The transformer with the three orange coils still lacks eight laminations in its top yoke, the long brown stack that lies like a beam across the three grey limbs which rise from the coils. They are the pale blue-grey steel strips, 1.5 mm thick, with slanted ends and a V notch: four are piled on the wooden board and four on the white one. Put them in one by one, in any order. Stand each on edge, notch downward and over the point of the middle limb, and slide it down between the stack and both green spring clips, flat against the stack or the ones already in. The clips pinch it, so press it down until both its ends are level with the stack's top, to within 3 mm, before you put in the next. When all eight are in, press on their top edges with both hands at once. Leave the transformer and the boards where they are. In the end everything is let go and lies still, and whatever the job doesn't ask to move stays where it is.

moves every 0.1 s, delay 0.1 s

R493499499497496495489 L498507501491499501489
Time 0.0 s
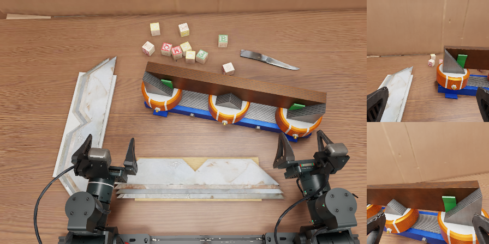C570 R565675308487504599597523512097 L453676307511509599599500489098

R486499498493492490489 L495514502481499503489
R477496497490486483495 L492512504475498504495
R472485496492482480500 L490503505476499505500
R469481495494479478500 L488499508476500506500
R469483495493478477500 L487499510476500506500
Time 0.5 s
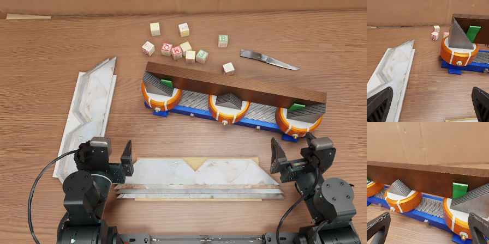C570 R558680307475526593597509524087 L450685307507547588600499493087

R470485496493478477500 L484498514476501506500
R471485497494477478500 L481499516476501506500
R472486498494477478500 L477501517476502506500
R472487499494477479500 L476503518476502505500
R472488500494476479500 L473506517476502505500
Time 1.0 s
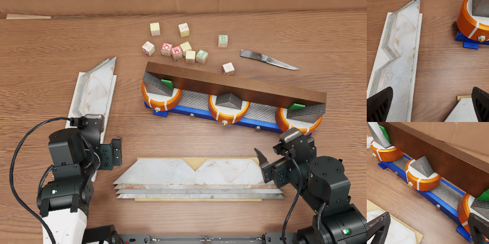C570 R547681304462552576586489551087 L442690311502581559600501495087

R473490501494477480500 L470509517476502505500
R474492502494476480500 L467514514476502506500
R475494502494477481500 L465519511475502506500
R476496503494477481500 L466526504474502506500
R477498503494477481500 L467531500474503505500
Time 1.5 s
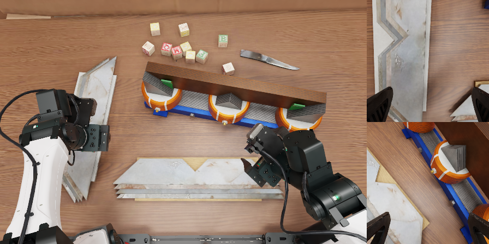C570 R538685302460576551562481576087 L432699314502598521600500493087

R479501504494477481500 L472533498480503503500
R480504505494478481500 L476532498486502502500
R481509504494478481500 L482521499493502501500
R481511504494478481500 L486513502497502501500
R483516502493478481500 L489505505
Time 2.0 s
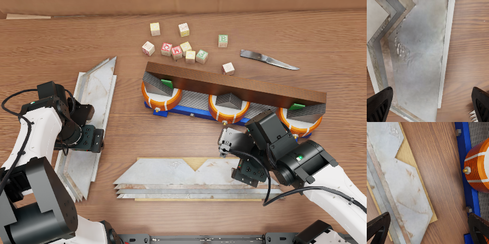C570 R530693299472593523531486594087 L426711311503600499600497491087

R484519501493478481500 L491502506
R486523499492480482500 L493500506
R487526498492482483500 L493500506
R488528499493488487500 L493500506
R488528499495493490500 L494500504
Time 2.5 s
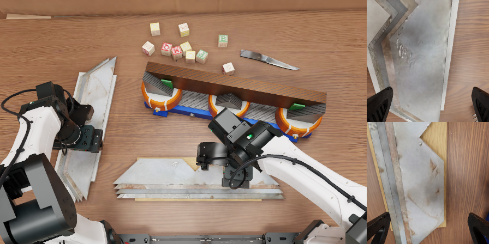C570 R526706295494600501505499600087 L425712312502600499600498490087

R490519502498496494500 L496500502
R489510505500498497500 L498500501
R491502508
R491498509
R492497510503500501500
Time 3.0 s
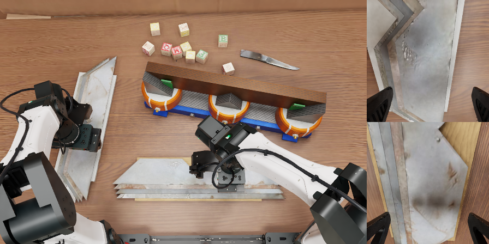C570 R525712292501600496501504600087 L424712312501600499599499490087

R491496509503501501500
R492497509503501501500
R492497509503501501500
R494498507
R497498504
R498499502
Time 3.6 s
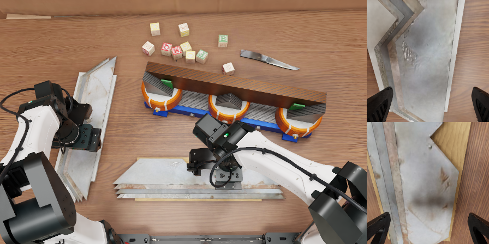C570 R523712294500600498501502600087 L424712312501600500599499490087

hold
hold
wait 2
R500503500
R500507501
R501510500
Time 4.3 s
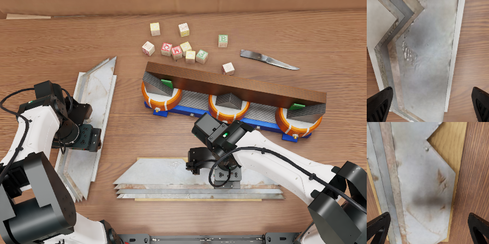C570 R522712295499600500502500600087 L424712313501600500599499490087

R504512498
R506514496
R508515493497500498500
R510518491496500498500
R510519490496500497500
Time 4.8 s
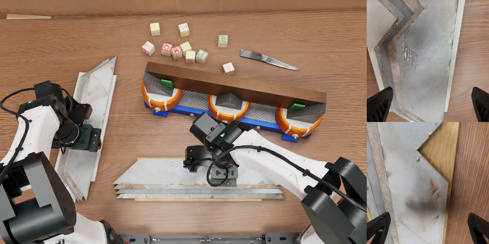C570 R521715297497600501502499600087 L424712313501600500599499490087

R511519489496500497500
R513519488496500496500
R515517487495500495500
R516517485494500495500
R516515485494500495500
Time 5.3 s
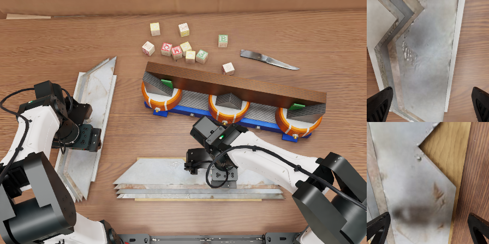C570 R522719296499600499502501600087 L424712313501600500599499490087

R515514486494500495500
R513511488496500496500
R512510489496500497500
R513510489496500497500
R513510488496500496500
R512510488496500496500
R512510488496500497500
R513510489496500497500
R513510489496500497500
R512510488496500496500
R512510488496500496500
R511509489496500497492
R511508490496500497492
R511508491497500497486
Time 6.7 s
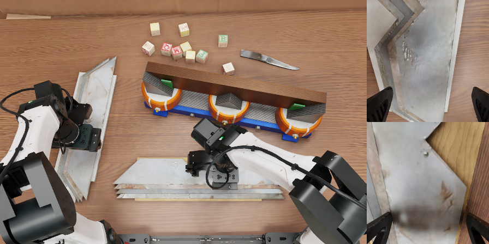C570 R523721294500600497502503600080 L424712313501600500599499490087

R511508493498500497489
R511508495499500496489
R510508495499500496489
R511508495499500496490
R511508495499500496490
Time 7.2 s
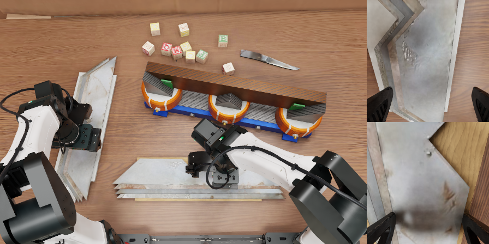C570 R523721294499600496502504600075 L423712313501600500599499490087

R511508495499500496490
R511508495499500496490
R511508495499500496490
R511508495499500496490
R511508495499500496490
R511508495499500496490
R503501500502500499490
R496494504505500502490
R490485510507500505490
R484475516510500508490
R486456509510506517490
R487438500509510525490
R489430493507516530490
R493437486502519530490
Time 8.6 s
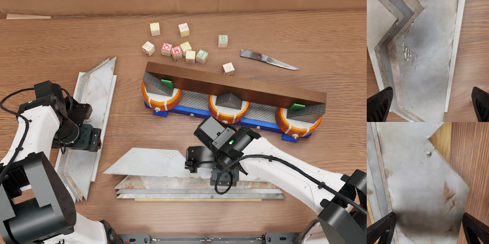C570 R518705297481597512508490599075 L423712313501600500599499490087

R495450485498522528490
R495458486496523527490
R491462491496524528490
R488463496496524529490
R487465500496524528490
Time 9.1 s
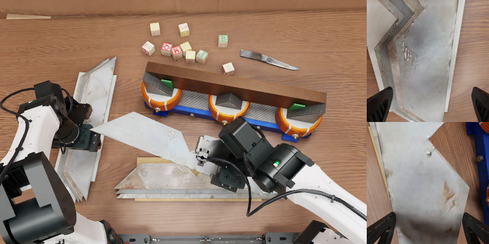C570 R515687295454585524538494592075 L423712313501600500599499490087

R486467502495524528490
R485469505495524528490
R484471505495523528490
R483472507495523527490
R484473510496524526490
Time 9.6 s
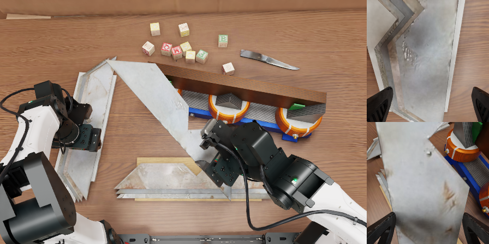C570 R508675299436565540561513578075 L423712313501600500599499490087

R486475514496525526490
R489476517497526525490
R491477519497527525490
R491479521497527525490
R493484523496527524490
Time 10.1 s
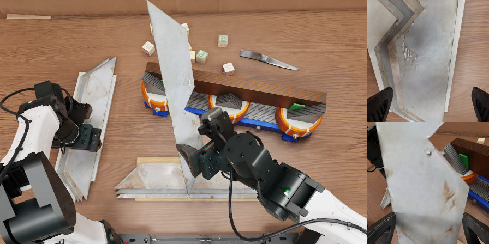C570 R498665305430542559572537559075 L423712313501600500599499490087

R495487524496528523490
R497487524497528524490
R498487524498528524490
R502489525498528524490
R504491525498528524490
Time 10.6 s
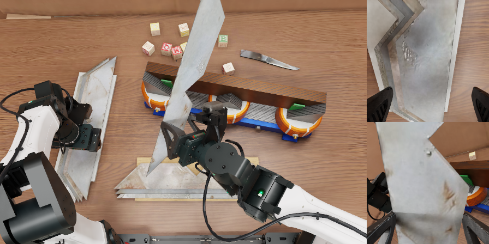C570 R491660313441523577570561536075 L423712313501600500599499490087

R506490525499528525490
R507489524500528526490
R509488524500528526490
R510487524501528527490
R512486524502528528490
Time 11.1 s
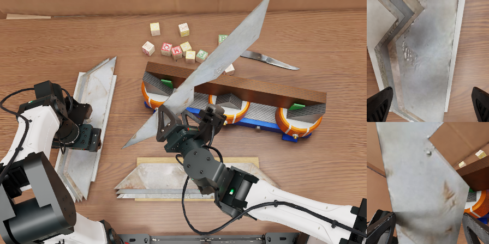C570 R490663322465509593554583512075 L423712313501600500599499490087

R514490523503528528490
R517496522503528527490
R519500521503527527490
R522503520503527527490
R525505520504527527490
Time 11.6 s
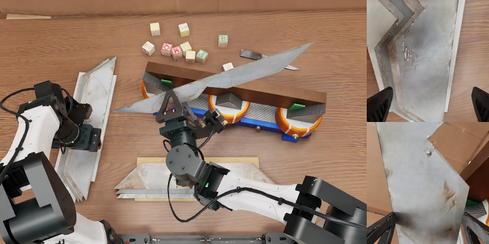C570 R493666330491501600530596502075 L423712313501600500599499490087

R528507520505526528490
R532508522506526527490
R530510521504520519490
R525511519503513512490
R517505514502507506490
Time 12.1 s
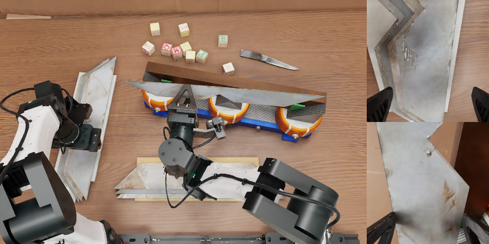C570 R501674336517498599502600502075 L423712313501600500599499490087

R512502511501504503490
R508498507501503501490
R506496506
R505496505
R505496505
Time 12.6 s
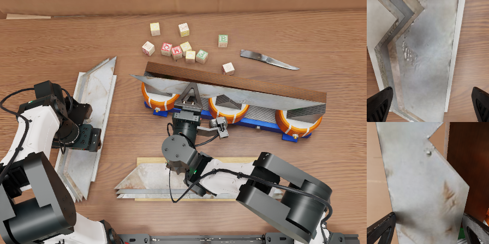C570 R503675338519497598499600503075 L423712313501600500599499490087

R505495505
R505495505
R504495504
R502495503
R501496501
R500496501
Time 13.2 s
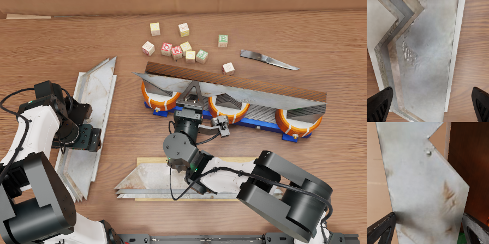C570 R504675339520497598499600503075 L423712313501600500599499490087

R500497500
R500498500
hold
hold
R506499506 L496502502
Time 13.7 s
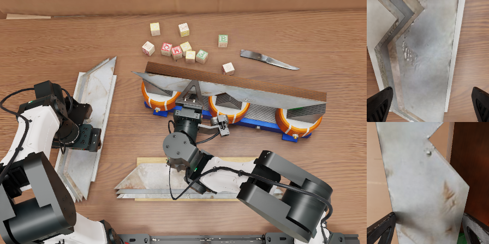C570 R504675339520497598500600503075 L423712313501600500599499490087

R511499511500502500490 L492504503499501501500
R512499514 L492506504
R508499513 L493506504
R504499511 L495505502
R502499511500496500490 L496505501
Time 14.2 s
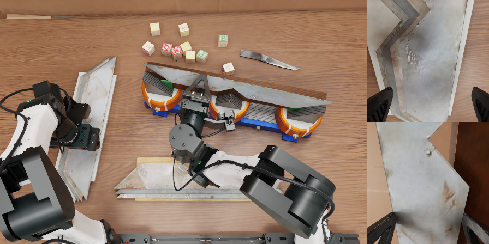C570 R510674344526497597500600503075 L422714313501600499600498491087

R499499510500495500490 L498505501
R498500509500495500490 L499507499
R497500507500495500490 L499508498
R498499508500495500490 L500509496
R497501509500495500490 L500510495
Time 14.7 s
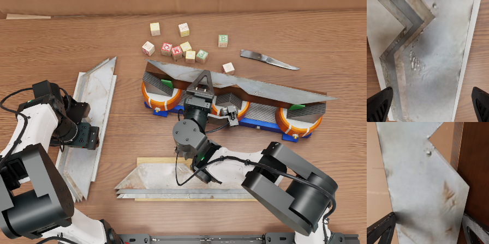C570 R511674346526497597501600503075 L421715315501600501600499490087

R497502510500495500490 L501511493498502500500
R497506510500495501490 L501514492497502500500
R497510510500495501490 L502516491497502500500
R496515509500495501490 L502517490496502500500
R496520508499495500490 L503517487495501499500
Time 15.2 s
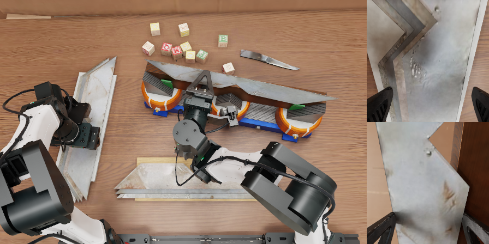C570 R511675346526496596500600504075 L421718316500600502599500490087

R496525507498495499490 L504516486494501499500
R496528506497495499490 L504515485494501499500
R497531505496495500490 L504513485494501499500
R498531503496495501490 L504513485494501499500
R500529503497496501490 L504513485494501499500
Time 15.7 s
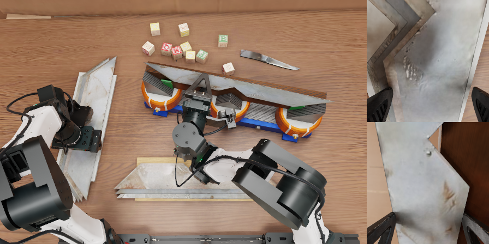C570 R510679346525497597500600503075 L421721314501600499599499490087

R501531502497497500490 L504513485494501499500
R502533502496497499490 L504513485494501499500
R502534502496497498490 L504512485494501499500
R502537502495497497490 L504512485494501499500
R502539502495497495490 L504513485494501499500
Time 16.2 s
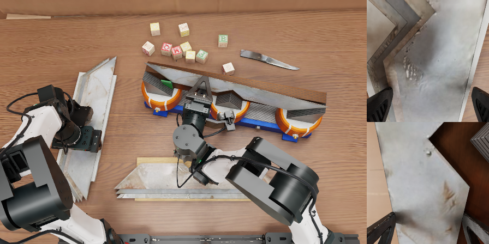C570 R510682346525495597493600506075 L421721314501600499599499490087

R502541502494497494490 L504512485494501499500
R503539502494497494490 L504512485494501499500
R504537501494497496490 L504512486495501499492
R505537501495497497490 L503511487495501499492
R506538500495497498490 L504511486495501498486
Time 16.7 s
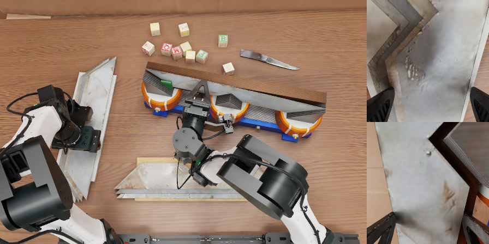C570 R509688346524496597498600504075 L420721314499600499599501489080

R507540500494497499490 L506510487495501498489
R509541499494498500490 L507510487495501497489
R511543497493498501490 L507511487495501497489
R513548496492498501490 L507511487495501497490
R515552495492499501490 L507511487495501497490
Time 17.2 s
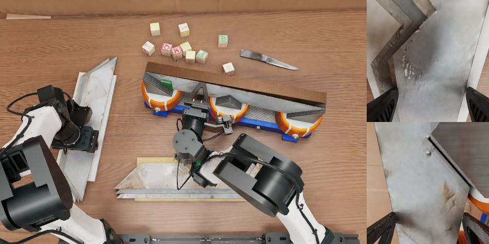C570 R509690346524497597500600503075 L420721314499600499599501489075

R505555494491494502490 L507511487495501497490
R496559493490489502490 L507511487495501497490
R486558492490484503490 L507511487495501497490
R476558492490480504490 L507511487495501497490
R479558492490481504490 L507511487495501497490
R482558492490483504490 L507511487495501497490
R501559493490491502490 L507511487495501497490
R519559494491500501490 L507511487495501497490
R534561492490507497490 L507511487495501497490
R549563490489514493490 L507511487495501497490
R553565489487515489490 L507511487495501497490
R558567488485517485490 L507510487495501497490
R552566488486514486490 L507511487495501497490
R546565489486512487490 L507511487495501497490
R527562492488504494490 L507511487495501497490
R508558494490495501490 L508511487495501497490
R509558494490496500490 L507511487495501497490
R512560493490496500490 L507511487495501497490
R512560493490496500490 L507511487495501497490
R512560493489497499490 L507511487495501497490
R512560493489497499490 L507511487495501497490
R512560493490497500490 L507511487495501497490
R512560493490497500490 L507511487495501497490
R512560493489497499490 L507511487495501497490
R511553494491496500490 L507511487495501497490
R509545494492496501490 L507511487495501497490
R508538495494496501490 L507511487495501497490
R506531496495496502490 L507511487495501497490
R503515498497496501490 L507511487495501497490
R500498500500496501490 L507511487495501497490
R499488501501496501490 L507510487495501497490
R499478502502496501490 L507511487495501497490
R499469501502496501490 L507511487495501497490
R499460502502496501490 L507510487495501497490
R499457501503496503490 L507511487495501497490
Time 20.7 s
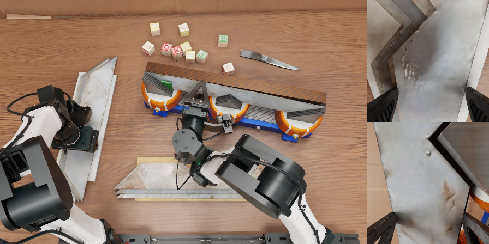C570 R509687346523497597503600502075 L420721314499600499599501489075

R500458501503496504490 L507511487495501497490
R500463501503496504490 L507511487495501497490
R499465500503496505490 L507511487495501497490
R499467500503497505490 L507510487495501497490
R498468500502497505490 L507511487495501497490
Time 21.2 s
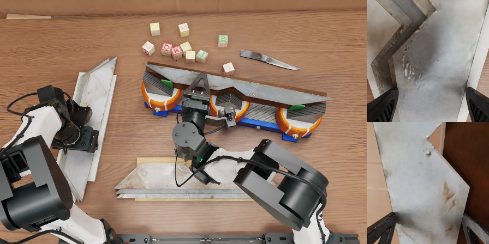C570 R510676346523497597503600503075 L420721314499600499599501489075

R497476499501497504490 L507510487495501497490
R497480497501497505490 L507510487495501497490
R495482488502497505490 L507511487495501497490
R492482480502497505490 L507511487495501497490
R490487470502497504490 L507511487495501497490
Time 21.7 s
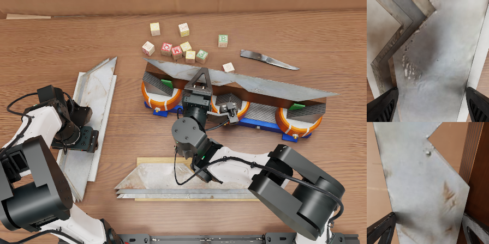C570 R510670345523497597503600502075 L420721314499600499599501489075

R490494462501497503490 L507511487495501497490
R494505466 L507510487495501497490
R499510474 L507511487495501497490
R497506494 L507511487495501497490
R491503509499501501490 L507511487495501497490
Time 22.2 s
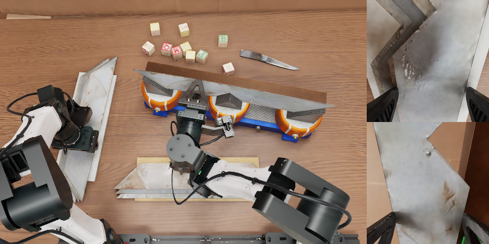C570 R506669336521496598500600504075 L420721314499600499599501489075

R492510515 L507511487495501497490
R497519516 L507511487495501497490
R503522511 L507511487495501497490
R501518507 L507511487495501497490
R497511503500496501490 L507511487495501497490
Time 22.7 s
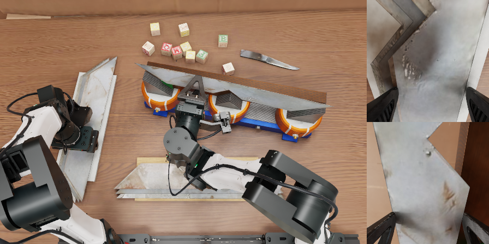C570 R506672341524496597500600504075 L420721314499600499599501489075

R496509501499496500490 L507511487495501497490
R496510501499496499490 L507510487495501497490
R496511500498497499490 L507511487495501497490
R497511500498497499490 L507511487495501497490
R497510500498497499490 L507510487495501497490
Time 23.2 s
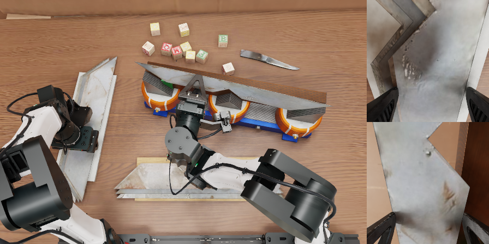C570 R506672341524496597499600504075 L420721314499600499599501489075

R497509500499497499490 L507510487495501497490
R498508499 L507511487495501497490
R500507499 L507511487495501497490
R501503499 L507511487495501497490
L507511487495501497490
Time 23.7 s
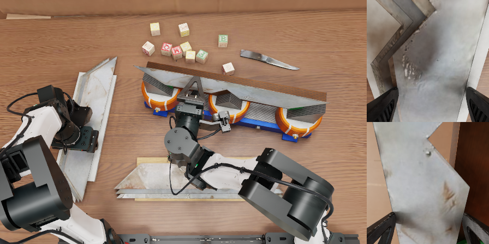C570 R505674341521497598500600503075 L420721314499600499599501489075

L507510487495501497490
L507511487495501497490
R503500505 L507511487495501497490
R505500510500499499490 L508511487495501497490
R507500512 L507510487495501497490
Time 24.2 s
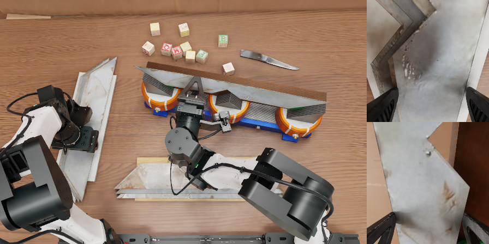C570 R506674343521497598500600503075 L420721314499600499599501489075

R507500512 L507511487495501497490
R504501510 L507510487495501497490
R502500508499497499490 L507510487495501497490
R501500507 L507510487495501497490
R502500506 L507511487495501497490
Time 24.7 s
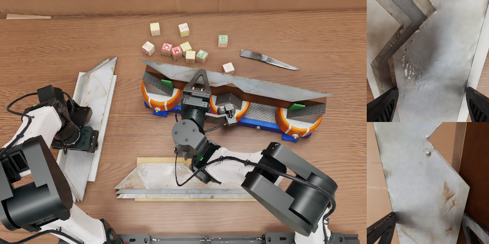C570 R508674346520497598500600503075 L420721314499600499599501489075

R502498505 L507511487495501497490
R502498505 L507511487495501497490
R503497505 L507511487495501497490
R503497505 L507510487495501497490
R503497505 L507510487495501497490
R503497505 L507511487495501497490
R503497505 L507511487495501497490
R503497505 L507511487495501497490
R503497505 L507511487495501497490
R503497505 L507511487495501497490
R503499504 L507510487495501497490
R504502504 L507510487495501497490
R504505504 L507511487495501497490
R504508504 L507511487495501497490
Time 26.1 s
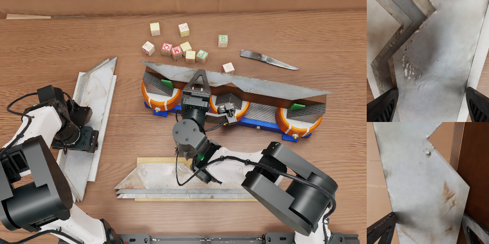C570 R508675346518497598500600503075 L420721314499600499599501489075

R504513504 L507510487495501497490
R504517504 L507510487495501497490
R504522503498501498490 L507510487495501497490
R504524502497501497490 L507511487495501497490
R504524501497501498490 L507511487495501497490
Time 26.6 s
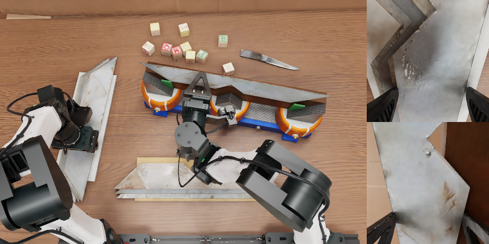C570 R508677346518496598498600504075 L420721314499600499599501489075

R504528500496501497490 L507511487495501497490
R504531499495502495490 L507510487495501497490
R505532499495502496490 L507511487495501497490
R506532499496502497490 L507511487495501497490
R506535499496502498490 L507511487495501497490
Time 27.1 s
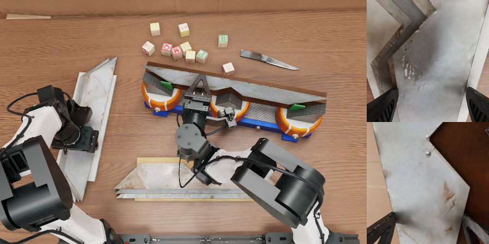C570 R508681346518497598498600504075 L420721314499600499599501489075

R505534498496502498490 L507511487495501497490
R504526498 L507511487495501497490
R503522498 L507510487495501497490
R503523498 L507510487495501497490
R503524498 L507511487495501497490
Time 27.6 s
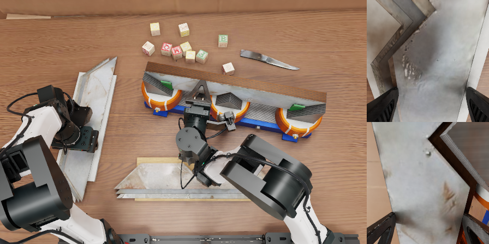C570 R509690346518498598500600502075 L420721314499600499599501489075

R503523498 L507511487495501497490
R504526497497501500490 L507511487495501497490
R505531497496501500490 L507510487495501497490
R507537495494502500490 L507511487495501497490
R508543494493502500490 L507511487495501497490
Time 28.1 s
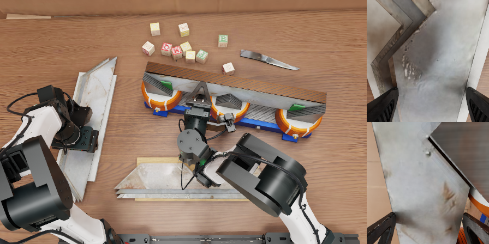C570 R509690346518497598500600503075 L420721314499600499599501489075

R502549493492498501490 L507511487495501497490
R496554491491495502490 L507510487495501497490
R493556490490493502490 L507511487495501497490
R489559489489490502490 L507510487495501497490
R505561489489498498490 L507511487495501497490
R522563490488505494490 L507511487495501497490
R537565487487512489490 L507511487495501497490
R552564486486519485490 L507511487495501497490
R545563487487516486490 L507510487495501497490
R539562487487513488490 L507511487495501497490
R522558489489506494490 L507511487495501497490
R506555490491499501490 L507511487495501497490
R507555491490499500490 L507511487495501497490
R508555491490499500490 L507511487495501497490
R509556490490500500490 L507511487495501497490
R509558490490500500490 L507511487495501497490
R509558491490500500490 L507511487495501497490
R509557491490500500490 L507511487495501497490
R509556490490500500490 L507511487495501497490
R509556490490500500490 L507510487495501497490
R509549492491501496490 L503502496499501498490
R510541493491502492490 L498494506502501500490
R506523496496502496516 L495485513506501501490
R502503499500502501516 L492475520509501503490
R501502497500501501510 L496460529515499504490
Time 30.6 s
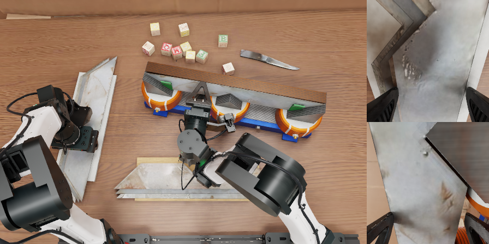C570 R509692346518498598501600502090 L419720315498600500599502489075

R499497496 L502448535520498504490
R498497491 L513434538526496503490
R497497486 L521426541530494502490
R496495480 L533422542533492499490
R494490475502502503500 L539422540534490496490
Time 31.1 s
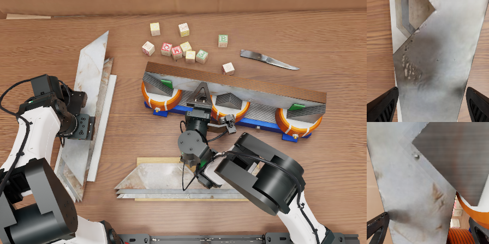C570 R510693345518499598502600501090 L422704326492597524599510494075

R493474473502502503500 L546423535533489492490
R495460474502503502500 L550424530533488490490
R509441474502503499500 L555425525532488486490
R523433473501503495500 L557426519531488484490
R540434475498504489500 L559430513529487482490
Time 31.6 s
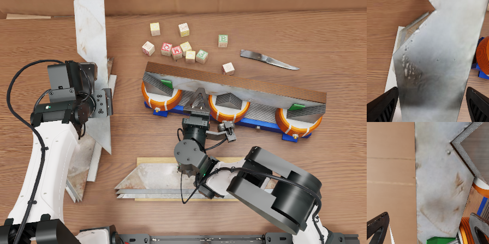C570 R511680336517499598506600500090 L443679338497581559600500505075

R548437479497503485500 L559432509528487480490
R559451488495502482500 L559436504526486478490
R567462499492501479500 L558439500525486476490
R569477506488499477500 L559445497523486473490
R565484509486497478500 L558450494521486472490
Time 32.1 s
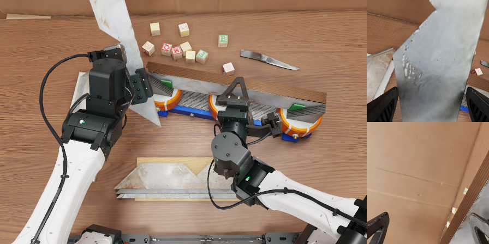C570 R538661333524505597531594488090 L472659342509558581596473508075

R563493509483494478500 L557459491518486470490
R561500508480493479500 L557464491516487469490
R559504505478491481500 L556473491514487467490
R557503504477490483500 L557484491511487467490
R555498502478490486500 L557496489508487468490
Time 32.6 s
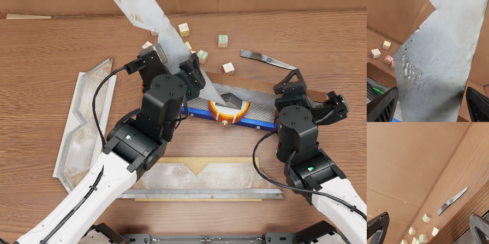C570 R573667334532532589553572455090 L502647340521532592577436505075

R553493500479489488500 L556501487506488468490
R553495495478489490500 L553506484505488467490
R554497492477490491500 L551509482504489467490
R553501488477490492500 L548514481503490469490
R554503485477491492500 L546517480502491470490
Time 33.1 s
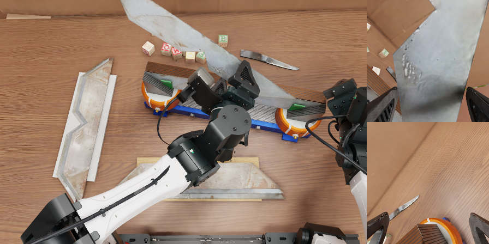C570 R602673327535562570558545432090 L530652334524516596545411504075

R554502481480493492500 L542518481502492472490
R555501479483495492500 L539517481502493472490
R541497481489496493500 L534514484502494475490
R528494486493497494500 L530512486502496477490
R512490496497496495500 L522511492502497480490
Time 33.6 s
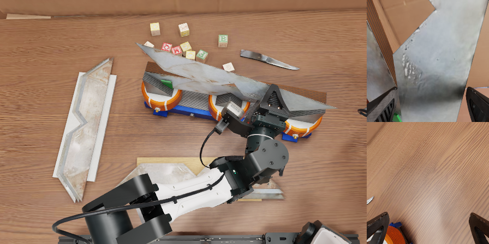C570 R623679315537577552559524423090 L548666327524507597515401504075

R506487503500496496500 L517512496502497484490
R503487505501497496500 L508511503501498489490
R503487505501498497500 L502509508501499493490
R503487505502499497500 L500501508501499495490
R503487505502499497500 L500498507501500497490
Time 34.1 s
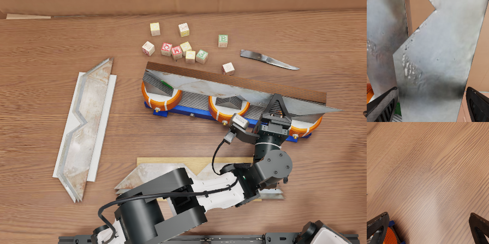C570 R624679315537577552561522424090 L551675327522504597503400504075

R503489505 L500495505
R502493503 L502492502501501497490
R501497502 L503491501501501497490
L503491500
L503491500
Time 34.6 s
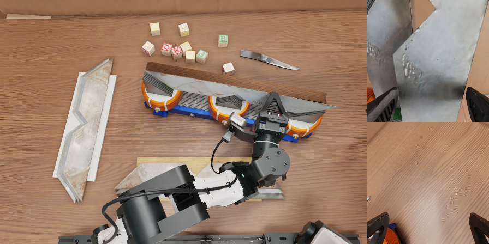C570 R625676316538575553562522425090 L550676329521504598502400504075

L503491500
L503491500
L503491500
L503492500
L502493500
L501494500
L500496500
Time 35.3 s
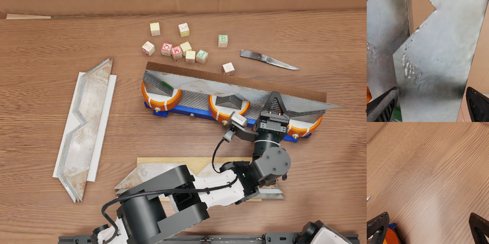C570 R625676316538575553562522425090 L551674329522503598501400503075

L500496500
L500497500
L499497500
L499497500
L499497500
L499497500
L499497500
L499497500
L499497500
L499497500
L499497500
L499498500
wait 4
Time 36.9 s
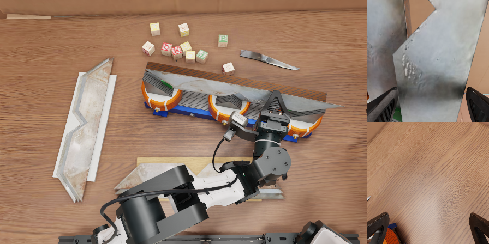C570 R625676316538575553562522425090 L551674329522503598500400503075

hold
L499501504500500499490
L497500508500501498490
L495501512
L494502514
L495502513
L495503512
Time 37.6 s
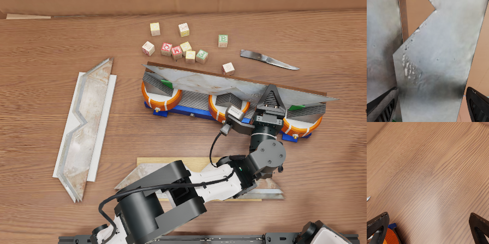C570 R625676316538575553562522425090 L548673334522502598499400503075

L498502510
L499503508499503500490
L500502506
L500502506
L503503504
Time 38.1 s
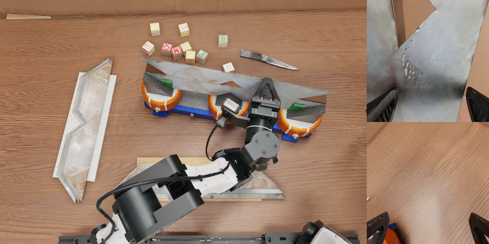C570 R625676316538575553562522425090 L547673337523502597498400503075

L507504504500501499490
L507509504
L507514503499502500490
L507521502
L507527502
L507535501497502501490
L506542500495502503490
L505548499494502504490
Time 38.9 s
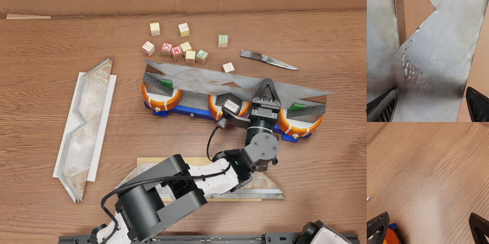C570 R625676316538575553562522425090 L548674337523500597495400502075

L504553498493502505490
L502554498493501506490
L500554497494500507490
L498551498495500507490
L497552498495499507490
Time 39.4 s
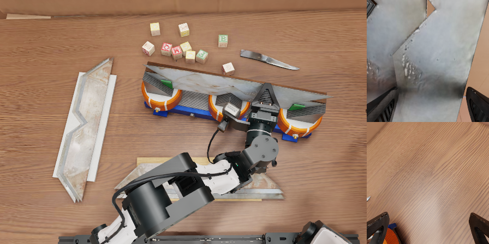C570 R625676316538575553562522425090 L549679337523501597496400502075

L496556498494499508490
L497559498494499508490
L496563498493499508490
L496567498492499508490
L495569498491499509490
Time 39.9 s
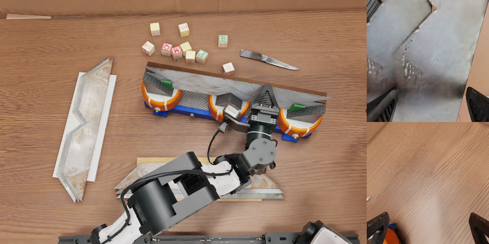C570 R625676316538575553562522425090 L549681336523498597494400500075

L494573498490500510490
L492569497490500509490
L491563496490499508490
L489568494489499508490
L486576493488499510490
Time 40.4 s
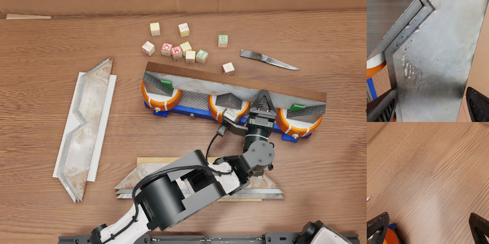C570 R625676316538575553562522425090 L549689336523503597497400503075

L491581488486502511490
L496587482484506511490
L500590479484508510490
L504592476483510510490
L485593486484502514490
L467596494484494518490
L450598499485487523490
L435600502485481528490
L443600499485485527490
L450599497485488526490
L468595491485495519490
L486592485484502512490
L485592485484502513490
L484592486484501513490
L483593486484501513490
L483592486484501513490
L483593486484501513490
L483592486484501513490
L483592486484501513490
L483592486484501513490
L484578490488500515490
L486564493491499518490
L493535497496499510516
L499505501502499503516
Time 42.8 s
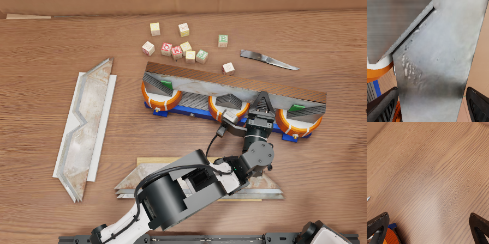C570 R625676316538575553562522425090 L548691336523503597498400504079

L499506499501499503511
L499507498501499503500
R492499501498494498500 L498511493499499503500
R483498503495487496500 L497512488499499503500
R472497504493479494500 L496512481498500504500
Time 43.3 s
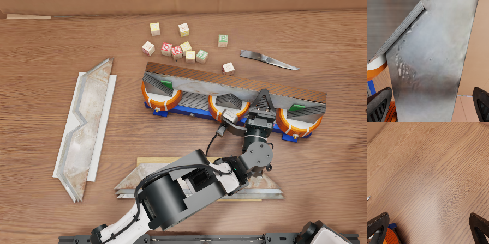C570 R623677316537576553565520426090 L548688336523500597496400501090

R464494505492473492500 L493511477498499505500
R459490505492470490500 L494494474498499503500
R456489504493468490500 L493480474
R454488503493467491500 L486477480496502508500
R453488502494467491500 L480483485493506515500
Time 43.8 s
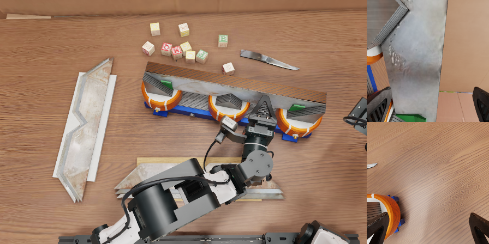C570 R607678316525582552588504452090 L546681328525502597499400502090

R451488502494466491500 L471493492490511521500
R451489501495467492500 L466496498489515523500
R451491499495467492500 L457500505488517524500
R451493498494467493500 L455504507487519524500
R451494496494468493500 L450509506486520525500
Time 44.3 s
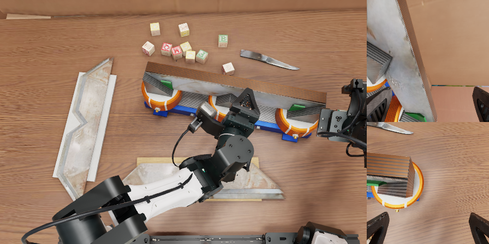C570 R587678315509587549600492494090 L527672330533525591529406516090

R452495496494468493500 L448514505485522525500
R453499494493469493500 L444518501484523525500
R455501493493469493500 L442519499483524525500
R457503492492470493500 L443519495483525525500
R458504491492470493500 L445512495485526523500
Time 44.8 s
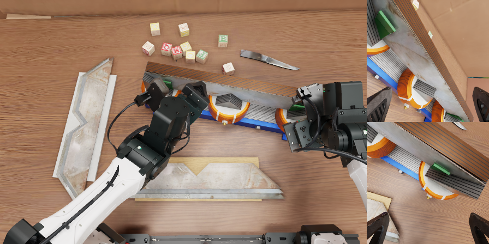C570 R565679312496592538590487541090 L492677333533562571564430531090

R458505491492470493500 L446511492486526521500
R459506489492470493500 L445513491486526521500
R460507488492470493500 L444518488485526520500
R461509487492470493500 L443522488485526520500
R462511486492470494500 L442530487483526521500
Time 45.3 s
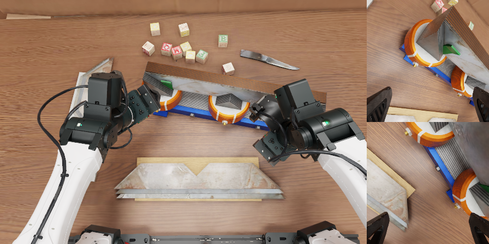C570 R548684307491597524568488573090 L466679328528582550584454529090

R463513485492470494500 L440535485481526521500
R464516483492469494500 L437536485481527520500
R465518482491469494500 L435537484482527520500
R468522480491469494500 L434541482481528520500
R469525480491469494500 L434543479480528521500
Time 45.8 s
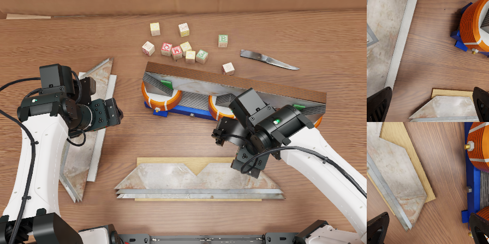C570 R534693300495600508533494594090 L440689321517596523597480514090

R473528480492471495500 L440547479479527519500
R475532481493474496500 L445549478479526518500
R483536482495483497500 L461550481483519512500
R491542481495490498500 L473551485488513508500
R499534482495496497500 L486545484489507503500
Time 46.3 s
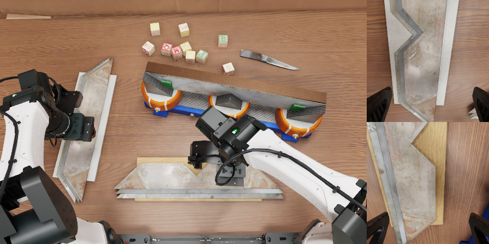C570 R523705296498600503504497600090 L420702318501600509600500491090

R502524484495498497500 L494539481488504500500
R502513488496499498500 L498529484490502500500
R502509491497500499500 L500524486491501499500
R503507491497500499500 L501522486491501499500
R504507491496500499500 L501521486491501499500
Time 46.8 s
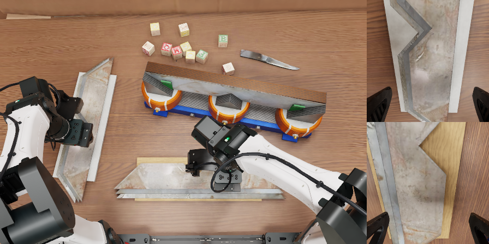C570 R523710294499600502502498600090 L418707316500600507599501488090

R504506491496500499500 L501521486491500499500
R504506491496500499500 L501520487491500499500
R503505492497500499500 L501516489492500499500
R501503494 L500509493495500500500
R500502496 L500504496
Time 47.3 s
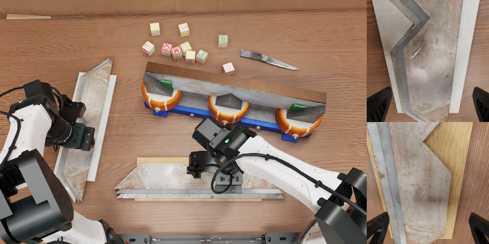C570 R524711292500600500501500600090 L418712314500600500599500487090

R499501498 L501502497
L501501498
hold
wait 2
R503504499
R505508498
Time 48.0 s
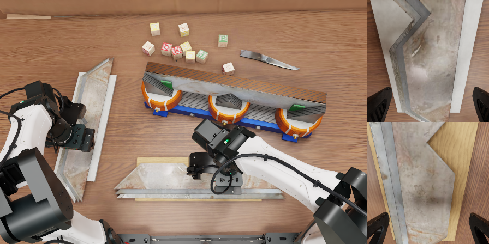C570 R524712291500600499502501600090 L418712313500600500599500487090

R504512498
R502511501
R501512502
R501513502
R501513502
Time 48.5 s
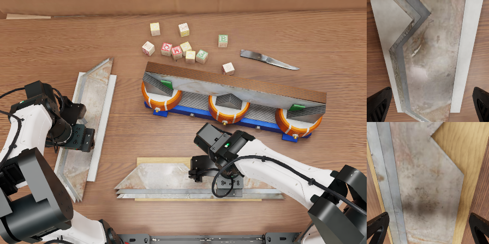C570 R525717291500600499502501600090 L418712313500600500599500487090

R501512502
R502511500
R503510499499500499500
R505509498498500498500
R506509497498500498500
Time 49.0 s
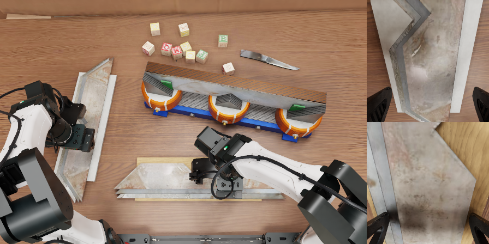C570 R525721290501600498502502600090 L418712313500600500599500487090

R506509496498500498500
R507511495497500497500
R507510495497500497500
R507510495497500497500
R507510495497500497500
R507510496498500497500
R507510495497500497500
R507510495497500497500
R506510496498500497489
R506509497498500498489
R506509496497500498484
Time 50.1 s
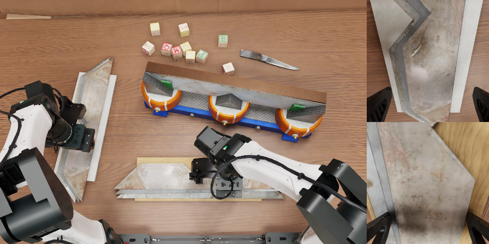C570 R525721290501600499502501600080 L418712313500600500599500487090

R506507495497500498489
R506506495497500498489
R506506495497500498489
R506506496497500498489
R505507496498500498490
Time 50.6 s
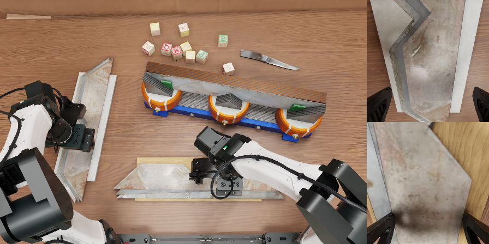C570 R525721290501600498502502600075 L418712313500600500599500487090

R505506496
R506506495497500498490
R506506495497500498490
R505506495497500498490
R505506495498500498490
R505506495
R506506495497500498490
R501499500500500500490
R495491504503500502490
R488481511506500505490
R482472518509500509490
R478455519511506517490
R474438521512513524490
R470427521511519530490
R471425521509522531490
R471427523507524531490
R470426525506525532490
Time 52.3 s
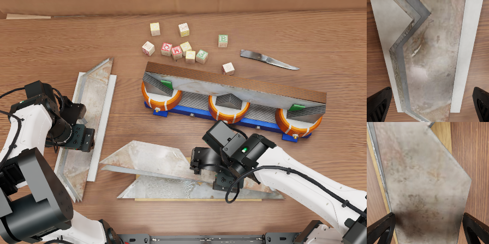C570 R520704293478597509521495598075 L418712313500600500599500487090

R470427526506526533490
R469426528507526533490
R469425529507526533490
R470424530507526533490
R473425530508527533490
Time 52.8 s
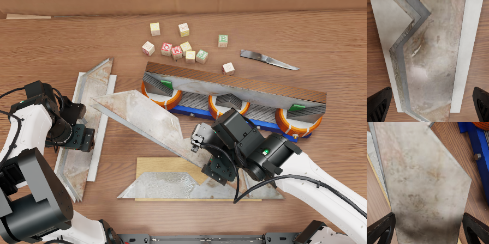C570 R511688300455586523551504586075 L418712313500600500599500487090

R475425530508527533490
R478427528507527533490
R480430527507527532490
R483434526507527531490
R486438524507527530490
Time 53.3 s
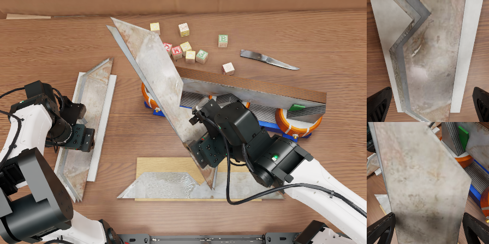C570 R500671310437563545572525565075 L418712313500600500599500487090

R490445524506528529490
R493451523506529529490
R495455523505530528490
R497458524505531528490
R499462526505531528490
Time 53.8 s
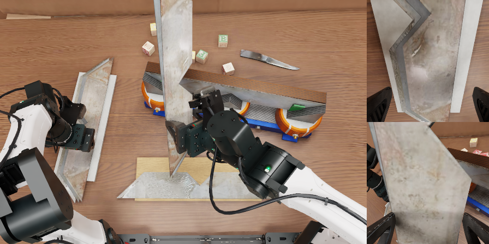C570 R493661316436540565575549544075 L418712313500600500599500487090

R501468526504532528490
R504473525504532527490
R506474524504532527490
R509475524505532527490
R511476523505533528490
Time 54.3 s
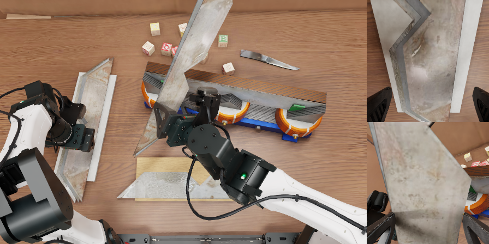C570 R487659323449522583567571522075 L418712313500600500599500487090

R514480521505533528490
R517483520505533528490
R521485519505533528490
R523487518505532528490
R526488518506532529490
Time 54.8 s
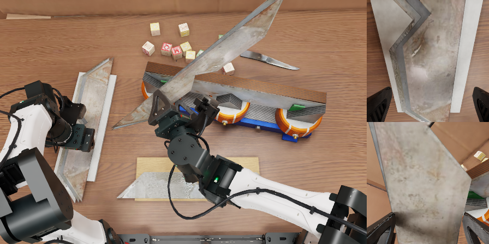C570 R488663328471511595549587505075 L418712313500600500599500487090

R527489518506532530490
R529491518507532530490
R529490518508531531490
R532489518509531531490
R534491518510530531490
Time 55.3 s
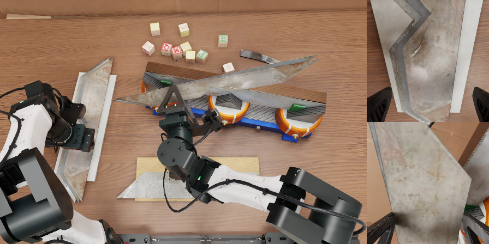C570 R494671334500504600520598496075 L418712313500600500599500487090

R531493519508524523490
R529496519506517515490
R521490516505512509490
R515486512505509506490
R511484508504507504490
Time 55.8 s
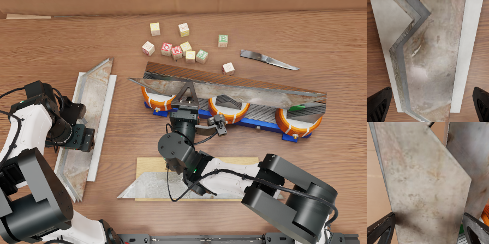C570 R501676339515501599502600499075 L418712313500600500599500487090

R510483506504507503490
R509482506503507503490
R509482506503507502490
R509482506503507502490
R509481506503507502490
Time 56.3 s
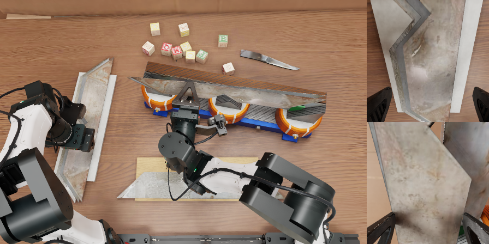C570 R502676339517501599501600499075 L418712313500600500599500487090

R508482505503506502490
R505485503502504501490
R502490501
R501491500
R500493500
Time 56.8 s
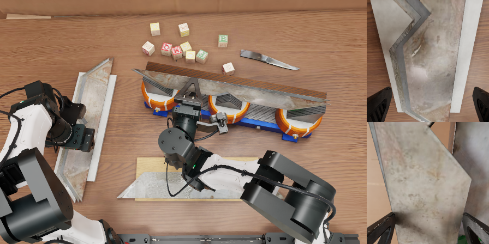C570 R503674340522499598500600501075 L418712313500600500599500487090

R500494499
R500494500
R500495500
R500497500
hold
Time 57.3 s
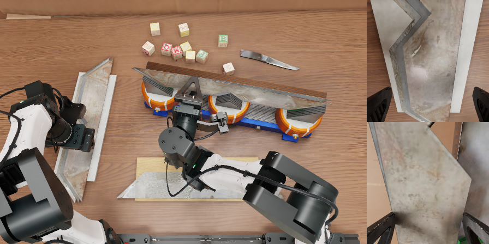C570 R504672340522499598499600501075 L418712313500600500599500487090

hold
hold
R498499499
R497498498
R494490493
R491483489501499501490
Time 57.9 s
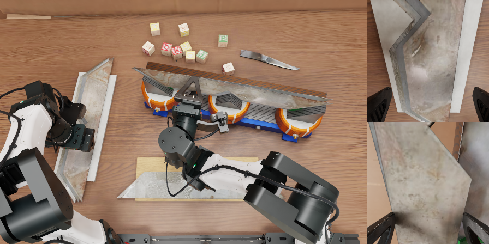C570 R504672340522499598501600500075 L418712313500600500599500487090

R490477485501498500490
R488476483500497497490
R487479483499495493490
R487482484498494490490
R487485485497493486490
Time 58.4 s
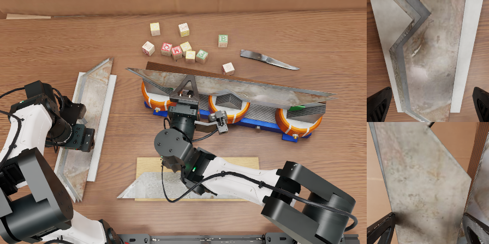C570 R501663336519499598506600500075 L418712313500600500599500487090

R486486485496491484490
R484488485495488481490
R483490486495486480490
R483493486495485478490
R483497486494484476490
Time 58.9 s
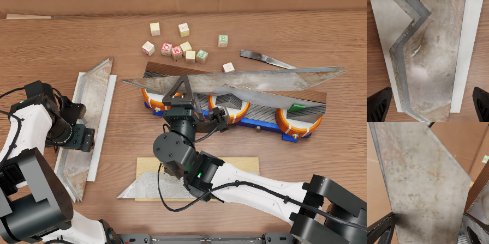C570 R499656332509502600529596496075 L418712313500600500599500487090

R484502486493483473490
R485504485493481472490
R486506485494480472490
R487508485494480472490
R489514484494480470490
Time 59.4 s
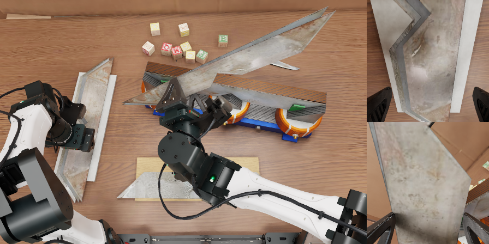C570 R497653328491511599560580497075 L418712313500600500599500487090

R490518485494480469490
R492519484494479470490
R493519484494479471490
R497519485494479472490
R499519486495480473490
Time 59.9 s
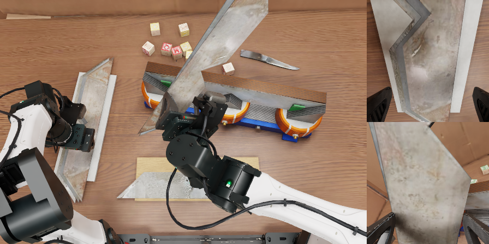C570 R496656322474526593586550510075 L418712313500600500599500487090

R501520486495480474490
R501520485495480474490
R502521485494479475490
R502520485494479476490
R503517485494478478490
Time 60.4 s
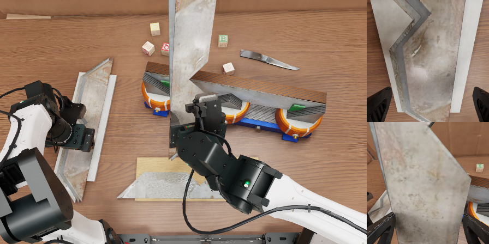C570 R500665316465550579594514533075 L418712313500600500599500487090

R502514484494478480490
R502511484494478481490
R502509484494478483490
R502508485494478484490
R503508485494478485490
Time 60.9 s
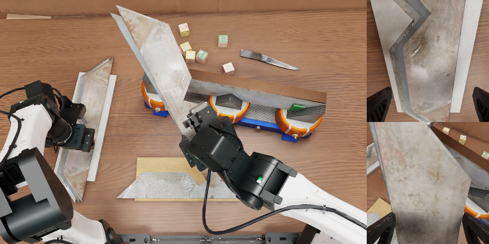C570 R506673309465569563583492555075 L418712313500600500599500487090

R504510484493477485490
R504512484492477485490
R505513484491477485490
R504515484490477486490
R504519485489477486490
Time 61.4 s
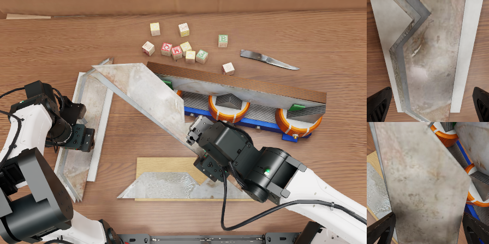C570 R514679301471585544559480578075 L418712313500600500599500487090

R505525485487477485490
R506529484486477485490
R505530484485477485490
R505530485485478486490
R505531486485479487490
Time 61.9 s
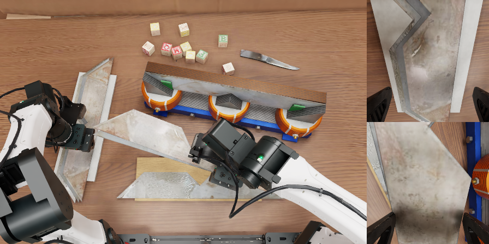C570 R522689294486597521529483594075 L418712313500600500599500487090

R505532488485481489490
R504533488485483490490
R503535489487487492490
R503538488487489494490
R502542489490494496490
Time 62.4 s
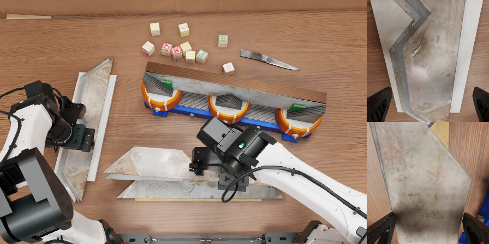C570 R525699293498600508505492600075 L418712313500600500599500487090

R502547488491498497490
R504546486491501497490
R504542485491502498490
R504537485491503498490
R504535486492503498490
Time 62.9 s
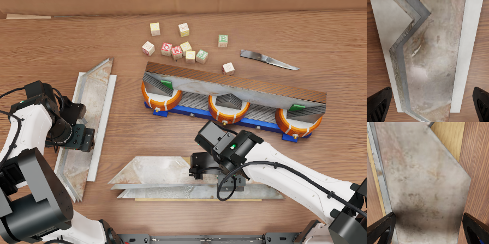C570 R524711293498600507500493600075 L418712313500600500599500487090

R504532485492503498490
R505529485492503498490
R505526484492503498490
R504524485492503498490
R505523484491503498490
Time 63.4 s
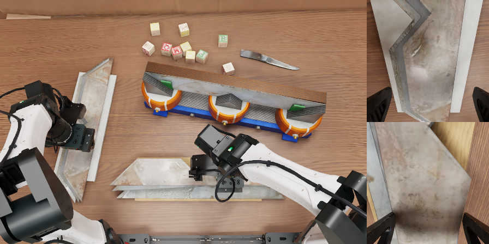C570 R524715293498600507500493600075 L418712313500600500599500487090

R506523484491503498490
R506522484491503498490
R505520484492503498490
R505518484492503498514
R505517484492503498505
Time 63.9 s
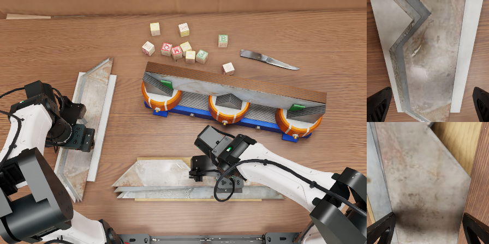C570 R524717293499600506500494600078 L418712313500600500599500487090

R505517485492503498500
R506517485492503498500
R506516486493503497500
R506511489495503498500
R502505495498503499500
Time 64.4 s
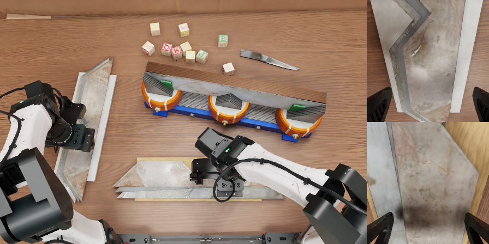C570 R525720290500600500501500600080 L418712313500600500599500487090

R501503497499502500507
R502502497499501499507
R502502497
R502502498
R502502498
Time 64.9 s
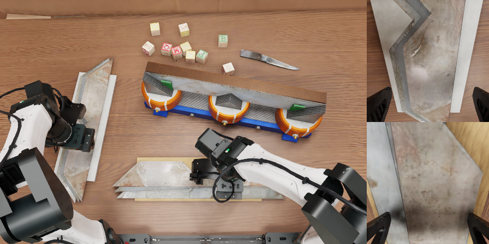C570 R525720290499600500503500600086 L418712313500600500599500487090

R503502499
R502498500
R501494500501500500500
R500487499
R500480496503500500500
R499476495504500501477
R494474498507499503477
R494481502507499503489
R495489504506500502500
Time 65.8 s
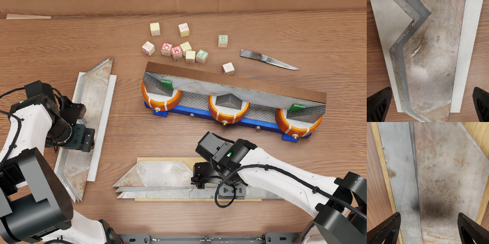C570 R526716286500600499503501600064 L418712313500600500599500487090

R497493505505500501500
R498493505504500501500
R497492506504499501500
R497492506504499501500
R497492507504499501500
R497492506504499501500
R497492506504499501500
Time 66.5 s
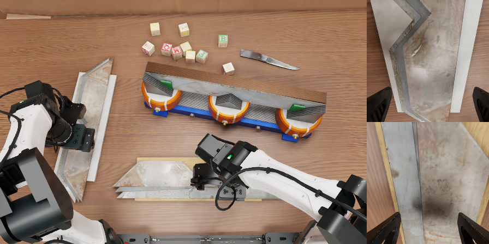C570 R526716286501600500504500600064 L418712313500600500599500487090

R496492506504499502500
R496493505503499502500
R496495503
R497497502
R496497503
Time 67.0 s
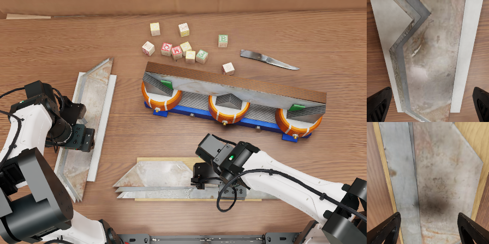C570 R526715286500600503504497600064 L418712313500600500599500487090

R497497502
R498498502
hold
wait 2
R499503505500499500494
R499506510500498500494
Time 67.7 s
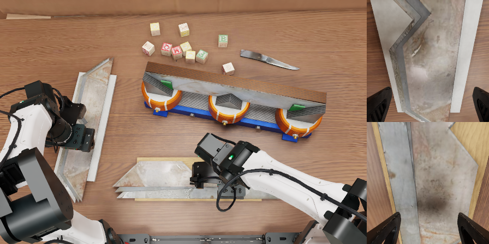C570 R525714287499600503503497600061 L418712313500600500599500487090

R500510508
R502515505
R504516502
R506517500498501498500
R508518498497501497500
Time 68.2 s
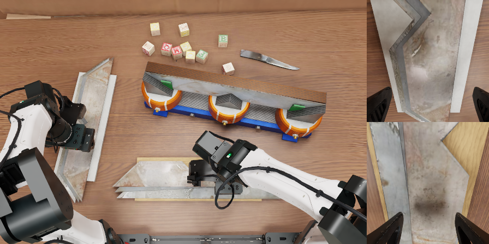C570 R522715290496600506500494600058 L418712313500600500599500487090

R510519496497501496500
R513519494496502496500
R515519492495502495500
R515518491495502495500
R515517492495502495500
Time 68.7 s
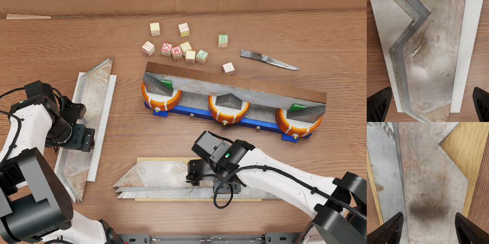C570 R522717290497600506500494600058 L418712313500600500599500487090

R514516492496502495500
R513515493496502496500
R513515493496502496500
R513515493496502496500
R513514493496502496500
R510511494497501497500
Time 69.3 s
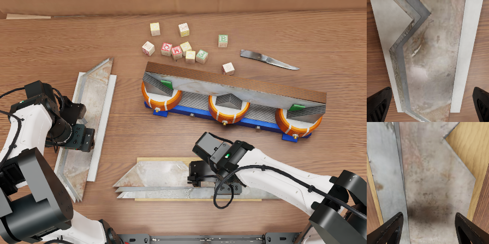C570 R524720289499600504501496600058 L418712313500600500599500487090

R505506498
R502502500
R502502499
R502502499
R502502499
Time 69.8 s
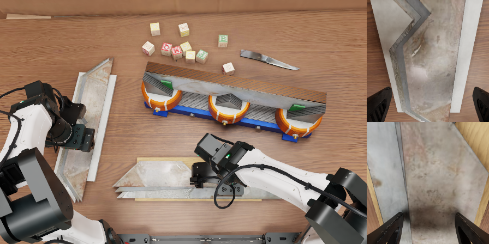C570 R525720289500600503501497600058 L418712313500600500599500487090

R502502499499500499490
R502502499499500499490
R502501498499500499485
R501501497498500499489
R501501497499500499485
R500500498499500499489
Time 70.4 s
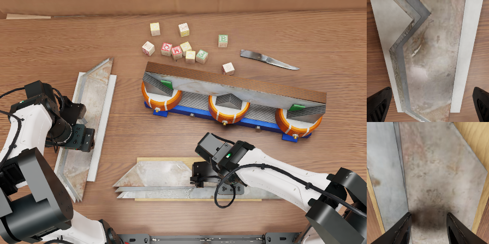C570 R525720289500600502502498600035 L418712313500600500599500487090

R500500499500500499486
R500500500500500499489
R500500501500500499488
R499500501501500500492
R499500502501500499494
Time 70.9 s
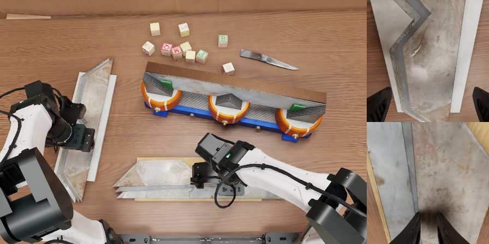C570 R526720288500600501501499600016 L418712313500600500599500487090

R499500502
R499500502
R499500503
R499500503
R499500503
R499500503
R499500503
R499499503504500499500
R499498503507500500500
R500498503508500499500
R501498504509500499500
R501499505508501498500
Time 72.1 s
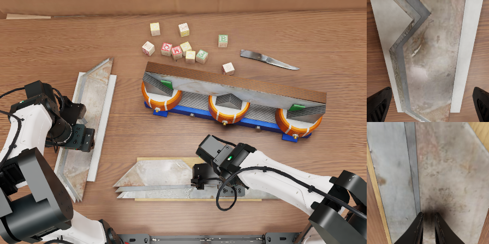C570 R526720288499600504501496600014 L418712313500600500599500487090

R501499506506501498500
R501499508505501498500
R501499509505501498500
R500499510505500498500
R500499511505500498500
R500499512505500498500
R500499512505501498500
R500499512505501498500
R500499512505501498500
R500499512505501498500
R500499512505501498500
R500499512505501498500
R500499512505501498500
R500499512505501498500
R500499512505501498500
R498497512503501499500
R497496512501501500500
R495494512
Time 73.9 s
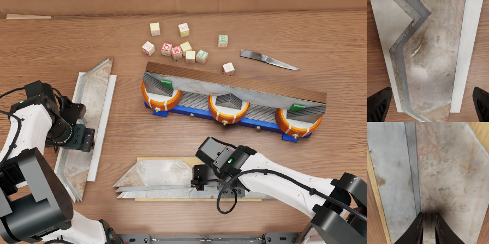C570 R526720288499600504501496600014 L418712313500600500599500487090

R493493511503501501500
R493493513504500501500
R493492515504500501500
R493492517504500501500
R493493518504501501500
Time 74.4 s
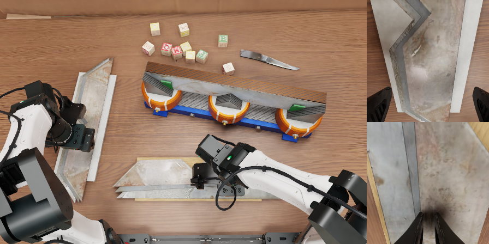C570 R526720288500600503501497600014 L418712313500600500599500487090

R493493517505500502500
R494493517505500502500
R494493517505500501500
R493493516505500501500
R493493515505500501500
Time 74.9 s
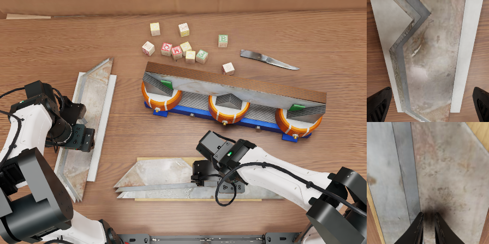C570 R526720290499600503501497600014 L418712313500600500599500487090

R493493514505500501500
R493493514504500501500
R493493514504501501500
R493493514505501501500
R493492514505501501500
R493493513505500501500
R494493512504500502500
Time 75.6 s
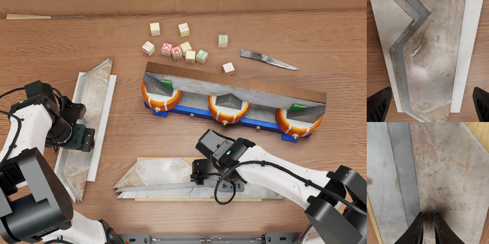C570 R525720292500600505501495600014 L418712313500600500599500487090

R495494507503500502500
R496495503
R496496500
R497497500
R498498499
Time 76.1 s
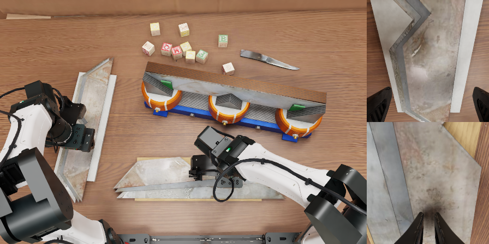C570 R524719294499600508502493600014 L418712313500600500599500487090

R498498498
R498498499
R498498499
R498498499
R499498499
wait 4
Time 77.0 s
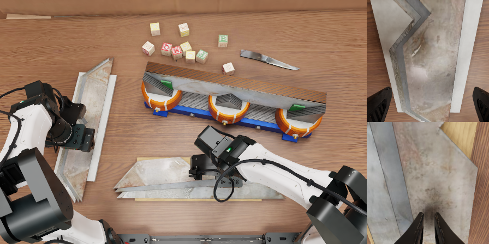C570 R524718294499600508502492600014 L418712313500600500599500487090

R499497503497497499536
R498494506494494499536
R495493511492491499540
R496498512490491498531
R498504508491493499525
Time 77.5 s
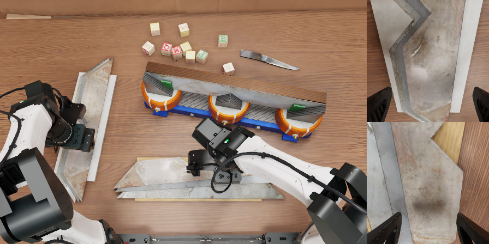C570 R523714298500600504495496600076 L418712313500600500599500487090

R498506505494495500511
R500509501495498500500
R501512499496499499500
R502515498496500499500
R503517497496501499500
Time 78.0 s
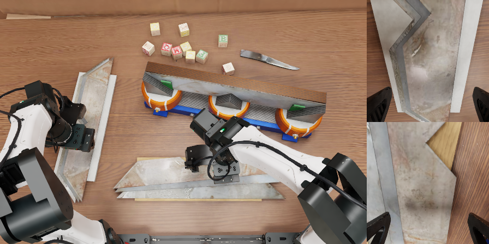C570 R521715300499600502490498600087 L418712313500600500599500487090

R503519497496501499500
R505520495495501498500
R508522492495501497500
R509522491494501497500
R512522488493501496500
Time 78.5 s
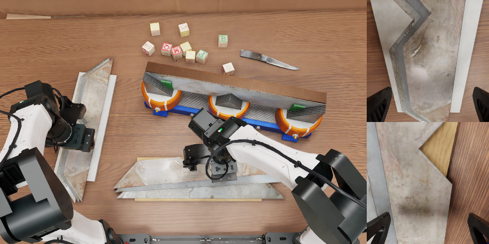C570 R520717301498600503490497599087 L418712313500600500599500487090

R513522487493501495500
R512520487493501496500
R511517489494501497500
R510515490495501497500
R510515490495501497500
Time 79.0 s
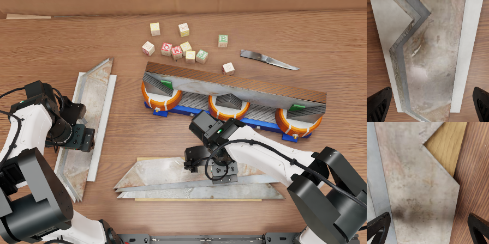C570 R521719300499600501490499600087 L418712313500600500599500487090

R509514491495501497500
R509514491495501497500
R508511492495501498500
R505507495497501499500
R505507495497500498500
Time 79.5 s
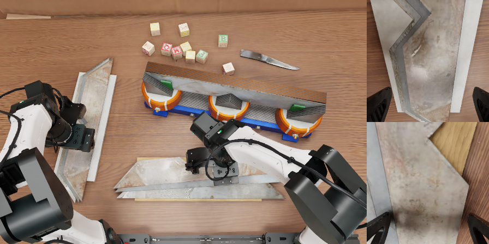C570 R522721299500600498491502600087 L418712313500600500599500487090

R505506495
R504507495
R506508494497500497500
R507510493497500497500
R507510492497500497492
R507510491497500497492
R507509491498500496486
R507509492498500496489
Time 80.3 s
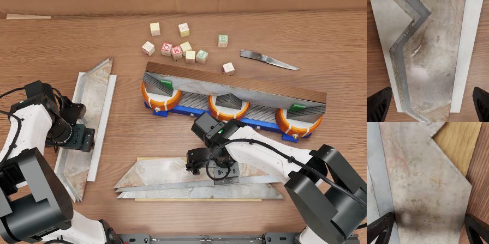C570 R522721297499600496492504600075 L418712313500600500599500487090

R507509494499499496489
R507509494499499496489
R507509494499499496489
R507509494499499496490
R507509494499499496490
R507509494499499496490
R507509494499500496490
R507509495499499496490
R508509494499499496490
R507509495499500496490
R502502499502500499490
R496495504504500502490
R490485509507499505490
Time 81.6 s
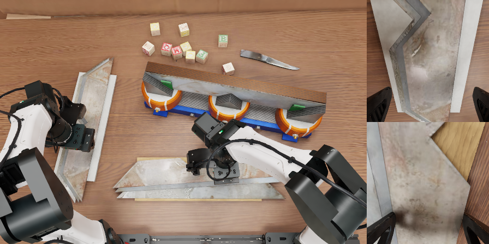C570 R522721297499600496492504600075 L418712313500600500599500487090

R485476515510499507490
R482459517510507515490
R480443517510514522490
R478432516508520527490
R477430513505524528490
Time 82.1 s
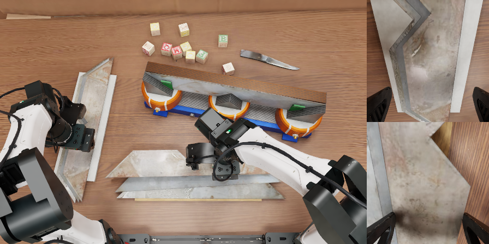C570 R519710302484599506501494600075 L418712313500600500599500487090

R474436511503524529490
R471438512503525530490
R467439514503526531490
R467441513502526532490
R467446511500526531490
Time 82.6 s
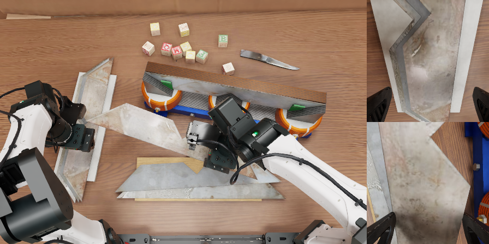C570 R510692306457588520532494595075 L418712313500600500599500487090

R468450507498526530490
R469455502497525529490
R468456500497525529490
R468454500497525529490
R470453502498527528490
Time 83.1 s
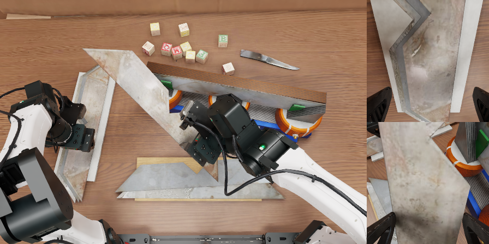C570 R497678310437568536557510581075 L418712313500600500599500487090

R471453503498528528490
R473454504498529528490
R477456505499530528490
R479458505499531528490
R484464507499531528490
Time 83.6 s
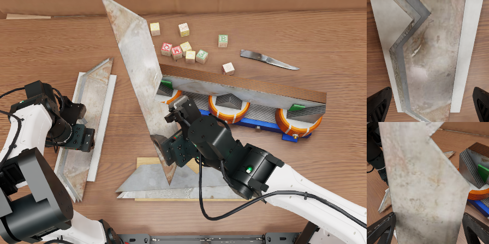C570 R483665309430546555570532563075 L418712313500600500599500487090

R487470509499531528490
R494476511498532528490
R499479512498532527490
R506481514499531528490
R511482516500531528490
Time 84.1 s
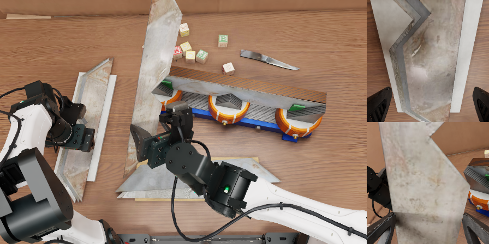C570 R475659311438524575571557540075 L418712313500600500599500487090

R517486519500531528490
R520489520499530528490
R525493521499530528490
R527495522500529528490
R531498523500528528490
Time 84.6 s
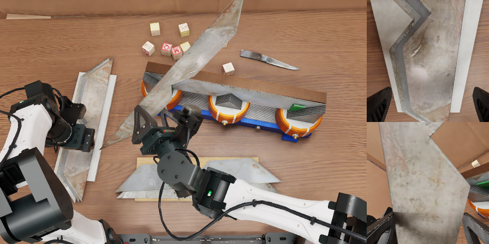C570 R479657319461506592557580518075 L418712313500600500599500487090

R533502524500528528490
R537506526500528528490
R541509528500529528490
R543512527500528528490
R542513525501528529490
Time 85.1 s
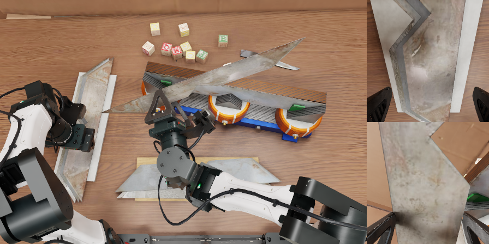C570 R490664330490499599531595504075 L418712313500600500599500487090

R541513523503527530490
R540512522505527531490
R531510518505520523490
R522506516505513516490
R512499511504508510490
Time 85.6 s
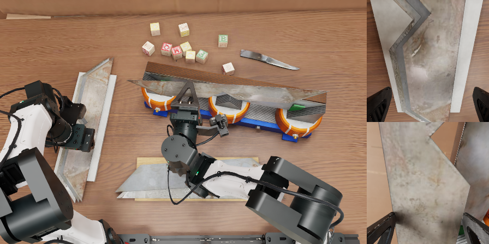C570 R503674338516499599505600501075 L418712313500600500599500487090

R507496508503505506490
R504492504503504505490
R502489503503504504490
R502489502502503504490
R502490502502503503490
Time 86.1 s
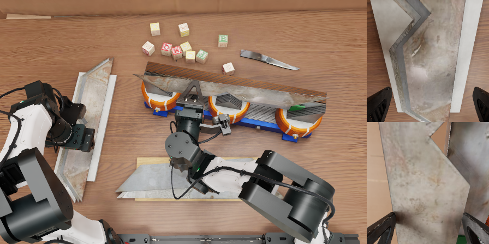C570 R504676340518498598503600501075 L418712313500600500599500487090

R502489502502503503490
R502489502502503503490
R501489502502503503490
R501490501502503503490
R500492501501502502490
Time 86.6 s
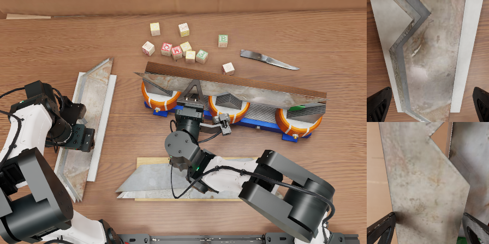C570 R505675340520497598501600502075 L418712313500600500599500487090

R500495500
R500496500
R500496500
R500497499
R500497500
R499497500
R500497500
R500497500
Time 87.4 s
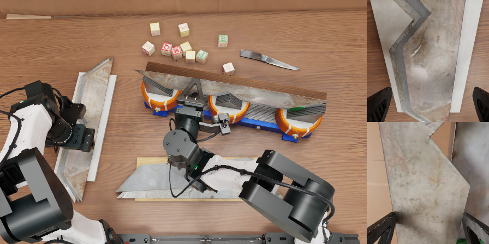C570 R505674340521498598501600502075 L418712313500600500599500487090

R500497499
R500498499
hold
hold
hold
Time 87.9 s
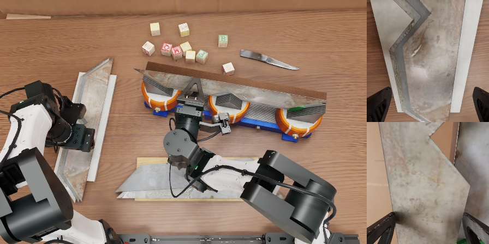C570 R505673340521497598500600503075 L418712313500600500599500487089

hold
R501501502500500498490 L501503501500500499495
R504501504499500496490 L501506501500499499495
R505501507499500496490 L501509500
R506501509499500496490 L501512499
R505501509499499497490 L501514498
R504501509499498497490 L502515497
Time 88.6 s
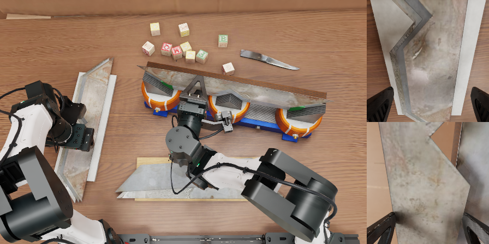C570 R507673342524497597501600503075 L418714314500600500599500487086

R502501508500498497490 L502515497
R501501507500497497490 L502515497
R499502506499497497490 L502516496
R498503506499496497490 L502517496
R499503507499496497490 L502516495
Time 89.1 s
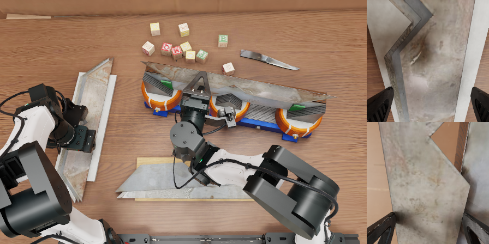C570 R509673344523497597501600503075 L418718314500600500599500487086

R500503507499496498490 L502514495
R499503505499497498490 L503514492497500499500
R498503503499497498490 L504515490496500498500
R498503503499497498490 L504512491496500498500
R498502503499497498490 L503509494
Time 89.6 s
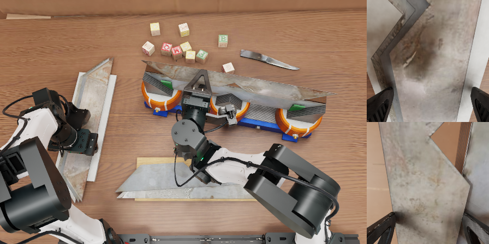C570 R509673345523497597501600503075 L419721312500600498599499487086

R498502503499497498490 L502508495
R498502503499497498490 L502508495
R498502503500497498490 L502508495
R498502503 L502508495
R499502503 L502508495
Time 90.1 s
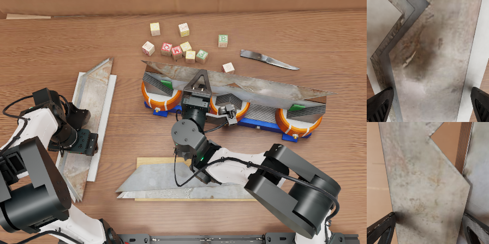C570 R509673345522497597503600502075 L419721312500600498599499487086

R499503503 L503508495
R499503503 L503508495
R498505503 L503508494
R497507503 L503509494
R497510503 L503509494
R497514503 L503509494497500499500
R498520503 L503509494497500499500
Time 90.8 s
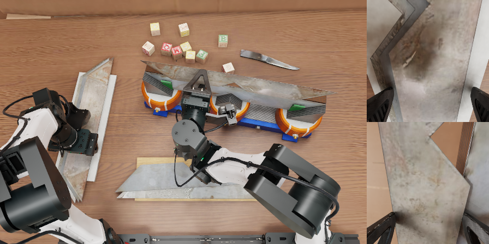C570 R509673345522496598502600503075 L419721312500600498599499487085

R498526503 L503508494
R498532502497498498490 L503509494
R498537501496498498490 L502509494
R499541500495498498490 L502508494
R500541499495499498490 L503508494
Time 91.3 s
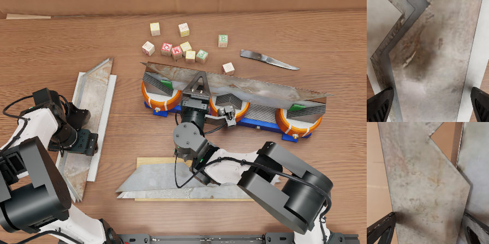C570 R508676345521496598502600504075 L419721312500600498599499487085

R502540498496500499490 L503509494
R503541497496500498490 L503508494
R504543497495501497490 L502508494
R505546497495501497490 L502509494
R505549497495501498490 L503509494
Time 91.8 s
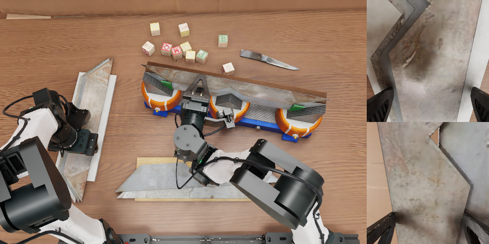C570 R508679345521494598499600506075 L419721312500600498599499487085

R506551497495501499490 L503508494
R506551497494501498490 L503509493497500499494
R506550497493501496490 L502509493497500499494
R507552497492501494490 L504509493497500498487
R508546496494502496490 L505509493497500497489
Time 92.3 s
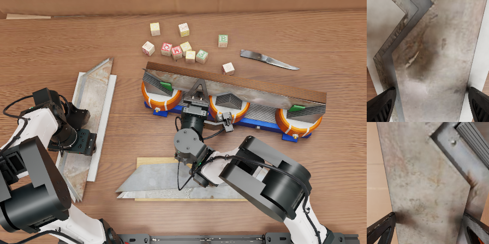C570 R508686346520496598498600505075 L418721312498600498599502487075

R508542495495502498490 L507509493498500496489
R509542494495502499490 L507509494498500496490
R511546493494502499490 L507509493498500496490
R512552492492502499490 L507509493498500496490
R506558491491499500490 L507509493497500496490
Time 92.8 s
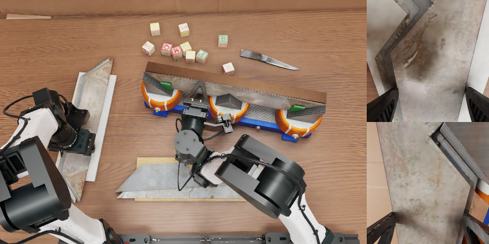C570 R508688346520496598499600505075 L418721312498600498599502487075

R501562489490495501490 L507509493497500496490
R497564489490493502490 L507509493498500496490
R493566488490491502490 L507509493498500496490
R507563488490498500490 L507509493498500496490
R524565488489505495490 L507509493497500496490
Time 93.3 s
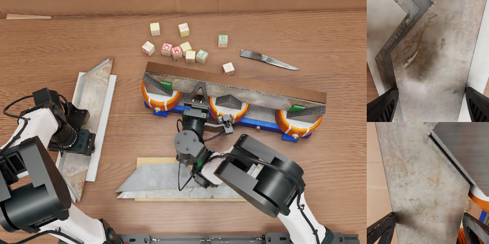C570 R508690346521497598501600503075 L418721312498600498599502487075

R539567485488512490490 L507509493497500496490
R554569483487519485490 L507509494498500496490
R546567485487516486490 L507509493498500496490
R540567485488513488490 L507509493498500496490
R524563487490506495490 L507509493497500496490
R508559489491499501490 L507509493497500496490
R509560489491499501490 L507509493498500496490
R511561488491500500490 L507509493498500496490
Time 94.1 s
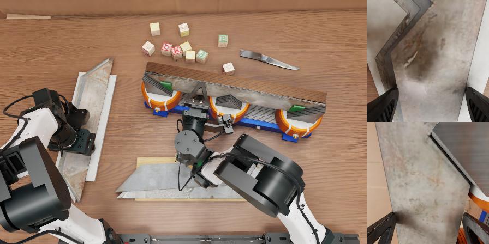C570 R508690346521497598501600503075 L418721312498600498599502487075

R511561488491500500490 L507509493497500496490
R511561488491500500490 L507509493497500496490
R511561488491500500490 L507509493498500496490
R511561488491500500490 L507509493498500496490
R511561488491500500490 L507509493497500496490
R511561488491500500490 L507509493497500496490
R511553491491501496490 L502501499500500498490
R511545493491502492490 L498493505502500499490
R507525496496502497516 L495484513506500501490
R502506499500501502516 L491475521510500503490
R502505498500501502511 L495459531516498504490
R500503496 L501444539521497505490
R499503490 L512428544527494506490
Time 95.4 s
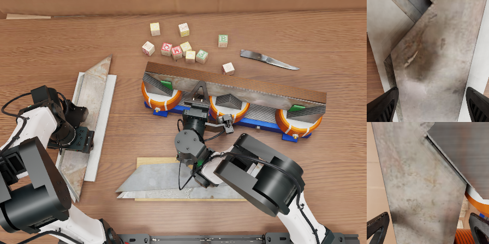C570 R509691346521497598501600503090 L417717316496600503599504488075

R498503485 L521418547531492505490
R497502479 L530415545533489502490
R496501473 L533414542535487500490
R497489470500502500500 L538414538536485497490
R500477470500503498500 L540413534536484495490
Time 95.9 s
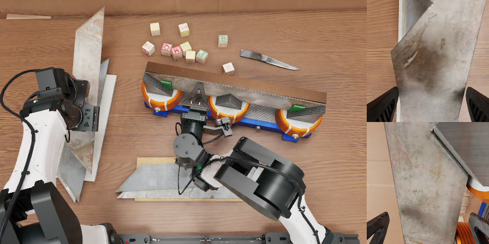C570 R506688342518496598500600504090 L429693330490593537599511498075

R515462470498504493500 L542412529536483492490
R529455470496505488500 L541412525537482491490
R546454473495505485500 L543412520536482488490
R555457477494504482500 L545413515536483485490
R563469485491503479500 L547415511535483482490
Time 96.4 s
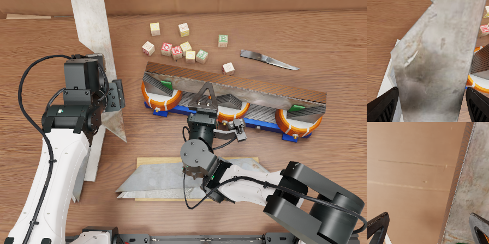C570 R517666332520498598513599500090 L451670340493573568599498513075

R569477495490502477500 L548417507534484480490
R570490502487499477500 L551421503532485477490
R568501505483497475500 L553425500531486474490
R565511507479495476500 L555433496529486471490
R561516507477493477500 L556440494527486469490
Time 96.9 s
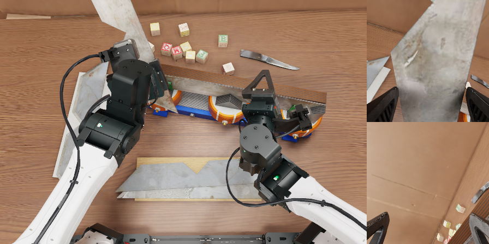C570 R552656332527509596541589480090 L480651342503547588594468514075

R559521505475492480500 L556453493523487468490
R557521503473491482500 L557468493519488468490
R555518501472491485500 L558483490514489467490
R554512501474491488500 L557492487512490466490
R554513497474491490500 L555501484509491466490
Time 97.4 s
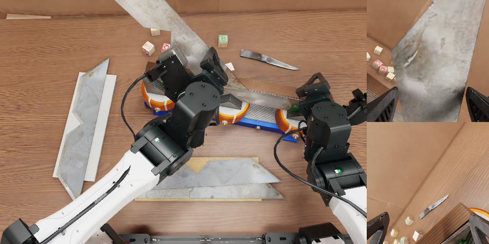C570 R585665330533540585558563448090 L512642339513522597572430506074

R555517494472491491500 L553509482507492466490
R556521491471492493500 L551518481504494467490
R557521490472493494500 L549524480502495467490
R555519486476495495500 L544528480501497469490
R554519484478496495500 L542529481501498470490
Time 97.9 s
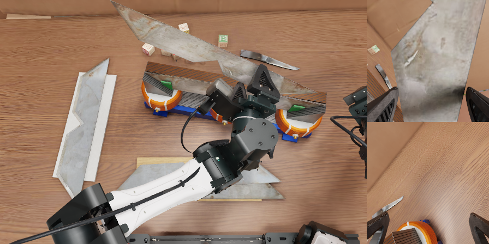C570 R613672322536568564560535428090 L539652331519509598536407502074

R540515484484497496500 L535529484500499473490
R528511487489498496500 L531530487499499475490
R513507494494498497500 L522526493499499479490
R507505500496499498500 L517522497499500481490
R503505503497499499500 L507514505500499487490
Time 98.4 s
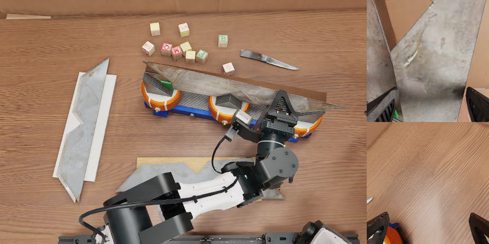C570 R624675315539574555562523425090 L552670326523505597508400503074

R503505503 L500510511501499491490
R503505503 L497503511501499495490
R503505503 L497499509
R503504503 L496495508
R502502502 L498493505
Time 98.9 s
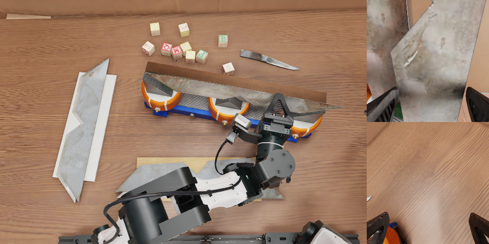C570 R624676316538575554563522425090 L552675328521504598502400504074

L499494504
L500493503
L499494503
L499494503
L500495502
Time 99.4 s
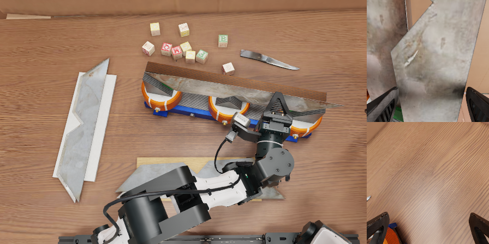C570 R624676316538575554563522425090 L552674329522503598501400503074

L500495501
L501495500
L500495500
L500495500
L500496500
L500496500
L500496500
L500496500
L500496500
L500496500
L500496500
L500496500
L500496500
L500496500
L500497500
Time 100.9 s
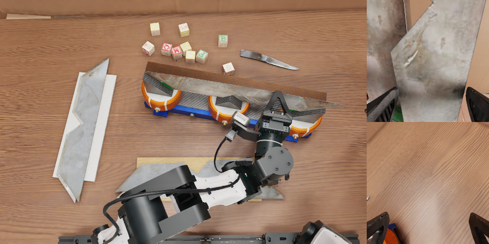C570 R625676316539575553562521425090 L552674330522503597501400503074

L500497500
L500497500
L500497500
L499497506500501498490
L497497511500502497490
L496497515500502497490
L495497515500502497490
L498497511500503498490
L501498507500504498490
L501498506500503498490
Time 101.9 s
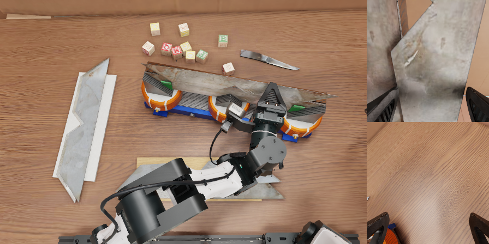C570 R625676316539575553562521425090 L550674335523503597501400503074

L500498506500503498490
L499499505
L498499505500501498490
L499505504
L499510503
L499517502
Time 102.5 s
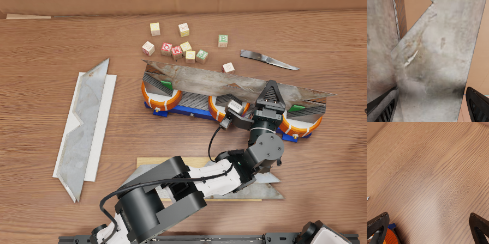C570 R625676316539575553562521425090 L550673336524502597500400502074

L500526502498502500490
L500535501496502501490
L500543500495502503490
L500550499494501503490
L499556498492501505490
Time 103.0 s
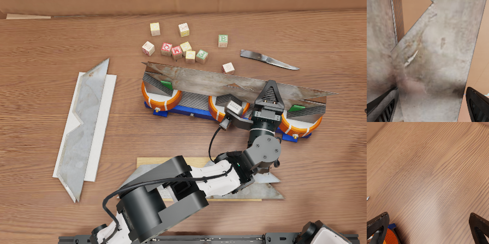C570 R625676316539575553562521425090 L549673335524499597495400500074

L498559498492501506490
L496557497492500506490
L495551498494500506490
L493551498494499505490
L493554498494499505490
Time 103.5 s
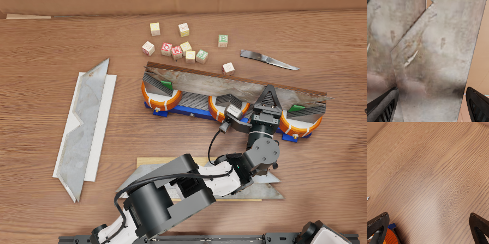C570 R625676316539575553562521425090 L550680335525501597498400501074

L493557498493499505490
L493561498492499505490
L493565498491499505490
L492570498490499506490
L492574497489499506490
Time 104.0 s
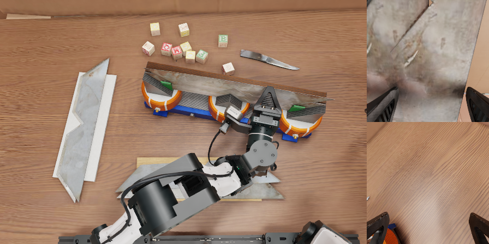C570 R625676316539575553562521425090 L550680335524498597496400499074

L490578497488499507490
L489578496488499508490
L486572494488499507490
L485572492487499507490
L490578487485503507490
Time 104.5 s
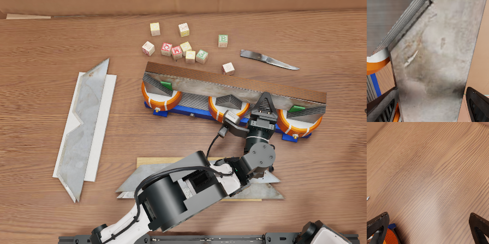C570 R625676316539575553562521425090 L550690335524503597499400503075

L495587481483506508490
L499588478483508507490
L502591475482510506490
L484592485483502510490
L467594493484494514490
L450596499485487520490
L435599502485481525490
L443598499485484524490
L449598496485487522490
L467594490484495515490
L485590484483502509490
L484590485483501509490
L483591486483501509490
L482591486483500509490
L482591486483500509490
L482591486483500509490
L482591486483500509490
L482591486483500509490
L482591486483500509490
L484577490487500512490
L486563494491499514490
L492533498496499507516
L498505501501499501516
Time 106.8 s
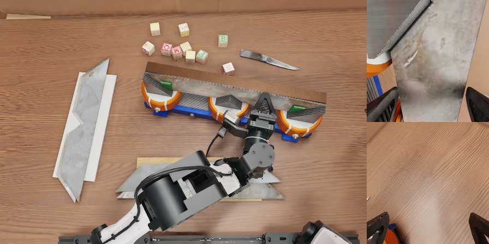C570 R625676316539575553562521425090 L549690335524503597500400503079

L498505499500499500511
L499505498
R491500502497492498500 L497509493
R483499505495485496500 L496509488
R472498506492476493500 L495507481
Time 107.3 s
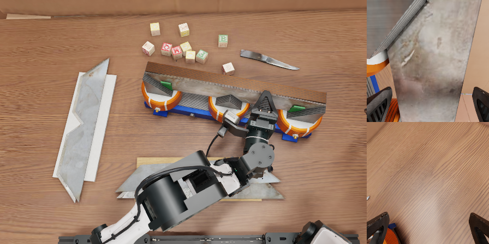C570 R623676317537576553565519427090 L549689336524502597499400502089

R466496506491471492500 L491506476
R461493505491468491500 L492493473499499501500
R458490504492467490500 L491481474
R456490502492466490500 L482477482496502508500
R454492501492466490500 L474481487493506516500
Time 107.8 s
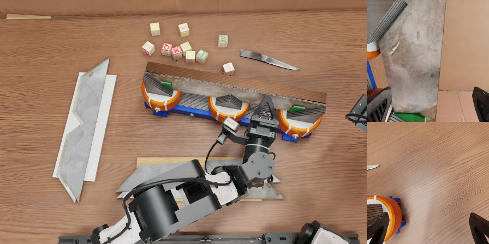C570 R608676319523581554589505455090 L547681328526502597500400502089

R454493499493466490500 L462488495491510520500
R453495498493466491500 L456493502490514522500
R453496496493467492500 L447501507488516524500
R452498495492467492500 L445505507487519525500
R452499493492467492500 L442510505485520525500
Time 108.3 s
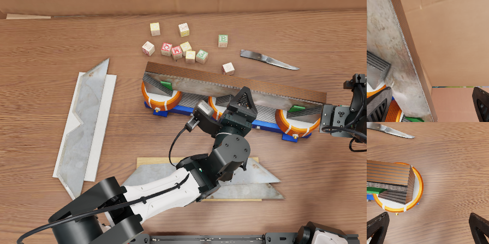C570 R588676318508586550600493497090 L524671331531524592531406514089

R453500492493468492500 L440514503484522525500
R455503491492468492500 L440520498483523524500
R457506490491469492500 L440523495483523524500
R458508490491469492500 L442523492483524523500
R459510489491469491500 L443518492484524522500
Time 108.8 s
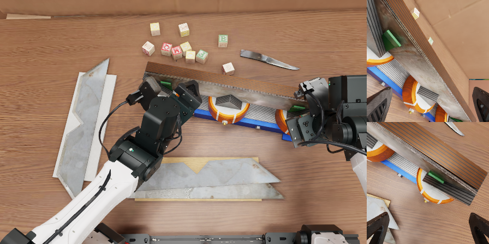C570 R567677315495591541591488540090 L491676333531557576564428528089

R460511487491469491500 L444514490484525520500
R462512486491470491500 L444515488484525520500
R464515485491470491500 L445519486484525519500
R464516485491469491500 L446525486483524519500
R466518484491469491500 L444533485480524519500
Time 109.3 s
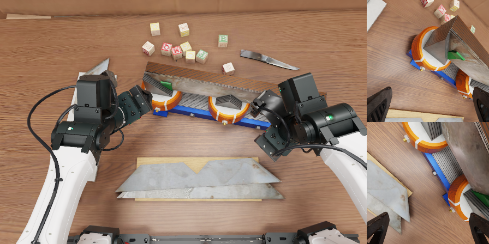C570 R547683309489597524562488577090 L459680327525584549587459527089

R466519483491469491500 L441535484480524519500
R469522481491469491500 L439537483480525518500
R470525480491469491500 L438539481480525518500
R473528479491468491500 L438543479479525518500
R475531478491468491500 L439545477478525519500
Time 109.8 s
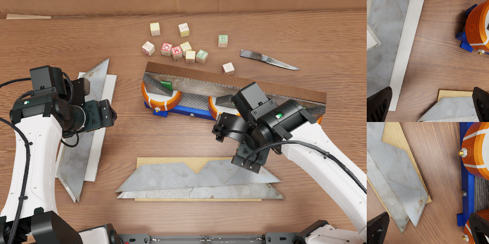C570 R533692303492599509530494595090 L436689321516596524597481512089

R478535478492469492500 L445548476478524517500
R481538478493470492500 L451549475478522516500
R489543479494480494500 L465551478483515511500
R498548479494488494500 L476552482488509506500
R506539482495495494500 L489546481489504502500
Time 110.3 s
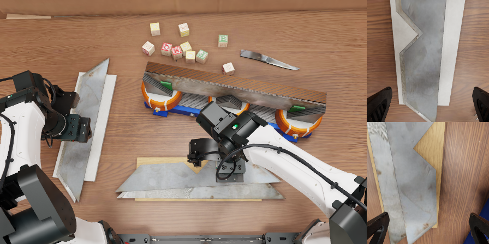C570 R522705298495600503499497600090 L417703317500600510600501490089

R508528483495497495500 L496540479488502499500
R509517487496498496500 L501529482490501498500
R510512489497498496500 L502524484491499498500
R511511489497499496500 L503522484491498498500
R511511489497499496500 L503521485491498498500
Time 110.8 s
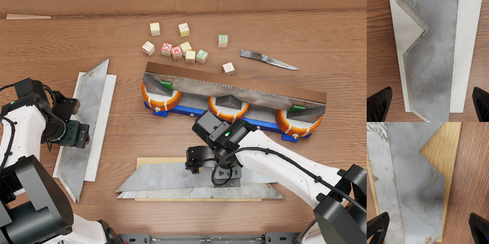C570 R522710296496600501497499600090 L416708316499600507599502487089

R510510490497499496500 L503521484491498498500
R510509490497499496500 L503521484491498498500
R508507493497499497500 L503517487493498498500
R506505495498499498500 L501509493496498499500
R504503497 L500503497
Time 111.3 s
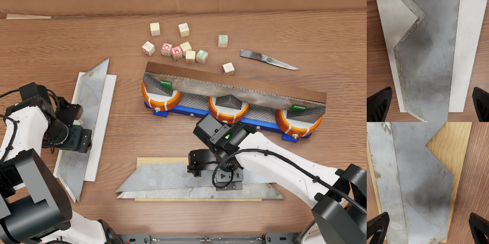C570 R523712294498600499496501600090 L417712312501600500599499487089

R503502498
hold
hold
R501503499500499499495
R502506499500499499495
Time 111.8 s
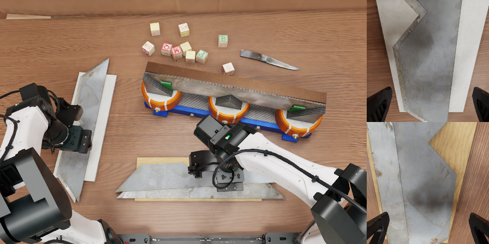C570 R524713293500600498495502600086 L416713312501600500599499488089

R502509499
R500510500
R498509501
R498509501
R498509501
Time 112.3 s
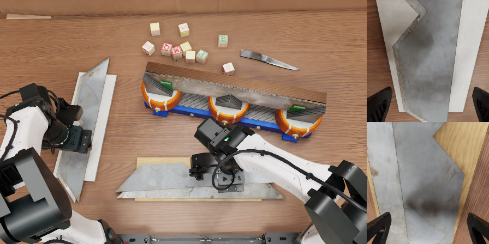C570 R525716293501600498495502600085 L416713312501600500599499489089

R499509501
R499509501
R498510501
R499510500
R499509500
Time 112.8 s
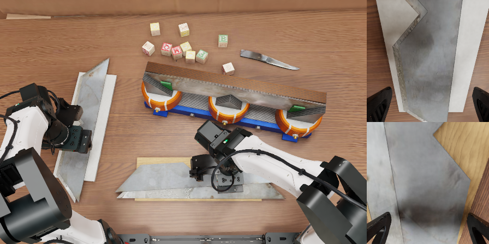C570 R525721293501600498495502600085 L416713312501600500599499489089

R501507498499500499500
R503508496498500498500
R503508496
R503508496
R503508496
R503508496
R503508496
R503508496
R503508496
R503508496
R503508496
R503509496
R503509496498500498494
R503509495498500498494
R504509495497500498487
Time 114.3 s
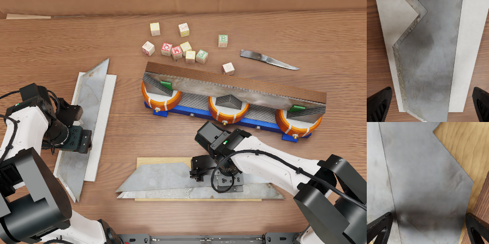C570 R525721293501600499495502600078 L416713312501600500599499489089

R504509495497500498489
R504510495497500498489
R504510495497500498489
R504510495497500498489
R504510495497500498490
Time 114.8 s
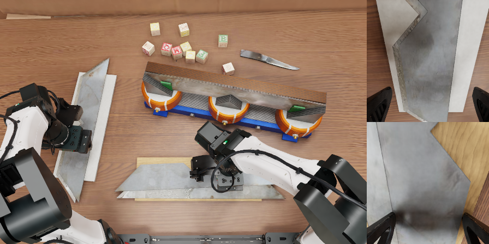C570 R525721293501600498495502600075 L416713312501600500599499489089

R504510495497500498490
R504510495498500498490
R504510495498500498490
R504510495497501498490
R504510494497500498490
R504510495497500498490
R500502499500500500490
R496495504502500502490
R490485510505500505490
R484476516508500508490
R476459520509508515490
R469443524510515522490
R462431525509521528490
R460428522506525532490
R462432519503527532490
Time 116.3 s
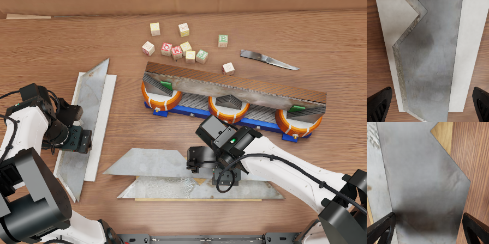C570 R518707298484598509508492599075 L416713312501600500599499489089

R463435517502528533490
R462438517502528533490
R463438518502528534490
R464439517502528534490
R466441516501527534490
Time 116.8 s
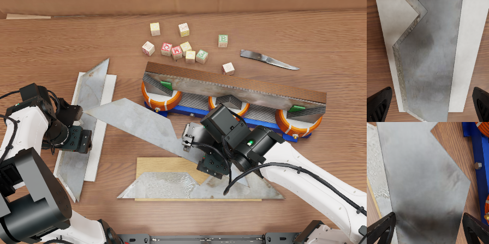C570 R508692304458588523542496591075 L416713312501600500599499489089

R469445513500526533490
R472450509498526532490
R474455506497525531490
R478457507497526530490
R481457510498527530490
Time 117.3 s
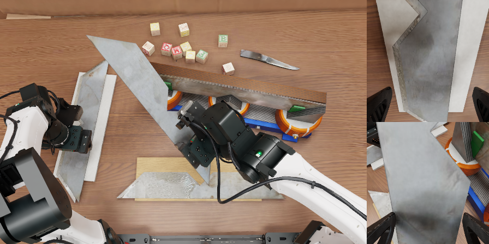C570 R496677309439568541565514575075 L416713312501600500599499489089

R483456512499528530490
R486457514499528530490
R489457515500529530490
R493460517500529530490
R495462518500529530490
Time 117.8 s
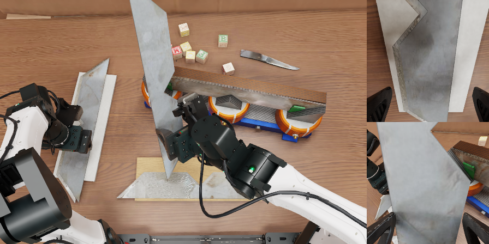C570 R487666313434545560576538554075 L416713312501600500599499489089

R499468520499529529490
R500474521499529528490
R503479521499529528490
R505481521500529529490
R509483521500529529490
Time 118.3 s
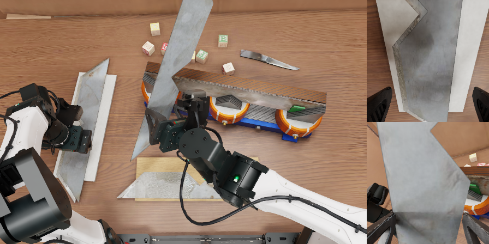C570 R484658321447522582571565528075 L416713312501600500599499489089

R512486521500529529490
R516490520500528529490
R518491519501528529490
R521495517502528529490
R522499516502528529490
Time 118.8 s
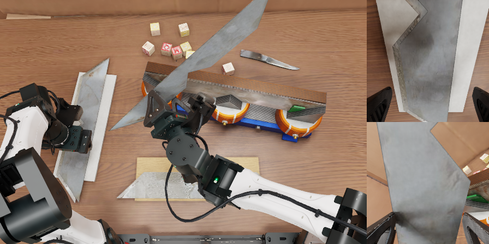C570 R486658327468509594554584511075 L416713312501600500599499489089

R525503515502527529490
R527505515502527529490
R529507514503527530490
R530509514504527531490
R532509515506527531490
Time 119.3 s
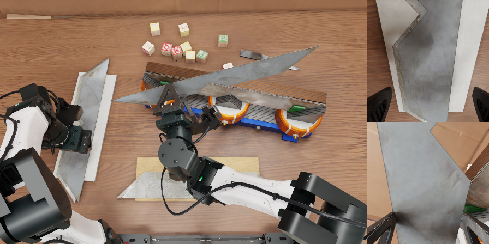C570 R494668333500502600524597499075 L416713312501600500599499489089

R533508516507527531490
R529506518506520524490
R523504519505513518490
R514498515505507512490
R508496512504504508490
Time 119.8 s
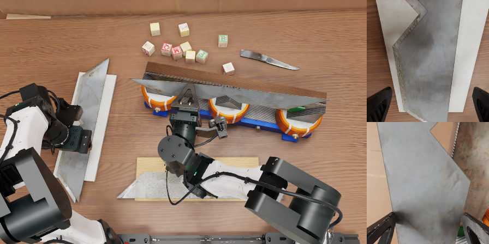C570 R502675337518500598504600499075 L416713312501600500599499489089

R505493508503503505490
R503492506502503504490
R503490505502502504490
R503490505502502504490
R503490505502502504490
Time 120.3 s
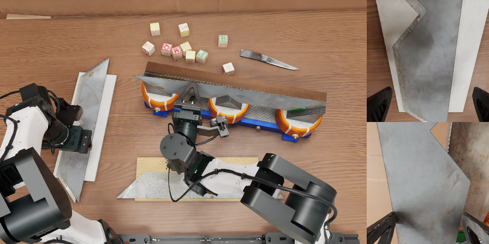C570 R503676338518500598503600500075 L416713312501600500599499489089

R503490505502502504490
R502490505502502503490
R500490504502502503490
R499492502502501502490
R500495501
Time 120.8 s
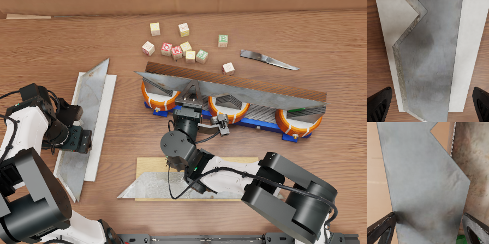C570 R503674339520499598500600501075 L416713312501600500599499489089

R501498500
R500498500
hold
hold
hold
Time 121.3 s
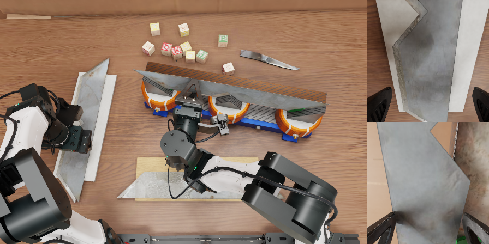C570 R504673339521498598500600502075 L416713312501600500599499489089

hold
hold
hold
R500500502499499499490 L499503502500500500496
R500500505499498498490 L498506504
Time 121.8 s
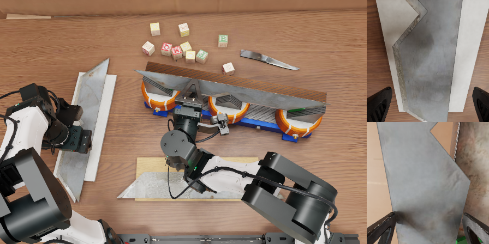C570 R504673339521498598500600502075 L416713312501600500599499489088

R502500508 L498509503
R503500509 L497509504
R501500509 L498509502
R500500508499497500490 L499509501
R499500507500497500490 L499510501
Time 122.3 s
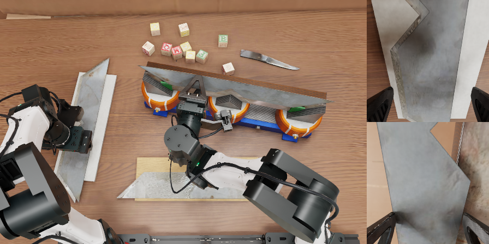C570 R507673342522498597502600501075 L416716312501600499599499489086

R499500507500497501490 L499510501
R498500506500496501490 L499511501
R496501506499495500490 L499511501
R496501506499495500490 L499510501
R497501506499495500490 L500509500
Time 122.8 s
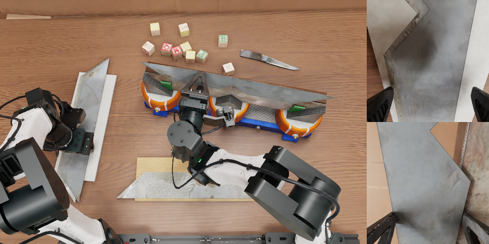C570 R508673345522499598502600501075 L416721312501600499599499489086

R497500505500496501490 L501509497498500500500
R496500503500496501490 L502510494497500499500
R496500503500496501490 L502509495
R496500503500496501490 L502509495
R496500503500496501490 L502509495
R496500503500496501490 L502509495
R496500503500496501490 L502509495
R496500503500496501490 L502509495
R496500503500497501490 L502509495
R496500502500497501490 L502509495
R497502502500496501490 L502509495
R497504503500496501490 L502510494
R497508502500496500490 L502510494497500500500
R497512502499496500490 L502510494497500500500
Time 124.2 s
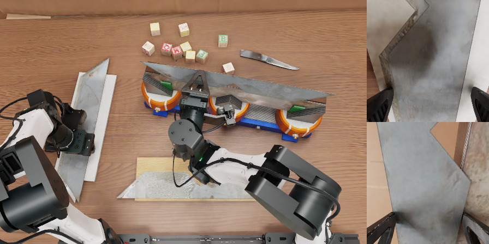C570 R508673345521498598501600501075 L416722312501600499599499489086

R497517502499497500490 L502510494497500499500
R497523502498497500490 L502510494497500499500
R497529501497496499490 L502509494497500500500
R497534500496496498490 L502510494497500499500
R498537499495496498490 L502510494497500499500
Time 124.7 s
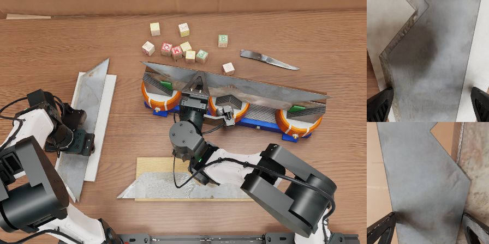C570 R507675345520497598499600503075 L416722312501600499599499489086

R500540498495497497490 L502510494497500499500
R502537497495498498490 L502509494497500499500
R504536496496499498490 L502510494497500500500
R505537496495500497490 L502510494
R506541496495500498490 L502510494497500499500
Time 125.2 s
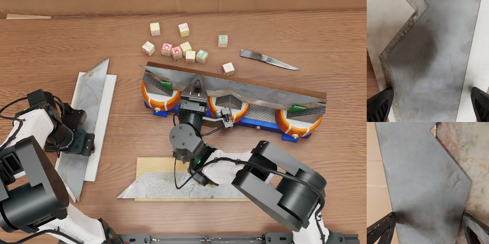C570 R506679345519497598498600503075 L416722312501600499599499489086

R506545496495500499490 L502509494497500499500
R506549496494500499490 L502509494497500500500
R507550496494500498490 L502510494497500500493
R508548495494501497490 L502510494497500499493
R509543495494501498490 L503510494497500499487
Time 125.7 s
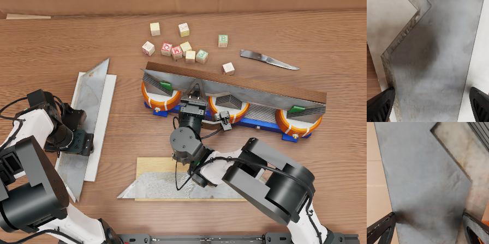C570 R506686345518497598497600503075 L415722312500600499599500489079

R509540494494501498490 L505510494497500498490
R510541494494501498490 L506510494497500498490
R511546493493501498490 L506510494497500498490
R512552492492501498490 L506510494497500497490
R513558491491501499490 L506510494497500498490
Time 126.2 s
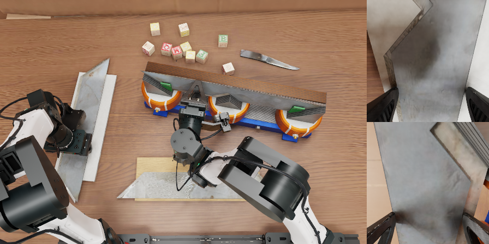C570 R506686345518497598497600504075 L415722312499600499599501489075

R507563489490497499490 L506510494497500498490
R501569488488493500490 L506510494497500498490
R497570487488491501490 L506510494497500498490
R500500500500500500490 L500500500500500500490
R500500500
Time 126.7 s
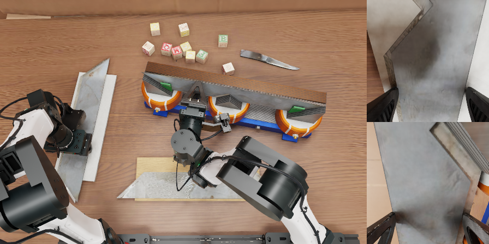C570 R506688345519497598499600503075 L415722312499600499599501489075

R499503500 L500499500
R499503500
R499503500 L500497500
R499503500 L500496501
R499503500 L500496501
R499503500 L499496501
R504509498497500500490 L499496502
R509516495495500500490 L500496502
R509521495495500501490 L500496502
R509527495495500501490 L499496502
R508530494495500500490 L499496501
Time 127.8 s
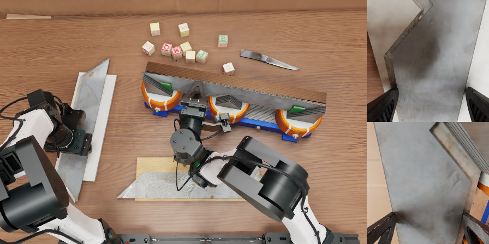C570 R506688345519498598499600502075 L415722312499600499599501489075

R508534494495500501490 L500496501
R508538494494500501490 L500496501
R509541493494500501490 L499496502
R509544493493500501490 L499496502
R510547492493500501490 L500496502
R511550492492500501490 L500496501
R511554491492500501490 L499496501
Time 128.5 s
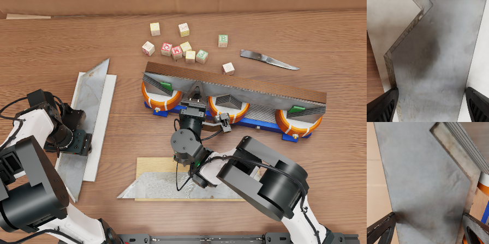C570 R506688345519498598499600503075 L415722312499600499599501489075

R507557490491498502490 L499496501
R504561489490495502490 L499496502
R498561488490492504490 L500496501
R500500500500500500490 L499496502
R500500500 L499496501
R500503500 L499496502
R499503500 L499496502
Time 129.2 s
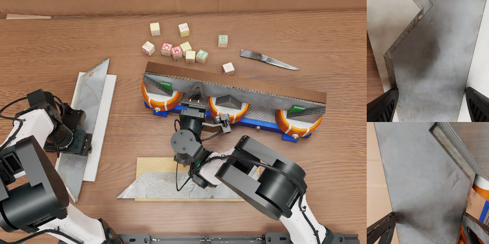C570 R506689345519498598500600502075 L415722312499600498599501489075

R499503500 L499496502
R500503500 L499496503
R499503500 L499496503
R504511498497500501490 L499496503
R509519496496501502490 L499497503
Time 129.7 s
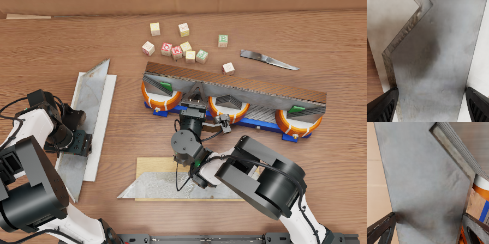C570 R506689345519497598500600502075 L415722312499600498599500489075

R511524495495501502490 L499497503
R513530494495502502490 L499497503
R515532494495502502490 L499497503
R517537493494503502490 L499497503
R519541493493503501490 L499497503
R520544492493504500490 L499497503
R521546492492504500490 L499497503
R521549491492504499490 L499498503
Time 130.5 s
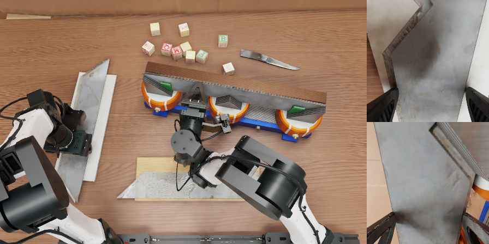C570 R506689345519498598500600502075 L415721312499600498599501489075

R522550491492504499490 L499499502
R522553490491504498490
R522555490490504498490
R522556490490503498490
R519556490490502499490
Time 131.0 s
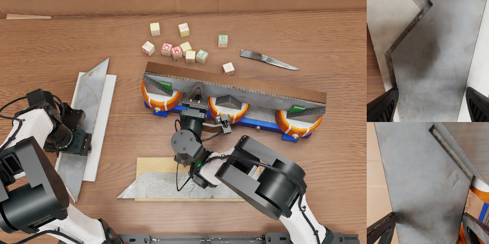C570 R507690345521498598500600502075 L415721312499600499599501489075

R514555490491500499490
R515555490491500499490
R515555490490500499490
R515555490490500499490
R515555490490500499490
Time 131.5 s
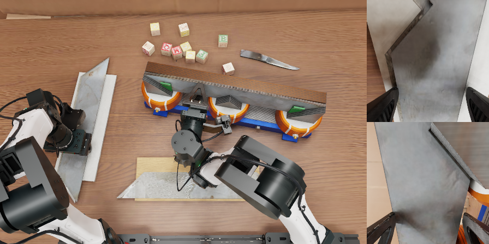C570 R507690345521498598500600502075 L415721312499600499599501489075

R515555490490500499490
R515554490490500499490
R515555490490500499490
R515555490490500499490
R512551491490499496490 L499497503501500500490
R509547492490498492490 L498494505502501500490
R505527496494498497516 L494485512506501502490
R501507499499499501516 L492477517509501503490
R501505498499499501511 L498466523513499504490
R502500495500500502500 L505458527516498503490
R501501489 L518450530519496501490
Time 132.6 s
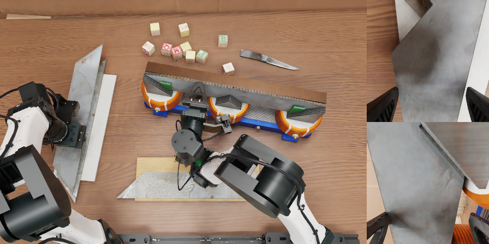C570 R507692346519499598500600501090 L412710319493599512599508490075

R500501484 L528446532522494499490
R499499478 L538443532524493496490
R499498472 L542441531526491493490
R500484468499502500500 L545440531528489491490
R502469468500503499500 L547440530528488489490
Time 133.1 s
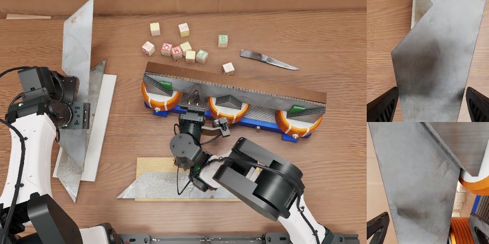C570 R504691342516500599501600500090 L425686331490590543599511500075

R518452470499504496500 L550441526528488486490
R533446470497504492500 L551443523527488484490
R551446473495504487500 L553445519526487481490
R560449476495504484500 L554448516524487480490
R569462483492503480500 L555453514523487478490
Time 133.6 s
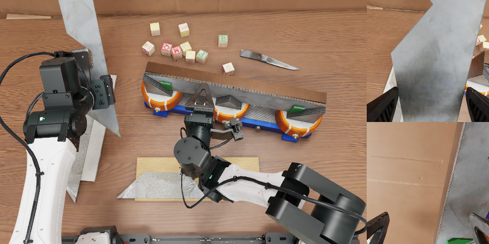C570 R515668333517502598511599496090 L448661340500567574599491508075

R574474490489501477500 L555455512522487477490
R575489495485499476500 L557461509520487475490
R573498497483497475500 L558467507517488474490
R571509498479495476500 L560477506515488473490
R568516498476494476500 L561484505513488472490
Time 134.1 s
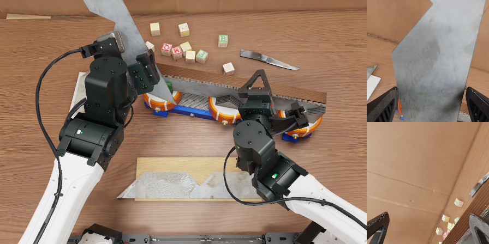C570 R550657333525514596539589476090 L477641343513538591590457505075

R565521497474493479500 L563499504510488471490
R562521496473492481500 L565515503506488472490
R560517495472491484500 L565528499502489472490
R558511494473490487500 L564536496500490473490
R556512492474490489500 L562542491499490473490
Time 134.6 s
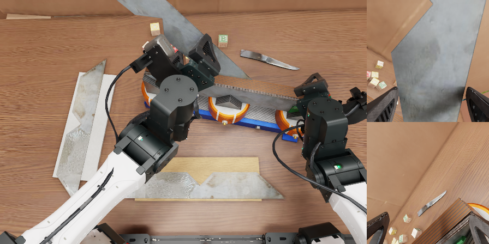C570 R584665330534545583556561444090 L509634341521514597563422497075

R556516490473490490500 L561546487498491473490
R556522487473491492500 L559553483497493475490
R557522485474492493500 L556557480496494476490
R554520482478493495500 L552561478495495478490
R552519480480495495500 L549563477495496479490
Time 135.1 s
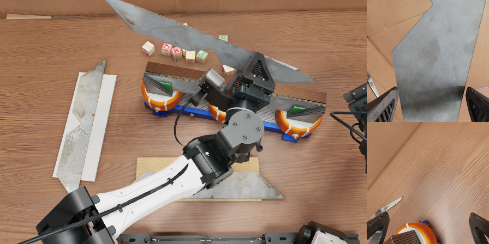C570 R613673323537569562560534428090 L537645333523503597527404496075

R537514480485496496500 L542562479495496482490
R523510481489498497500 L536559481495497484490
R508505487494498498500 L527553487496497487490
R502502493497499499500 L521548492497498489490
R499502497 L510544502497498494490
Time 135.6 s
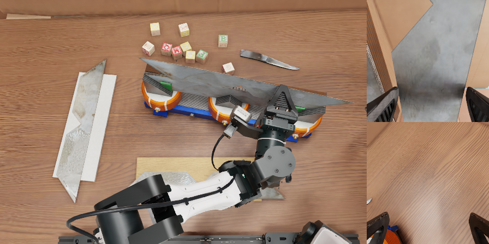C570 R625676317538575554562522425090 L552662325524500597501400500075

R498502497 L502542509498498499490
R498502497 L499534510
R499502497 L498530508498499504490
R499501497 L498527506498499505490
R499501498 L499524504498500505490
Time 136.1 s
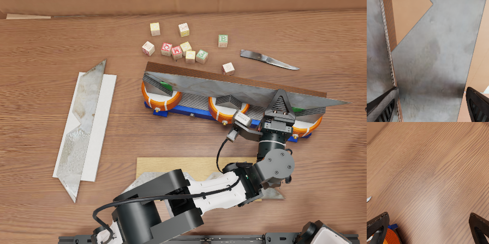C570 R624677317537576554563522425090 L552667327522499598495400500075

L500524502498500506490
L500524502498500506490
L501524502498500506490
L501524502498500506490
L500521501499500505490
L500514501499500503490
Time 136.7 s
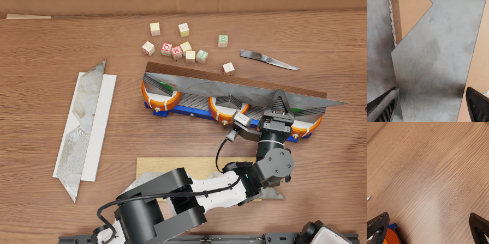C570 R624677317538576553562522425090 L552671328522501598498400502075

L499507500
L499504500
L499503499
L500502499
hold
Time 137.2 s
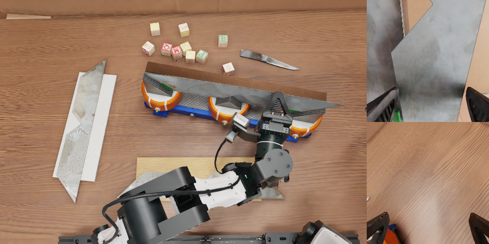C570 R625676317538576553562521425090 L552673328522502598499400502075

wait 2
L499500506500501501490
L498500511500502500490
L496500515
L495500515
L498500511500502500490
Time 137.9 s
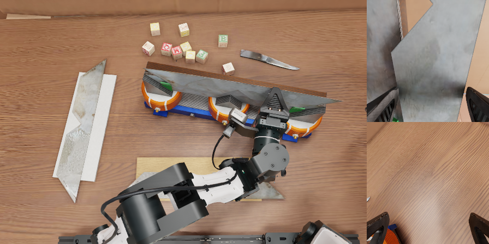C570 R625676317538576553562522424090 L550673332523502597499400502075

L500500508500503500490
L500500507500503500490
L500500507
L498501506
L497502505
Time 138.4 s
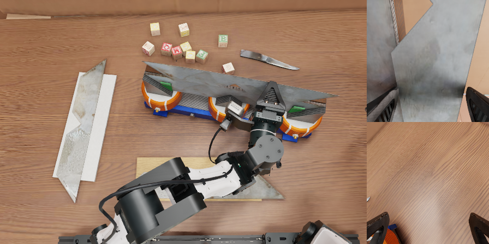C570 R625676317538576553562522424090 L549673335524502597499400502075

L498507503
L499511503
L500516502
L501523501498501500490
L501530500497501501490
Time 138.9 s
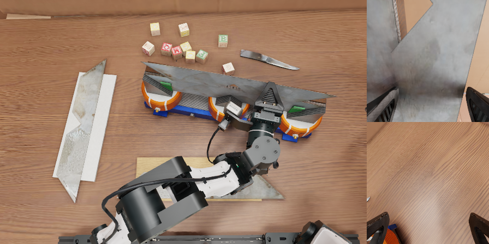C570 R625676317538576553562522424090 L549676335525501597500400501075

L500530499496501501490
L499525498497501499490
L499530497496501501490
L498534496495500503490
L497539496494500504490
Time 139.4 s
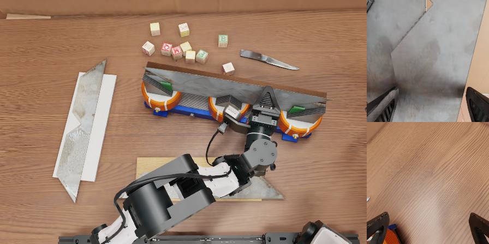C570 R625676317538576553562522424090 L549680335525501597499400501075

L496542497494499503490
L495541497495498502490
L496531497496498499490
L497525497497499498490
L497526497497499498490
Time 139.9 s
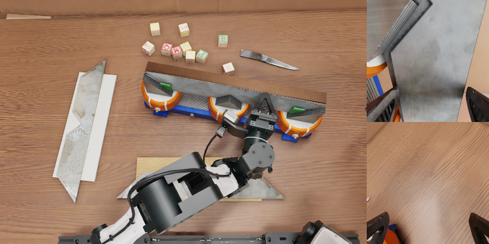C570 R625676317538576553562522424090 L548689335525504597503400503075

L497529497496499499490
L497531496495499501490
L496534496495499502490
L495539495494499503490
L494545495493499504490
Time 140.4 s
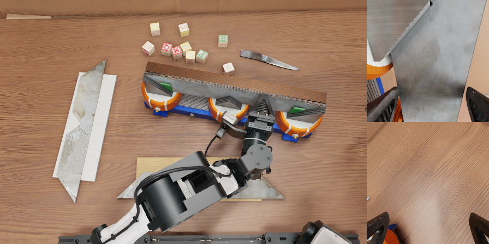C570 R625677316538576553562522424090 L548690335525502597500400502075

L492550494491499504490
L491555493490499505490
L489559492489499505490
L488563492488498505490
L492569488487501505490
L495574485485503505490
L496577483484504505490
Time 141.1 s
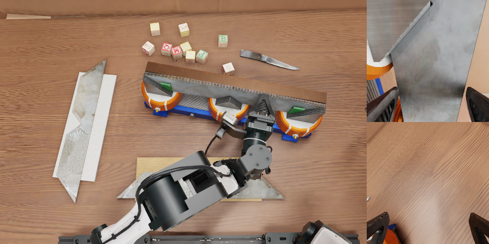C570 R625677316538576553562522424090 L548690335525502597500400502075

L495580483484504505490
L483582489484499509490
L471584494485494513490
L457586498485488517490
L445589501486483521490
L451588499486486520490
L456587497486488519490
L471581491485494513490
L486578486485500507490
L485580487485500508490
L484581488484499508490
L483581488484499508490
L483581488484499508490
L483581488484499508490
L483581488484499508490
L483581488484499508490
L483581488484499508490
L485571490487499511490
L487560493490499514490
L494531497495499507516
L501501500500499499516
L501500499500499499511
L501497497501499498500
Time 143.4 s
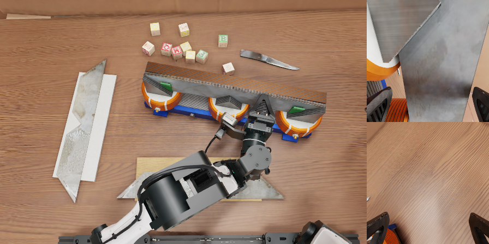C570 R625677316538576553562522424090 L548692335525503597502400502089

R492499501497493498500 L500497492
R484498502495487496500 L499498488
R473496504493479493500 L496498482
R467494505493473491500 L495495477
R462494503492470490500 L495477476
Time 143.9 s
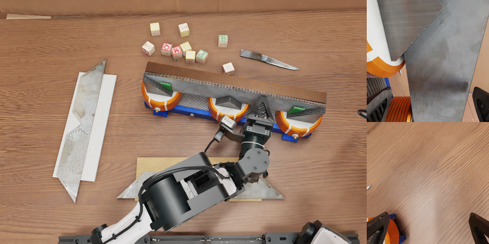C570 R617676317533578553574514434090 L547695331526504597504400503090

R459495502491468490500 L495458477501498496500
R456497500491467490500 L487448485499501501500
R455497500492467491500 L479452491497505506500
R455498498492468491500 L467463499494509512500
R454499498492468492500 L460471506492512515500
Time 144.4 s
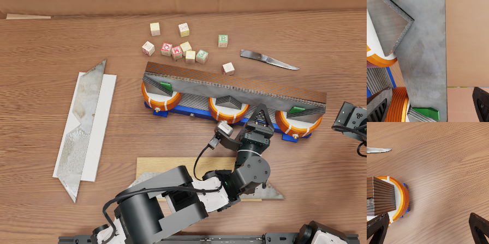C570 R598676315518583553595499469090 L540685325528514595518402509090

R455500497492468492500 L451475513490514516500
R455500496493468492500 L450476513489517516500
R456500496493468492500 L446480512489519516500
R457500495494469492500 L444484510489520516500
R458500494494470492500 L442490505488522517500
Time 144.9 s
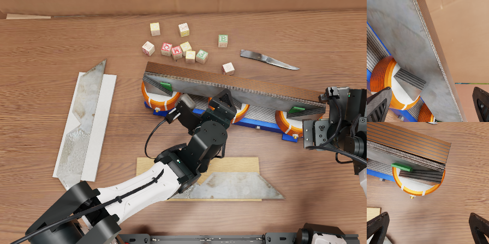C570 R577679311503589545599490513090 L512682333532543585548416524090

R459500494494470493500 L442492501488523517500
R461501494493470492500 L444491497488524517500
R462502495493470492500 L446485497491524516500
R462502495494470492500 L447483496492525515500
R463502495495470493500 L445486495493525516500
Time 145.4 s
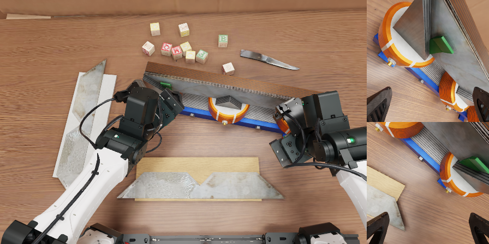C570 R559684305493595531583488554090 L479688331529575559574443535090

R463503494495471493500 L444490492492525516500
R464504493494471493500 L442496492491524517500
R464507491494470494500 L440503491490524518500
R465508491494470494500 L437507490489524519500
R466512489494470494500 L435509489490525519500
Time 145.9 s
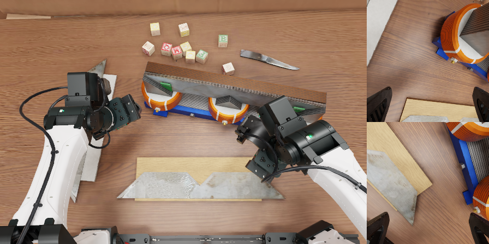C570 R544689297492598516554491584090 L452691324523592531591468527090

R466514488493470494500 L432511488489526519500
R468518487493470494500 L429515485488527520500
R469522486493469495500 L427519484487527520500
R471526486494472496500 L433524483488526519500
R474530486494474496500 L439527483487525518500
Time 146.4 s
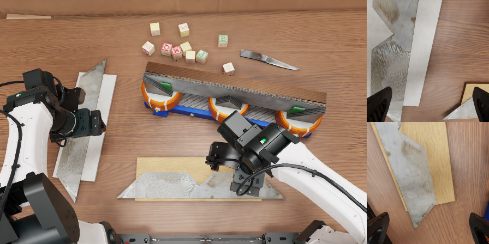C570 R532698290498600503516497599090 L425700317512599508599488504090

R482537486495483497500 L456530487491518514500
R489541487496491498500 L469532492495512510500
R494532490497496499500 L482525493498506506500
R497522492497498499500 L490519490496503503500
R497512496 L493509493497501502500
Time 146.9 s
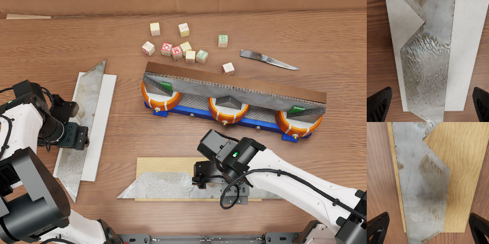C570 R526710286500600501501499600090 L415712313503600501599497488090

R498508498 L495504496
R498506498 L496502497499499502500
R498505498 L496502498499498502500
R498505498 L496502497499498502500
R498505499 L496502497499498502500
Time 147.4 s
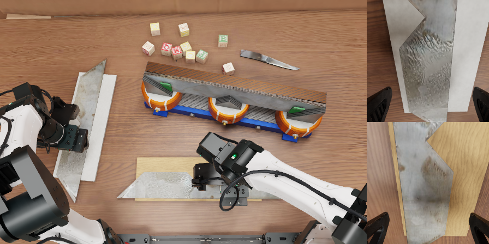C570 R526712285500600500501500600090 L414712313503600501599498487090

R499504499 L497502497499498502500
R499502499 L498501499
hold
hold
hold
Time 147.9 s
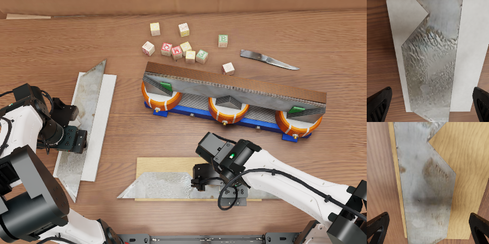C570 R526712285500600499501501600090 L413713312501600500599499487090

hold
hold
R499503502500501500495
R498506502500501500495
R498509501
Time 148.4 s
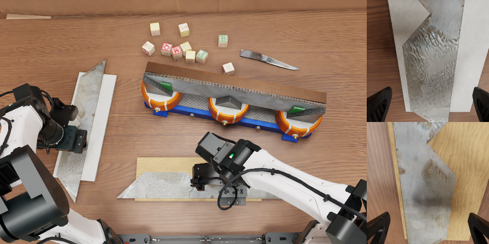C570 R525713285499600499501501600085 L413713312501600500599499488090

R500509500
R502510499
R502509499
R502509499
R502509499
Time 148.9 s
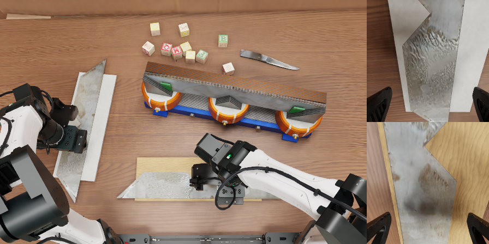C570 R525717286499600499502501600085 L413713312501600500599499488090

R502511499
R502512498
R502510498
R503508498
R505508496498500498500
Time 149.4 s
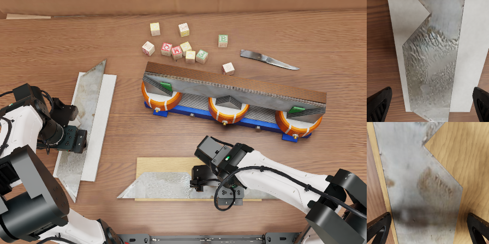C570 R525721285499600499502501600085 L413713312501600500599499488090

R507509494497500497500
R507508494497500497500
R507508494498500497500
R507508494498500497500
R507508494497500497500
R508508494497500497500
R507508494497500497500
R507508494497500497500
R507508494497500497500
R507508494498500497500
R507508494498499497500
R507508494499500497500
R507508494499500497500
R508508494499500496500
R508508494498500496500
R508508494498500497500
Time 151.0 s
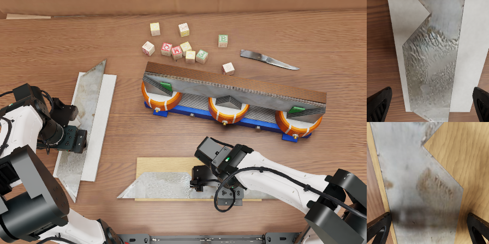C570 R525721286499600500503500600085 L413713312501600500599499488090

R508508494498500497500
R508508494498500497500
R508508494498500497500
R508508494498500497500
R508508494498499496500
R508508494498499496494
R508508494498500497494
R508508494498500497487
R508508494498500496489
R508509494498499496489
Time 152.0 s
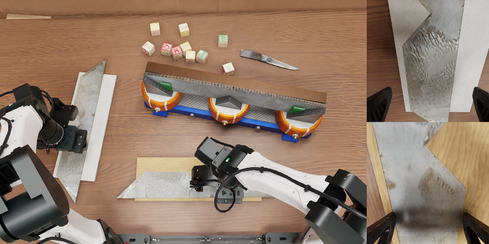C570 R525721286499600500503500600075 L413713312501600500599499488090

R508509494498500496489
R508509494498500496489
R508509494498499496490
R508509494498499496490
R508509494498500496490
R508509494498500496490
R508509494498499496490
R508509494498499496490
R508509494498500496490
R501502499499500499490
R495495504500499503490
R487485510503499506490
R479475516506499510490
R469458522508506517490
R461442527510512524490
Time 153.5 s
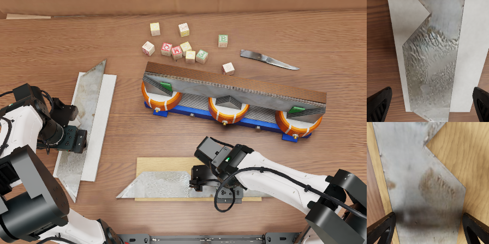C570 R523719287495600502503498600075 L413713312501600500599499488090

R459431527510519528490
R462428524508523528490
R464430520505524528490
R465430518504525528490
R467434516504526529490
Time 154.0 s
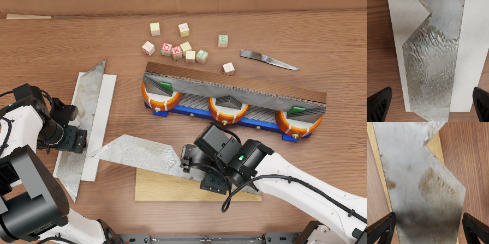C570 R510699293468594515529494596075 L413713312501600500599499488090

R466435516504526529490
R468439515504526529490
R469441514504525529490
R473445516504526529490
R478449517504527528490
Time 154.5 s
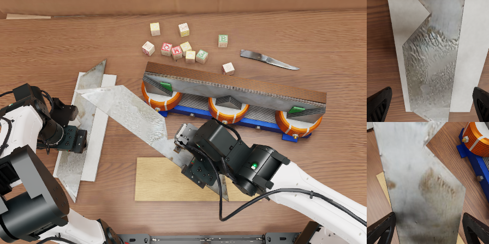C570 R498682298445578531556506582075 L413713312501600500599499488090

R483455518503528526490
R488463517502528525490
R492468518502529524490
R494469519502529524490
R497469520502529525490
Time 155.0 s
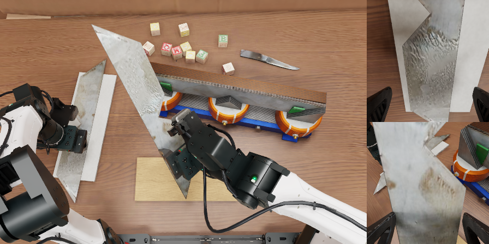C570 R488671304435557551573527563075 L413713312501600500599499488090

R499469522503529525490
R502474522502529525490
R503477523501530524490
R506482523500530524490
R508484523501530524490
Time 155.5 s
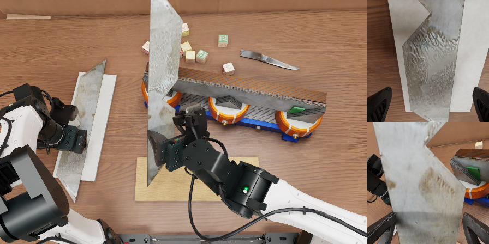C570 R484663310438535570576551541075 L413713312501600500599499488090

R512484523501530524490
R514486523501530524490
R517488523501530525490
R519490523501530525490
R523494523501530524490
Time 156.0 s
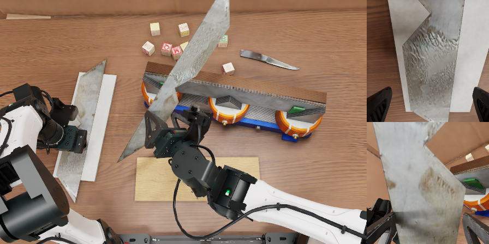C570 R484660317454517587564575518075 L413713312501600500599499488090

R524495522501530524490
R527497521502530524490
R528497521502530525490
R530499522503530525490
R531500523503530526490
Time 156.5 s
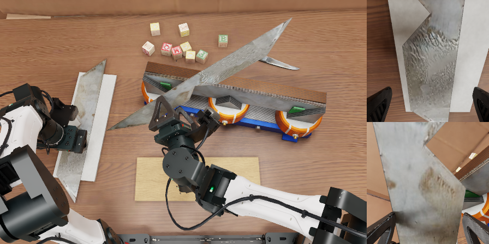C570 R490664325479508597542591501075 L413713312501600500599499488090

R533499523505530527490
R535497526506530528490
R537497527507530529490
R538500525508529529490
R532503522507522521490
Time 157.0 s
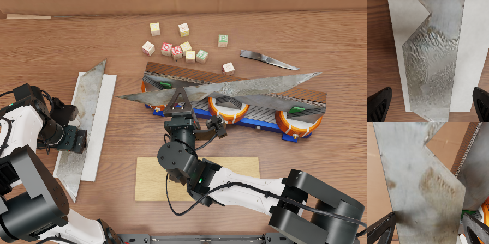C570 R499671333508503600511599496075 L413713312501600500599499488090

R525505519505515513490
R517501514503510506490
R513498510502507503490
R510493506502506502490
R508492505502505501490
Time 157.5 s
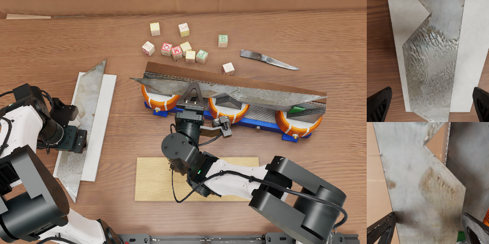C570 R504675338516502599499600498075 L413713312501600500599499488090

R507492504502505500490
R507493504501505500490
R508493504501505499490
R508493504501505499490
R507493504501505499490
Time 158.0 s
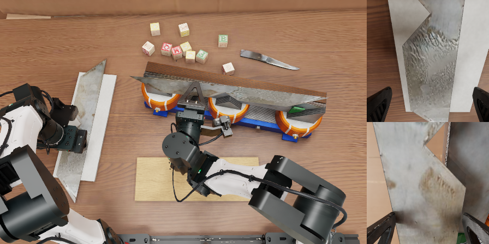C570 R505675338518501598498600499075 L413713312501600500599499488090

R504493502501504499490
R501493502
R500496501
hold
hold
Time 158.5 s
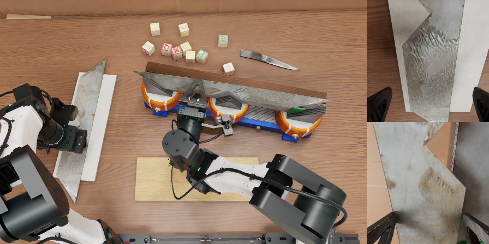C570 R506673339521500598499600500075 L413713312501600500599499488090

hold
hold
R500500503500499502490 L499503501499500500495
R502500505500499503490 L497506501499500500495
R503500508500499503490 L497509501
R502500508501498504490 L498511501
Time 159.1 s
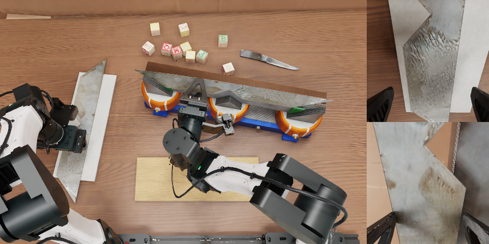C570 R508673340523500597499600500075 L413713313500600501599500488085

R501500508501497503490 L499513499
R500501508500496503490 L500514497
R499503507499496502490 L500514497
R498503506499496502490 L500514496
R496501505500495502490 L500515497
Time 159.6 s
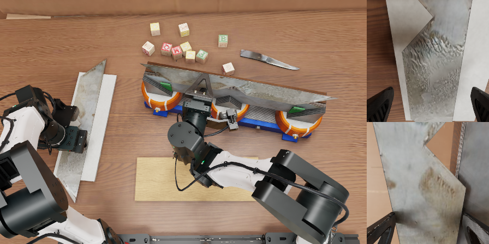C570 R510673343524501597499600500075 L413717313500600501599500489085

R495501505500495503490 L500516497
R496501505500495503490 L500515496
R497501506500496503490 L500513496
R497501505500496503490 L502513493496500498500
R496501504500496503490 L503514491495500498500
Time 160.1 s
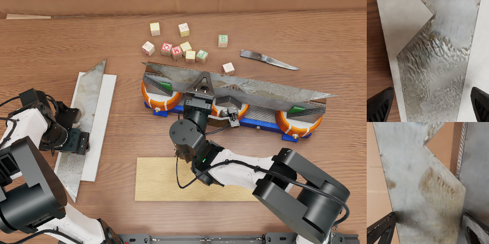C570 R510673344523501597498600499075 L413721313501600500599499489085

R496501504500496503490 L502512491496500498500
R496501504500496503490 L501508494497500499500
R496501504500496503490 L501507495
R497501504500496503490 L501507495
R496500504500496503490 L501507495
R497501504500496502490 L501507495
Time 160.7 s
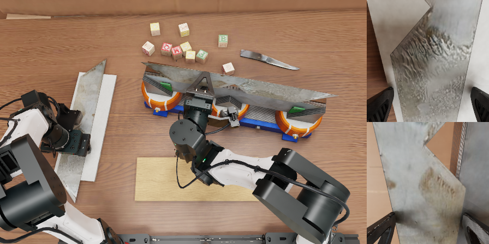C570 R510673344523501597498600499075 L413722312501600499599498489085

R496500504500496502490 L501507495
R496501504500496502490 L501507495
R495502503500495502490 L501508494
R493504503500495501490 L501509494
R493508503500495501490 L501509494497500500500
R494512503500495501490 L501508494497500500500
R494517503499495501490 L501508494497500500500
R495523503498495500490 L501508494
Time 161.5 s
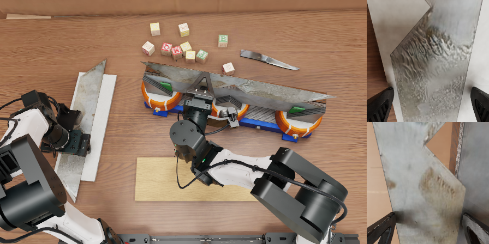C570 R510674344523500597496600501075 L413722312501600499599499488085

R496527502498495499490 L501508494
R497532501497495499490 L501508494
R499534499495496497490 L501508494
R501535498495496497490 L501508494
R504533497495498497490 L501508494
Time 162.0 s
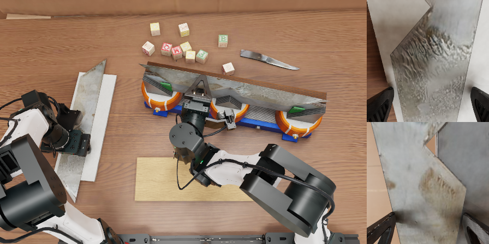C570 R508679344520500598494600501075 L413722312501600499599499488085

R507533496495499496490 L501508494
R509535496496500496490 L501509494497500499494
R511540495495501496490 L501509494497500499494
R511545495494501495490 L502509494497500499487
R513547495494502495490 L503509493497500499489
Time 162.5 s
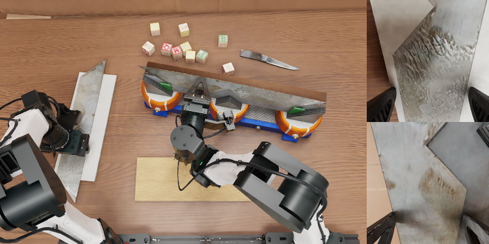C570 R508680344520499598494600503075 L413722312500600499599500488075

R514550495493502494490 L503509493497500499490
R514551495492502492490 L503509493497500498490
R514540494494502495490 L503509493497500498490
R500500500500500500490 L500500500500500500490
R500500500
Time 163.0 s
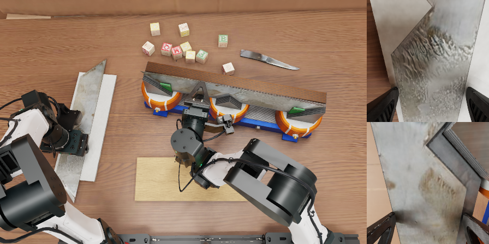C570 R508687344520500598495600501075 L413722312500600499599500488075

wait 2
R503506498498501497490
R506512497496502494490
R508518496495502494490
R510522495494502494490
R511524495495502494490
R512523495496502495490
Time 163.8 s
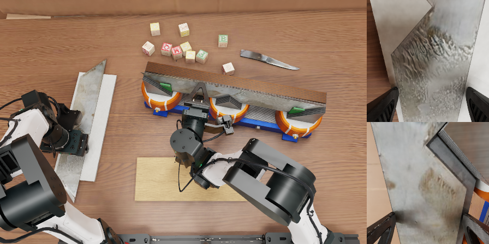C570 R508688344520501598497600500075 L413722312500600499599500488075

R513525495495502494490
R514528494495502494490
R515530494495502494490
R516532494495503494490
R517534493494503494490
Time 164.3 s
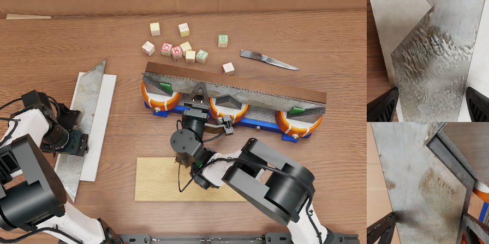C570 R508688344520500598497600500075 L413722312500600499599500488075

R517536493494503494490
R518537493493503494490
R518539493493502494490
R520541492493503494490
R521543492492503494490
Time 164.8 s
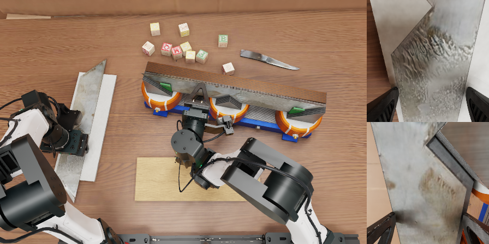C570 R508689344520500598497600501075 L413722312500600499599500488075

R521544492492503494490
R521545491492503494490
R521547491491503494490
R520549491490503494490
R519550490490503494490
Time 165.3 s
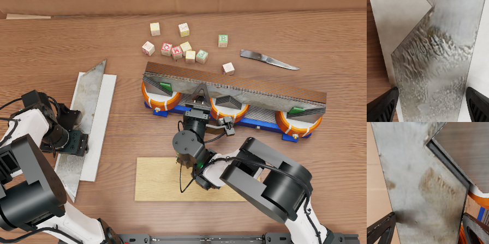C570 R509689344520500598497600501075 L413722312500600499599500488074

R519551490490502494490
R516552490490501495490
R513553490490499495490
R514553490490500495490
R514553490490500495490
R514553490490500495490
R514553490490500495490
R515553490490500495490
R514553490490500495490
R514553490490500495490
R514553490490500495490
R521555489489503493490
R528558488489505491490
R535560487488508489490
R541564486487510486490
R539561486487509487490
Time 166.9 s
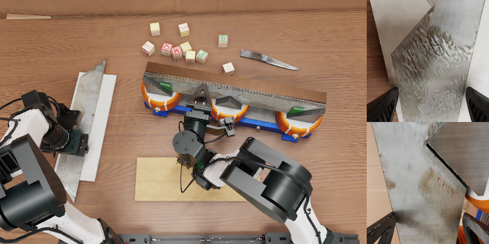C570 R509690344521500598497600500075 L413722312500600499599500488074

R537560487488509487490
R537559487488509487490
R537559487488509487490
R537560487488509487490
R537559487488509487490
R537560487488509487490
R537560487488509487490
R537560487488509487490
R543561486487511486490
R543561486487512486490
R543561486487511486490
R542561486487511486490
R542561486487511486490
R543561486487511486490
R543560486487511486490
R542561486487511486490
R542561486488511486490
R542561486488511486490
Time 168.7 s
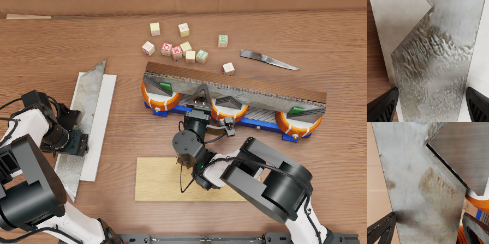C570 R509690344521501598497600500075 L413722312500600499599500488074

R543561486487511486490
R542560486487511486490
R542561486487511486490
R542561486488511486490
R500500500500500500490
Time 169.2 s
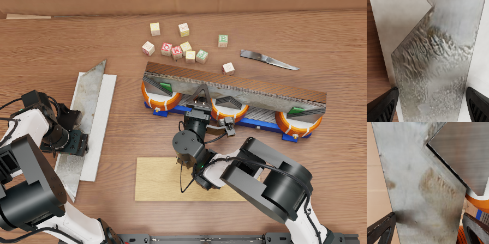C570 R509690344521501598497600500075 L413722312500600499599500488074

hold
R503504499
R503504498
R503504497
R503503496
R503503496
R503505496499500498516 L499497502501500500490
R503508495498500497516 L498494505502500500490
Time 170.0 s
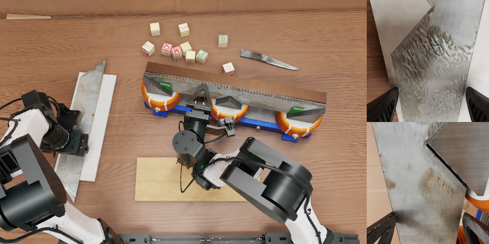C570 R510690344521501598497600500079 L413722312500600499599500488074

R502507494498500497511 L494485512506500502490
R501505492499500498500 L490475519509500504490
R500505488 L493458529515498505490
R499505484 L497441540520497507490
R498503477 L507423547526494507490
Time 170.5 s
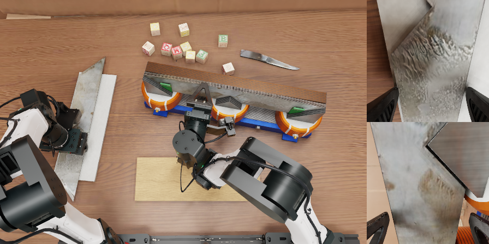C570 R510690344521501598498600500090 L411718315497600504599503489074

R498501471 L518415550529492505490
R498486468 L528414545531489502490
R499470469500502501500 L534415541532487499490
R509449473501502499500 L539416537533486496490
R517440476501502496500 L542415536535485493490
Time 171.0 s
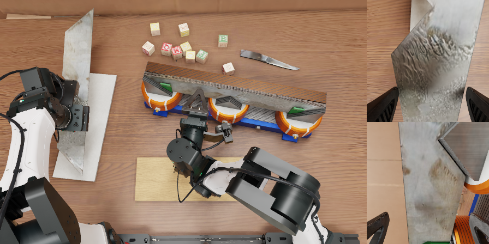C570 R507683337519502598502600497090 L422693330489593535599511500074

R531438481498502488500 L546415532535484490490
R539441485496501481500 L549415527535483488490
R550452493493499476500 L552417522534483485490
R558464502490498472500 L552419517534483483490
R564480508486497470500 L553423511532483480490
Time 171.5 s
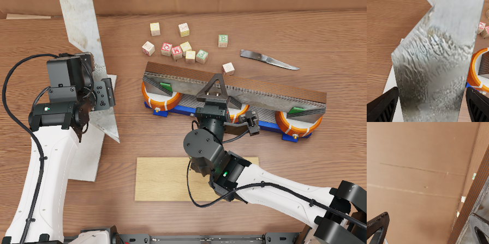C570 R524657334523504597522597491090 L446669340495574567599495513074

R564490510484495469500 L555427507531484477490
R564500510481493470500 L557436502528485475490
R563506509479491471500 L557442499526485473490
R561512506478489473500 L558454496522486471490
R558513504477488475500 L558462495520486470490
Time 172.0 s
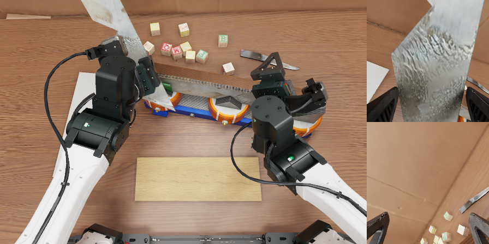C570 R559653340529520594554578467090 L476650343507548587591462514074

R556515500476487477500 L559472493518486469490
R555512499476487479500 L559482494515487468490
R554508495477487481460 L558497491511488468490
R554507492477486482460 L558503490509488468490
R553510487476486482460 L557508486507489468490
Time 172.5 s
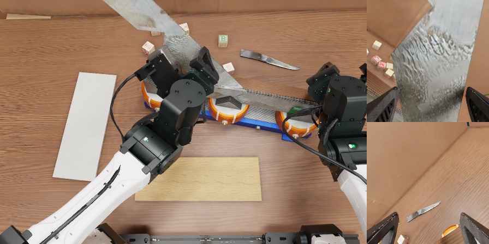C570 R591661336534547582570545445050 L508645340517524596567426507074

R553514486475486483460 L556511484506490467490
R553519482474487484461 L553516480504492468490
R554520479475488485481 L552520479503493469490
R548516477478489487500 L548525478502495471490
R543514477480490488500 L545527478501496473490
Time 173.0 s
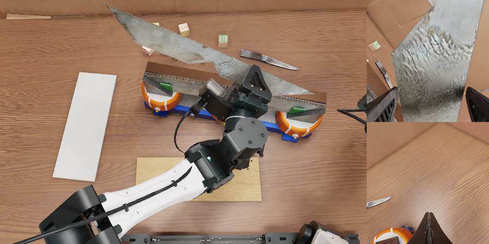C570 R618669325539568562578512438000 L537654331522510597531405503074

R531509481485493491500 L538527481501496476490
R522506484490496494500 L533525484501497478490
R510503492495497496500 L525521490501498482490
R503501498497497497500 L520517495501498485490
R499501502499497499500 L510512505501498489490
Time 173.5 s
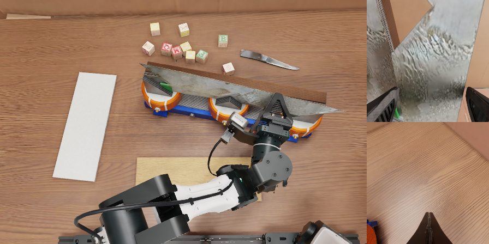C570 R628671318542573554580498440000 L550670324524504597507400503074

R498501502 L503510512501498493490
R498501502 L499502512501498495490
R498501503 L499497511501499496490
R499501502 L500493509501500497490
R499501502 L501492507
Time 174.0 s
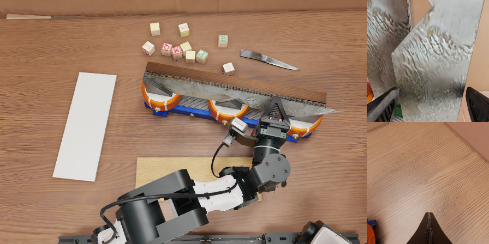C570 R628671318542573554581498441000 L550675326522503597502400503074

R499500502 L502493505
R499500502 L502493504
R499500502 L502493504
L502493504
L502493504
L503493503
L503493502
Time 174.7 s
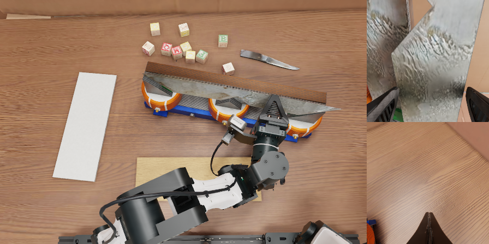C570 R628672318541573554581498441000 L550674327522503597501400503074

L503495501
L501497500
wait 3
L498499506
L496499512
L494500515
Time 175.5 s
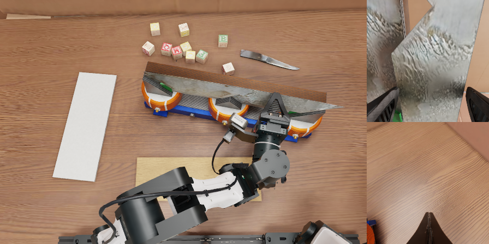C570 R628672318541573554581498441000 L550673329522502597499400502074

L494501515
L497502511500502500490
L500502508500503501490
L501502506500503501490
L500502506
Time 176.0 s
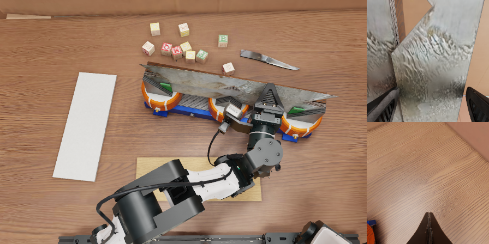C570 R628672318541573554581498441000 L548672334523502597499400502074

L500503505
L500504504
L500509503
L500515503
L501522502
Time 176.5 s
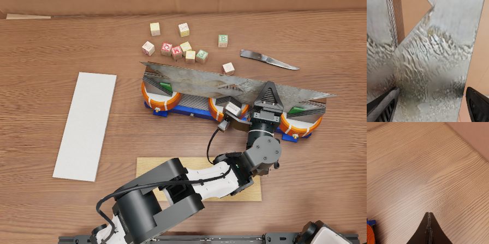C570 R628672318541573554581498441000 L548673334523501597499400501074

L501528501497502502490
L500534501496502503490
L499538500495502503490
L497540498495501504490
L495541497494501504490
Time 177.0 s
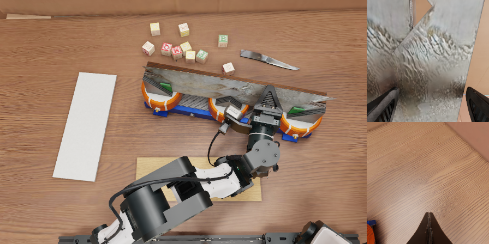C570 R628672318541573554581498441000 L549679334524501597498400502075

L494538497495500504490
L493540497494500504490
L492544498494499505490
L491548498494499505490
L491552498493499505490
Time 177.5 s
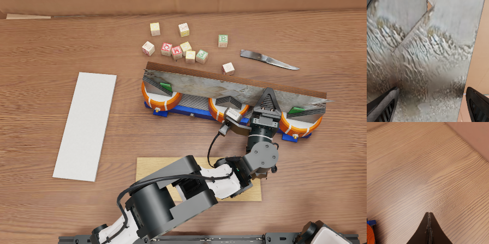C570 R628671318541573554581498441000 L549680334524499597497400500075

L491555498493499505490
L490558498492499506490
L490561498491499507490
L489557498491499507490
L489545497493499504490
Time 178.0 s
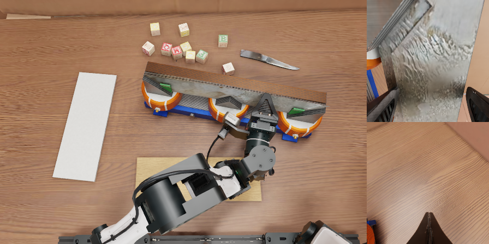C570 R628671318541573554581498441000 L549689334523501597499400502075

L488546496492499504490
L486550496491499505490
L485555495490499505490
L484560494489499506490
L483565493488498506490
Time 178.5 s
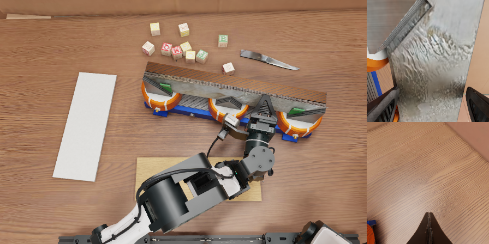C570 R628671318541573554581498441000 L549690334523501597499400501075

L482568493487498506490
L485573489486501506490
L488579486484503506490
L490580484484504506490
L492582483483505506490
L480585488484500509490
L468587493484495513490
L454589497485489517490
L441590501485484521490
L447589499485487520490
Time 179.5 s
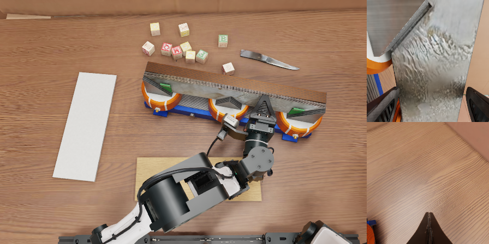C570 R628671318541573554581498441000 L548690334522501597499400501075

L453588497485489519490
L468585492484495514490
L483581487484501508490
L482581488484501508490
L481582488484501508490
L480582488484500509490
L480582488484500509490
L480582488484500509490
L480582488484500509490
L480582488484500509490
L480582488484500509490
L469586492484496512490
L457590495484491516490
L448594497484488520490
L440597498484485523490
L436597499484483524490
L432597500484482525490
L434597500484482524490
L435597499484483524490
L446594496484487521490
L457591494484492517490
L467587492484495513490
L477582489484499509490
L476582490484499510490
L476583490484498510490
L475583490484498510490
L475583490484498510490
L475583490484498510490
L475583491484498510490
L475583490484498510490
L475583490484498510490
R498499500499499499500 L480572492487499512490
R497498500499498498500 L485561494490500514490
R495497501499497498500 L491532497495500507516
R493496500498496497500 L498503501500500500516
R491494500498494496500 L497503499499500500511
R490492499498493494500 L497499497500500499500
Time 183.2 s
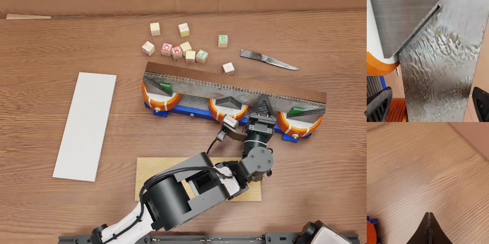C570 R626672320540573556584496445000 L548692334522502597500400502089

R488490499498492493500 L497499492
R486489498497492493500 L496500487
R485491497496491492500 L494500480
R486490497496491491500 L491499476
R485488498497490490500 L491482473
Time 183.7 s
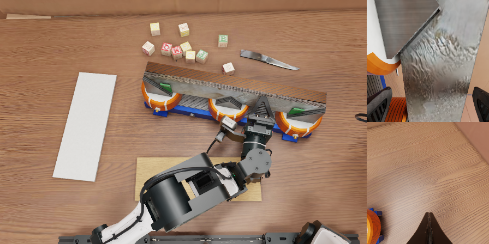C570 R620669321537572559589489457000 L547693331524502597501400502090

R485489497496489490500 L491463474
R484490497496488490500 L493453476502503507476
R483490497495488490500 L496456477503508516476
R482489498495487489500 L498464480504513524466
R481488498496487488500 L502468482505516527477
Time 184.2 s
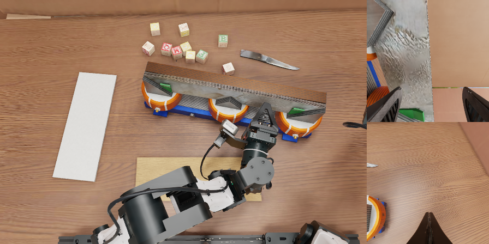C570 R611666322534571562594478474000 L546678324528504596513401500054

R482487498496486488500 L503470485506519528468
R481488497496486488500 L503471487507520528478
R481488498496486488500 L500474491508521528468
R481489498496485488500 L498477494508521528477
R481489498496485488500 L496481495508521529495
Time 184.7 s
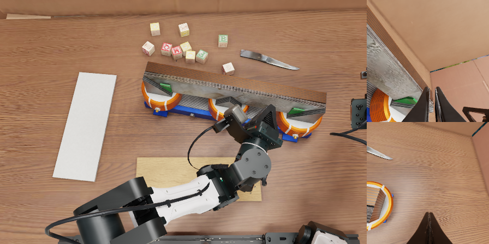C570 R601663324528570565594465497000 L547667322549513586549414486000

R481489497496485488500 L495481495508522528500
R480489497496484488500 L494479496509522526500
R481490497496484487500 L493474498510523525500
R481491498496484487500 L491474498510523524500
R481492497496484488500 L488476498510523524500
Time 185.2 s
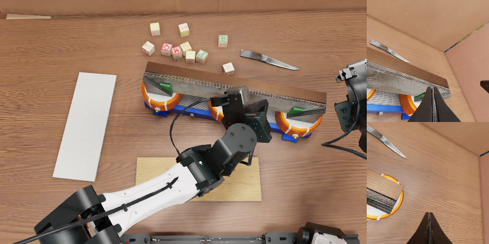C570 R592660325522571567587455519000 L543663324560529575570436469000

R481492497496484488500 L486479498511524524500
R481493497496484489500 L484482499511524524500
R481494498495484489500 L481484499511524524500
R482495498495484489500 L478486499511524524500
R483498499495484489500 L476487499512524523500
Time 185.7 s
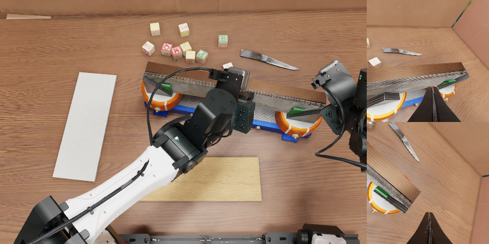C570 R582658325515572568574447541000 L533662327564547560577465446000

R483501499494484490500 L474489500512524523500
R483503499493485490500 L473492500512524523500
R483503500493485491500 L472494501512525523500
R484504500493485491500 L471498503512525524500
R486505500492485492500 L470503505511525525500
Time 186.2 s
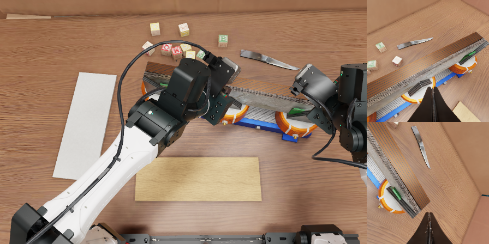C570 R573659326508576564558444559000 L520660330560563549566494425000

R486506500492485493500 L470509508510525526500
R485507501492485494500 L470514510509525526500
R485509501491486495500 L471515511509525526500
R484511501491486496500 L471514512509525526500
R486512502490487497500 L472514513508525526500
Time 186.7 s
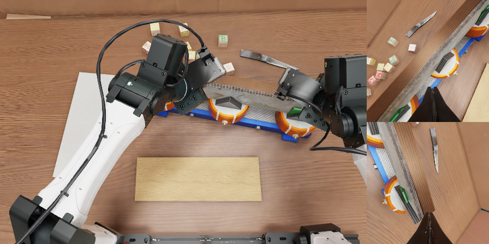C570 R568662327504582556541447574000 L506664335549578539541519411000

R486513501489487498500 L471515515508524527500
R488515502489488500500 L472516517508523528500
R489517503488489501500 L473518518507523529500
R491519503487490502500 L477520517504523529500
R493521504487492502500 L479523516502523529500
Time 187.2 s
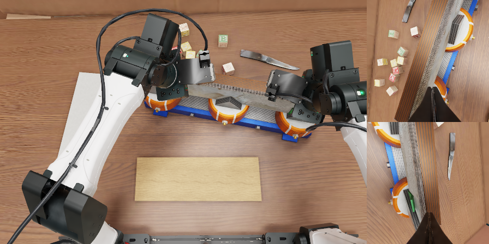C570 R564668329499590543529459586000 L497668341533589533504533406000

R496523504486493504500 L485527514496517522500
R499524505485495505500 L490529511491511515500
R502520504487497504500 L494526508491506509500
R502516503491498504500 L496521505492503505500
R501508500495499503500 L496513500495501504500
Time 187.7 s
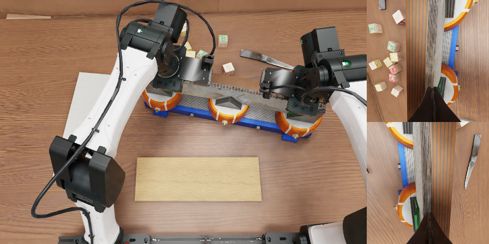C570 R562677332494596527524475594000 L494677346521596521483525405000

R502503498497500503500 L497507498497500503500
R502501497498500502500 L497506496497500502500
R503502496497500502500 L497506496497499502500
R503502496497501502500 L496507495497499502500
R503503496498501502500 L496507495497499502500
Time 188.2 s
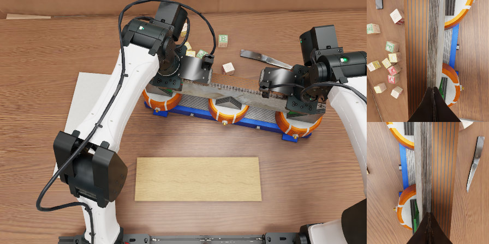C570 R563677332493596525524477594000 L494677347520596521482525405000

R502502498 L497506496497499502500
R501502498 L497506496497499502500
R501502498 L498506498
R501502498 L499504500
R501502498 L499502499
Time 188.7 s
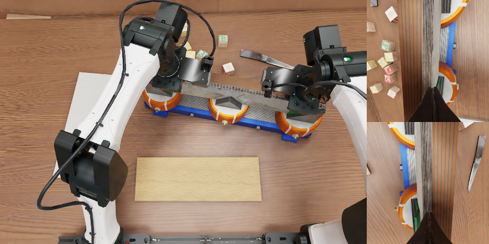C570 R563677332492596525525477594000 L493678346519596519482522404000

R500502498 L500502499
R500502498
R500502498
R500502498
R500502498
R500502498
R500502498
R500502498
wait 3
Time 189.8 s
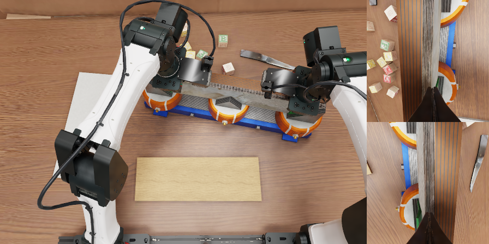C570 R563678331492597524525478594000 L493679346518597519482522404000

hold
R499499502 L501501503
R499499503501499500500 L501502506
R498500504 L502502508
R498502504 L502498509
R498504504 L502497508503500499500
R498505504 L502499508503500499500
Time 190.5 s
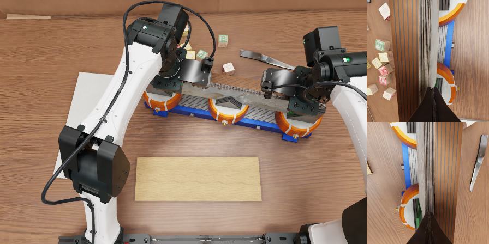C570 R563678332492597525525478594000 L493681346517597516482519404000

R498507503 L502501507503500499500
R498507503 L502503507503500499500
R499509501499499500500 L500508506501500500500
R499511499498499500500 L499514504500500500500
R500515497495499499500 L498522501497500502500
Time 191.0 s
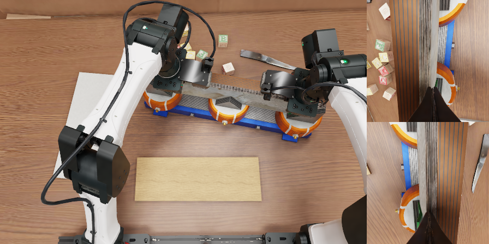C570 R563680331492597524525479594000 L493681346518597516482520404000

R501522493493499499500 L496530499494500504500
R502530488489499498500 L493542494490500506500
R503539483485499497500 L490554490486500508500
R504547477481500497500 L488564486482500510500
R505555473477500496500 L485575481478500512500
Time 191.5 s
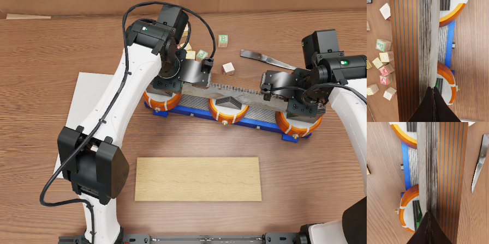C570 R563680331492597525524478594000 L493681346518597517482520404000

R506557470476500496500 L483581477476500513500
R507560466473500495500 L481585475475500514500
R507560466474500495500 L481585475475500514500
R507559467474500495500 L482584475475500514500
R506559466474500496500 L482584475475500514500
R506559467474500496500 L482584475475500514500
R506559467474500496500 L482584475475500514500
R506559467474500496500 L482584475475500514500
R506559467474500496500 L482584475475500514500
R506559467474500496500 L481584475475500514500
R506559467474500495500 L482584475475500514500
R506559467474500495500 L482584475475500514500
R506559467474500496500 L482584475475500514500
R506559467474500496500 L482584475475500514500
R506559467474500496500 L487561482482500510500
R506559467474500496500 L492538488489500506500
R506559467474500495500 L496517494497500502500
R506559467474500495500 L500500500504500498500
R506559467474500496500 L499493500
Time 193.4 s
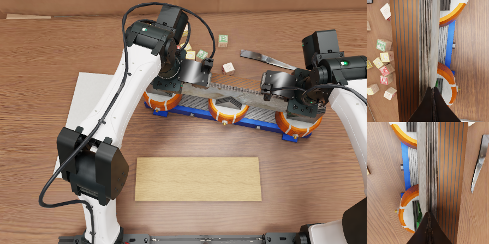C570 R563680331492596525524478594000 L493681346518596519482522404000

R506559467474500496500 L499487500
R506559467474500496500 L500485505
R508566464471500495500 L504483513503500499500
R508560467474500495500 L505487514504500498500
R507558467474500495500 L503492512503500498500
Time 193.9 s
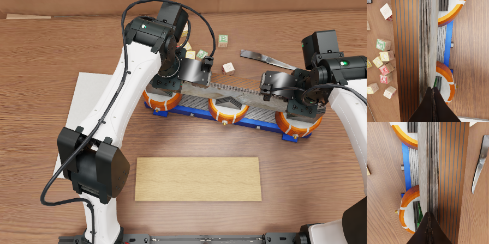C570 R563680331491597525524478594000 L493679347517597517482520404000

R507558467474500495500 L502495508503500499500
R507558467474500495500 L502496507503500499500
R507558467474500495500 L501494506503500498500
R507558467474500495500 L501494506503500498500
R507558467474500495500 L501494506503500498500
R507558467474500495500 L501494506503500498500
R507558467474500495500 L501494506503500498500
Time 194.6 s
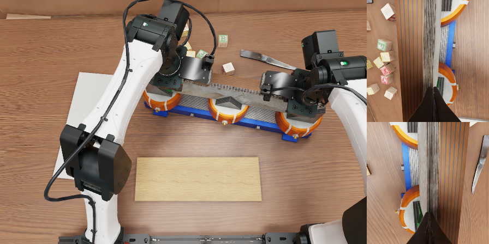C570 R563680331491597525524478594000 L494680347517597516482519404000

R507558467474500495500 L501494505
R507558467474500495500 L502494503
R507558467474500495500 L502495503
R507558467474500495500 L502495502
R507558467474500495500 L502496501
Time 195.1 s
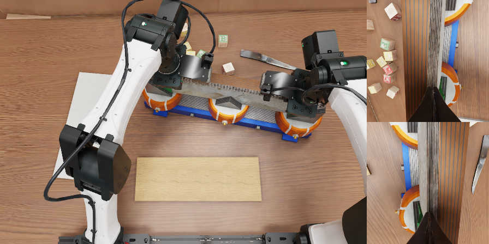C570 R563680331491597525524478594000 L493679348518597518483521404000

R507558467474500495500 L502497500
R507558467474500495500 L501498500
R507558467474500495500
R507558467474500495500
R507558467474500495500 L500502500
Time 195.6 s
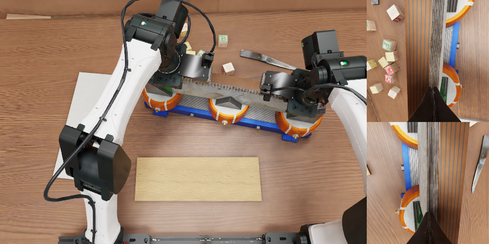C570 R563680331491597525524478594000 L494679348519597518483521404000

R507558467474500495500 L500504500
R507558467474500495500 L500507498
R507558467474500495500 L499510496
R507558467474500495500 L498512494
R507558467474500495500 L498511494
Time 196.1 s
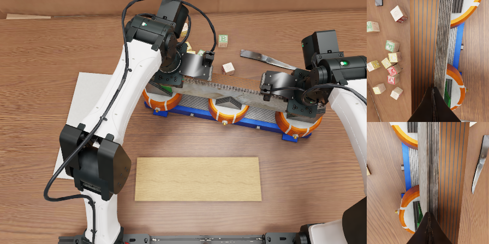C570 R563680331491597525524478594000 L495680350520596520483523404000

R507558467474500495500 L497513492497500502500
R507558467474500495500 L496516491495500503500
R507558467474500495500 L494524488493500505500
R507558467474500495500 L492532486490500506500
R507558467474500495500 L489543482486500508500
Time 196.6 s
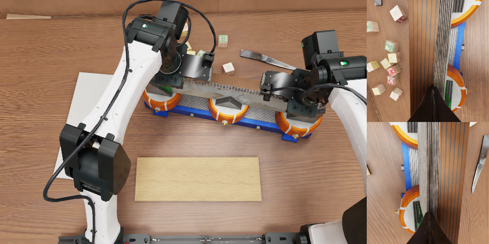C570 R563680331491597525524478594000 L495681350520596521483524404000

R507558467474500495500 L487554478483500510500
R507558467474500495500 L484564474479500512500
R507558467474500495500 L482573471476500514500
R507558467474500495500 L480579468474500515500
R507558467474500495500 L478585465472500516500
R507558467474500495500 L479585465472500516500
R507558467474500495500 L479583465473500516500
R507558467474500495500 L479581465473500516500
R507558467474500495500 L479581465473500516500
R507558467474500495500 L479581465473500515500
R507558467474500495500 L479581465473500516500
R507558467474500495500 L479581464473500516500
R507558467474500495500 L479581465473500516500
R507558467474500495500 L479581465473500516500
R507558467474500495500 L479581465473500516500
R507558467474500495500 L479581465473500515500
R507558467474500495500 L479581465473500516500
R505540477482500496500 L485557475481500511500
R503523487490500498500 L491532486489500506500
R502509493495500499500 L496518492494500503500
R501499499498500499500 L499501499499500501500
R501494498501500498500 L497496497501499501500
R502488498505501498500 L496490496505499500500
R504478498514502497540 L492481492511498499540
R506470495520502496540 L487472486515497498540
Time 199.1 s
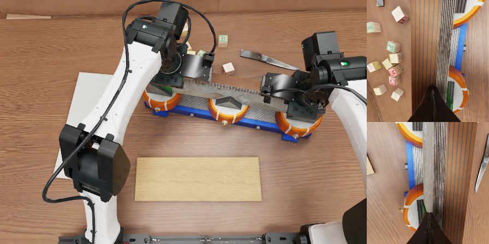C570 R563679330492596526524476594017 L495680352522594526484530406017

R509464487523503494540 L477467475517496498540
R512465482524504494540 L472468474520495498540
R513471478522505494538 L468475472518495499538
R514476477520505494518 L468480472517495500519
R512482481516505495500 L472488476513496501505
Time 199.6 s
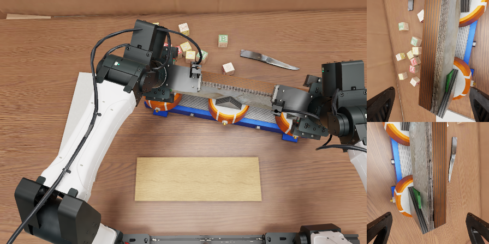C570 R567667321497583556525447581086 L488667343528581551491556417087

R510486485513504495500 L476494479510496502500
R507491494508503496500 L483499486505497503500
R504495499504502497500 L488503491502498503500
R502497503502502498500 L491504495500498503500
R501498503 L492505495500498503500
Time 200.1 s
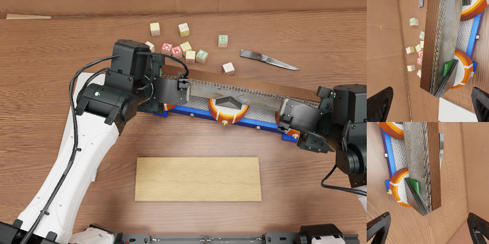C570 R570664317501577563526439575086 L483664339528576558493562422087

R501498503 L493503495500499503500
R501498503 L493503495500499503500
R501498502 L494502496
L496501497
L498501498
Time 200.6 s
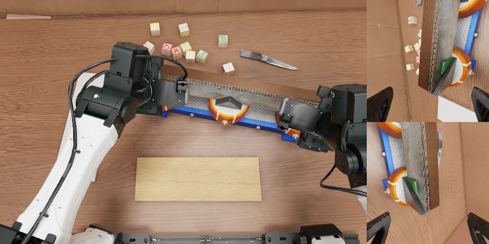C570 R570663317503577564525437574086 L482665338526577559492562422087

hold
hold
hold
hold
hold
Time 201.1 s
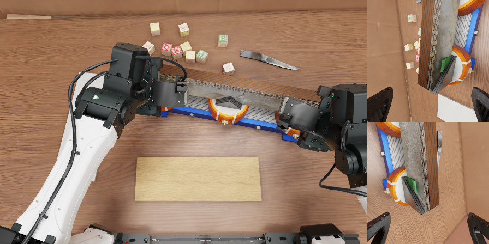C570 R570663317503577564526437574086 L482665338525577559492562422087

hold
hold
hold
hold
hold
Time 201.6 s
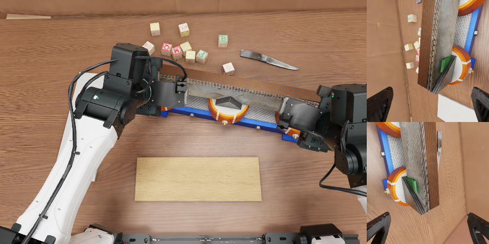C570 R570663318503577564526437574086 L482665338525577559492562422087

hold
hold
hold
hold
hold
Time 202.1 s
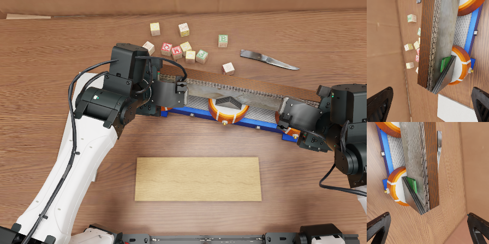C570 R570663318503577564526437574086 L482665338525577559492562422087

done
